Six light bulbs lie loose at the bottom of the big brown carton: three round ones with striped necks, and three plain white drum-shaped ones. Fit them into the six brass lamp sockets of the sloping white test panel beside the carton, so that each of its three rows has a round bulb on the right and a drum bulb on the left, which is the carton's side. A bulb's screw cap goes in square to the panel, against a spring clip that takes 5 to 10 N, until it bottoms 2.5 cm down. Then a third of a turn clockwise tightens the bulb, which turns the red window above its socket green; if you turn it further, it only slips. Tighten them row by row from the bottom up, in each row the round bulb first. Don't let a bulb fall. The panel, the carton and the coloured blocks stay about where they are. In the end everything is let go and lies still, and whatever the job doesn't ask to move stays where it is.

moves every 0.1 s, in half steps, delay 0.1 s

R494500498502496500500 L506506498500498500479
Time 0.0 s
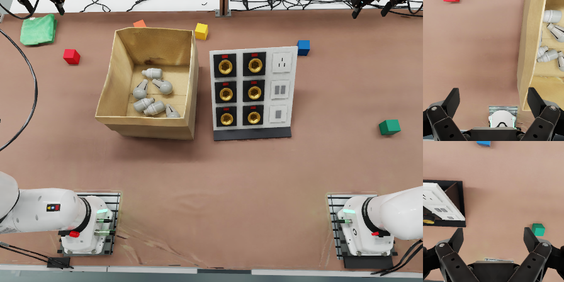C571 R616661402498600491600502507088e631596290 L373650402493599485600506494088e375597295

R490502496504492502500 L510512496500498500479
R476502492508482502500 L526526490500494500480
R464502487512472504500 L540540485502492498500
R450502477518462506500 L558554477502488498500
R444500467522456506500 L568560467502486498500
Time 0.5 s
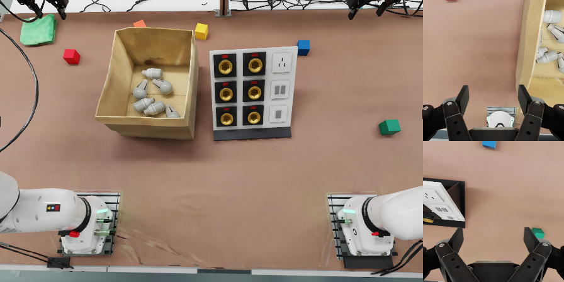C571 R612662403498600494598503518088e631595287 L376656402493599485600506497067e375597294

R443496459524452506500 L573562459502486498500
R443496453524450506500 L573560455504484496500
R445496453524450504500 L571560453504484496500
R447498455524450502500 L567560453504484496500
R447500457526450500500 L567560453504484496500
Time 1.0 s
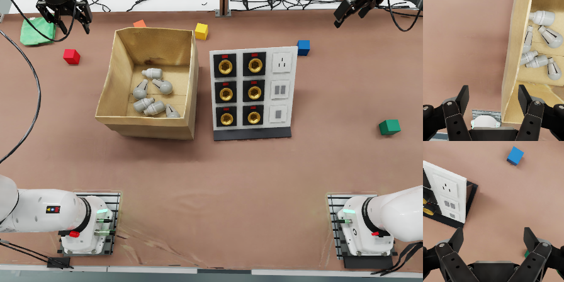C571 R599663399493600506588503547088e632592278 L389668397495599484600506505067e377595290

R447502459526450498500 L569560453504484496500
R449502459528452496500 L569560455504484496500
R451500459528452496500 L569558455504484496500
R453500461528452494500 L567558455504484496500
R453498461528452492500 L567558457504484496500
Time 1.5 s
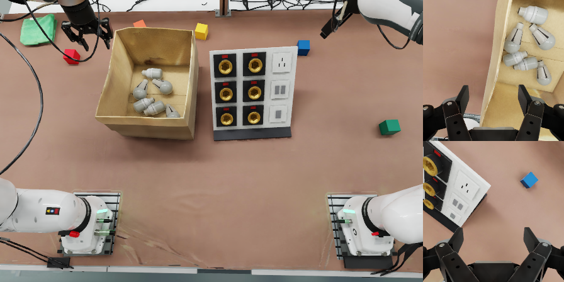C571 R587664394489598518570494571088e634590269 L402681392498599485599504513067e379594287

R453498461528452490500 L567558457502482498500
R453498461530452490500 L567558457502482498500
R453498463530452490500 L569556459502484496500
R453498463530452488500 L569558461504484496500
R453496463530452488500 L567558461504484496500
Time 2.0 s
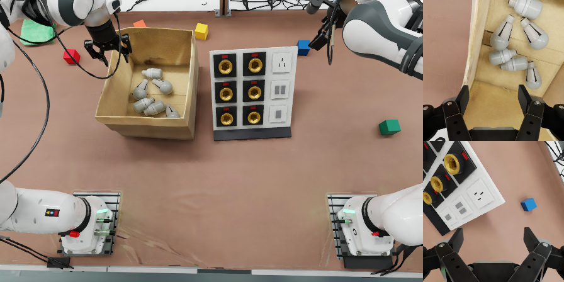C571 R575666390486594531546479586088e636590262 L414694386499599485597504522067e381594286

R451496463530454486500 L567558461502482496500
R451496463530454486500 L567560463502482496500
R453496463530454484500 L568560465502482496500
R452494465532456484500 L570564467500484496500
R452494465532456482500 L570566469500484496500
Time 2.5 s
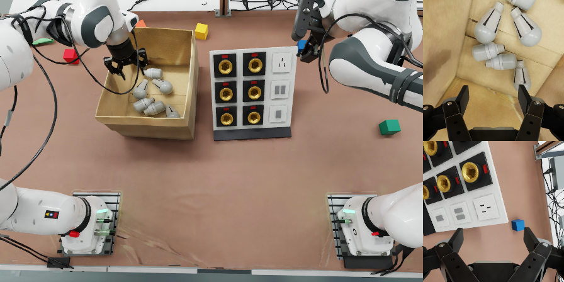C571 R563667385483589543515459590088e637590258 L427707379502599486595503532067e383594287

R450494465532456482500 L570566471500484496500
R451494463532456480500 L572566471500484494500
R452492465532458480500 L572566471500482494500
R452492465532458478500 L570566471500482496500
R470490474522470484500 L550546479500486496500
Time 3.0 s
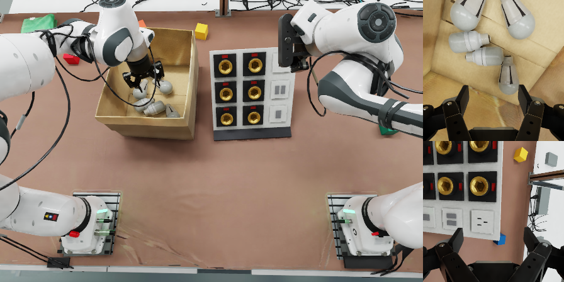C571 R551668380481582554487443581088e636590256 L439719375504599487592502540067e386596290

R474490476522474486500 L546544481500488496500
R478488480522474486500 L540540485500490496500
R476488482522476486500 L538540485500490496500
R488490484516482488500 L530528486498492496500
R492490488516486490500 L524528488498494498500
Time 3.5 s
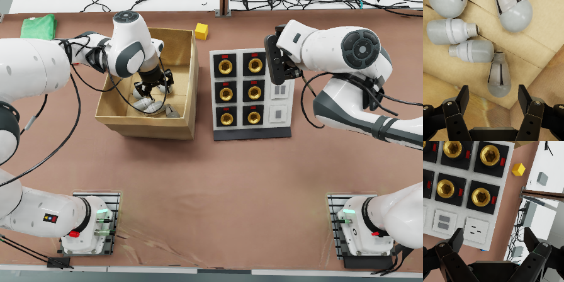C571 R545669377479578558472438573088e636590255 L444726372505599486590501543067e388598294

R494488492516486490500 L520526490500494498500
R494488494516488492500 L520524492500494498500
R496490494514490492500 L518524492500494498500
R496490494512490494500 L516522492
R500490496510494496500 L514516494
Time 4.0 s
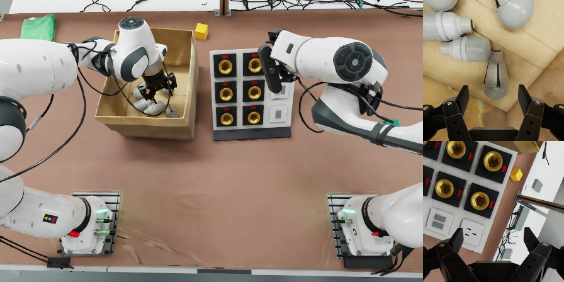C571 R542669376478576562463435566088e635590255 L446731372506599486589501545067e389599296

R500492496510494496500 L510516494
R498492498510494496500 L510516496
R498492498510494496500 L508516496
R500492498508496498500 L508512496
R502492500506498500500 L508508494
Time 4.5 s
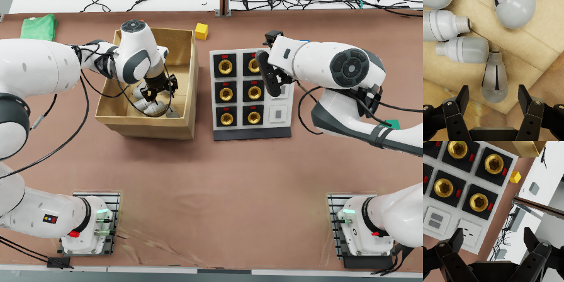C571 R541669375478574563459434563088e634590255 L446733372506599485589501545067e389600298

R504492500 L506504496
R506492502 L506502496
R506492502 L506502496
R506494500 L506502496
R506494498 L506502496
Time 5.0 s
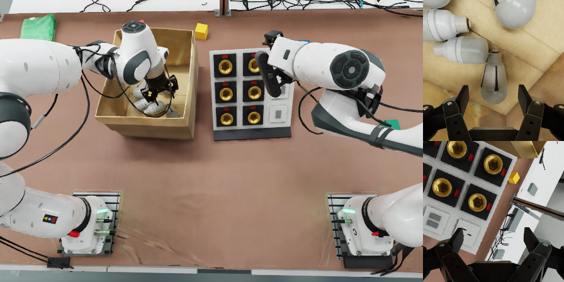C571 R541668376477574564458433562088e634590254 L447734371507599486589501546067e390600298

R504494496 L504500496
R504494494
R504494496
R504496496
hold
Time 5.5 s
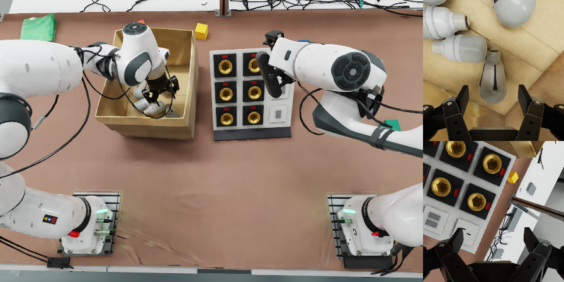C571 R541668375477573565459433561088e634590254 L447734371507599486589501546067e390600298

hold
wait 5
L500508498
L500520496
L502546492500504500500
L504570490
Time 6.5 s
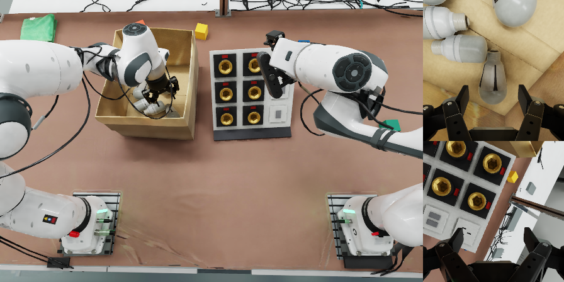C571 R541667375477573565459433561088e635590253 L447736370507599487589500546067e390601299

L506564492
L508568494
L506564498
L504558502502506502500
L502554502502506502500
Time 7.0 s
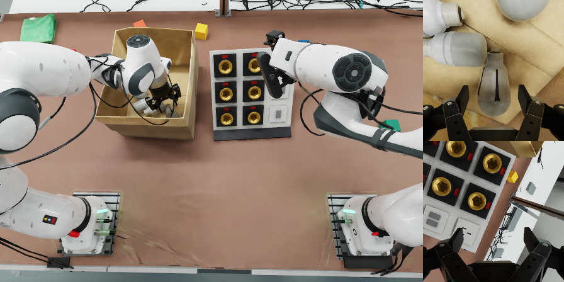C571 R541667375477573565459433561088e635590253 L448746368508599486589499546067e392603303

L500548504502506502500
L498540504502506504500
L496536506502506504500
L496532506502504504500
L496526506
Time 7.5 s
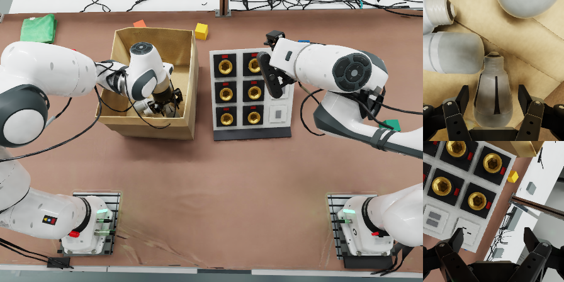C571 R541668375477573565459433562088e635590253 L449752367508599486589499545067e393606306

L496526506
L496528506
L496528506
L496526506
L496520506
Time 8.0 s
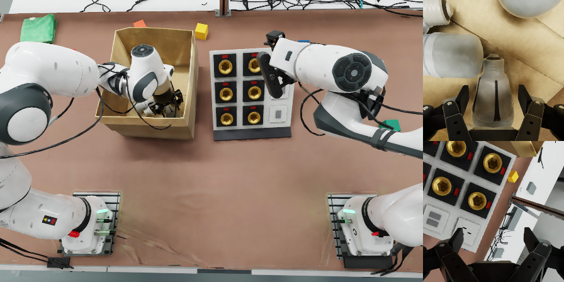C571 R541668375477573565459433562088e635590253 L449754367509599486589499545067e393607307

L496516506
L496514506
L496514508
L498512506
L500510506
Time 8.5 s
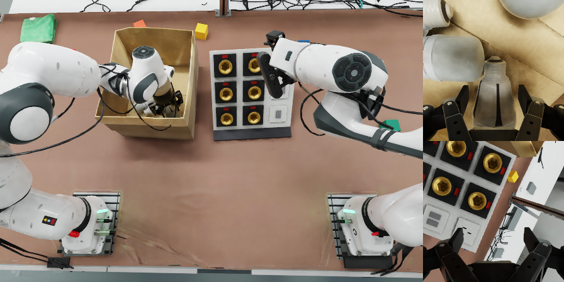C571 R541668375477573565459433562088e635590253 L449755367507599487590500544067e394608308

L502506506
L502502506
L502498506
L502498504
hold
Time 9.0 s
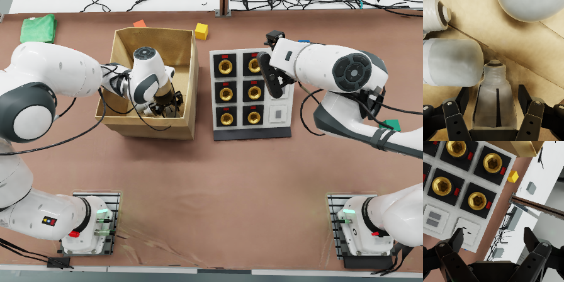C571 R541668375477573565459433562088e635590253 L449756368507599487590500544067e394608309

L500498500498500500460
L500500498498500500460
L500500498498500500460
L498500496498502500460
L498500496498502500460
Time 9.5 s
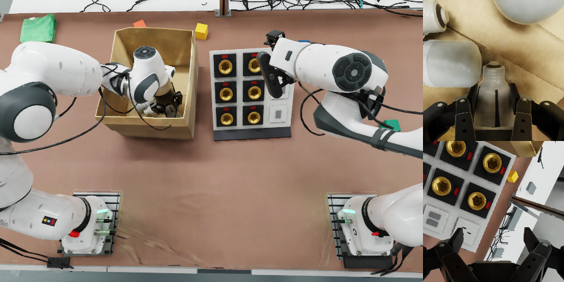C571 R541667375477573565459433562088e635590253 L449756368507599487590500544046e394608309

L498500496498502500460
L498500496498500500460
hold
hold
hold
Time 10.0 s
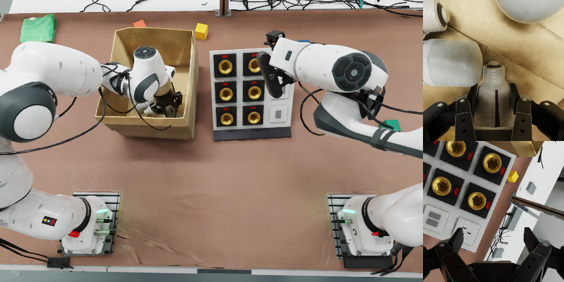C571 R541668375477573565459433562088e634590253 L449756368506599486590500544046e394608308

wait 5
R492500498502496498500 L500490500
R484502494506494496500 L500480502
R462504485512488488500 L498452506
R442506479518482484500 L498426508
R432508477520480482500 L500398508
R432508479520480482500 L500382504
R438506483518482482500 L500380500
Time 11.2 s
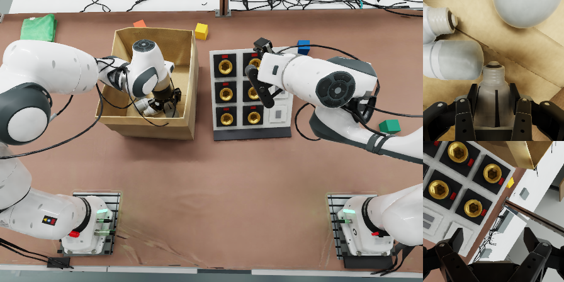C571 R532668371477568570446432549088e631590254 L448747370505599485590502544046e392605305

R440506487518482482500 L500382496
R442506487520484480500 L500384492
R440506487520484480500 L502386492
R456506491514488486500 L502412492
R454506489514488486500 L506414494502502496490
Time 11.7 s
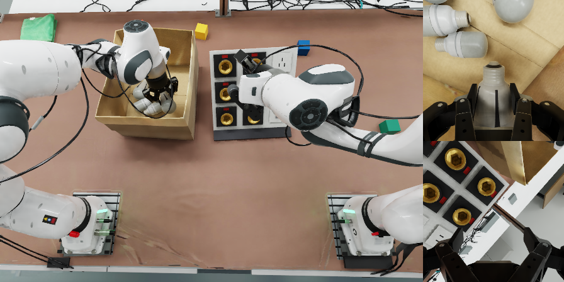C571 R520669367477561575432434532088e627590258 L448727370505599486590502544046e389598294

R452506489516486484500 L508410494
R444508483518484480500 L510400496500504496490
R434512479518484478500 L518390498500508496490
R430512477518482476500 L524386500498510494490
R432514479518484478500 L528396500498512494490
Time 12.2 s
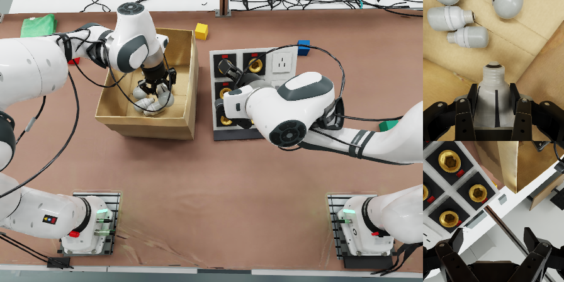C571 R511669364477555580422440518088e623591262 L449712370504599485591503541046e388596289

R430514477518484476500 L534400502498514494490
R428516475518484476500 L538402505498516494490
R430516475518484476500 L540410505496516494490
R422516471520482472500 L542408505496516494490
R414518469522480466500 L544406507496518492490
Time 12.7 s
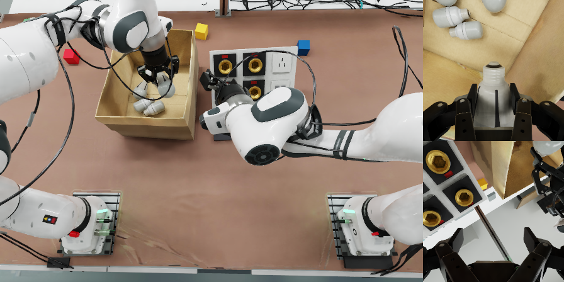C571 R499670360476546585414449504088e617593270 L454696370503598482594503533046e388595286

R432518475516484470500 L538432507496512494490
R426520473516484468500 L534448506498510494490
R420518473521482464500 L532464506496508494490
R436516477516486470500 L526478504498506494490
R428518471518486466500 L522486504498504494490
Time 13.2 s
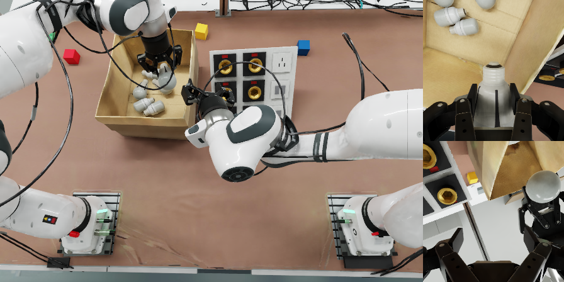C571 R485672355476538590406466490088e608597279 L457685371503598481596502527046e388595287

R420518469521484462500 L520492502
R436516473516486468500 L518494500
R428518471516488466500 L518494500
R424518473521488462500 L518492500
R424516481521488464500 L514494500
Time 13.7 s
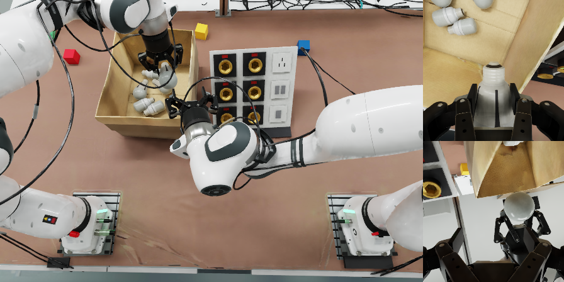C571 R475672351477530592403483481088e600603285 L458685371504598480597501526046e389595288

R428522489518488466500 L510496500
R446524509510492474500 L506498500
R462522527506494480500
R473518538504496486500
R479514542502496490500
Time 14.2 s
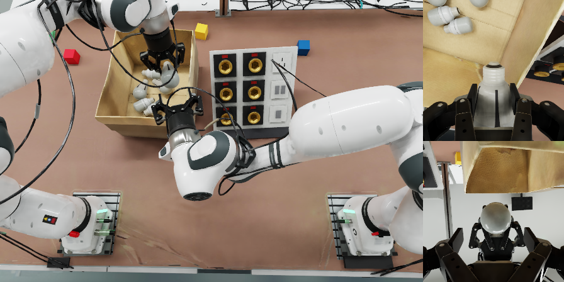C571 R465676354477525594403496477088e591610289 L460685371506598480597500526046e389596288

R479516538500496490500
R477516536500494490500
R476518532498492490500
R476518528498492492500
R478516524498492492500
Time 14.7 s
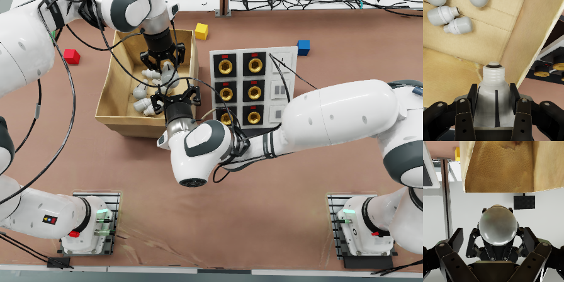C571 R464678362478524595402496478088e589613292 L460685371505598480597500526046e389596288

R480512512498492492500
R482510508498492492500
R482510506498492492500
R482510508498492492500
R482510508496492490500
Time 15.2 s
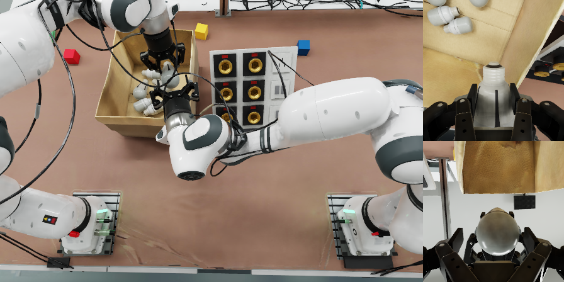C571 R463679366478524595402496479088e588615294 L460685371505598480597500526046e389596288

R482510508496492490500
R484510506496492492500
R486508502498492492500
R486508498498492492500
R488506494498492492500
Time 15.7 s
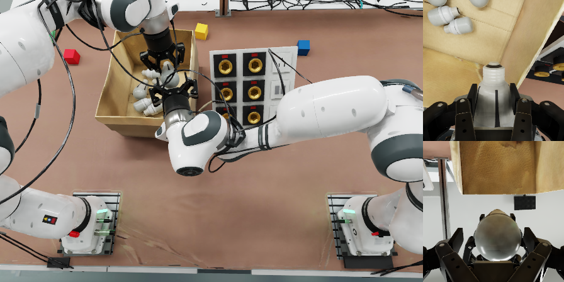C571 R462680368478524595402497479088e587617295 L459685371505598480597500526046e389596288

R488506492498492492500
R488506492498492492500
R488506492498492492500
R490504494498494494500
R494502496498496496500
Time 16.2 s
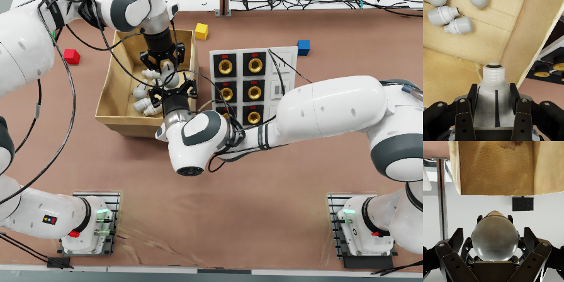C571 R461680367477525594403499476088e587617295 L460685371505598480597500526046e389596288

hold
hold
hold
hold
R502502502498500500460
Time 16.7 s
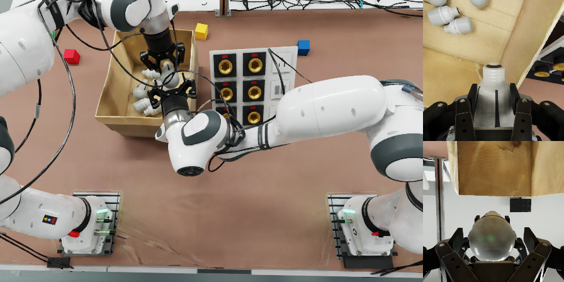C571 R460680367476526594403500475088e587617295 L460685371505598480597500526046e389596288

R502502500498500500460
R502500500500500500460
R502500498500500500460
R500500496500500500460
R500500496500500500460
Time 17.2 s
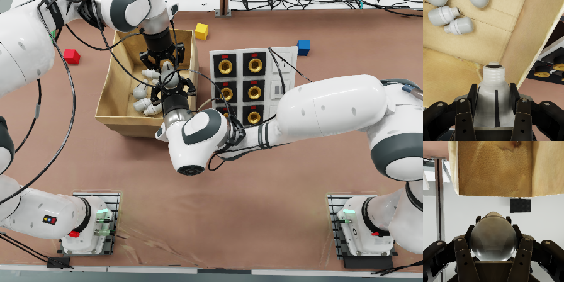C571 R461680368476526594403500475058e587617295 L459685372505598480597500526046e389596288

R500500496500500500460
hold
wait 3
L502500500500500500518
L502500500500500500518
L502500500500500500518
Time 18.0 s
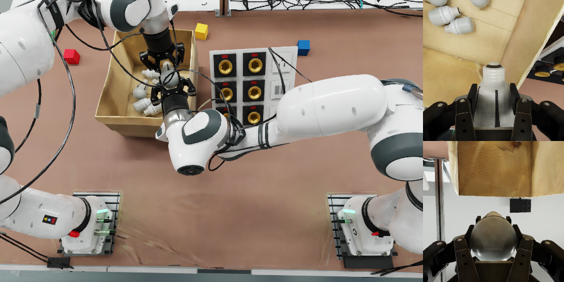C571 R460680367476526593403500475058e587617295 L459685371505598480597500526057e389596288

L502500500500500500514
R506500504
R508500508 L496502502
R508500508 L496502502
R506500506 L496502502
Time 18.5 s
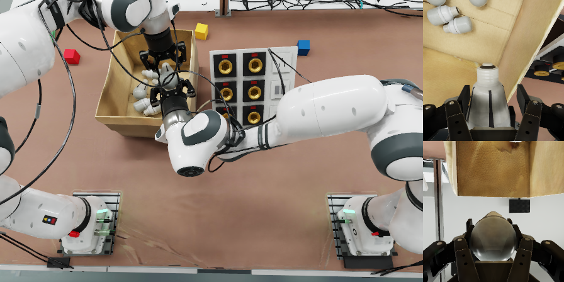C571 R460680367475526593403499474058e587617295 L460684371505598480597500525064e389596288

R506500504 L496502502
R504500502 L496502502
L496502502
R504496492 L494504508
R504494484 L494506514
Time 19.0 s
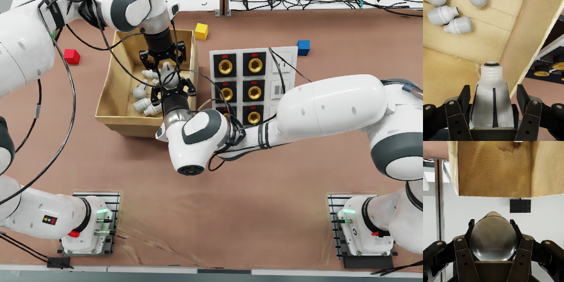C571 R461681367476526593403500475058e587617295 L459684372506598480597500526064e389596289

R510488466 L490512532500502502500
R517482448500500498490 L487518548
R535480432500500492490 L483528560504514502500
R553480423498500486490 L477536568506522502500
R575484425496498476490 L473544564510536502500
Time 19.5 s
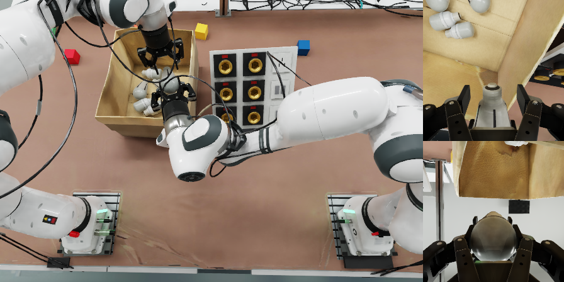C571 R462681360476528593403503474058e589614293 L457687377505598480597500523064e389597291

R589490429496496468490 L471546558514544502500
R601494435495494464490 L469548552516550502475
R605500439495492462490 L469546544518552502475
R607506443493490462490 L465548540518554504475
R605510447491488462490 L462550535518556506491
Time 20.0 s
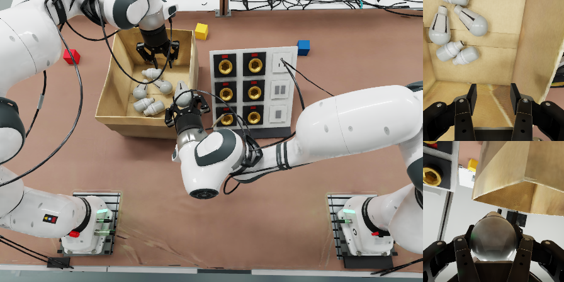C571 R477683348480536591408526470058e597605285 L451695386500599487600499492039e389599296

R605518455491488462490 L462552531516556506500
R603524461491488462490 L462552531516556506500
R600532467491486462490 L462552531516556508500
R598538471489486464490 L462552533516556508500
R596538475489486464490 L464550531514556510500
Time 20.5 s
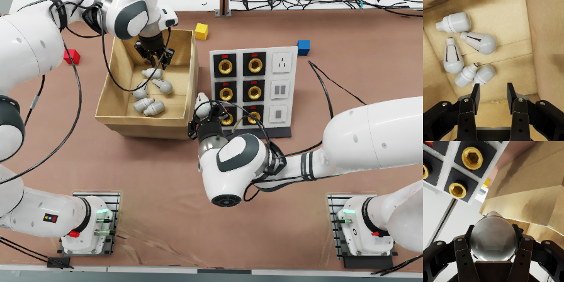C571 R492690343484545588420545461058e605598279 L445702391495600495593503464039e389599296

R596538477488486466490 L466550532514556510500
R596536477488484466490 L466550532512556512500
R596536475488484466490 L466550532512558512500
R596534477488484466490 L466550532512558512500
R594532477488482468490 L466550532510558512500
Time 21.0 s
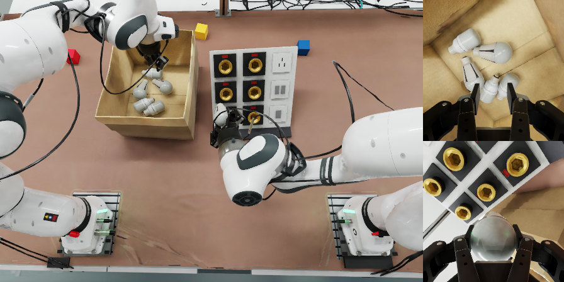C571 R508701339488555582438561450058e612595273 L439710396489599504576511436039e388600298

R594532479488482470490 L466550532510556514500
R594532479488482470490 L468550532510556514500
R594532479488482470490 L470550532510556516500
R592532479488482470490 L470550530508556516500
R590532479488482472490 L470548530506558516500
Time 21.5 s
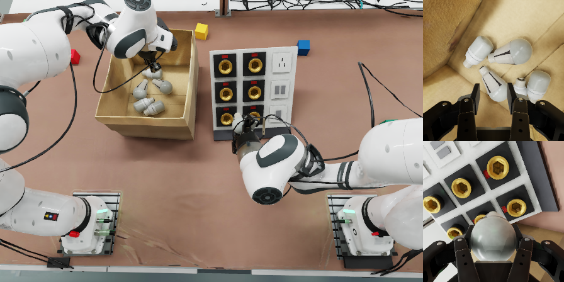C571 R523712336492564577461569439058e617593268 L432719402483598513551520416039e388601301

R588530481488482472490 L470548530506558516500
R562514487490488484490 L480534522506542512500
R550512495492490488490 L480536522506542512500
R542514501492490490490 L480536522506546516500
R532508502494492494490 L486530518504538512500
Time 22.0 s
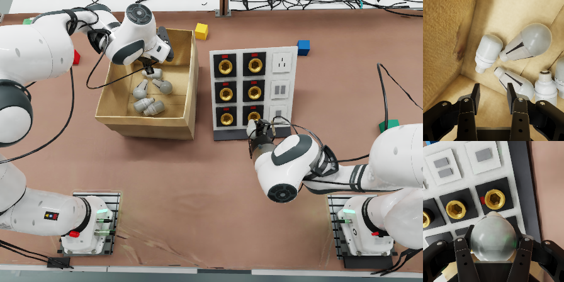C571 R536720334496569572479570432058e619592265 L426726407478595520523525406039e387603304

R522510510496496498490 L486532516502538512500
R510508518 L488532518502538512500
R502510522498496502490 L486532518504538512500
R498510516 L492526512504528508500
R494516514496498506490 L494522510502526508500
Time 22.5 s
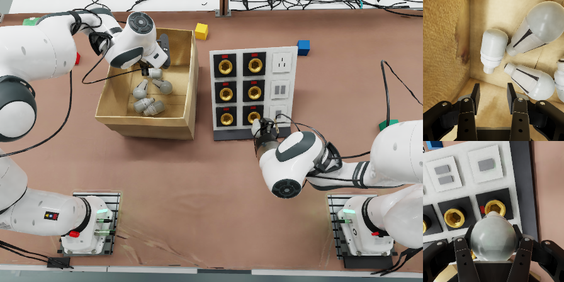C571 R539722337497569572482571432058e620592266 L423730410475594524507527404039e387605306

R492518512496498506490 L496518508502524508500
R490518514496500506490 L498518510502526508500
R488520514496500508490 L498518510502526506500
R484516512496502510490 L500518508502522506500
R480514514496502510490 L500518506502520504500
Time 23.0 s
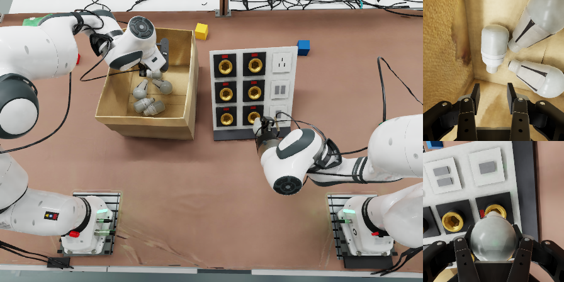C571 R541725339497569572484571431058e619592268 L421732411473593527496527404039e387606308

R478514514496502510490 L500518506502520504500
R478510514496502510490 L502514504502518504500
R478508512496502510490 L504512502502516502500
R480504508496502510490 L506510500502512502500
R478502506498502510490 L506508500502512500500
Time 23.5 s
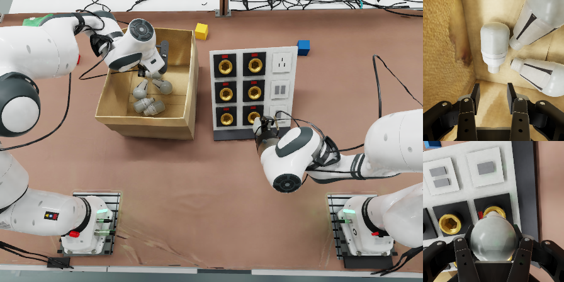C571 R541726340497570572484570431058e618593271 L420733412473592528492527404039e387606309

R480500506498502510490 L506508498502512500500
R480500506498502510490 L506508498502510500500
R482502504496502508490 L504506496500508500500
R488504504496502506490 L502504498
R494504502
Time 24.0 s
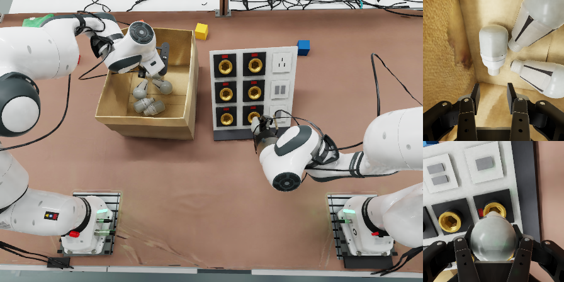C571 R538726341495570571481569430058e617593271 L421734412474592529488527404039e387606309

hold
hold
hold
hold
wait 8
R500500502 L498510502
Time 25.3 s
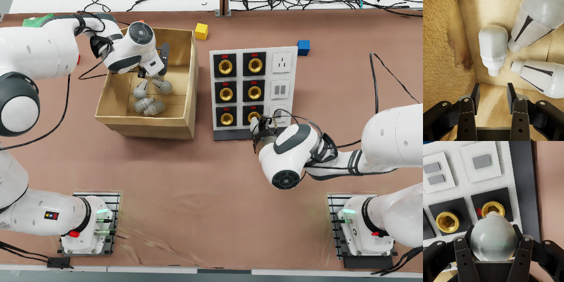C571 R538727341495571570480568430058e617593273 L421734412475592530487527405039e387607309

R500502504 L496518506
R502506508 L490542514
R502512514502502498490 L484562522
R502520520 L482570528
R502528526 L484570532
R500534530 L490558534
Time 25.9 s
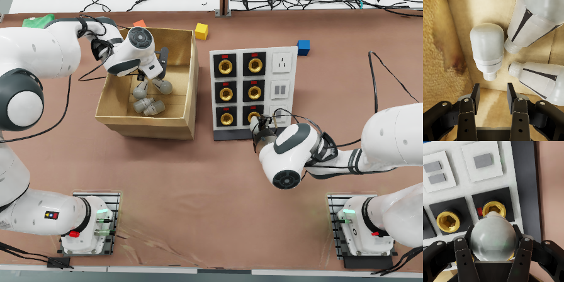C571 R538727342494570571481569430058e616594274 L418743413475592528486525404039e386610313

R500536532 L494546534504496500500
R498538534 L494538532506496500500
R496536532 L494534530506496500500
R496528526 L496524526506496500500
R500522526 L498524522
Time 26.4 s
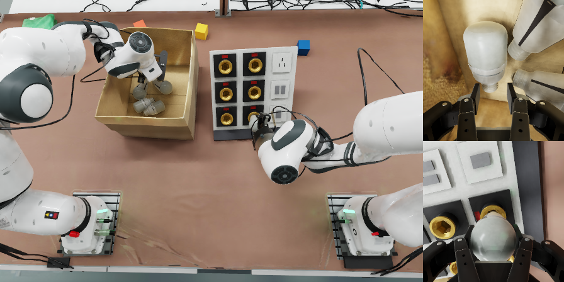C571 R538732346494570571481569430058e614595279 L416750416475592529486526405039e386615318

R500518520 L500526518
R500518520 L500528516
R500518520 L500526514
R500516520 L500524514
R500516518 L500518518
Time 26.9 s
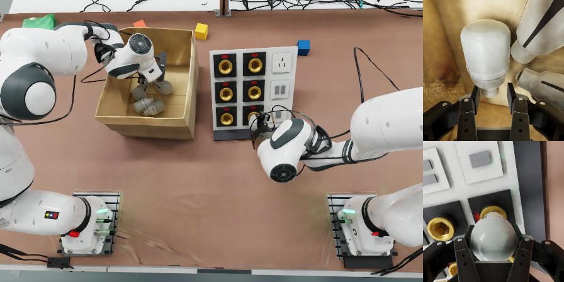C571 R538733347494570571481569430058e613596281 L415753416475593529486526404039e386616320

R500516518 L500512520
R500516518 L502506518
R500516518 L502504518
R502514516 L502502516
R502510514 L502502516
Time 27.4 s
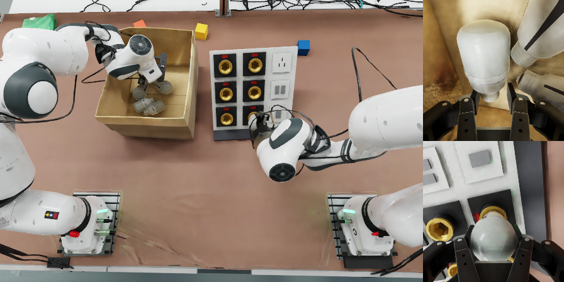C571 R537733347494570571480569430059e613596282 L415754417475593529486526404039e387618321

R506510512 L502502514
R506510512 L504504512
R506510512 L504504508
R506510512498534530490 L504502504
R506512512497566562490
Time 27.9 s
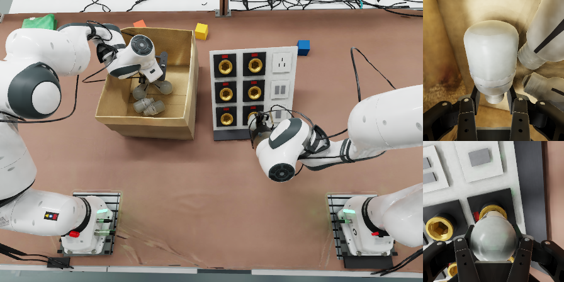C571 R537733347494570571475568431058e613597282 L415755418474592530488528405039e388618321

R506512510495588584490
R504512510495598594490 L496498500
R504514510495602600490
R502514508495604600490
R502514508495606602490
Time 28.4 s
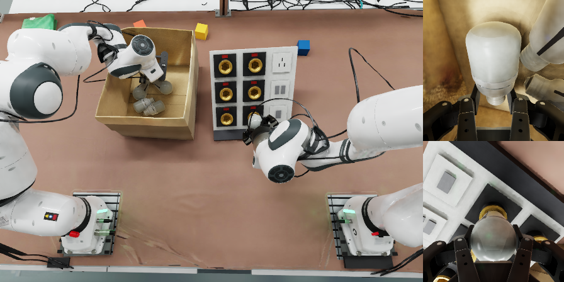C571 R537733348495569572410528467058e612597282 L415755419474592530488528405039e388619321

R500514508493606604490
R498514508493606604490 L500498498498500500461
R496514508491606604490 L500498498498500500461
R496514508491606604490 L500498498498500500462
R494512510491608604490 L500498498498500500474
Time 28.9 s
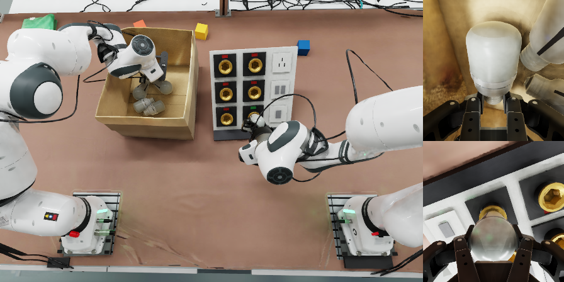C571 R537733348496568573418456537058e612597283 L415755419474592530488528405026e388619321

R496512510493578574490 L500498498498500500474
R500510510493548540490 L500498498498500500474
R500510510494526518490
R502510510496516508490
R502510510496514504490
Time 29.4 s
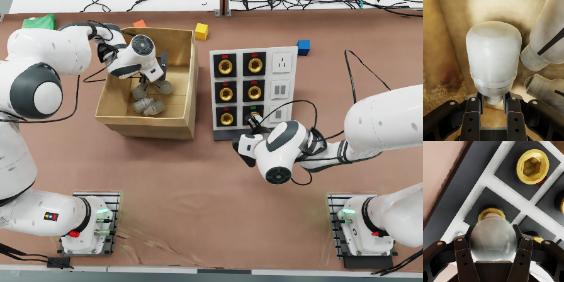C571 R537733348496569573441439554058e612597283 L415755419474592530488528405026e388619321

R502510510496512502490
R502510510496510502490
R502510510496510502490
R502510510496510502490
R502510510496510502490
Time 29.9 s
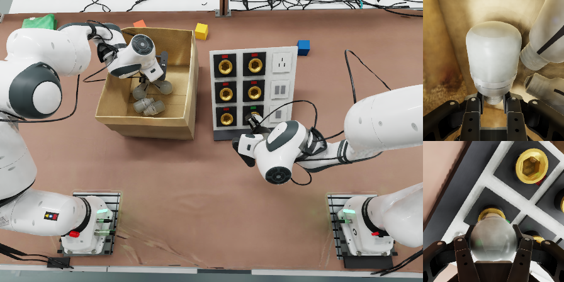C571 R537733348496569573442439554058e612597283 L415755419474592530488527405026e388619321

R502510510496510502490
R502510510496510502490
R502510510496510502490
R502504504496510502520 L502490496
R502500500496510502520 L504482494
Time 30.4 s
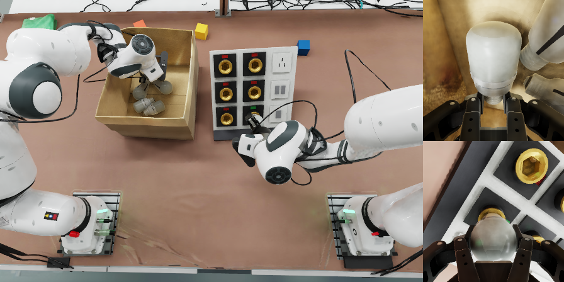C571 R537733348496569573442439554058e612597283 L415755419474592529488527404026e388618321

R502500500496510502520 L508456488
R502500498496510500514 L510430482
R502496484496504498500 L508408480
R504488472496500494500 L504396476
R506482466496498492500 L498400474
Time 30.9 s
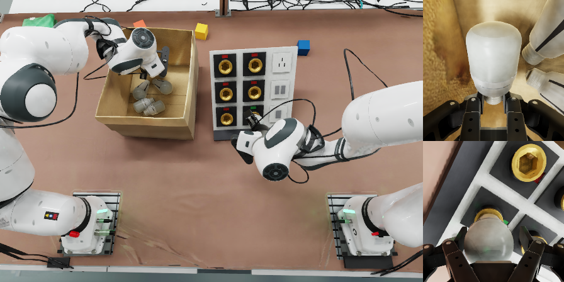C571 R536734350497569573444439556077e611598284 L419744419475592529488527404026e387614317

R503462450498488484500 L501398464498506502490
R499440434500480476500 L507394458496512502490
R483412432506470470500 L521404440490522502490
R471392434512464468500 L531412426486532504490
R459388451518462472500 L535430420486536504490
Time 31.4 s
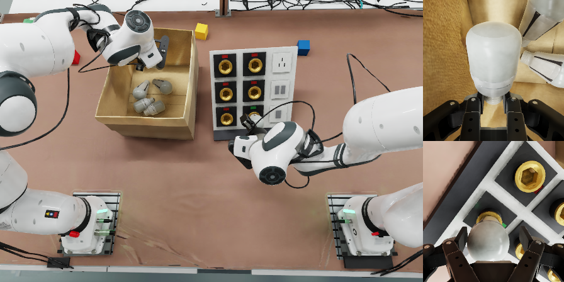C571 R532729344497570571431447549077e612596281 L423725413477593527478522405026e386605307

R450392465520464474500 L537444421486536504490
R444396481522468480500 L529460430488530502490
R440402487522470480500 L527464434488530502490
R438410491522470480500 L527462436488532502490
R442422489520470480500 L525464442490530502490
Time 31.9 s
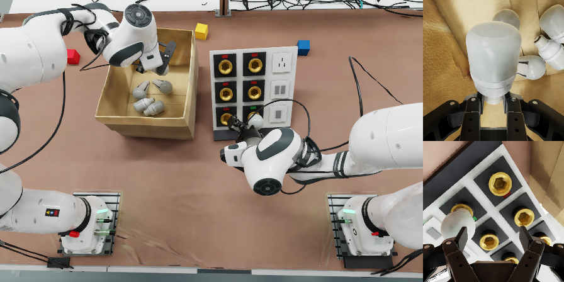C571 R520715342491562578417452529077e613595275 L433716401482596522456512411026e386599297

R438424487522470480500 L525458440490530502490
R434426487522470478500 L527456438492532502490
R434432485520472478500 L525458442492530502490
R428434483520472478500 L525456442492530502490
R424438485522470476500 L527456440492530500490
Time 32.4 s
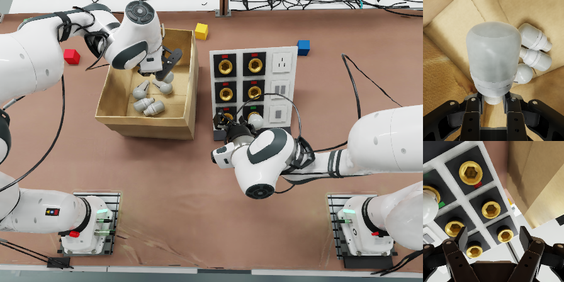C571 R509702344483553583410458509077e612595274 L441709390486598517438505422026e386596289

R428446483520472476500 L523458446494528500490
R424446483520474476500 L523456448494530500490
R420444483522474476500 L523454448494532500490
R424446483520476476500 L523456452494530500490
R414438483524474474500 L525442458494532500490
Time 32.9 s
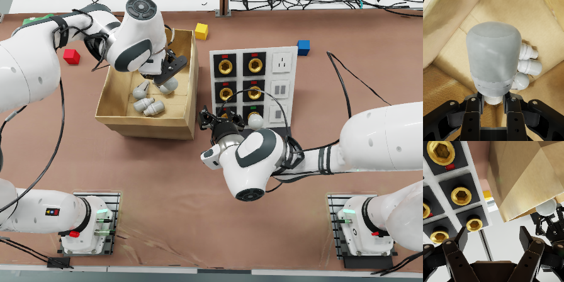C571 R495692345476544587406468490077e609596276 L450701380491599512422501437026e387593282

R402430483528470470500 L530430464494536498490
R392422482532470468500 L530418478494538498490
R388420482532470466500 L532410492494536496490
R396432489530474468500 L524424502496528496490
R406442493526478472500 L518442506498520498490
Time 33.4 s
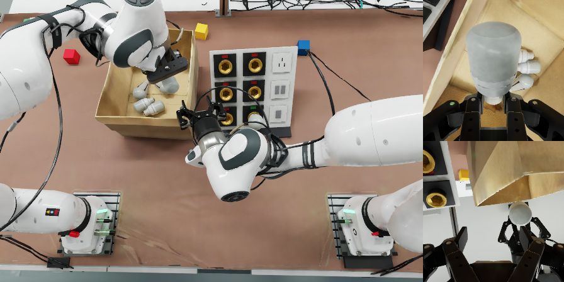C571 R478679347468530590405488470077e603600281 L456688374496600508409499458026e387592276

R428466503518484478500 L510468508500510498490
R444482511512488484500 L506484506
R458494515506492488500 L502492506
R464498517504494490500 L500494506
R466500516502494492500 L500494508
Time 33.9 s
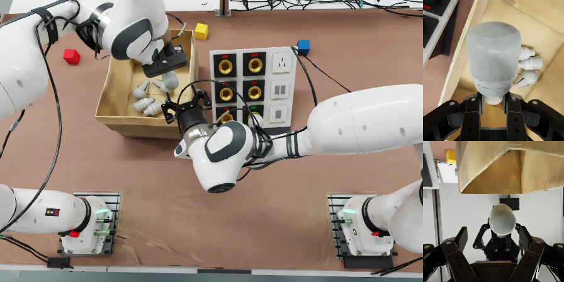C571 R469677355466526590406497465077e598604286 L457685374497600508407500463026e387592276

R464500513502492492500 L500494508
R464500511502492494500 L498496506
R464500505500492494500 L498498506
R466498500500492494500
R468496496500492494500
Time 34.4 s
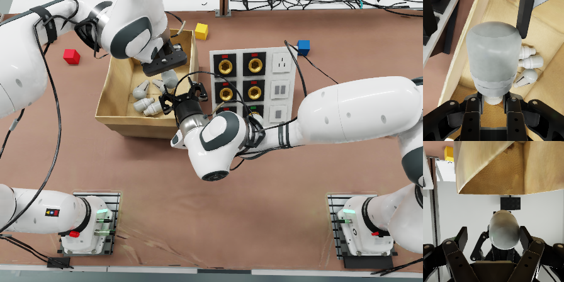C571 R466679362466525591406497466077e595608290 L456684376497600508407500463026e387592276

R472494494500492494500
R474492492500492492500
R474490490500492492500
R474488486500492494500
R474488486500492494500
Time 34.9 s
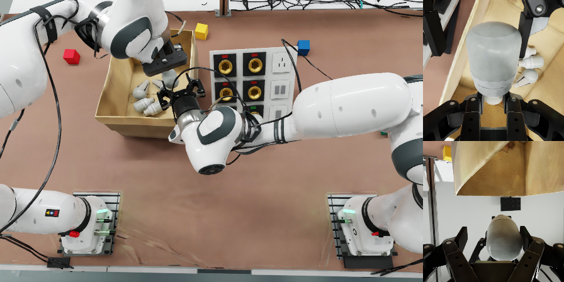C571 R465680366466525591406497466077e593610293 L457684375497600508407500463026e387592276

R476488480500492494500
R478488476500492494500
R480486472500492494500
R480484470500490494500
R480484468500490494500
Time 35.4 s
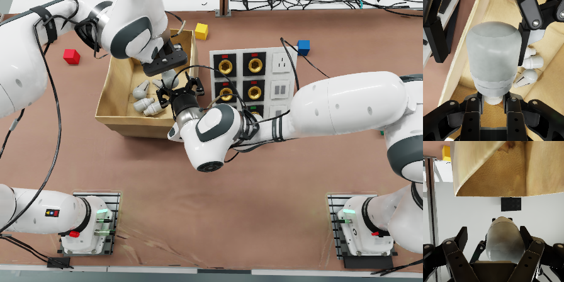C571 R464681367466525591406497466077e592611293 L457684375497600508407500462026e387592276

R482482468500490494500
R486482472500494494500
R494484480
R502488488
R510494496
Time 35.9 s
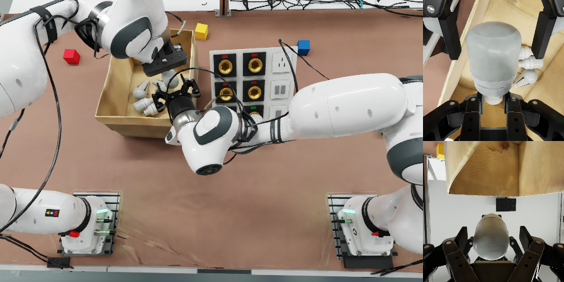C571 R460679364463525589408500462077e592611293 L457684375497600508407500462026e387592276

R512498500
R512500500
R510502498
R508504496
R506504496
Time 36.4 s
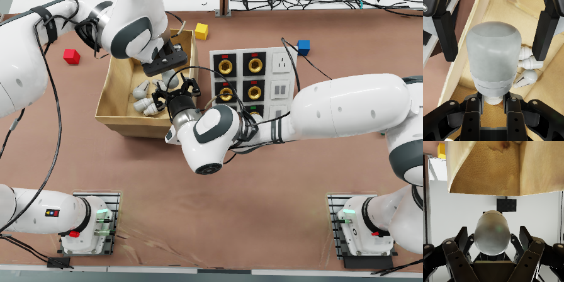C571 R461678364464526590407500463077e592611292 L457684375497600508407500462026e387592276

R506504496
R504502498
R504500498
hold
hold
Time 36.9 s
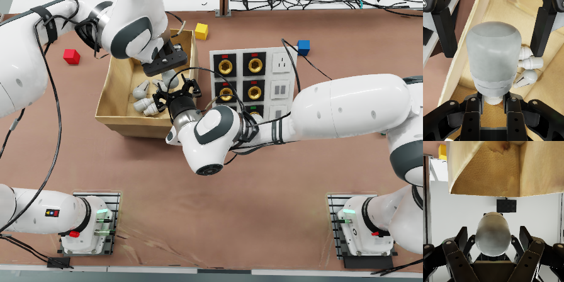C571 R462679363464526589407500462077e593610292 L457684375497600508407500462026e387592276

hold
hold
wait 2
R500500502500500502460
R500500502500500502460
R500500502500500502460
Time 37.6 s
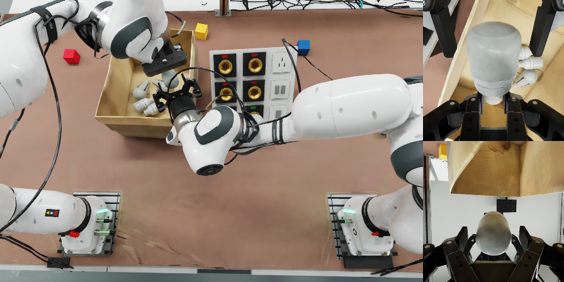C571 R462679363464526589407500462061e593610292 L457684375497600508407500462026e387592276

R500500500500500502460
R500500500500500502460
R500500502500500502460
R500500500500500502460
hold
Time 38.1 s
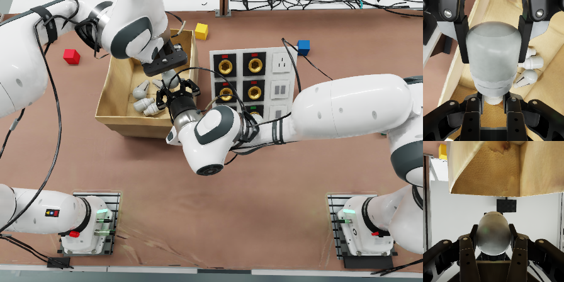C571 R462679363464526589407500462048e593610292 L457684375497600508407500462026e387592276

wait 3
L500500500500500500518
L500500500500500500518
L500500500500500500518
L500500500500500500512
hold
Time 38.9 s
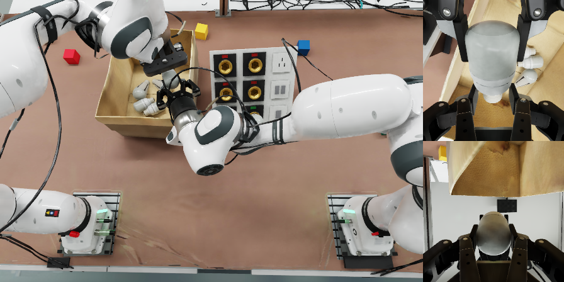C571 R462679364464527589407499463048e593610292 L457684375497600508407500462044e387592276

R498496502
R498496502
R498496502
R498496500
R498496500
hold
R500498494 L498502506
R502498488 L496504512
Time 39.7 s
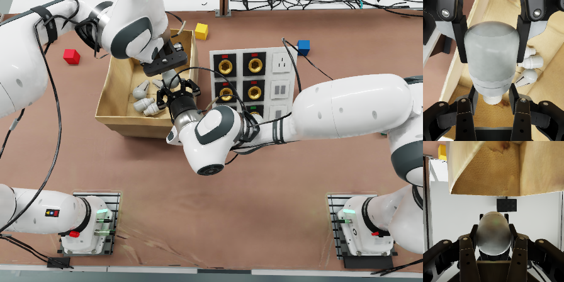C571 R462679364464526589407499463048e593610291 L457684375497600508407500462044e387592276

R512492474500500494490 L490512526498498500500
R523486460500500492490 L483520536498496500500
R541476451498500482490 L479534542496492500500
R557470445496500474490 L479544544494488500500
R573466445497500464490 L479554540492482500500
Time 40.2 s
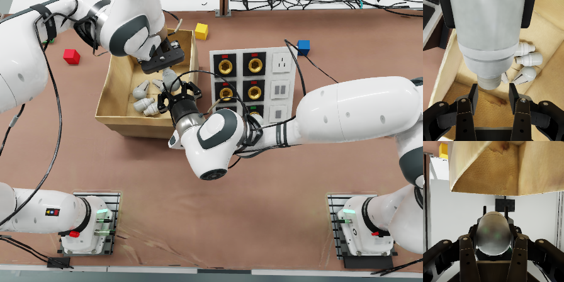C571 R465676358464527589408504461048e596606288 L453688380496600508409499459044e387593280

R583464449495498458490 L482558534492480500500
R585484453493496452490 L482560530492478500523
R583502455491496450490 L482560528492478500523
R575534457491494450490 L480558528492478500523
R569560459489492450490 L480558528494478502510
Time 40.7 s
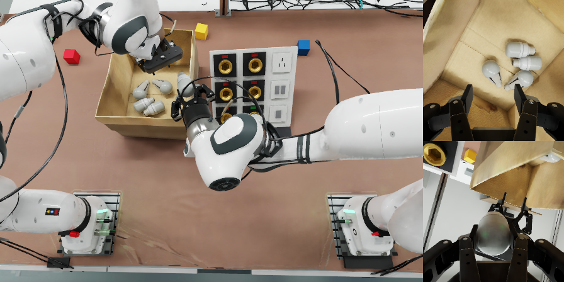C571 R479672350472537588414530460048e605599279 L448699385495600502416497446068e386595288

R546554469489494464490 L488540522496484502500
R542560471489494464490 L488540520496486502500
R542562471487492462490 L488540520494484500500
R532550474488492470490 L490532518496486500500
R536554471486492468490 L486540522496486502500
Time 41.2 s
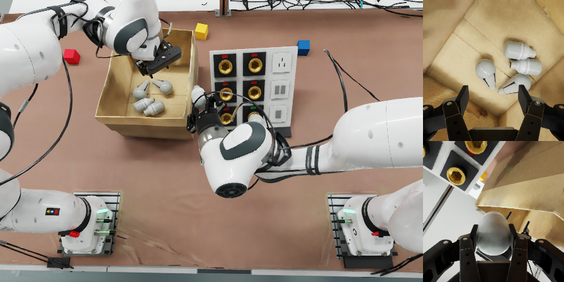C571 R488684345478547586425549455048e607597277 L444707388494600498422494437068e386598295

R542560467487490464490 L484546524494484502500
R534548470486492468490 L488538520496486502500
R538552469486490466490 L488542522494484502500
R540558465485488464490 L486546522494484502500
R534546470486490470490 L490538520496486502500
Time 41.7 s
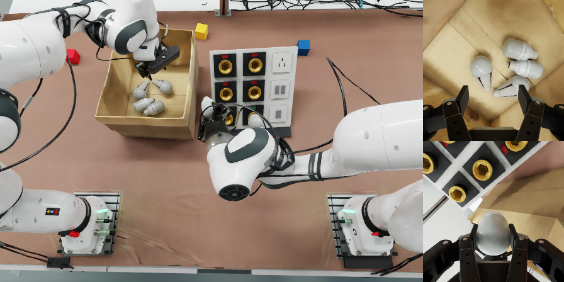C571 R496696341485555582442562448048e607597277 L440716391493600494430491429068e386601301

R536552467484490468490 L488542520496486504500
R540558465484488466490 L486546522496484504500
R530546468484490472490 L490538518496486504500
R534554466484488470490 L490542522496488502500
R536562465480484466490 L492544526496488502500
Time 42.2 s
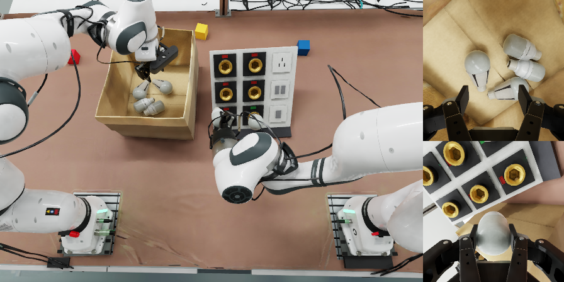C571 R504706337492562578459569441048e607597277 L437723394493599491437488423068e385605307

R528552468482488472490 L494536524496490502500
R528558472482488472490 L498538532498492502500
R526560474482488472490 L501538538498494504500
R516552476482490478490 L504530534
R506556488484492484490 L508530534
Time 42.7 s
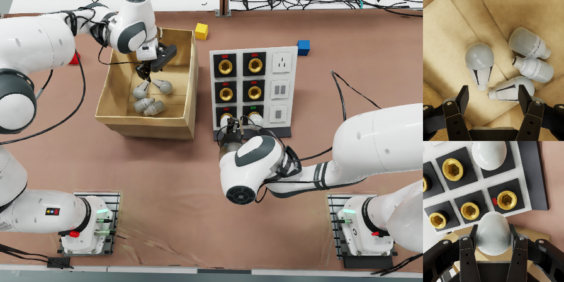C571 R511713335497566575474572436048e607597277 L435729398493599489441487420068e385609312

R498556498484494488490 L508528532
R494556502484496490490 L508524530
R488552508486496494490 L506518522
R484544512488498496490 L504512516
R478536512492496498490 L504508510
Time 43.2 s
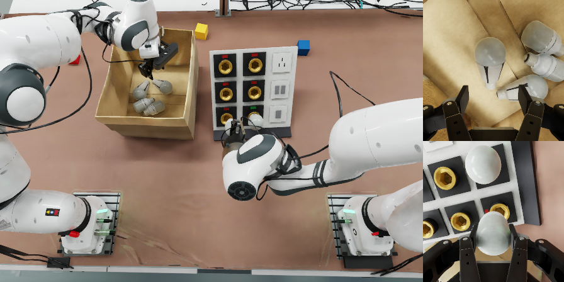C571 R514720336500569572479571432048e606598280 L436733403493599489441487420068e386613316

R474532514494496498490 L502506508
R470528512494496500490 L502504506
R468528514492496502490 L502504502
R466528514492498502490
R466524512494498502490
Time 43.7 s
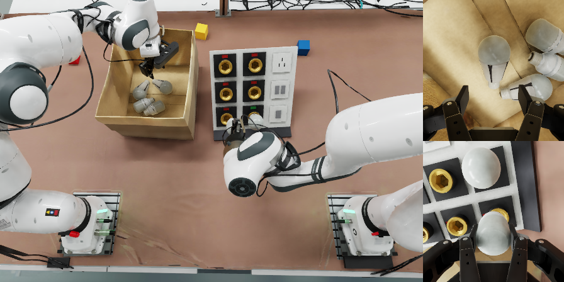C571 R515723338500569572480571432048e605599282 L436733404494599490441488420068e386614318

R466522508494498502490
R466520504494498502490
R466516502494498502490
R468516502494498502490
R468514502494498502490
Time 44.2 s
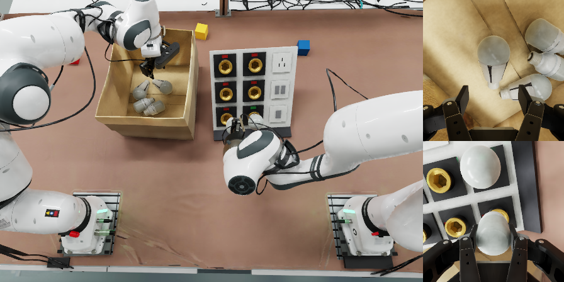C571 R514724339500570572480570432048e604600284 L437734404492599489441486421068e387614318

R472514502
R480512502
R488508502
R496502500
hold
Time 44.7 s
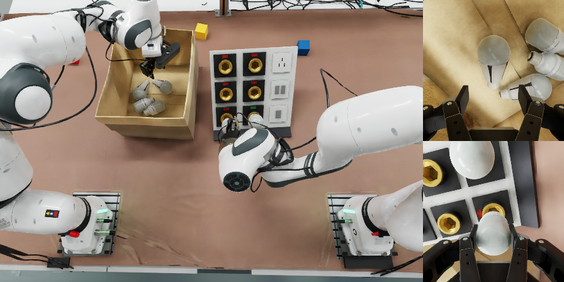C571 R510726339499572570480568430048e602602286 L436734404491599489441486420068e387615318

R502494498
R504494498
R504494498
R504494498
R504494498
R504494498
R504494498
R504494500
R506494500
R506494502
R506494500
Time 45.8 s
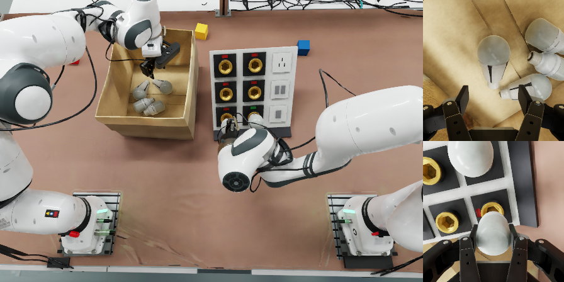C571 R510726339499572570481568430048e602602286 L436734404491599489441486420068e387615318

R506496500
R506498498
R506500498
R506502498
R504502498
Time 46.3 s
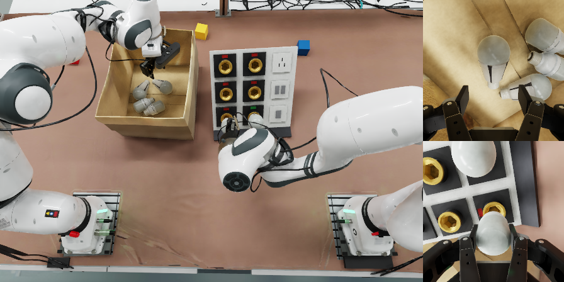C571 R510725339499571570481569430048e602602286 L436734404491599489441486420068e387615318

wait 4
R498504502 L498510498
R498506504 L498522498
R498514510498502502490 L496548494500502498500
R496520516 L496574494
R494528522 L496588496502504498500
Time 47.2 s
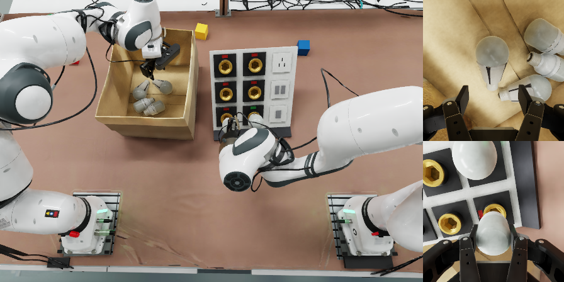C571 R511726340500571570481569430048e603602286 L436737403491599488441485421068e387616319

R490534524 L496588496
R488536518 L496570500
R484540516 L496556502
R482540514 L496544504
R480540516 L496538504
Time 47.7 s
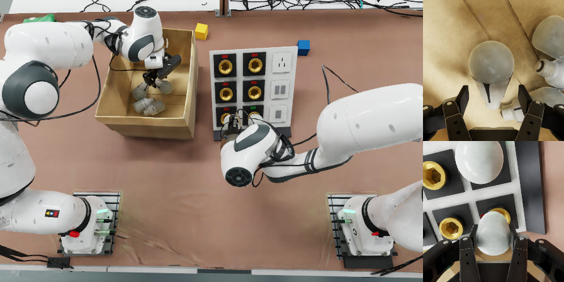C571 R512727343499571571482569430048e602602287 L435749402492599487439485422068e387620323

R482540520 L496536504
R484540520 L496530504
R484540524496504504490 L496528504
R486544528496504504490 L496528504
R486544530496504502490 L496526504
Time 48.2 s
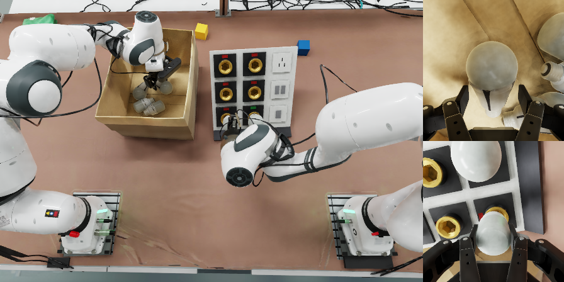C571 R512729343498571570483569430048e602603287 L435753401492599487439485422068e387622324

R488540530498506502490 L498522504
R490538530498506502490 L498518504
R490536530498506502490 L498514504
R490532530498506502490 L498512504
R492530530498506502490 L498512504
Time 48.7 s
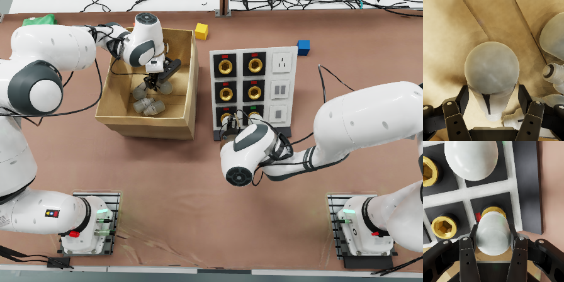C571 R511730343498572570483568429048e601604289 L435755401492599487439485422068e387622324

R494530528498506502490 L498512504
R496528528 L498510502
R498524522 L500508502
R496516516 L502504502
R498512510
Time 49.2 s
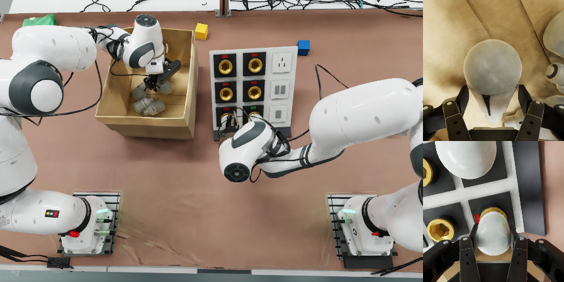C571 R510733346498572569481568429048e600605291 L434756402492599489439486422068e388622325

R500510506500534532490
R500510506497566564490
R498510506497588586490
R498510506497596596490
R498510506495596598490
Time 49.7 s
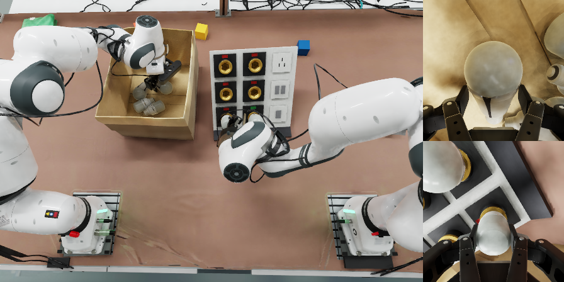C571 R510733346498572570432550446048e600605291 L435756402492599489440486422068e388622324

R500510506495570572490
R500512506495572574490
R498512506495580582490
R498512506495588592490
R498512506497566570490
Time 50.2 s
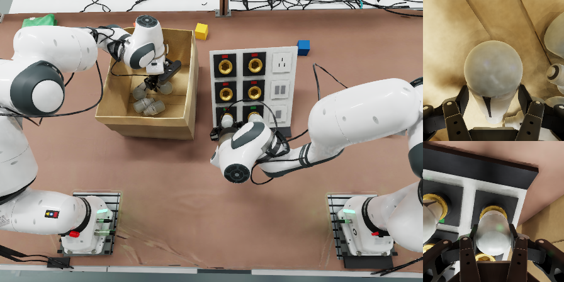C571 R510732346497571570400496500048e599606291 L435756402492599489440486422068e388622324

R496510506497568574490 L500498500500500500460
R496510506495578584490 L500500500500500500460
R496510506495590598490 L500500498498500500460
R496508508495594600490 L500500498498500500460
R496508508495570576490 L500500498498500500460
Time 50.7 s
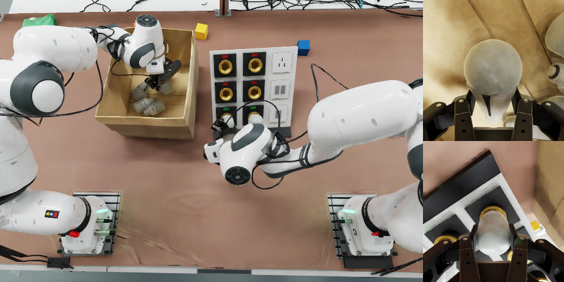C571 R509733346496570571425451544048e599606290 L435756402492599489440487421048e388622324

R496508508497540546490 L500500498498500500460
R496508508498518522490 L500500498498500500460
R498506508498508512490
R498506508498504506490
R498506508498504506490
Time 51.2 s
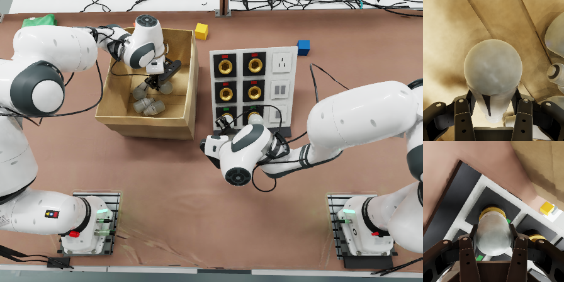C571 R509733346496570572443440556048e599606290 L435756402491599489440486422048e388622325

R498506508498502506490
R498506508
R498506508
R498506508
R498506508
R498506508
R498506508
R498506508
R498502504498502504520 L502492500
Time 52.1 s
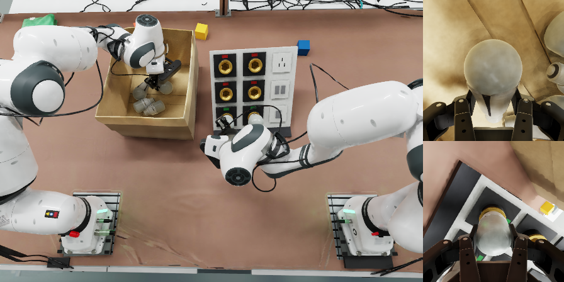C571 R509733346496570572443439556048e599606290 L434756402491599489440486421048e388623325

R498496498498502504520 L502484500
R498496498498502504520 L504458504
R498498496498502504515 L504436504
R492492478498496500522 L502412502
R487488464496492498520 L498394498
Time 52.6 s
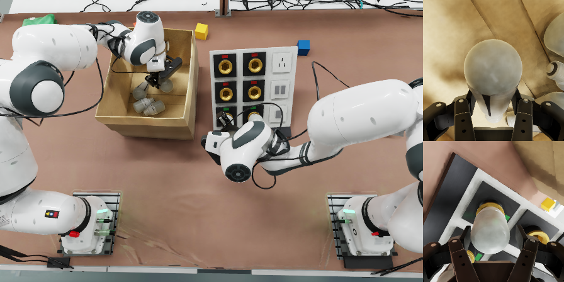C571 R511732349497569572445439557068e599606290 L436751403491599489440486421048e388621323

R487484458496490496520 L496394496
R487470446498484490508 L496394488500504498490
R487454436498478484500 L500396480500506498490
R491444430500476482500 L502400474500506496490
R489420424504470476500 L515392458500514494490
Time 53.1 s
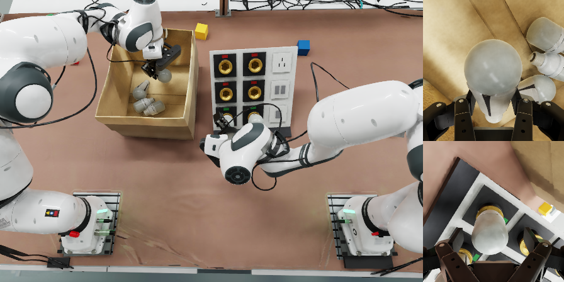C571 R508730346495569572438441552087e599605289 L438733404491599489438486423048e387614317

R491402420508466472500 L523384442502522492490
R487388426516462468500 L531380420502530490490
R483384432522460468500 L535380404502534490490
R481386442524460468500 L533382396504536492490
R477392448526460468500 L531386394506538492490
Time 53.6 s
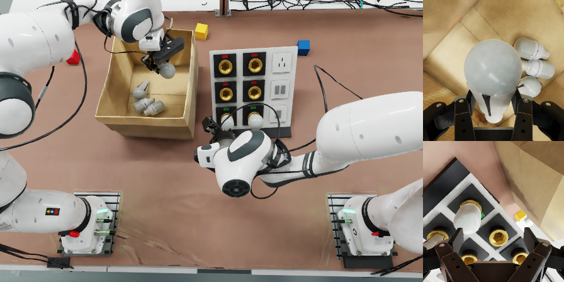C571 R500714339488563577420448530087e602601282 L448711394497600491424491435048e386605306

R471398462528460468500 L529388396506538492490
R460400473530460470500 L527390398506538492490
R450406489530462470500 L521400408506534494490
R442412499530462470500 L517410416508530494490
R436418505532464468500 L507436436506522496490
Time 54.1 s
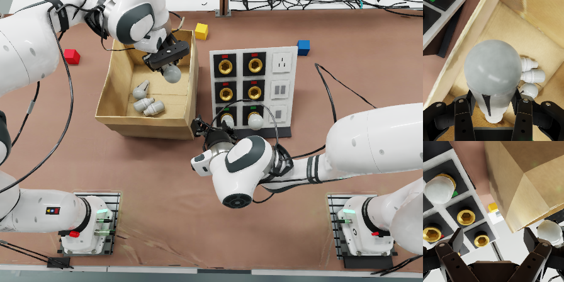C571 R490696340478549584408461499087e604598277 L459688377501600494410498457048e387596288

R432422507532466468500 L497456452506516498490
R448448497522476476500 L486480470504510498490
R444456495520478476500 L484494482
R436454499524476472500 L482502488
R446464493520480476500 L482502492
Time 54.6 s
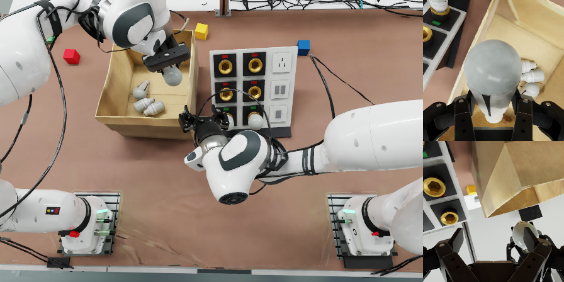C571 R483685345472539588405475481087e603599278 L460684373501600495407499463048e387593282

R440462497522480476500 L482502494
R434456499524478474500 L484500494
R444464493518482478500 L486498494
R444468501518484478500 L490498496
R440470509518484478500 L494498498
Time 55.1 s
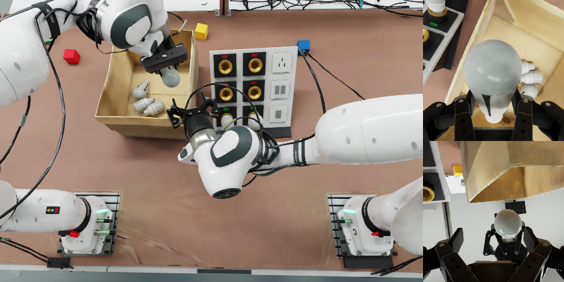C571 R474678350467530590406489469087e600602281 L459685372502600495407500463048e387593280

R440482523516486482500
R442496533510488486500
R446510535504492490500 L502500504
R450516531500492492500 L502502504
R452516521498492494500 L502502504
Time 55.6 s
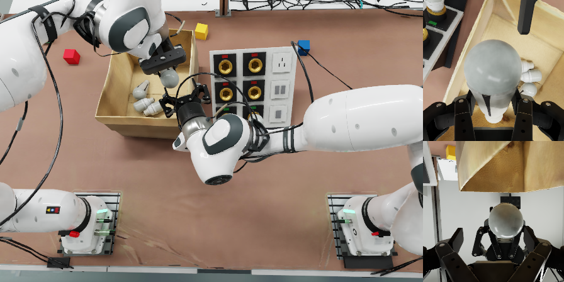C571 R468677361466524591406498466087e596605286 L458684371502600497407500463048e387592278

R456512511498492494500 L504502504
R460508503498492494500 L504502502
R466506500498492494500 L506502498
R470506498496492494500 L506502496
R472504496496494494500 L506502496
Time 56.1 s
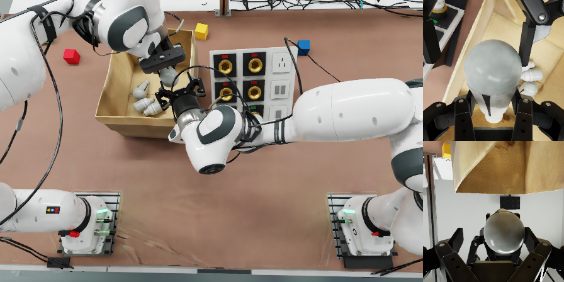C571 R464679366466524591406498465088e592609290 L458684372502600497407501462048e387592278

R474502492496494494500 L504502496
R476502492498494496500 L504502496
R476504492498494496500 L504500498
R476502490498494496500
R478500486496494496500
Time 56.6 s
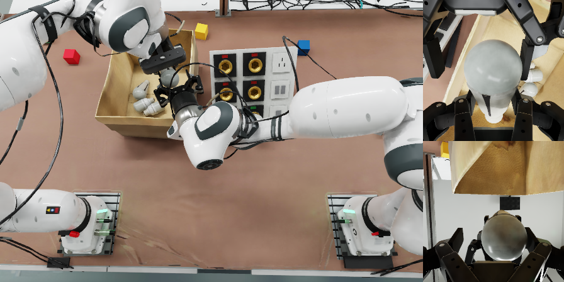C571 R463680369466524591406498465088e591611291 L458685371502600496407501463048e387592278

R480498482496494496500 L502496502
R480498478496492496500 L502496502
R480498476496492496500
R480498476496492494500
R484496478498494496500
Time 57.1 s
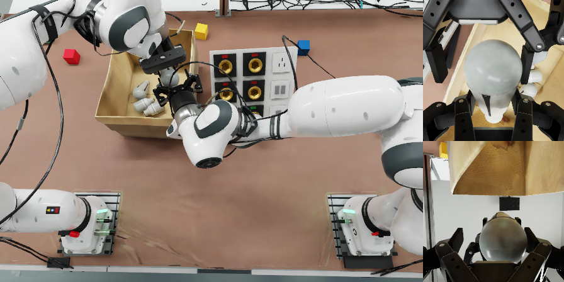C571 R462680369465525590407499464088e591611291 L458684371502600496407500463048e387592279

R490496482
R494498486
R498500490
R502500496
R504502498
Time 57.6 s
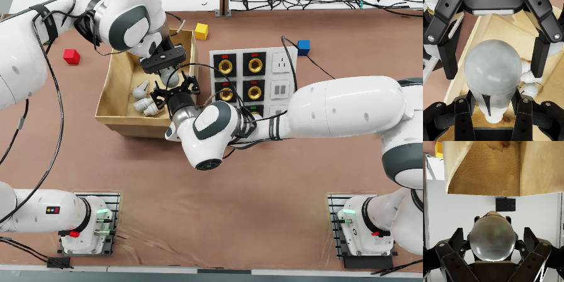C571 R460680367463525589408500462087e591611291 L458684371502600496407500463048e387592279

R504502500
R504502500
R504500500
hold
hold
hold
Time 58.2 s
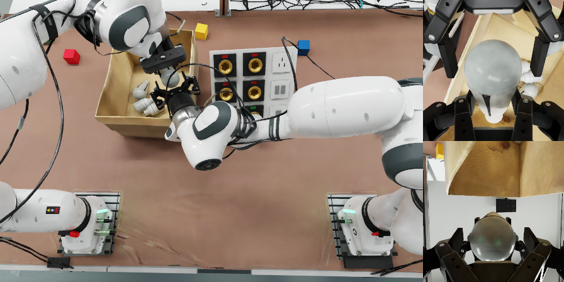C571 R460680367463526589407500462087e591611291 L458684371502600496407500463048e387592279

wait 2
R502498500500500500460
R502498500500500500460
R502498500500500500460
R502498500500500500460
R500498500500500500460
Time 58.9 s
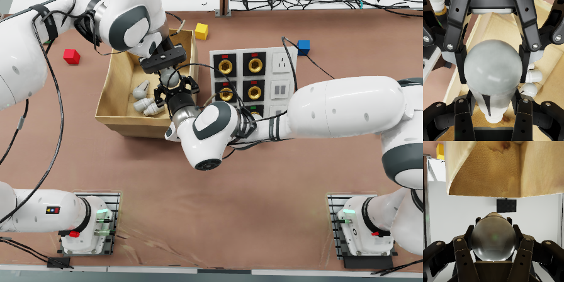C571 R461680367464526589407500462059e591611291 L458684372502600496407500463048e387592279

R500498500500500500460
R500498500500500500460
hold
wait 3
L500500500500500500518
L500500500500500500518
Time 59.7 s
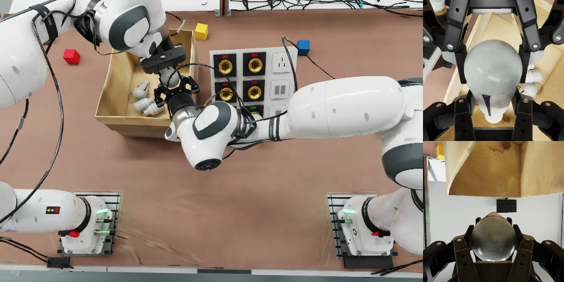C571 R461680367464526589407500462059e591611291 L458684372502600496407500463048e387592279

L500500500500500500518
L500500500500500500514
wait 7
R504498492 L494504508
R506496486 L492504514
R516492470 L486510530500498500500
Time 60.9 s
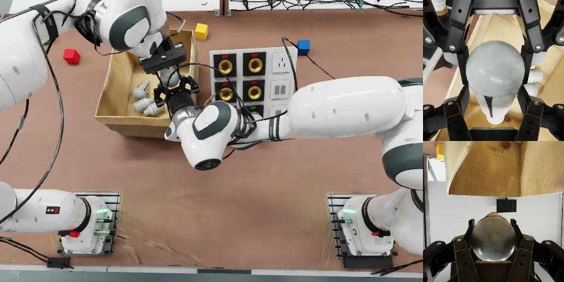C571 R460680366463526589407499462059e591610290 L458684372502600496407500462066e387593280

R527490456500500496490 L479516544500496502500
R549494451500500488490 L473526552498490502500
R567496449502498482490 L473534556498482502500
R589506459502498470490 L473542546496470502500
R602514469501498462490 L474546534496462502500
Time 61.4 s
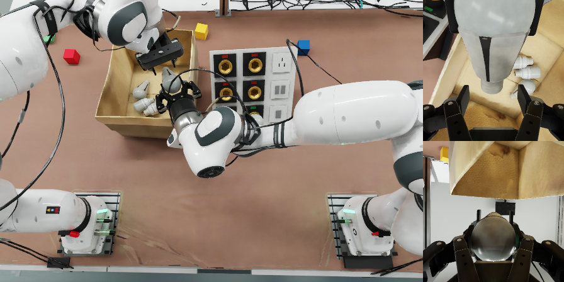C571 R465679359465530589408506461059e594607287 L454689379501600495411499454066e386594285

R612522480499496458490 L474548524496456504470
R616526488499494456490 L472548518498452506470
R618528492497492454490 L470548514498450506470
R620530492497492452490 L468550512498450508487
R618530490497490454490 L466552508498450508500
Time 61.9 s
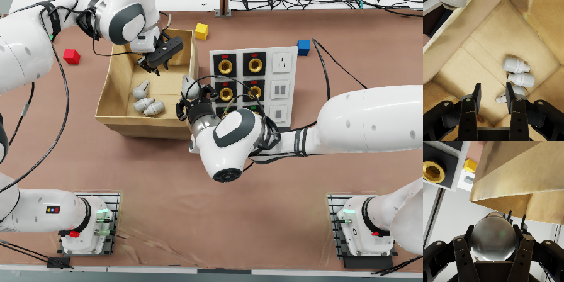C571 R482684357472541587415531458059e603600281 L449697382501600491430494429036e385596291

R618528488497490454490 L466554508498450508500
R618528488495488454490 L466554506498450508500
R616528488495488454490 L466556506498450510500
R616526490495486456490 L466554506498450510500
R616526490495486456490 L468554506498450510500
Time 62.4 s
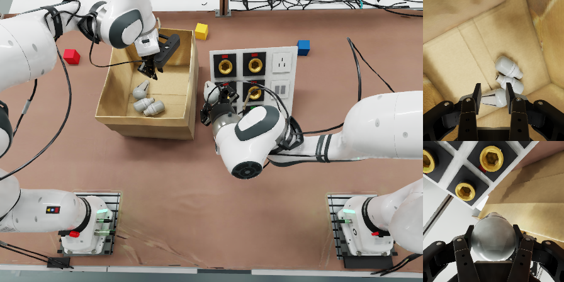C571 R500689355479552583431552450059e612595275 L443707384499599488458489410036e385598295

R618526488493486456490 L470554506500450510500
R618526488493484456490 L470554506500450510500
R616526488493484456490 L470554504500450512500
R616526488493482458490 L468554504498452512500
R616528488491482458490 L468554504500452512500
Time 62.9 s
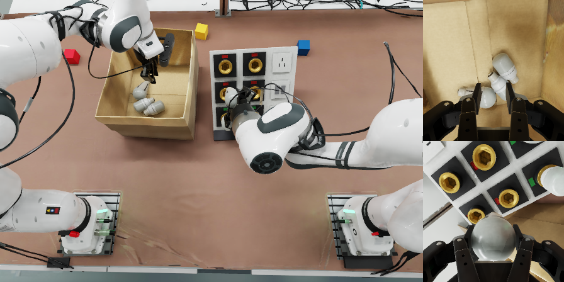C571 R517695353487562577453565440059e620592268 L438716385498599485492485402036e384600300

R616528488489482458490 L468554506500452512500
R608528494491482462490 L468554506500450512500
R596528497492484468490 L470552504500452512500
R570522499496490478490 L478538502500466510500
R552526509496494486490 L480536502500468510500
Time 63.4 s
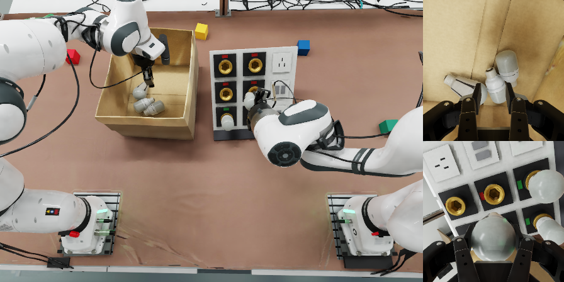C571 R534700353495569572476569432059e626591263 L432726387496598481526483405036e384603305

R538528515498496490490 L480534504502468510500
R530530518498496492490 L480530506502470508500
R524530522500496494490 L482526506502476508500
R516532522500496494490 L486522504502482506500
R510532522500496496490 L488518504502484506500
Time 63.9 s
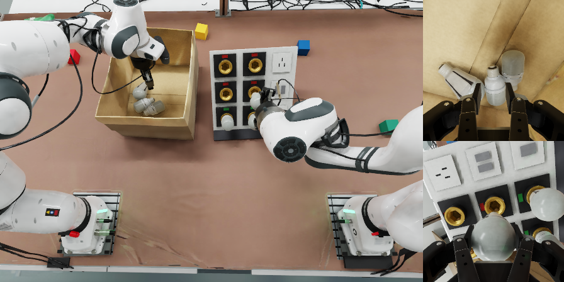C571 R537702355496570571478569431059e626591263 L429731387496598480542484411036e385605307

R506534522 L490516504502486506500
R504532522 L492514502502488506500
R502530524 L492514504502490504500
R498530524 L492514504502490504500
R496526522 L494510504502494504500
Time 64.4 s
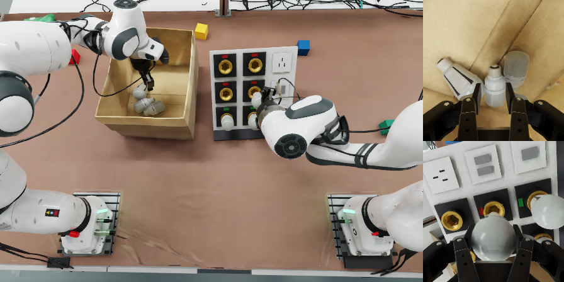C571 R539705356496571570480568430059e625591265 L428733388495598479550484415036e385606308

R494520520 L496506504
R492518518 L498504504
R492514516 L498502504
R494514516 L498502504
R494514516
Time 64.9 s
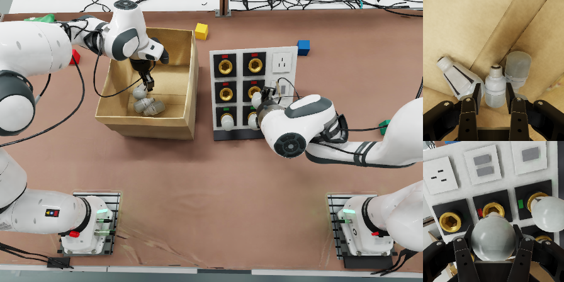C571 R538706357496571570481569430059e624591267 L428734388495598480551485415036e385606309

R494514512
R494512508
R496506504
hold
R498496498
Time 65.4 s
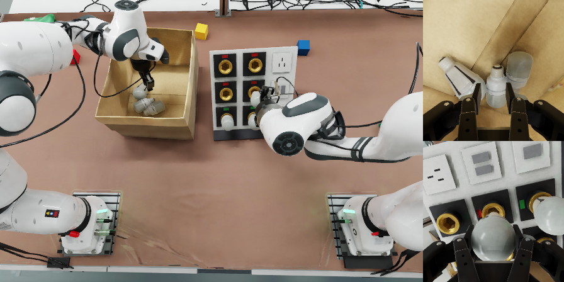C571 R538708359496571570480568430059e623591269 L427734388494598480551486415036e385606309

R500494496
R502496496
R504496498
R506496500
R506496500
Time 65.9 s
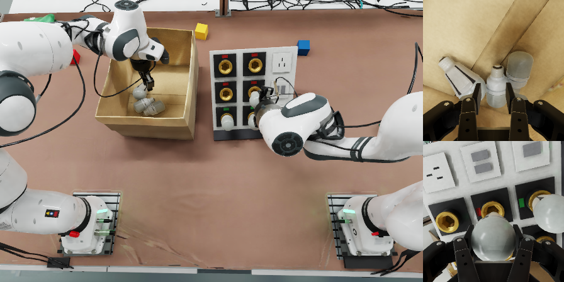C571 R537708359496571571480569430059e622592269 L427734388494598480551486415036e385607309

R504496500
R504496498
R504496498
R504498500 L500510498
R504502504502502498490 L498520496
R504510510 L498544490
R504516518 L496564484
R504526524 L494572480
R502536528 L494570480
R498544532 L494556482
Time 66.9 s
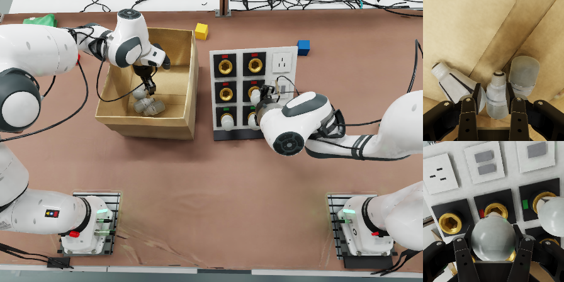C571 R539709362496569572480570431059e622592271 L427745386494598480551485415036e386609313

R494546534 L494544486
R490542534 L494536488
R492538534 L494530488
R496530532 L494520488
R498526528 L496520488
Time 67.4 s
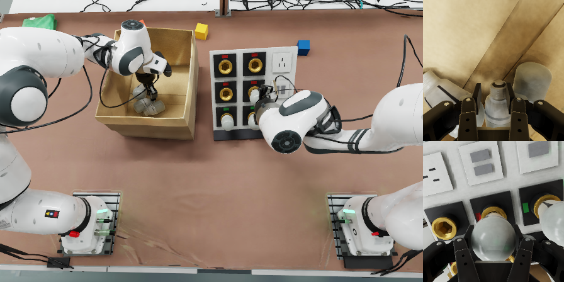C571 R538713364496570572481570431059e620593274 L427752385495598480551485415036e386612316

R496518520 L494518490
R498518520 L494518490
R498518520 L494514490
R498518520 L496512490
R498516518 L496510490
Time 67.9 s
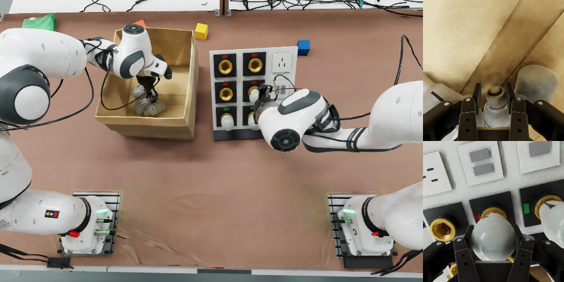C571 R538714365496570572480570431059e619593275 L427755385495598480551485415036e386613317

R500514516 L496508492
R502512512 L496504492
R506512510 L496502492
R506512510 L496500492
R506512510 L496500492
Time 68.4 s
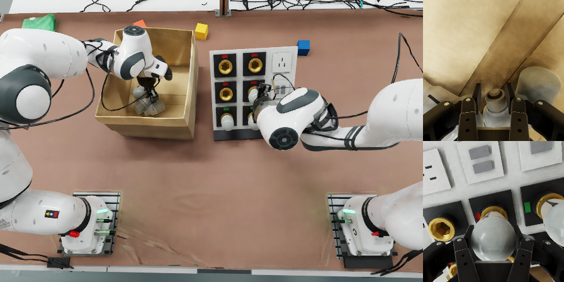C571 R537714365496570571480570431059e618593276 L427756384495598480551485415036e386614317

R506512510 L496500492
R504514510498534530490 L496500494
R504514510497566562490 L494498494
R504514508497588584490 L494498494
R504514508495598594490 L494498494
R502516508495604598490 L494496494
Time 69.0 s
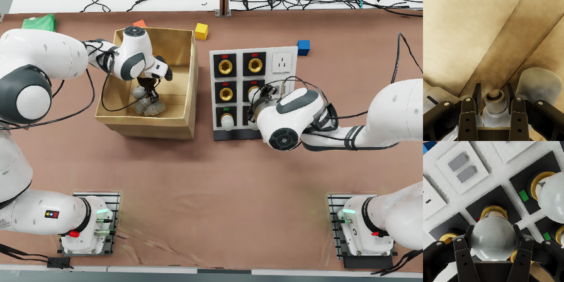C571 R537714365496569572426546451059e618594276 L427756384494598480551486415036e387614317

R502516508495604600490 L494496494
R500516508493606602490 L496496496
R500514508493606602490
R498514508493606602490 L500498500500502500465
R496514508493606602490 L502498502500502500465
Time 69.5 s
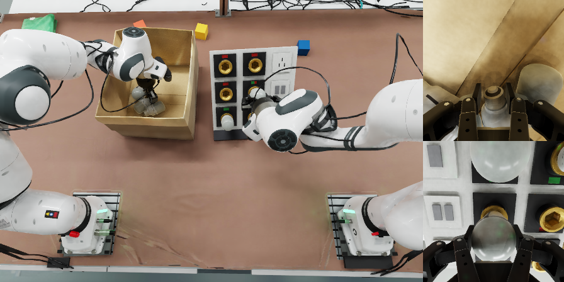C571 R537714365497569572401487508059e618594277 L426756383494598480551486415035e386613317

R496514510493606604490 L502498502500502500465
R496512510491608606490 L504498504500502500472
R498512510493576574490 L504498504500502500472
R500512510493546542490 L502498504500502500472
R500510510494524518490 L502498504
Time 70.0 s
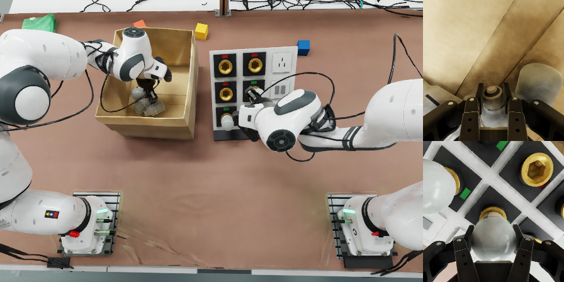C571 R536714365497569572439442553059e618594277 L426756383494598480550486415029e387613317

R502510510494514510490 L502498504
R502510510494510506490 L502498504
R504510510496508504490 L502498504
R504510510496508504490 L502498504
R504510510496508502490 L502498504
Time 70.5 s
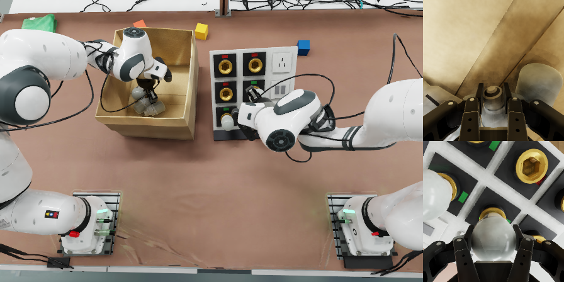C571 R536714365497570572442440555059e618594277 L426756383493598480550486415029e387613317

R504510510496508502490
R504510510496508502490
R504510510496508502490
R504510510496506502490
R504510510496506502490
R504506506496506502518 L500492500
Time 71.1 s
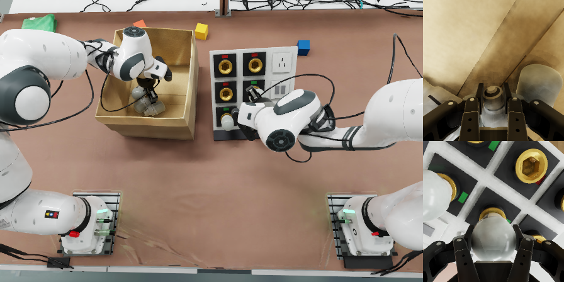C571 R536714365496570572443440556059e618594277 L426756384494598481550486415029e387613316

R504500500496506502518 L502482502
R504500500496506502518 L506456506
R502500498496506502514 L512432508
R498498484494502498500 L522410506
R494494472494498496500 L530400500
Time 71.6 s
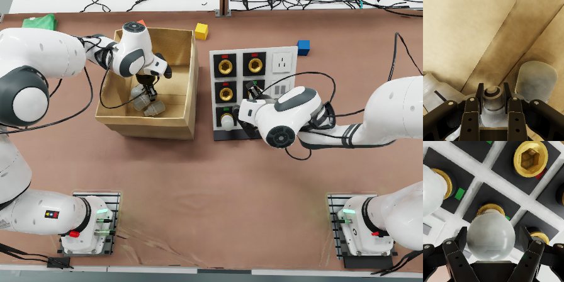C571 R537714368498569572444439557077e617594278 L427749386492598481549487414029e387611314

R496488466496496494500 L536404497
R495476454496490488500 L542408491498492494490
R493462442496484484500 L546412487496488496490
R495452436498482480500 L546420487496486496490
R481432430504478476500 L552418483494474498490
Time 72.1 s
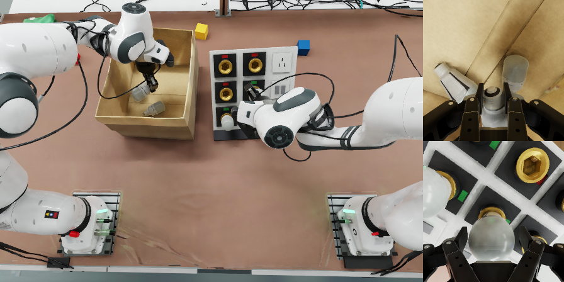C571 R535713365497571570438443555077e617594276 L432731386491598481550488414029e387606308

R471420424510476470500 L558416481494464500490
R453422427514476468500 L556424479494456502490
R437426435516478470500 L552432481492454504490
R433436447514482474500 L546446483492458502490
R431448457512484474500 L544450483492458502490
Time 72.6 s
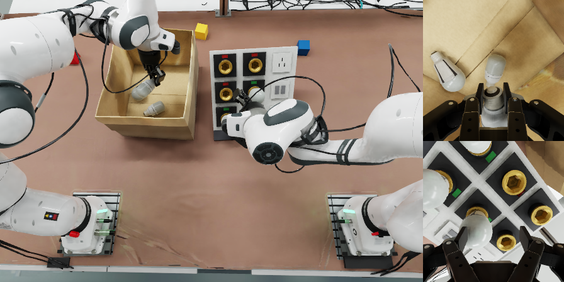C571 R525701357498563577424449540077e617593272 L440716383492597477567488427029e389603304

R425460461510486474500 L544452485492458502490
R422472465508486474500 L542452485492458504490
R414476465508486472500 L544448485492458504490
R410476465510486470500 L544448485492458504490
R410474467512486470500 L544450485492458504490
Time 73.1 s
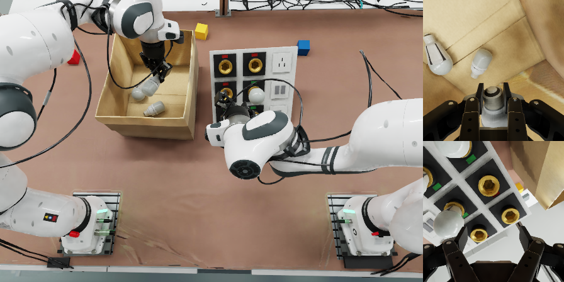C571 R511693354500556583415456529077e611595274 L446707381493596472582490444029e390603303

R406470467514486470500 L544450487492458504490
R404468467514484470500 L544448487492458506490
R408468467512486470500 L544450489492458506490
R406468467512486470500 L546450489492458506490
R406466465514486468500 L546452491490458506490
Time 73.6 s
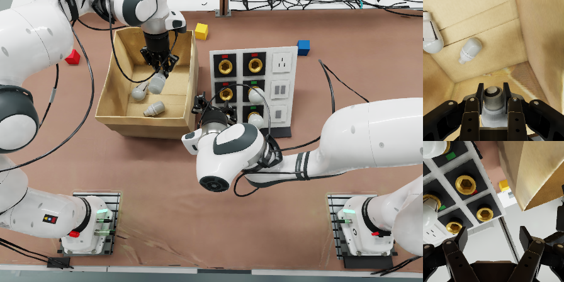C571 R495687351501546589408466519077e600601278 L452696378494595468593494465029e392603303

R408466465512488468500 L546456491490460506490
R407466463512488468500 L544460495490462504490
R405466463512490468500 L544466497490462504490
R407466463512490468500 L542472499490464504490
R407466463512490466500 L538480501492470502490
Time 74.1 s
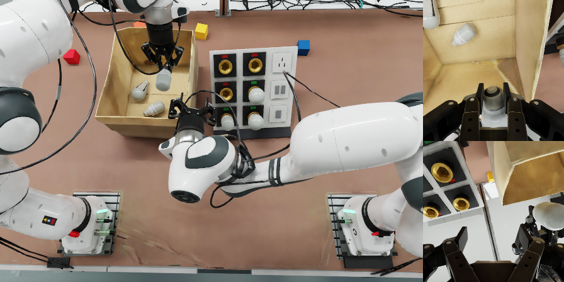C571 R479680349502536593403479510077e588609280 L457686375495593464599499485029e393604303

R405466463512492466500 L536486503492476502490
R416468467510492470500 L530494502492482500490
R424474475508494472500 L526500504492486498490
R432476483508494474500 L522504504494488496490
R452484495506496478500 L520508506494490496490
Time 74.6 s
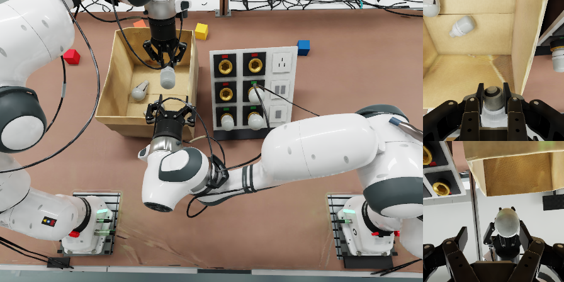C571 R464676347502527596400493505077e578619280 L459683375496593463600502492028e394605304

R468492504502498484500 L518508504494492496490
R484498510498498488500 L520506504494492496490
R490498512498498488500 L520506504494492496490
R492498512498496490500 L516506504496494496490
R490500512496494490500 L510506504
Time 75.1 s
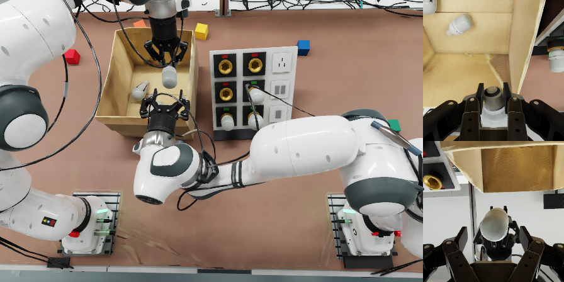C571 R462676354505524597400496506077e573624281 L460684375498592461600500495028e395606305

R488504514494494492500 L506504502
R486506516494492492500
R486504516494492492500
R484504512494492492500 L498496498
R484502506494492492500 L498498498
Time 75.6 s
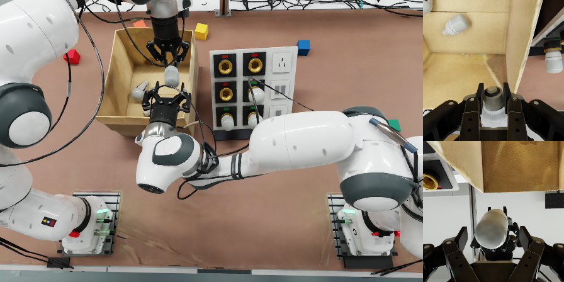C571 R463678362505524597400496506077e573625284 L462685375499592460600499496028e395607306

R484500494494492492500 L496498498
R484498490494492492500 L496498498
R484498490494492492500 L496498498
R482498494494492492500 L496498498
R482498492494494492500 L496498498
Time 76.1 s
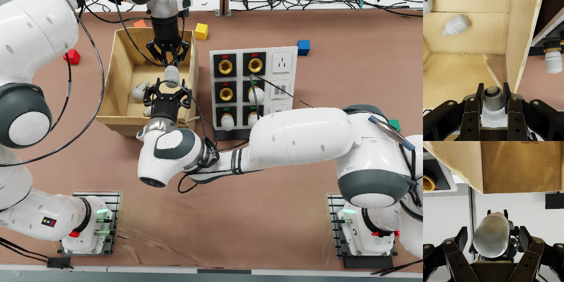C571 R463679364505524597400496506077e573626285 L462685375499592460600499496028e395607306

R482498492494494492500 L498498498
R482498490494492492500 L498498498
R482498486494492492500 L498498498
R484496484494492492500 L498500498
R484494480494492492500 L498500496
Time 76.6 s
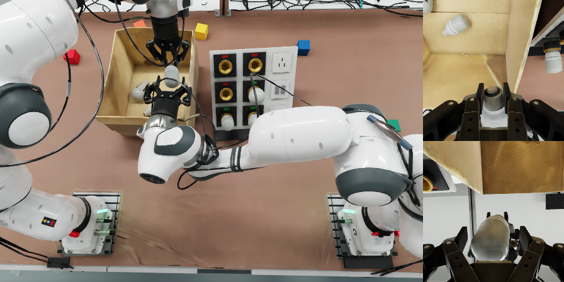C571 R463680366506524597400496507077e573627285 L462684376499592461600499496028e395607306

R482494478494492492500 L498502496
R482494478494492492500 L498502496
R482494478496492492500 L498502496
R488494480496494494500 L498502498
R492494482496496496500 L498502498
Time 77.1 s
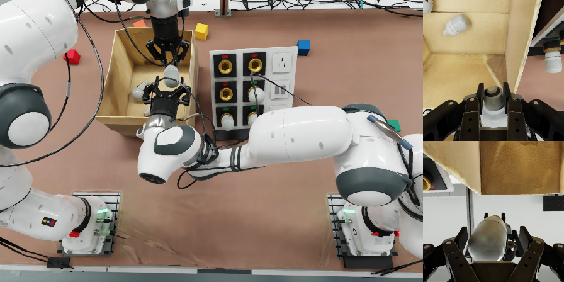C571 R461679365504525597400499504077e573627285 L461684375499592461600499496028e395607306

R498496486
R502496492
R506498496
R508500498
R508500498
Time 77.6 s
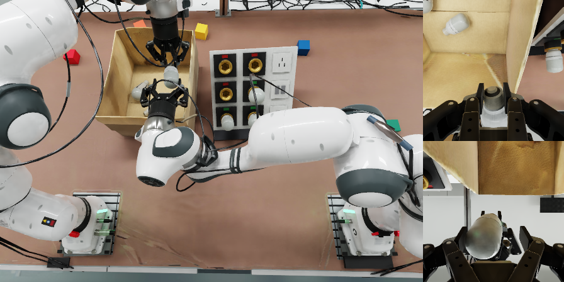C571 R460679364502526597400500503077e573626285 L461684375499592460600500496028e395606306

R508500498
R506500498
R506502500
R504502500
R504502500
R504502500
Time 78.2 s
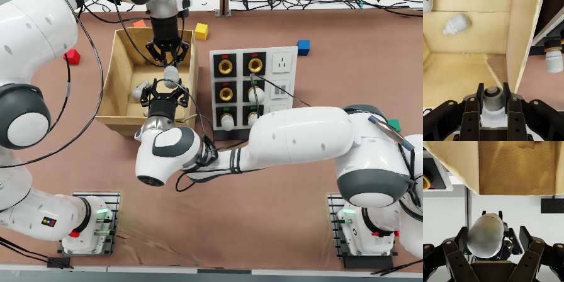C571 R461679363503527596400500503077e573626285 L461684375499592460600500496028e395606306

R504502500
hold
hold
hold
hold
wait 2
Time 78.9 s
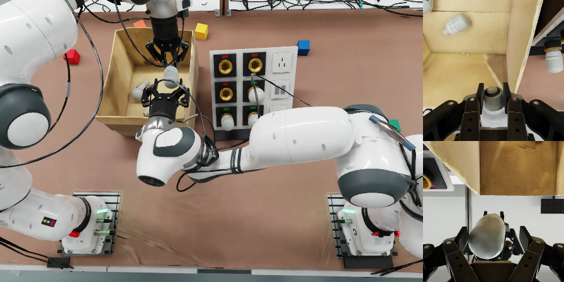C571 R461679363503526596400500503077e574625285 L461684375499592460600500496028e395606306

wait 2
R502498502496498502500
R504494502492494502500
R508490502486490504500
R512488504484488502500
R512488504488490500500
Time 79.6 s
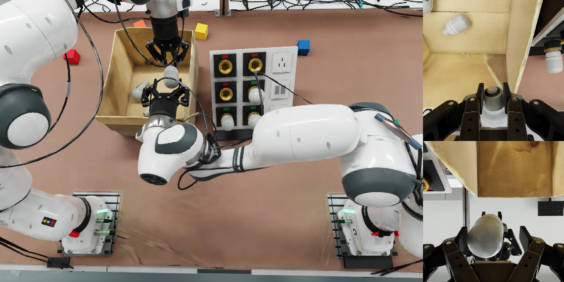C571 R461678364499531595400498499077e576623285 L461684375499592461600500496028e395606306

R510492500492494498500
R506500496
R502506494
R498508494
R498506496
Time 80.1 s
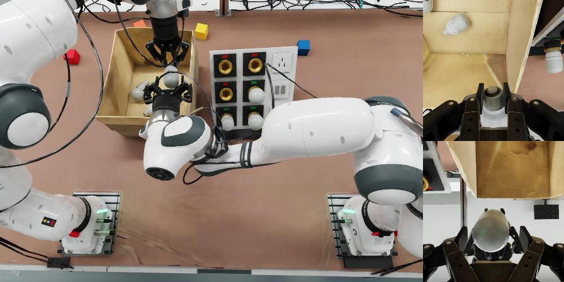C571 R462677364497534594400498497077e579619286 L461684375499592461600500496028e395606306

R498502500498500500460
R500500502500500500460
R500500504500500500460
R500500502502500500460
R498500502502500500460
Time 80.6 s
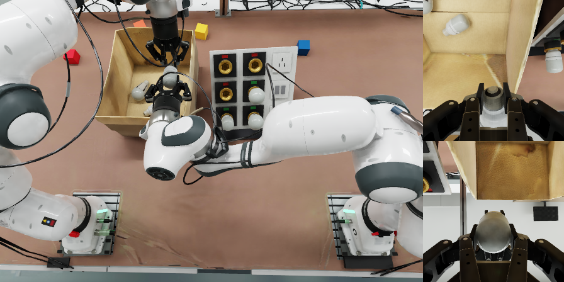C571 R463677364496535594400498497047e579619286 L461684375499592461600499496027e395606306

R498500500502500500460
R498500500502500500460
hold
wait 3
L500500498500500500519
L500500498500500500519
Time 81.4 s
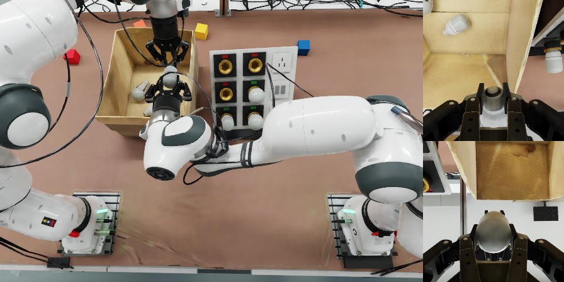C571 R463677364496535594400498497047e579619286 L461684375499592461600499496030e395606306

L500500498500500500519
L500500500500500500513
R498498502
R498496502
hold
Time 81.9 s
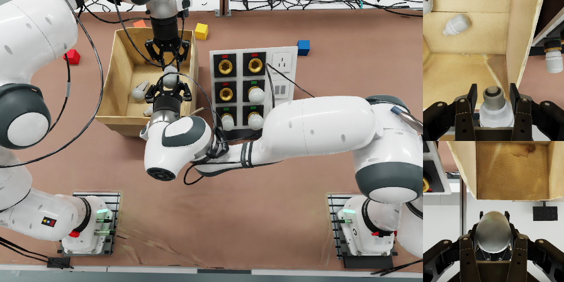C571 R462678364496534594400499496047e579619286 L461684375499592461600499496046e395606306

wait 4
R498496494 L500502506
R498494486 L500504514
R504490472498500496490 L496512526
R511486458496498492490 L491522540502502502500
R527486448492494482490 L483536548506506502500
R545486445490490470490 L477546552510508504500
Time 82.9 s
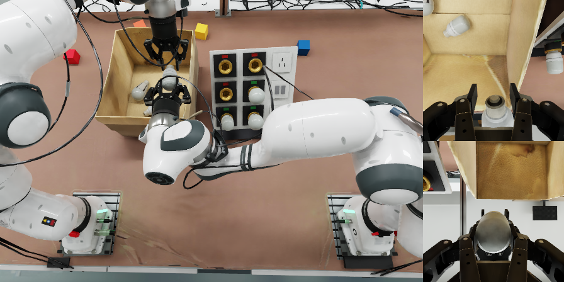C571 R462676359496534594400502495047e581617285 L459687378499592462600499495046e395607307

R567490445485486460490 L469554548514512504500
R583492447483482454490 L461556537516514506500
R593496453481480450490 L454558527516516506514
R595504459481476450490 L450556521518516508514
R592518469479474450490 L444552517518516508513
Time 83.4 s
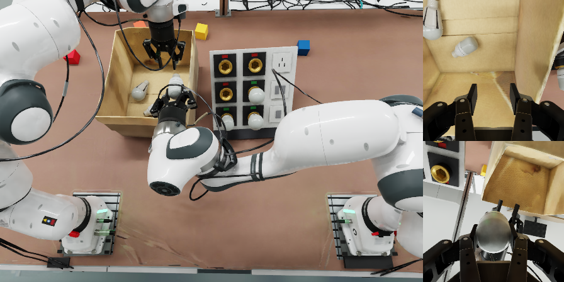C571 R470675351497541591405527485047e586611282 L455697385496595469599500488058e394607307

R592528477479474452490 L442548513518516508500
R590538485479472452490 L440546513518516508500
R588542489479472454490 L440546513518516510500
R588544491479472454490 L442546513518516510500
R588544491479470456490 L444546513518518510500
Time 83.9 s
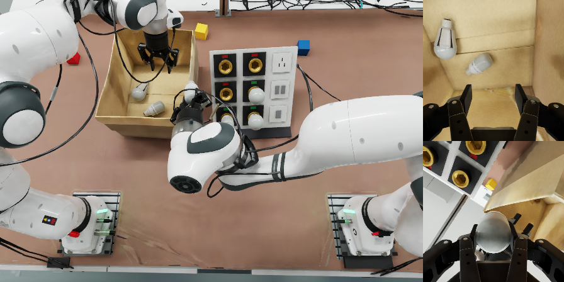C571 R482682350498551586421551467047e595604281 L446707388491597479598505479060e392605305

R586542489479470456490 L444546513518518508500
R588542489479470458490 L444544515518518508500
R588540487479470458490 L444544515518516510500
R586538487479468460490 L444544515518516510500
R586538487479466460490 L446544515518516510500
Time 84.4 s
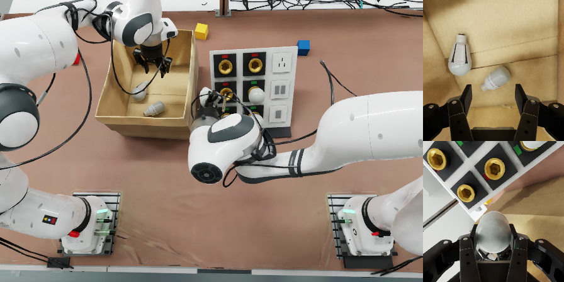C571 R494691350498560580446567449047e602600280 L437717391486598490595511470060e391603303

R586536489481466462490 L446542515518518510500
R584536491481468464490 L446542515518518510500
R580538495482470468490 L448540515516518510500
R566536505484478476490 L450538515516516510500
R552534511486484484490 L454534515514516510500
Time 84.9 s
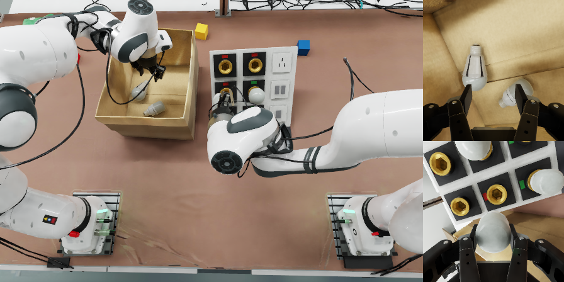C571 R504699351498567574474571435047e608597278 L429727394481598501591518463060e390603302

R540528513488490490490 L462526513512512508500
R528522512490492494490 L470518512510510506500
R520520510492496498490 L478512512510508506500
R514518510494496500490 L480510512510508506500
R510520512494496500490 L484508510508506506500
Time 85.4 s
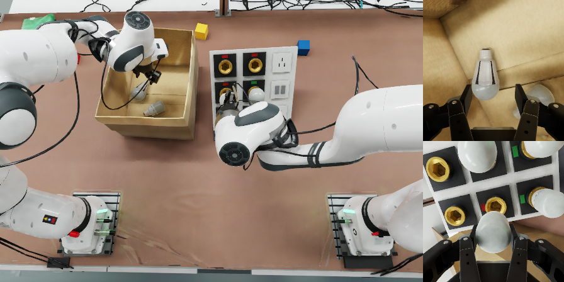C571 R509703354499569572480571432047e609597279 L423732395478597507588523458060e389603303

R506520514494496502490 L484506510508504506500
R504518512494496502490 L488502510506504504500
R504518514 L490502510506502504500
R502518514 L490504510506502504500
R500514512 L490504510506502504500
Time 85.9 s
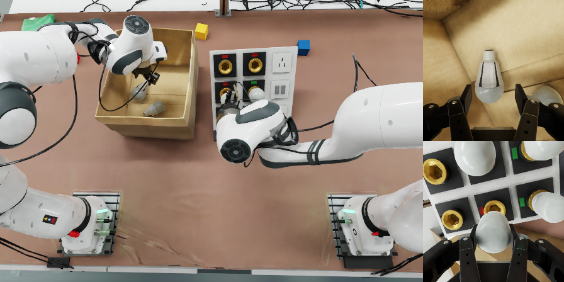C571 R509705356499570572480570432047e608598280 L422733396478597509587524456060e389603303

R500512510 L492502510506502504500
R498508508 L494500510506502504500
R498504506 L496498510506500504500
R498504506 L496498510504500504500
R498504506 L496498508
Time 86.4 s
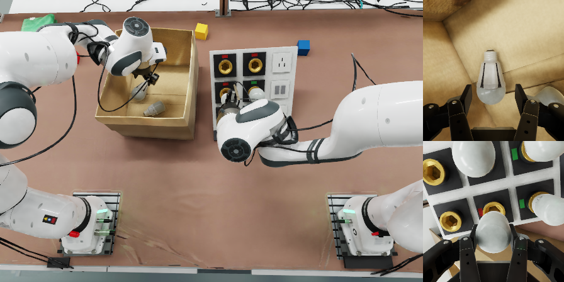C571 R509707356499570571480570431047e608598281 L421734396477597510586525455060e389603303

R500502506 L498498508
R502502504 L500498506
L502498504
L504500502
L504500502
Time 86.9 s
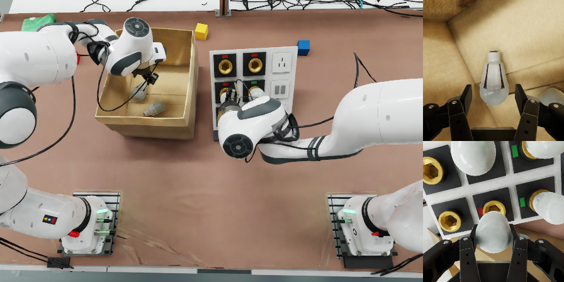C571 R509707357497571570480569430047e608598282 L420734397476596512586527456060e389603303

hold
hold
hold
hold
hold
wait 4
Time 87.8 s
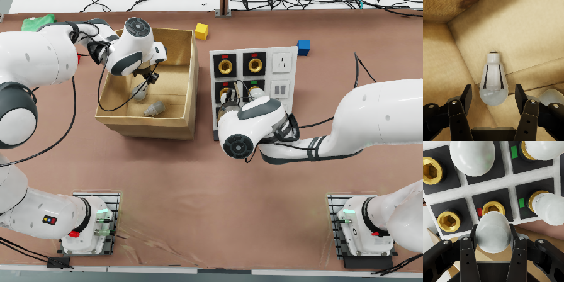C571 R509707357497571570480569430047e608598282 L421734397476596512586527456060e389603303

R500498500502504496490 L498512502
R500500500502508492490 L494522504
R498500500502512488490 L488548508
R494500500502516484490 L484572512
R488502498500514488490 L484586514
R486506498498510492490 L484592512
R488508498496508496490 L486584512
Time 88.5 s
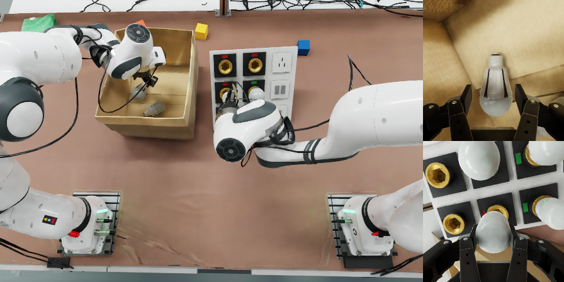C571 R510706357504569573481572433047e606599282 L417744398475596512585528456060e390607308

R492508500496508496490 L488576514
R494504500496508496490 L494556514
R494504500496508496490 L496540512
R490508502496506498490 L500522510
R492510504 L502510506
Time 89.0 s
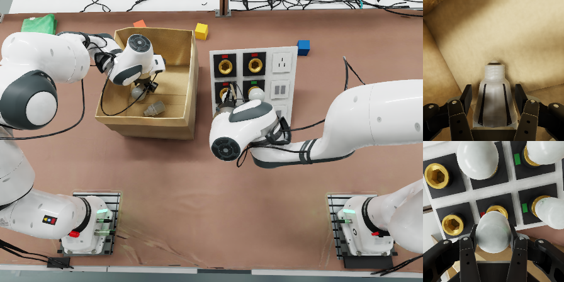C571 R510707358507569572481571433047e605600283 L415755399475596511586527456060e391612314

R494516512 L504504504
R498520518 L504502504
R500524524 L502502502
R502526530
R502518528
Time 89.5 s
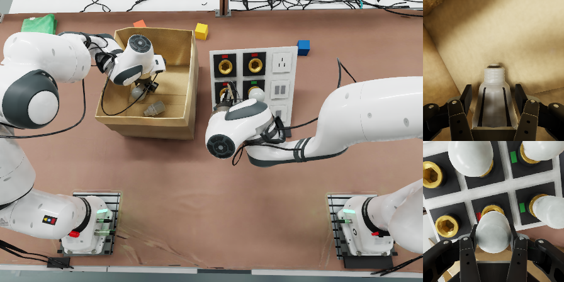C571 R509711359509571570480570432047e603602286 L415755400475596511586527456060e391612315

R498516530
R496512528
R498516530
R500518528
R502522528
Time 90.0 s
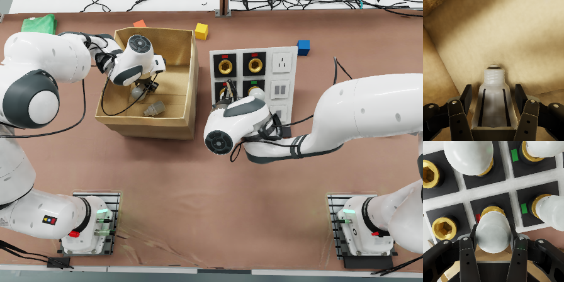C571 R509712362509571570480570432047e601603288 L415756400476596512586527456060e391613315

R502526526
R502522522
R502518518
R502516516
R500516516
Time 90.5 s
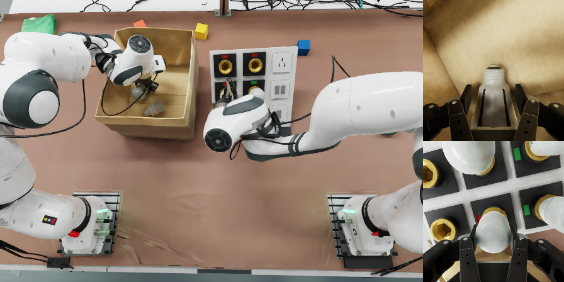C571 R509713363510570570480571432047e601604289 L415756400476596512586527456060e391613315

R500516516
R502516516
R500514514
R502510512
R502508508
R502508508
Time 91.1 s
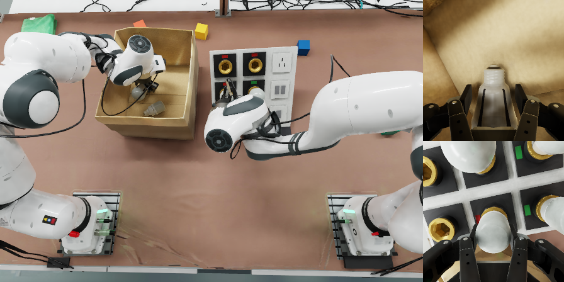C571 R508714364509570571481571432047e600604289 L415756400476596512586527456060e391613315

R502508508
R502508508499532536490
R502508508499564568490
R504508510497588590490
R506506510495598602490
R508508508491602606490
R508508508490604608490
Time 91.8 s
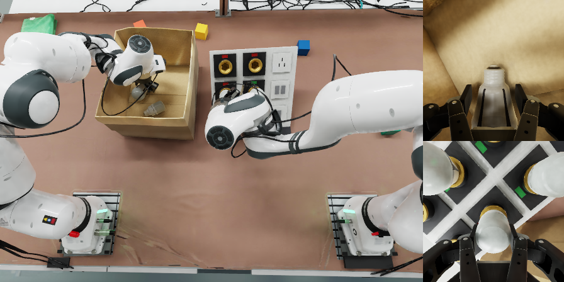C571 R508714365507573568421546459047e601604289 L415756400476596512586527456060e391613315

R508510506490602610490
R508510506490602612490
R506512504490602612490 L500498500500502500460
R504512504490598608490 L500498500500502500460
R504512502491572582490 L500498500500502500460
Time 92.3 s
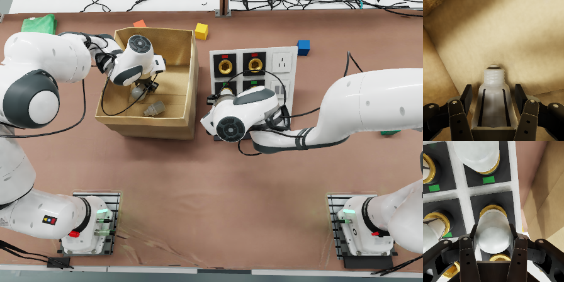C571 R509713365499576565405480522048e604602287 L415756400476596512586527456045e391613315

R502512502493570580490 L500500498500500500460
R502510500495554560490 L500500498500500500460
R500508500495564570490 L500500498500500500460
R500508500495550556490
R500508500495534540490
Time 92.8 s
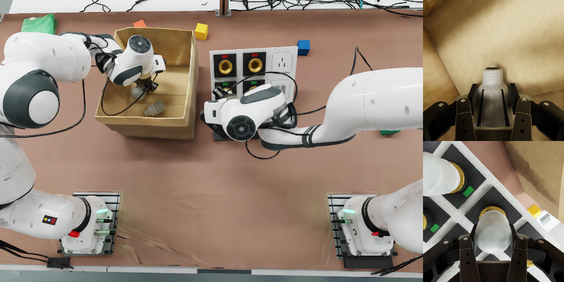C571 R509714365493576565435447554047e606601287 L415756400476596512586527456045e391613315

R500508500498518522490
R500506500498510514490
R500506500498506510490
R500506500498504508490
R500506500498504508490
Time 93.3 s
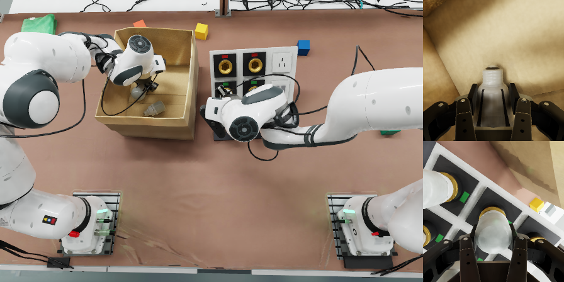C571 R509714365492575565442443559047e606600286 L415756400476596512586527456045e391613315

R500506500498504508490
R500506500498504508490
R500506500498504508490
R500506500498504508490
R500506500498504508490
R500506500498504508490
R500506500498504506490
R500502496498502506521 L502490498
R500496490498502506521 L504482496
R500496490498502506521 L512458492
R500496490498504506515 L518432488
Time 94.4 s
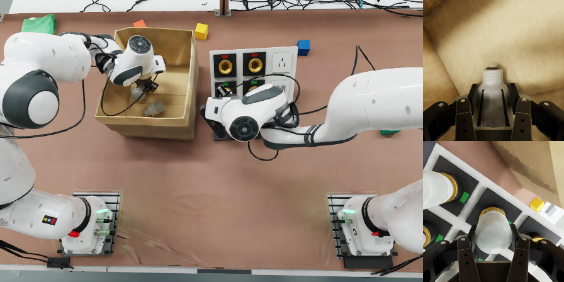C571 R509714366492576565442443559065e606601287 L416755400476596512585527456045e391611313

R500488484500500504522 L526412478
R498480476502498502520 L530400468
R498474472502496500520 L531402462
R499462462502490494510 L533406456
R499448452504486488500 L535410454494496496490
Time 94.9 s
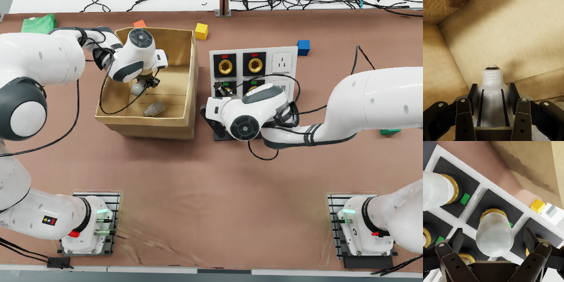C571 R508715364491576564440444557087e606600286 L422738396475596515585529457045e390604304

R501436444506482484500 L539412453494496496490
R509440450504488488500 L529436462494498496490
R509436450508490484500 L532436464492494494490
R507434450510488480500 L540434465490490492490
R499432446512486476500 L549424463490488490490
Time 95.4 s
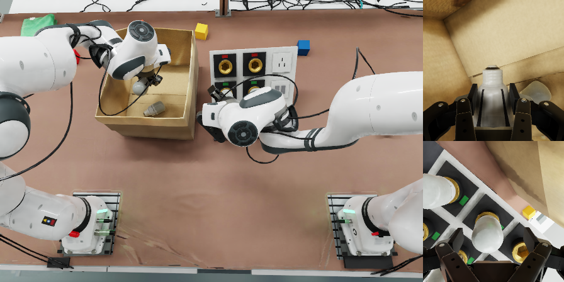C571 R505709360489574566431447549087e606599284 L427727390477596513588526460045e389599296

R501440452510490482500 L542436473492492492490
R491440462514490482500 L548432477492488490490
R478440470516490480500 L556430477490484488490
R466438476520488478500 L564424475488480486490
R468446478518492484500 L556436483490484488490
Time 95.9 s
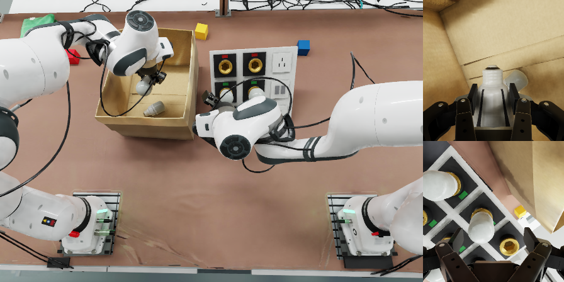C571 R500701355492569572421452538087e605599280 L435715385482598509593520468045e389596289

R460450481518490482500 L558432481490482488490
R454454485520490480500 L562430479490480486490
R444452485522488476500 L570422475488478486490
R452460485518492482500 L560434481490484488490
R450460485518492480500 L562430479490482488490
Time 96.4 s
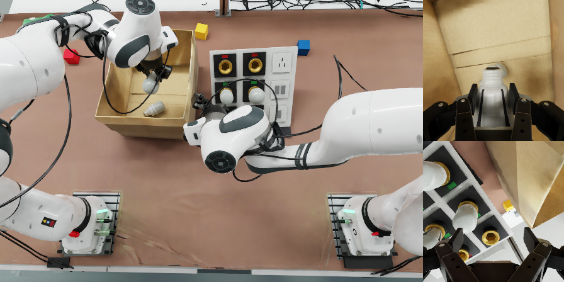C571 R494696353494562578414457528087e602600280 L443705381487599505596514477045e388595286

R448456485520490478500 L566428477488480486490
R442450485522490476500 L572420473486478484490
R452456483516492482500 L560432481488484488490
R444452481518492478500 L562430479488484488490
R438446481522492474500 L566428477486482486490
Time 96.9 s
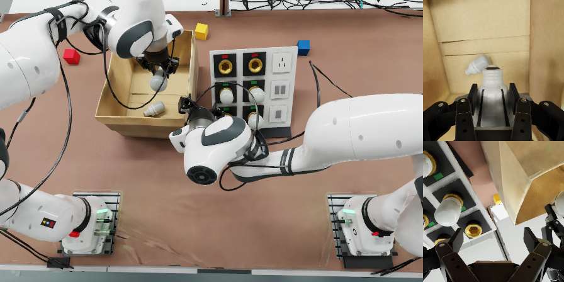C571 R484691352497553585408466518087e594605281 L452694377493600500599507490045e389594284

R442446481522492474500 L564434477486484486490
R430444477524492470500 L556440481488488488490
R422440477526492466500 L548448485490490490490
R436448479520494474500 L538460487490492492490
R432446479522496472500 L532470490490496492490
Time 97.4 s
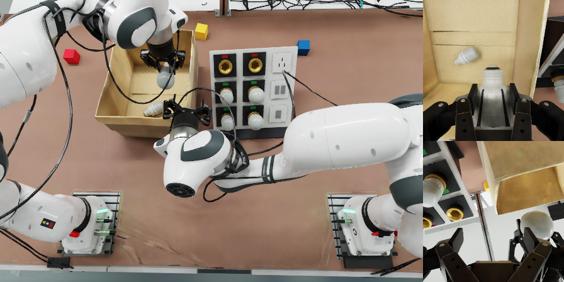C571 R474684350499542591402480508087e586611280 L458687375497600498600503497045e389594283

R428440481524494468500 L526478492492498494490
R444446485520498474500 L522482494492500494490
R448452489518498476500 L522482492492500494490
R452456495516500478500 L522482492492500494490
R464462509514500482500 L518486496494502494490
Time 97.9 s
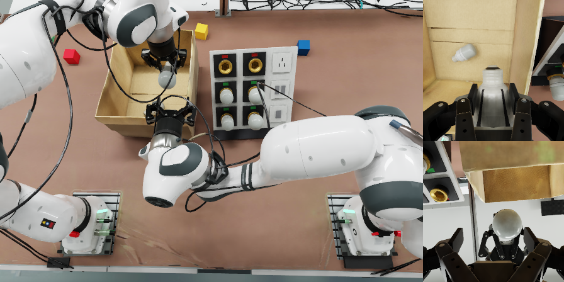C571 R464680349501530595400494503087e577619279 L460685374498600496600502498045e389594283

R474470520510502486500 L514492502496502496490
R486478528506502492500 L506500504
R494480534504502494500 L502504506
R496482534 L500506506
R493484536 L500506506
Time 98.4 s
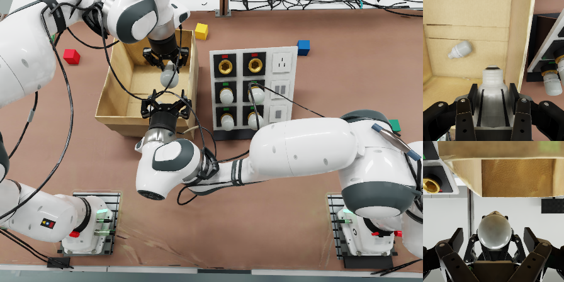C571 R462680357504526596400500504087e573624281 L461684374500600494600500498045e389594283

R492486534
R490486532
R490484524
R490484518 L500496498
R488482512
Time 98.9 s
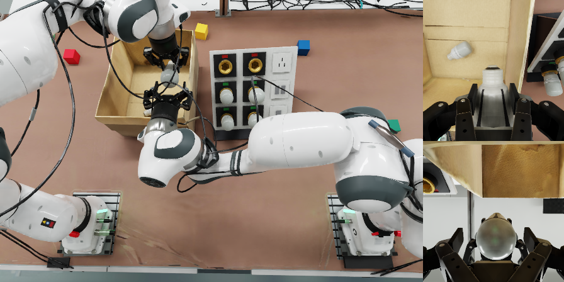C571 R463682364505526596400500505087e573626283 L461684374500600494600500498045e390595285

R488480508
R488480508 L496498498
R488480506 L496498498
R488480506 L496498498
R488478502 L496498498
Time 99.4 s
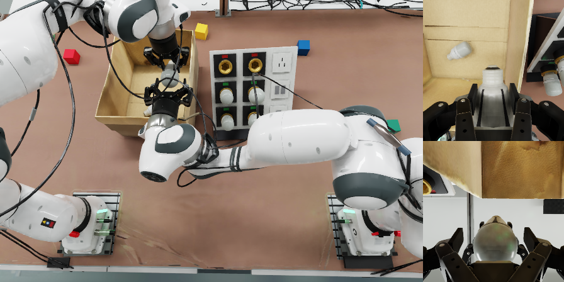C571 R463683367505526596400500505087e572627284 L462684374500600494600500497045e390595284

R488478498 L496498498
R488476494
R488476492
R490478492
R494484490
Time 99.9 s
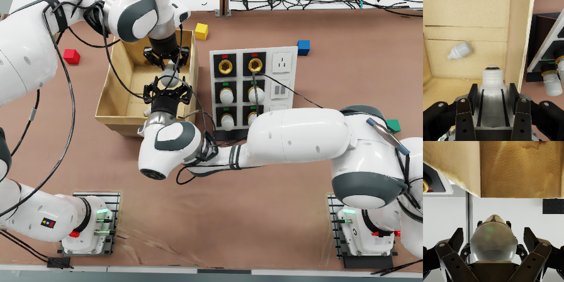C571 R461681368504526596400500504087e572627284 L461684374500600494600500498045e390595284

R498490490
R502496492
R504498494
R506498498
R506498498 L498504498
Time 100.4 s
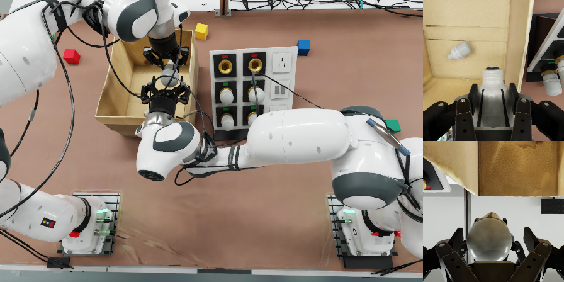C571 R460680367503526596400500503087e572627284 L461684374500600494600500498045e390594284

R506498500 L498504498
R506498500
R506498500
R506498500
R506498500
R506498500
R506498500
R506500498
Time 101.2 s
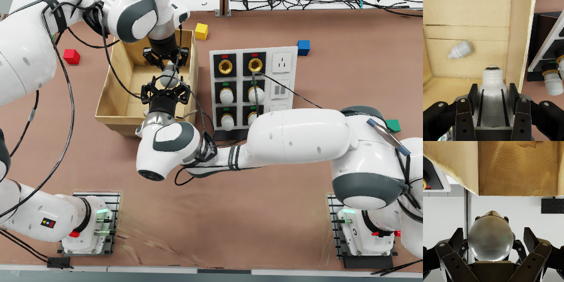C571 R461680367503526596400500503087e572627284 L461684374500600494600500498045e389594284

R506502498
R504502498
R504502498
hold
hold
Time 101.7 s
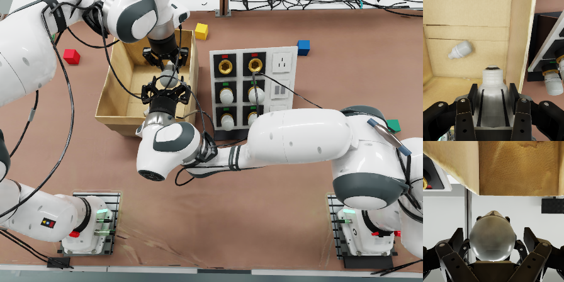C571 R461680367503526597400500503087e572627284 L461684374500600494600500498045e389594284

hold
hold
hold
hold
R500502502500500502460
R500502502500500502460
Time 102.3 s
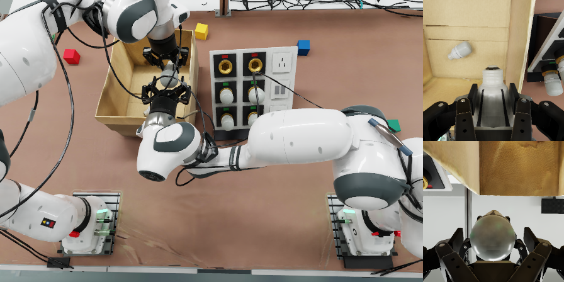C571 R461680367503526597400501503087e572626284 L461684374500600494600500498045e389594284

R500502500500500502460
R500502500500500502460
R498502500500500502460
R498502500500500502460
R498502500500500502460
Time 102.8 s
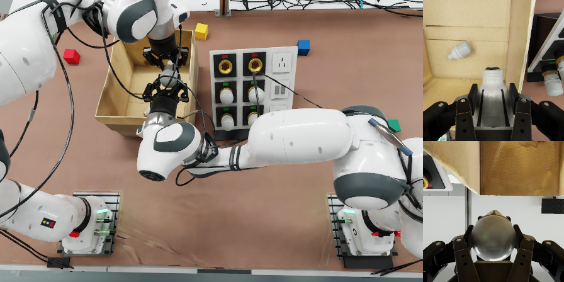C571 R461680367504526597400501503060e573626284 L461684374500600494600500498045e389594284

hold
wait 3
L502500500500500500518
L502500500500500500518
L502500500500500500518
L502500500500500500514
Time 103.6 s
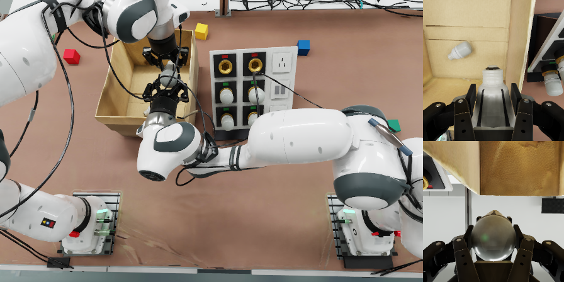C571 R461680367504526597400499504060e572626284 L461684374500600494600500498063e389594284

hold
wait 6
R498496494 L500502508
R498494486 L500504514
R498488466 L500510534
R501482450 L501514552
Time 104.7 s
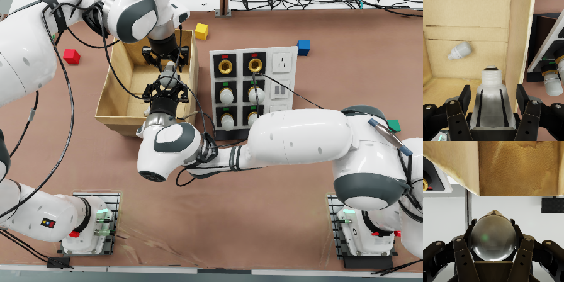C571 R460680365502526597400499503060e573626283 L461684375500600494600500498063e390595285

R513478440498500494490 L501524564498504500500
R531476436496500488490 L501532574498506502500
R559482453490496478490 L493542564498514504500
R580486471488492468490 L485546552500520504500
R602492493485488458490 L478548532500526506500
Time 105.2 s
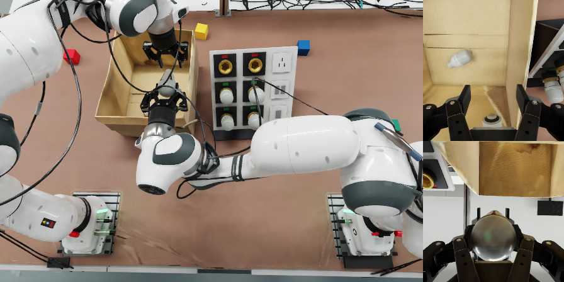C571 R463678357502528596400506500060e576621281 L460689382501600493600498493063e391597290

R612498506481484454490 L470548518502530506500
R588500507484486466490 L474534512502522506500
R590500505484484466490 L468536506504522506500
R592504501483482462490 L464540501504526506500
R572504495486484468490 L466534502504522506500
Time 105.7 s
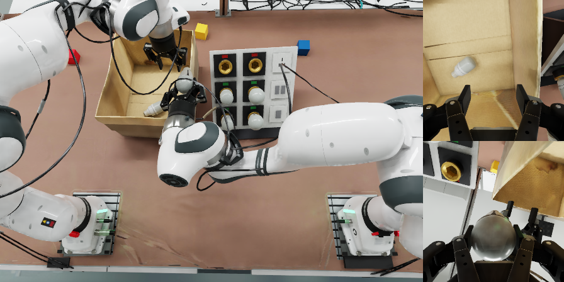C571 R478678360501537593405529490060e588609280 L458696383500600492598499478063e391598292

R580502499484482466490 L462538497502524506500
R586500499485480462490 L458538495502526506500
R570500497486484470490 L464528497504520506500
R578498499486482470490 L462532495504522506500
R586498499484478466490 L458534493504526508500
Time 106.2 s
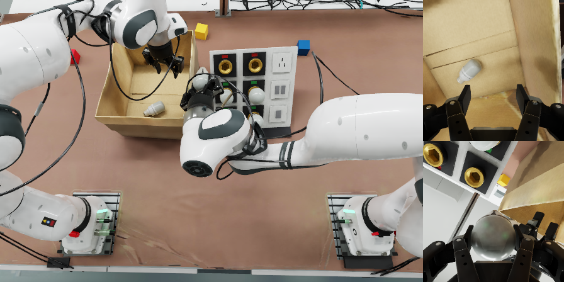C571 R490679362500544590414545478060e599602279 L454703381498600491594499466063e391598293

R568498497488482472490 L464526493504522508500
R578496501488480468490 L462528491504524506500
R586496501487478464490 L460532491504528506500
R566498499488482472490 L464524493504522506500
R576494503488478470490 L460528491502524506500
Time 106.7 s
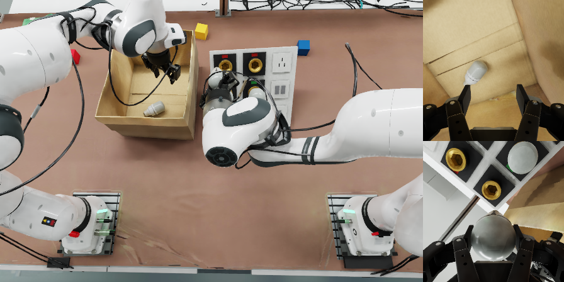C571 R503680364499552586428559463060e608596276 L450709380496600492588499453063e390598292

R584496503486474466490 L458532489502528506500
R568496501488480474490 L464524493504522506500
R576492503488478472490 L462528491504524506500
R584494503488474468490 L460532489502528506500
R564494499490478474490 L466522492502522506500
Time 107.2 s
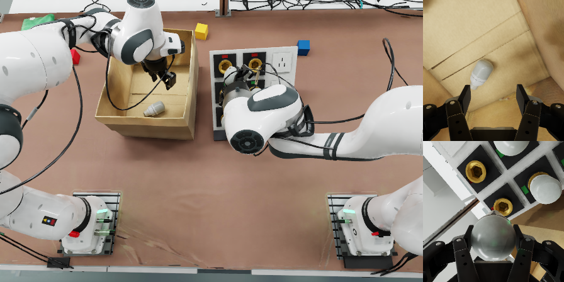C571 R517681367497559580447567448060e618593271 L446715378494599491580499440063e390598292

R574494503490476472490 L464528491502524506500
R582494503488472468490 L462530491502528506500
R564494501490478476490 L468524494504524506500
R568496507490478476490 L466528492502524506500
R570500509490476474490 L464532489502528506500
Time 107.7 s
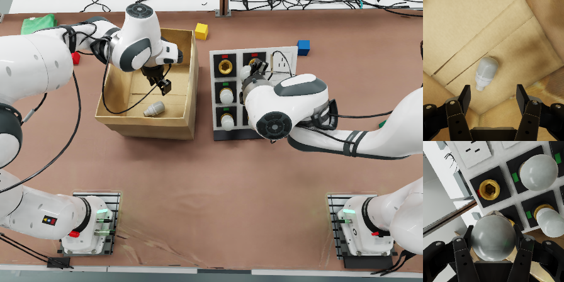C571 R528682369496565576464570438060e625591267 L442720376492599491572500431063e389597293

R562512517492476476490 L460538487500532506500
R552518525494480480490 L458542487500534504500
R532514518496486488490 L466532492502526504500
R516516520498492492490 L470530494502524504500
R504516520500494494490 L472528494502522504500
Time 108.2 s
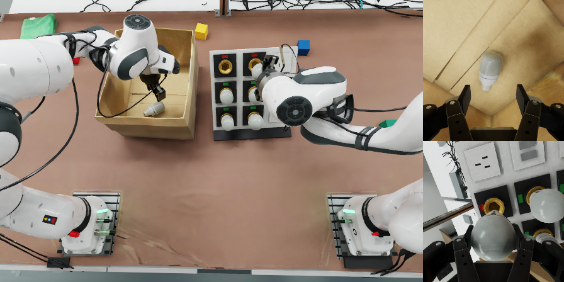C571 R537685373495569572477570432060e628590266 L437727374490599492560499420063e389597293

R498518524502494494490 L474526494500522504500
R494516524502494494490 L478522496500518504500
R492516524502494496490 L480520498500516504500
R490512522502494496490 L484518500502516504500
R488510522502496496490 L484520500502516504500
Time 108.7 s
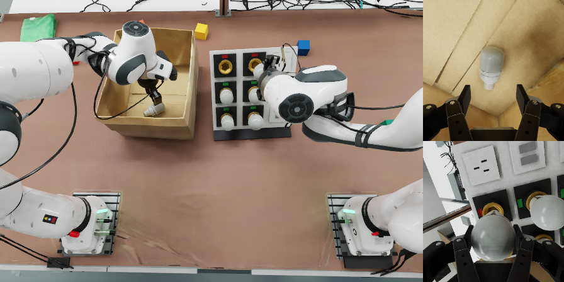C571 R538688374496570572478569431060e628591267 L434730372489599492552499415063e388597293

R488508524504496496490 L484522500502516504500
R486504522504496496490 L486518502500514504500
R486502522504496496490 L486516502500512504500
R486500522504496498490 L488516504500512504500
R484498522504496498490 L490514504502510504500
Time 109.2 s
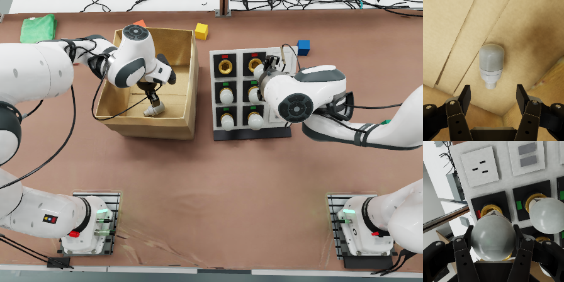C571 R539689374496570571479569431060e627591268 L432732371488599492548499412063e388597293

R484498522504496498490 L492514504502508502500
R484498520504496498490 L494512506502506502500
R486500518 L494510506
R488500514 L494508506
R490500508 L494508506
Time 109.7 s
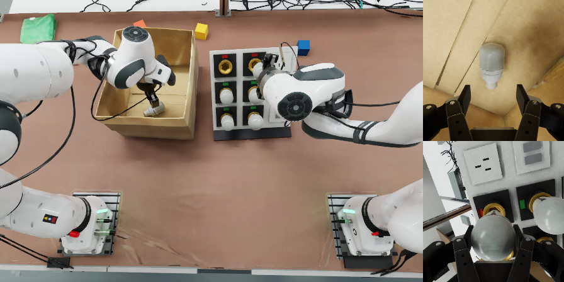C571 R538689377495569572480570432060e626591269 L432733371488599493546499411063e388598293

R494500502 L496508504
R496498498 L498508502
R500498496 L500506502
R504498496
R504498498
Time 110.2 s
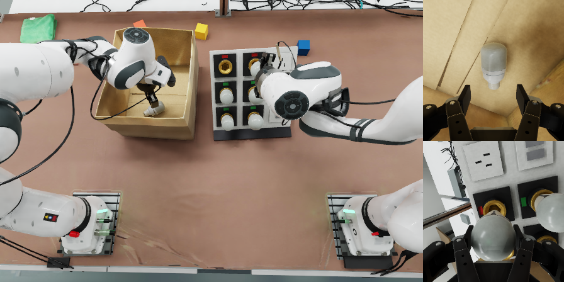C571 R536689377495569572481570432060e625591270 L431734372487599493544500410063e388598294

R506498498
R506498498
R504498496
R504498496
R504498496
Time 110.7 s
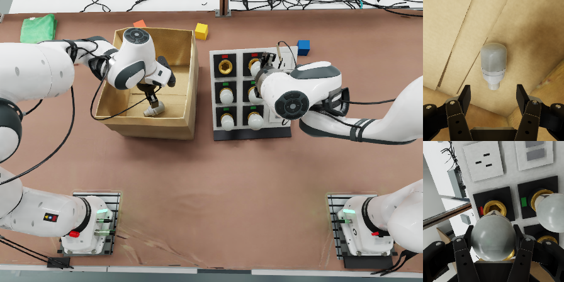C571 R536689377495569572480570432060e625591270 L431734372487599493544500410063e388598295

R504498496
R504498496
R504500498 L500508500
R504502500 L498518500
R504508506504500500490 L494546498
R504514510 L490572494500500500500
R504522514 L486590492
R502530518 L484592490
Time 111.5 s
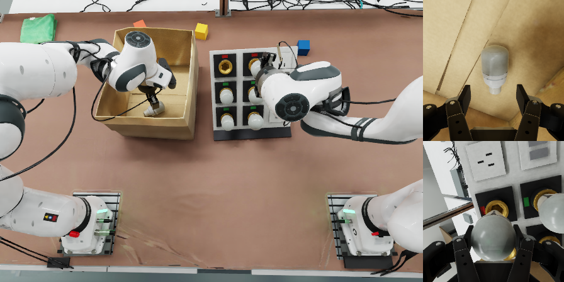C571 R537689378495567574480572434060e625591271 L431740372487599494543501410063e388600298

R500528516 L486570492
R496532518 L488556494
R492530520 L488544494
R488528522 L488538496
R486522520 L490528494
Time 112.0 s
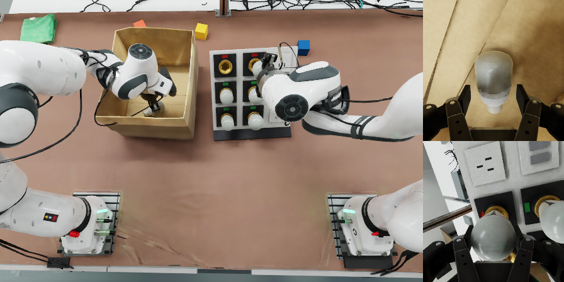C571 R538692380496567575480573434060e624592272 L430752371487599493543500410063e389604304

R486522524 L490526494
R488524528 L492522494
R488528532 L492522494
R490526530 L492518494
R494528530 L492514494
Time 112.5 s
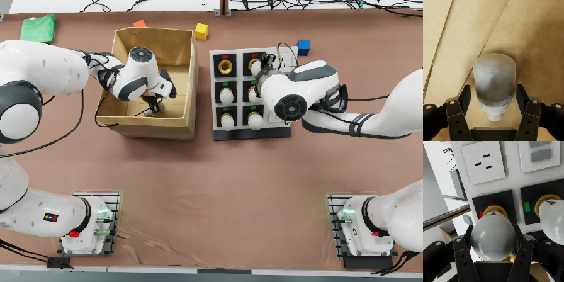C571 R537693381495566575480573434060e623592274 L429755371488599493543499410063e389605306

R496530532 L492510494
R498528532 L492506494
R498526528 L494506494
R498522524 L498504494
R498520522 L500502496
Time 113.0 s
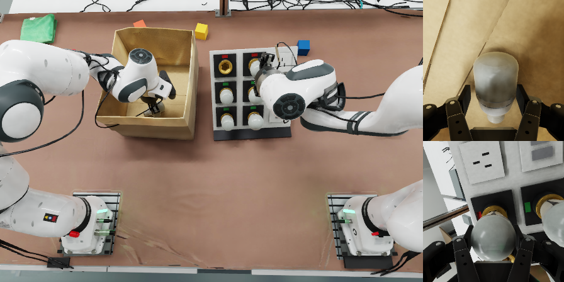C571 R537695382495567574480572434060e622593275 L428756371487599493544500410063e390606307

R498520522
R498520522
R498518522
R498516518
R500512514
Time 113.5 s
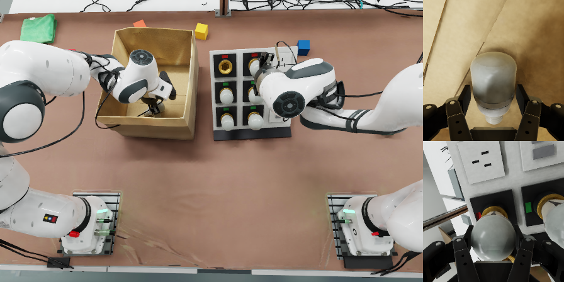C571 R536696384494567574480572433060e621593276 L428756370487599494544500410063e390606307

R504512510
R504512510500532530490
R502512510497564562490
R502512508497588586490
R502514508495600596490
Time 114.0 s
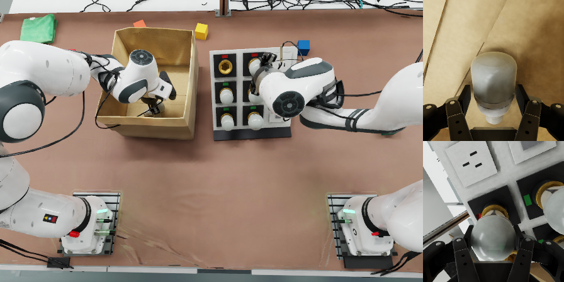C571 R536696384494566574440557444060e621593277 L428756370487599494544500410063e390606307

R502514508495606598490
R500514506493608600490
R500516506493608600490
R498516506491608600490
R496516506491608602490 L500498500500502500460
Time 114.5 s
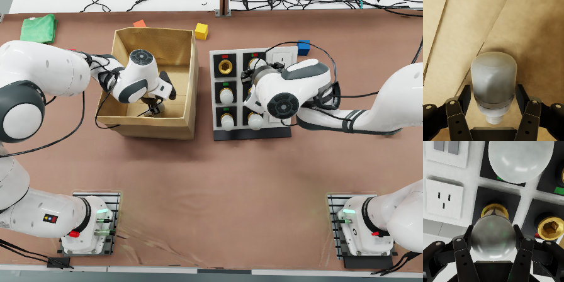C571 R536695384499566575400503496060e620593277 L428756370487599494544500410063e390606307

R494516506489608602490 L500498500500502500460
R494514506489606604490 L500498500500500500460
R492514506491608606490 L500498500498500500460
R494514506491578576490 L500498500498500500460
R496510506493546542490 L500498500498500500460
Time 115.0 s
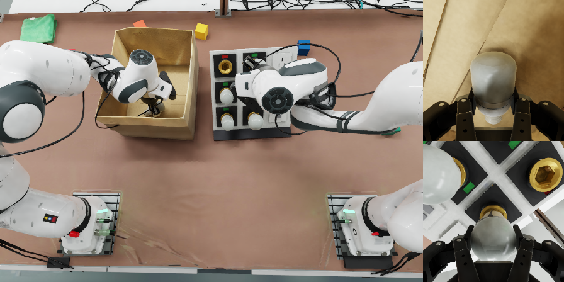C571 R536696384501569572437445554059e619594278 L428756370487599494544500410044e390606307

R498510506494524518490 L500498500498500500460
R498510506494514510490
R498510504494510506490
R500510504494510506490
R500510504494510504490
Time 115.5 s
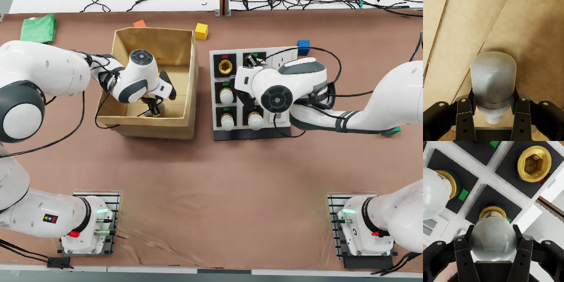C571 R536696384501570572441442557059e619594278 L428756370487599494544500410044e390606307

R500510504494508504490
R500510504494508504490
R500510504494508504490
R500510504494508504490
R500510504494508504490
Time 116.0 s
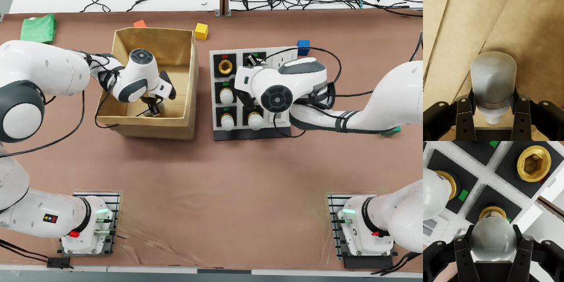C571 R536696384501570572442442557058e619594278 L428756371486599493544500410044e390606307

R500510504494508504490
R500510504494508504490
R500510504494508504490
R500510504494508504490
R500504500494508504519 L502492500
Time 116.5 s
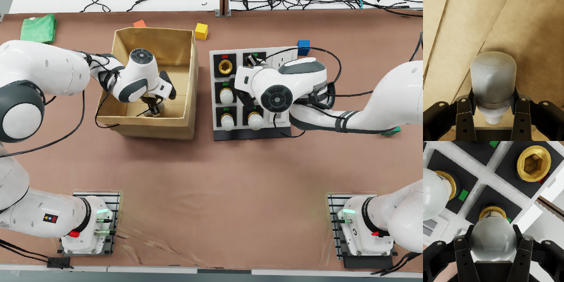C571 R535696384501570571442442558058e619594278 L428756370487599493544499410044e390605306

R500500494494508504520 L502482500
R500500494494508504519 L506460502500502500490
R500498494496506502514 L508438504502506500490
R494488478496500498500 L514422502500516498490
R493478464496496496500 L516412500500524498490
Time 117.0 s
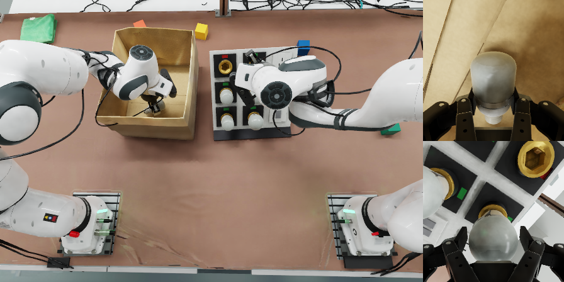C571 R537697386503570571444442559078e618594279 L430750371487599492541498409044e389604304

R489456442496486488500 L520414498498534496490
R487438422496478478500 L520418496498542494490
R473424408502468472500 L522424496498546492490
R463418397508464470500 L522428496496548492490
R477436410506472476500 L514450498498534496490
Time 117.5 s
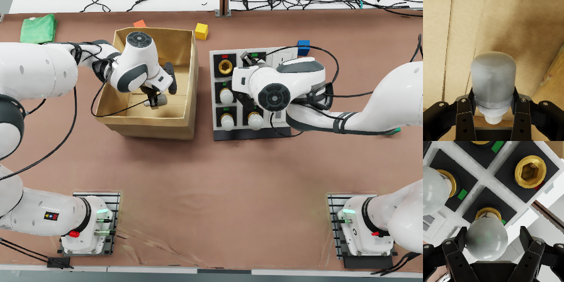C571 R531692381500570572431448550078e619593276 L436735370490599493515494401044e388599295

R465444418510472478500 L514452500498532496490
R455452423514468478500 L516452500498534496490
R461460433514472480500 L514458500498530496490
R451462435516470480500 L516450502500532496490
R443462437520468478500 L518444500500536494490
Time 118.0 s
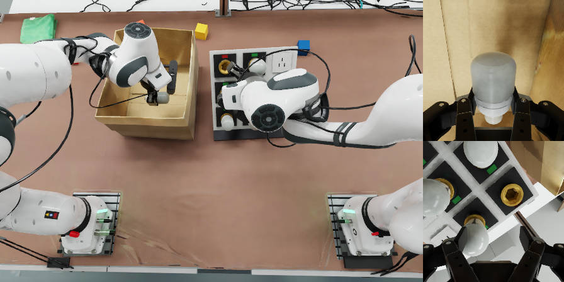C571 R520686371492564576418453532078e619593273 L440725370492599493490492401044e387596290

R449464443518472478500 L516450500500530494490
R439464443520472478500 L516446500500532494490
R427464443524470476500 L516444502500536496490
R433468451520472478500 L512452502500530496490
R427472449522472476500 L516448502500532496490
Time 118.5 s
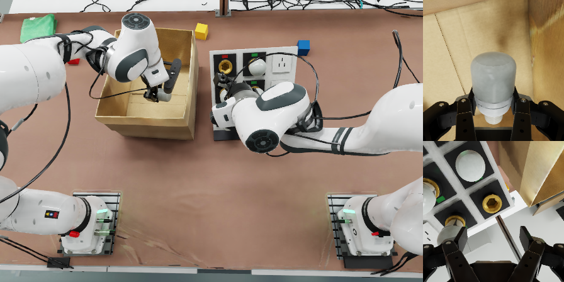C571 R509683364485556581410458513078e617593272 L443717369494600493469491405044e387594286

R421470449524472474500 L516446502500536494490
R431472453522476478500 L514452504502530496490
R425470447524476476500 L514448504502532494490
R421468445526474474500 L516444502502534494490
R431468451524476476500 L514450502500530496490
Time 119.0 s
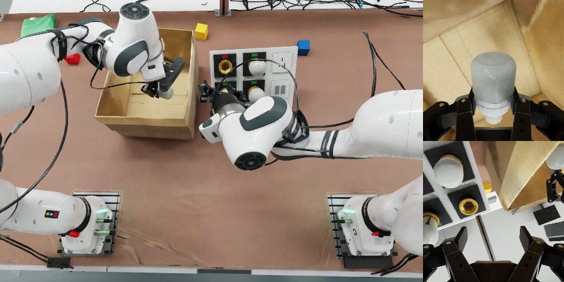C571 R495680358477546586405469491078e611595274 L448707368497600493446492416044e387593282

R427468447526476476500 L516448504502532496490
R421466447528476474500 L518444504502534494490
R431468449526480478500 L516452504502530494490
R425468447526480476500 L518450504502532496490
R421466445530478474500 L522446504502536496490
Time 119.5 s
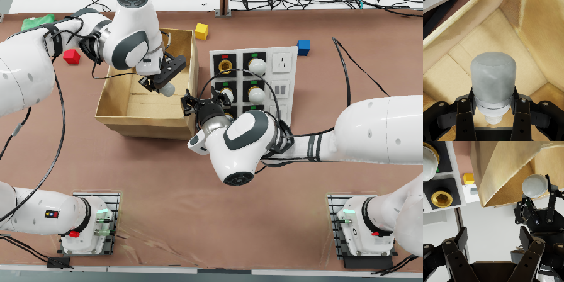C571 R483678353470537588405481476078e605598276 L451699368498600494430494429044e387592279

R433468451526482478500 L520454504502530496490
R437470457524484480500 L524448506502532494490
R439472463524486480500 L528444506502538494490
R448476479520490484500 L532442506502540494490
R458480491514492486500 L532442504502540494490
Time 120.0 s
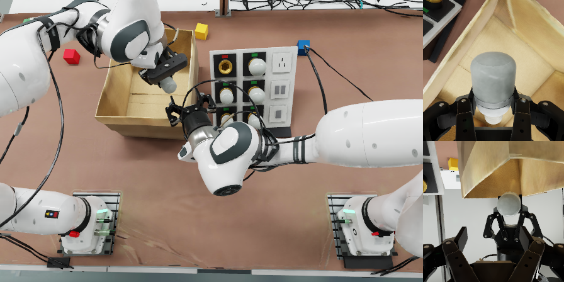C571 R471677350464528589407494464078e599601278 L456690368500600494414497449044e387592277

R468484504510496490500 L526454504502530494490
R474484512506498492500 L520466504502522496490
R478486516506498494500 L510480506502512498490
R480486518504498494500 L506490506
R478488518504498494500 L502494506
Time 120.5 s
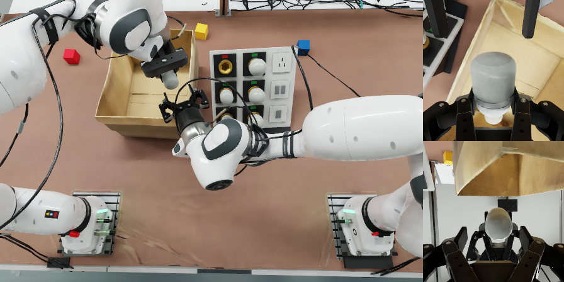C571 R467678355464526590407497464078e595605281 L460684367502600494407500463044e387592277

R476490516502496494500 L502496506
R476490512502496494500 L502496506
R476488508502494494500 L502496506
R478486504502494494500 L500498506
R478484498502494494500 L500498506
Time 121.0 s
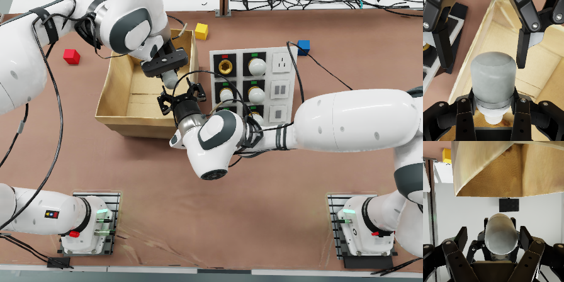C571 R465680362465526590407497464078e592608284 L460683368502600494407500464044e387592277

R480482496502496494500 L498500506
R480482494502496494500 L498502504
R482480490502494496500
R484480488502494496500
R484480488500494496500
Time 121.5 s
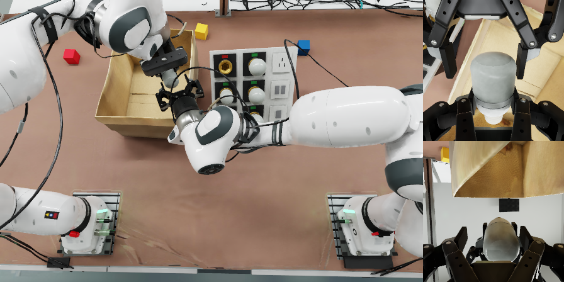C571 R464681366465526590407498464078e590609286 L460683368502600494407500463044e387592277

R486478484500496496500
R486476480500496496500
R488476476502496494500
R490478476502494494500
R490478474502494494500
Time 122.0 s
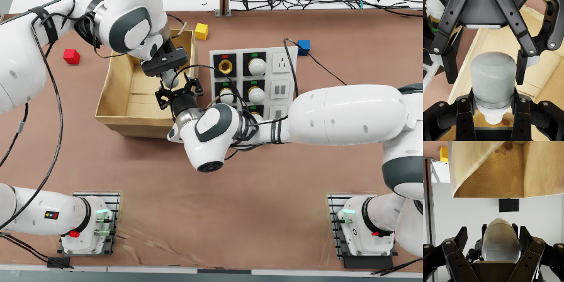C571 R463682367465526590407498464078e590610287 L460683368502600494407500463044e387592277

R490476474502496494500
R492476476
R496480480
R504486486
R510492492
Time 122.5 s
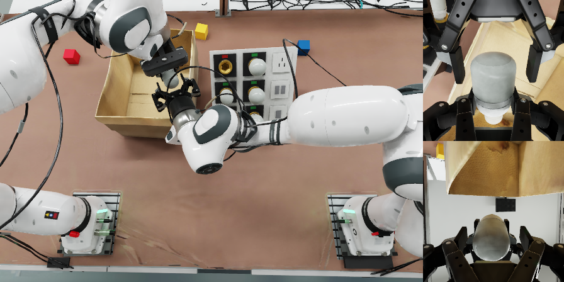C571 R460679364463525589408500461078e590610286 L460683368502600494407500462044e387592277

R512496496
R514500498
R512504498
R512504498
R510504498
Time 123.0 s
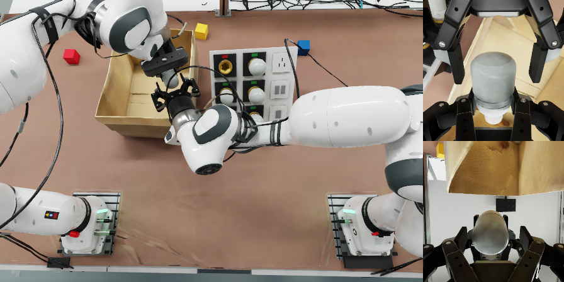C571 R461679364463526589407500462078e590609286 L460683368502600494407500463044e387592277

R508502500
R506500500
hold
hold
hold
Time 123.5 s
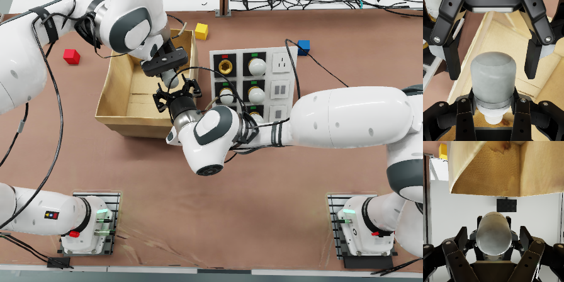C571 R462679364464526590407501463078e590609285 L460683368502600494407500463044e387592277

hold
hold
R498500500498500502460
R498500500498500502460
R498500500500498502460
R498500500500498502460
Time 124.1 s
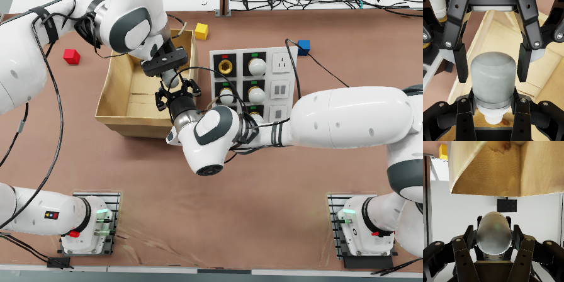C571 R462679363464526590407500463046e591609285 L460683368502600495407500463044e387592277

R498500502500498502460
R498500502500498502460
R498500502500498502460
hold
hold
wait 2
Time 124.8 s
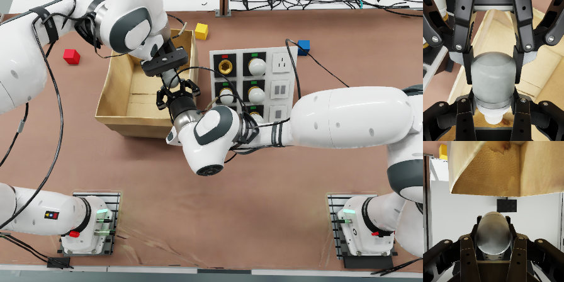C571 R462679363464526590407500463046e591609285 L460683368502600495407500462044e387592277

L500498498500500500518
L500498498500500500518
L500498498500500500518
L500498498500500500514
R498498498
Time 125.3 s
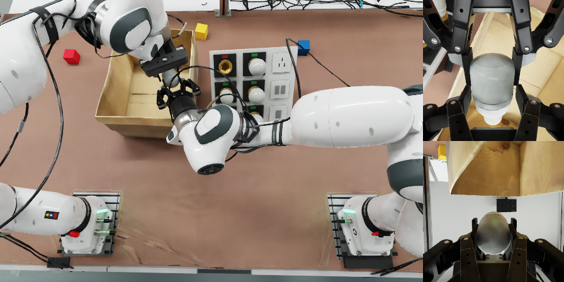C571 R462679364463526589407499462046e591609285 L460684368502600495407500462062e387592277

R498498496
R498498496
R498498496
R498498496
R498500496
hold
R502498492 L498500504
R506496486 L494502510
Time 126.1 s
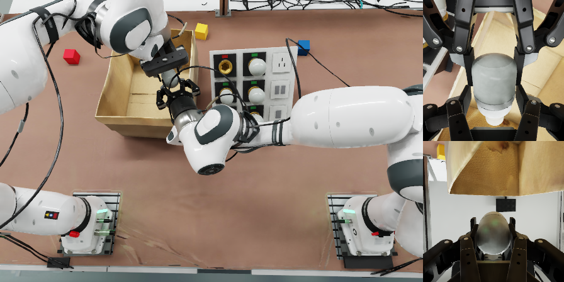C571 R462679363463526589408499462046e591608285 L460684368502600495407500462062e387592277

R514492472 L488504526
R525488458500502496490 L481508540
R537486459500502488490 L467500554
R551486463500504480490 L459494563
R564494481498504468490 L449476559
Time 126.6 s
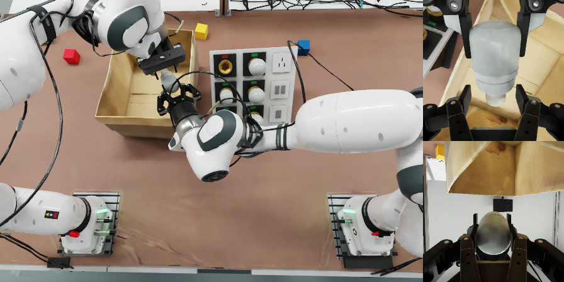C571 R464677357461527588409502459046e594606283 L456683372502600496408500461062e386592278

R572498497497504458490 L441460549
R574504509495502452490 L436444535
R572506519493500450490 L432432525
R554508519493500462490 L446442513
R554510519493498462490 L450444507
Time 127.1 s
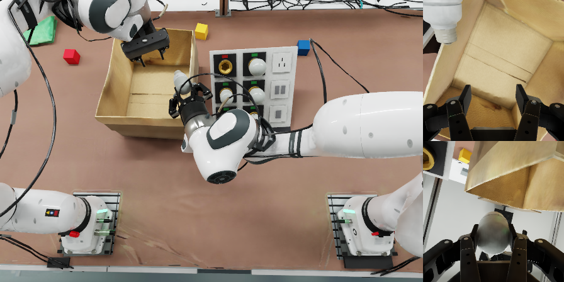C571 R475676357469536588413526459046e600601279 L445675380501600496408499461062e385592278

R556514519491496458490 L452446503
R562516519489494452490 L460456501496504496500
R566510521487492450490 L468462502496504496500
R568508519487490450490 L482476500496504496500
R568506519487490450490 L494486496496504494500
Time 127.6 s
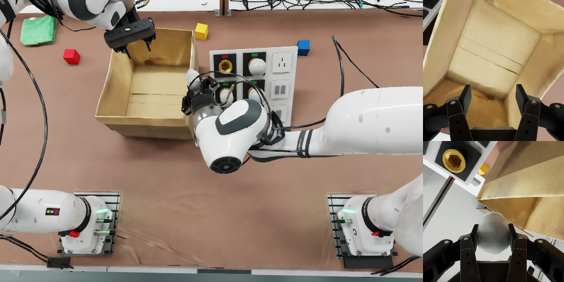C571 R485678360478547586426548454046e605599278 L438668381500600497408499461062e384591276

R568508517485488450490 L498492496494502494500
R568510517483486450490 L500494496494502494500
R566510517483486452490 L498494496494502494500
R566510517483484452490 L500492496496502494500
R564510515481482454490 L498494500496502496500
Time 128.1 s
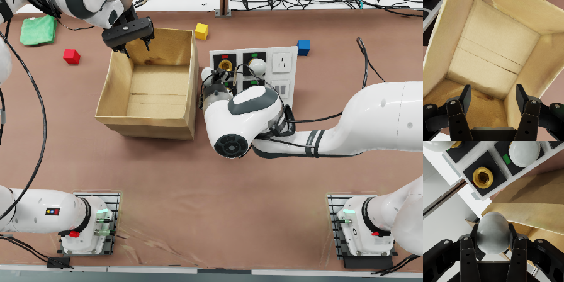C571 R498679364489559580451567444046e610596277 L437668380501600495408499462062e384591275

R564510515481482454490 L498494500
R558510517481482458490
R556514521481484460490
R544522527482488470490
R532528528486492478490
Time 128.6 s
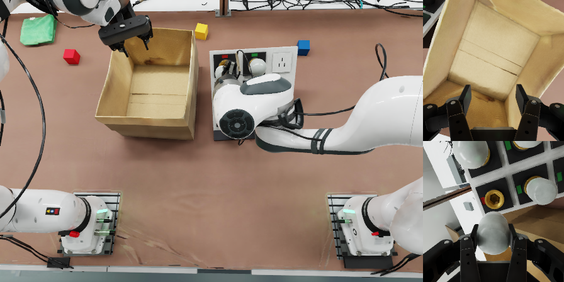C571 R508681369497567574475571434046e613595276 L437667380502600494407500462062e383591275

R522528524488494484490
R508532520490496490490
R498532520490498496490
R492532520490500498490
R488534522492500498490
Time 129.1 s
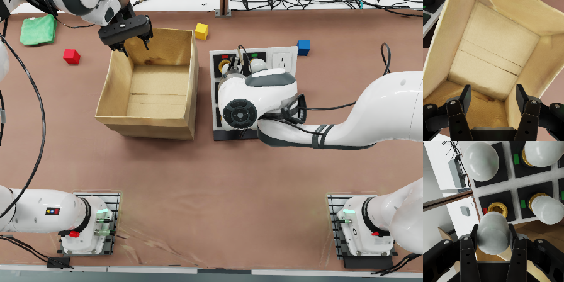C571 R511683371500568573480572433046e613595277 L437667380502600494407500462062e383591275

R486532522492498500490
R484526520492498500490
R482524524494498500490
R484524526
R482520524
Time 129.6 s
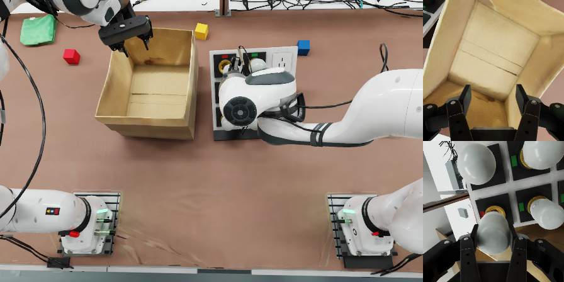C571 R512686373500569572480571432046e612596278 L437667380502600494407500462062e383591276

R480518524
R480514522
R478510520
R478510520
R478510520
R480508520
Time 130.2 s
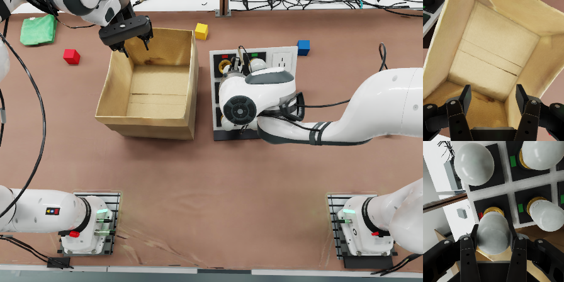C571 R511688373500570571480570431046e611596280 L437667380502600494407500462062e383591276

R484508516
R490504508
R496500502
R500498496
R504496494
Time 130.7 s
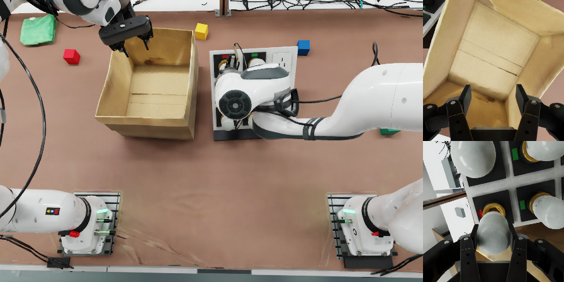C571 R509689376499571571481569431046e609598282 L437667380502600494407500462062e383591276

R504496494
R504496494
R504496494
R504496494
R504496494
R504496494
R504496494
R504500496
R504504500
R504512506
R502520514
R502528522
R502536530
R500534528
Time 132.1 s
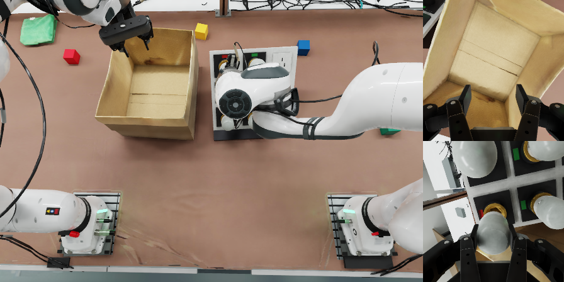C571 R510690377500571571480569431046e609598282 L437667380502600494407500462062e383591276

R496536530
R494532530
R492530532
R490524530
R490526532
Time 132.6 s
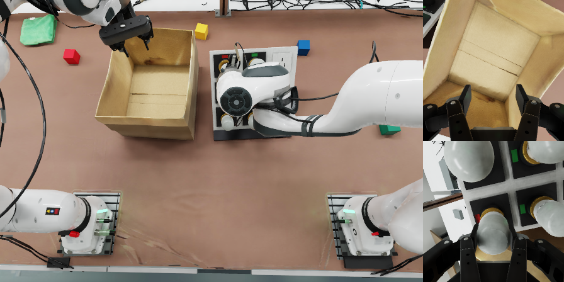C571 R510693379500572570481569430046e608599284 L437667380502600494407500462062e383591276

R491530536
R492530534
R494530532
R496530528
R498528528
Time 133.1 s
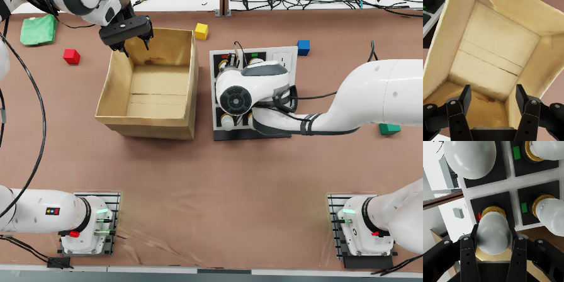C571 R509693380499571570481569430046e608599285 L437667380502600494407500462062e383591276

R500526526
R498516518
R498508510
R500508508
R500508508
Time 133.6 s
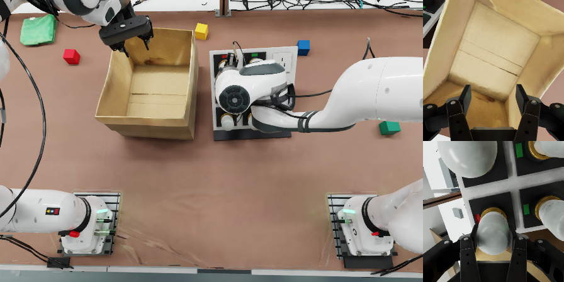C571 R509695382499571570482569430046e606600287 L437667380502600494407500462062e383591276

R500508508
R500508508
R500508508500536532490
R500510506499568564490
R498510506497590588490
R498510506497600598490
R498508508497604602490
R498508508495604604490
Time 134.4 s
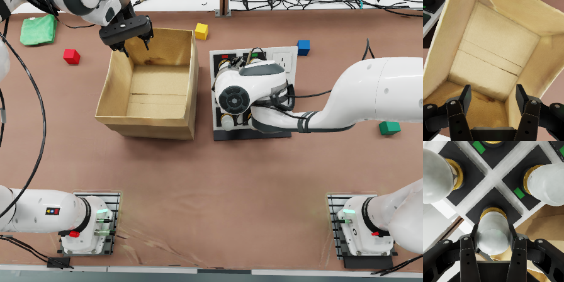C571 R509696382499571570420542457046e606600287 L437667380502600494407500462062e383591276

R498508508495604606490
R498508508493604606490
R498508508492604608490
R498508508492606608490
R498506508492606610490
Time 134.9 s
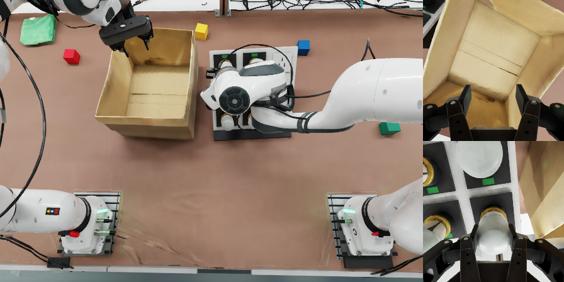C571 R508696382498571570408471527046e606600286 L437667380502600494407500462062e383591276

R498506508492606612490
R498508508493576582490
R500508508495544550490
R500508508496522526490
R500508508496510516490
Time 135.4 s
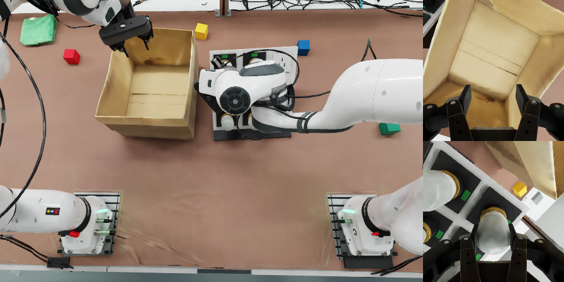C571 R508696382497571570440442556046e605600286 L437667380502600494407500462062e383591276

R500508508496508512490
R500508508496506512490
R500508508496506510490
R500508508496506510490
R500508508496506510490
R500508508496506510490
R500508508496506510490
R500508508496506510490
R500508508496506510490
R500502502496506510522
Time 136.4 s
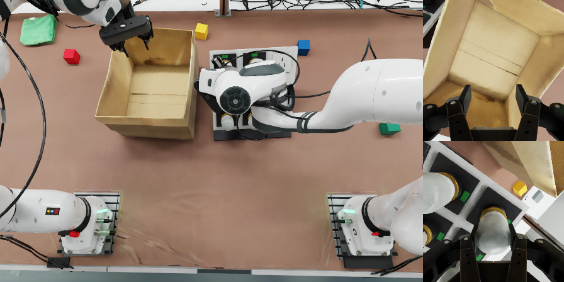C571 R508696382497571570441442556046e605600286 L437667380502600494407500462062e383591276

R500498498496506510522
R500498498496504510522
R500498496496504508516
R496488482498500504500
R494478470498498500500
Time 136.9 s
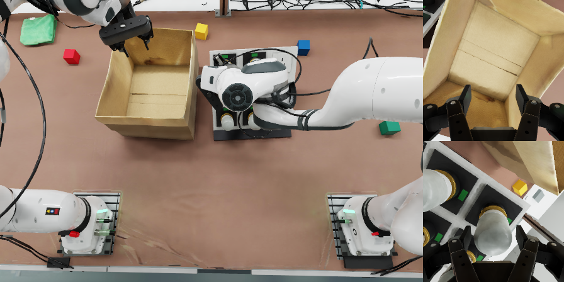C571 R509696384497571570443441557068e606600286 L437667380502600494407500462062e383591276

R495460452498490492500
R499442436498482486500
R519416426498478480500
R545398421500478476500
R583388425500482478500
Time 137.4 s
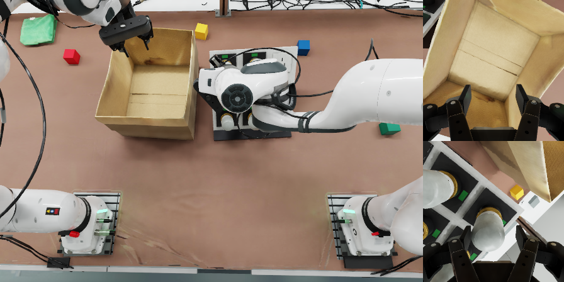C571 R507690380494571570433445550068e609598283 L437667380502600494407500462062e383591276

R611386430500484480500
R599418439498490486500
R613420448498492486500
R621422452496492486500
R631414454496490486500
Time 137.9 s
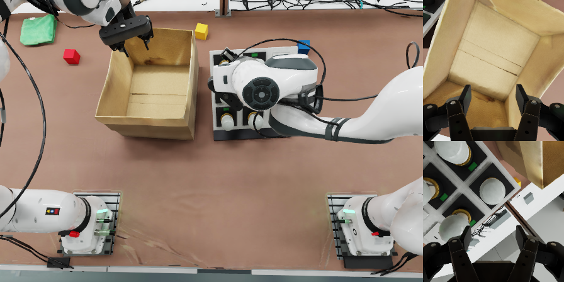C571 R520674376495571571424451543068e622592271 L437667380502600494407500462062e383591276

R641402454496488486500
R635406452498488488500
R625416450498490490500
R599442449496492492500
R577462451494494494500
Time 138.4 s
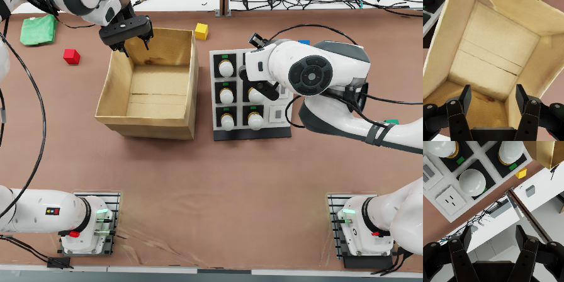C571 R539657375496570571418457537068e635590260 L437667380502600494407500462062e383591276

R551484455494496496500
R533496458494498498500
R523502460494498498500
R519502462494500498500
R519500462494500500500
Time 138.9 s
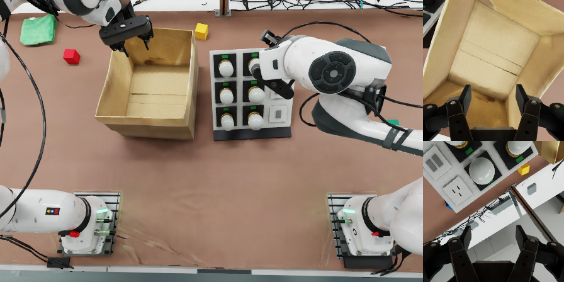C571 R543655374496570571417458537068e641590255 L437667380502600494407500462062e383591276

R519498462
R517496464
R512492472
R508494482
R502498492
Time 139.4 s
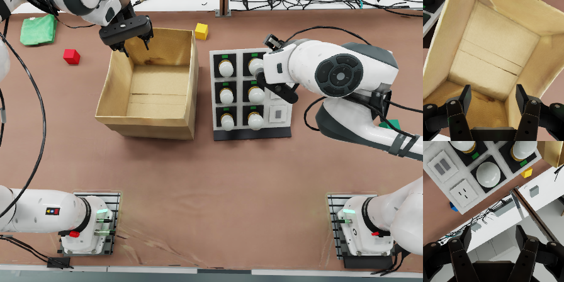C571 R546654369496572570417459538068e643590253 L437667380502600494407500462062e383591276

hold
R496504506
R494502506
R494502506
R494502506
R494502506
R494502506
R494502506
R494502506
R494500506
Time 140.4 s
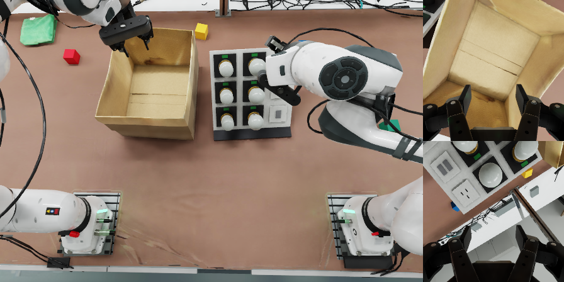C571 R546655369496572569417459538068e644591252 L437667380502600494407500462062e383591276

R494500506
R494496506
R496496506
R496496504
R498498504
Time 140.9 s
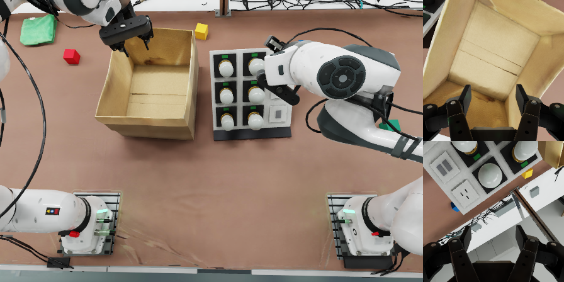C571 R546655369496572569417459538068e643590253 L437667380502600494407500462062e383591276

hold
hold
hold
hold
hold
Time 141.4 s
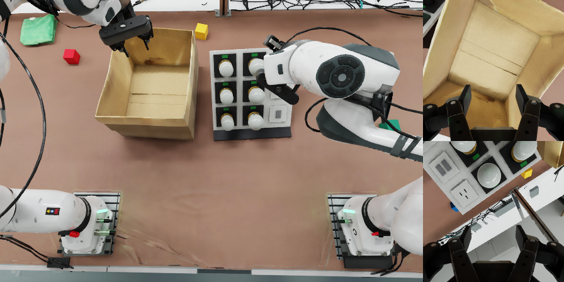C571 R545655369496572569417459538068e643590253 L437667380502600494407500462062e383591276

done
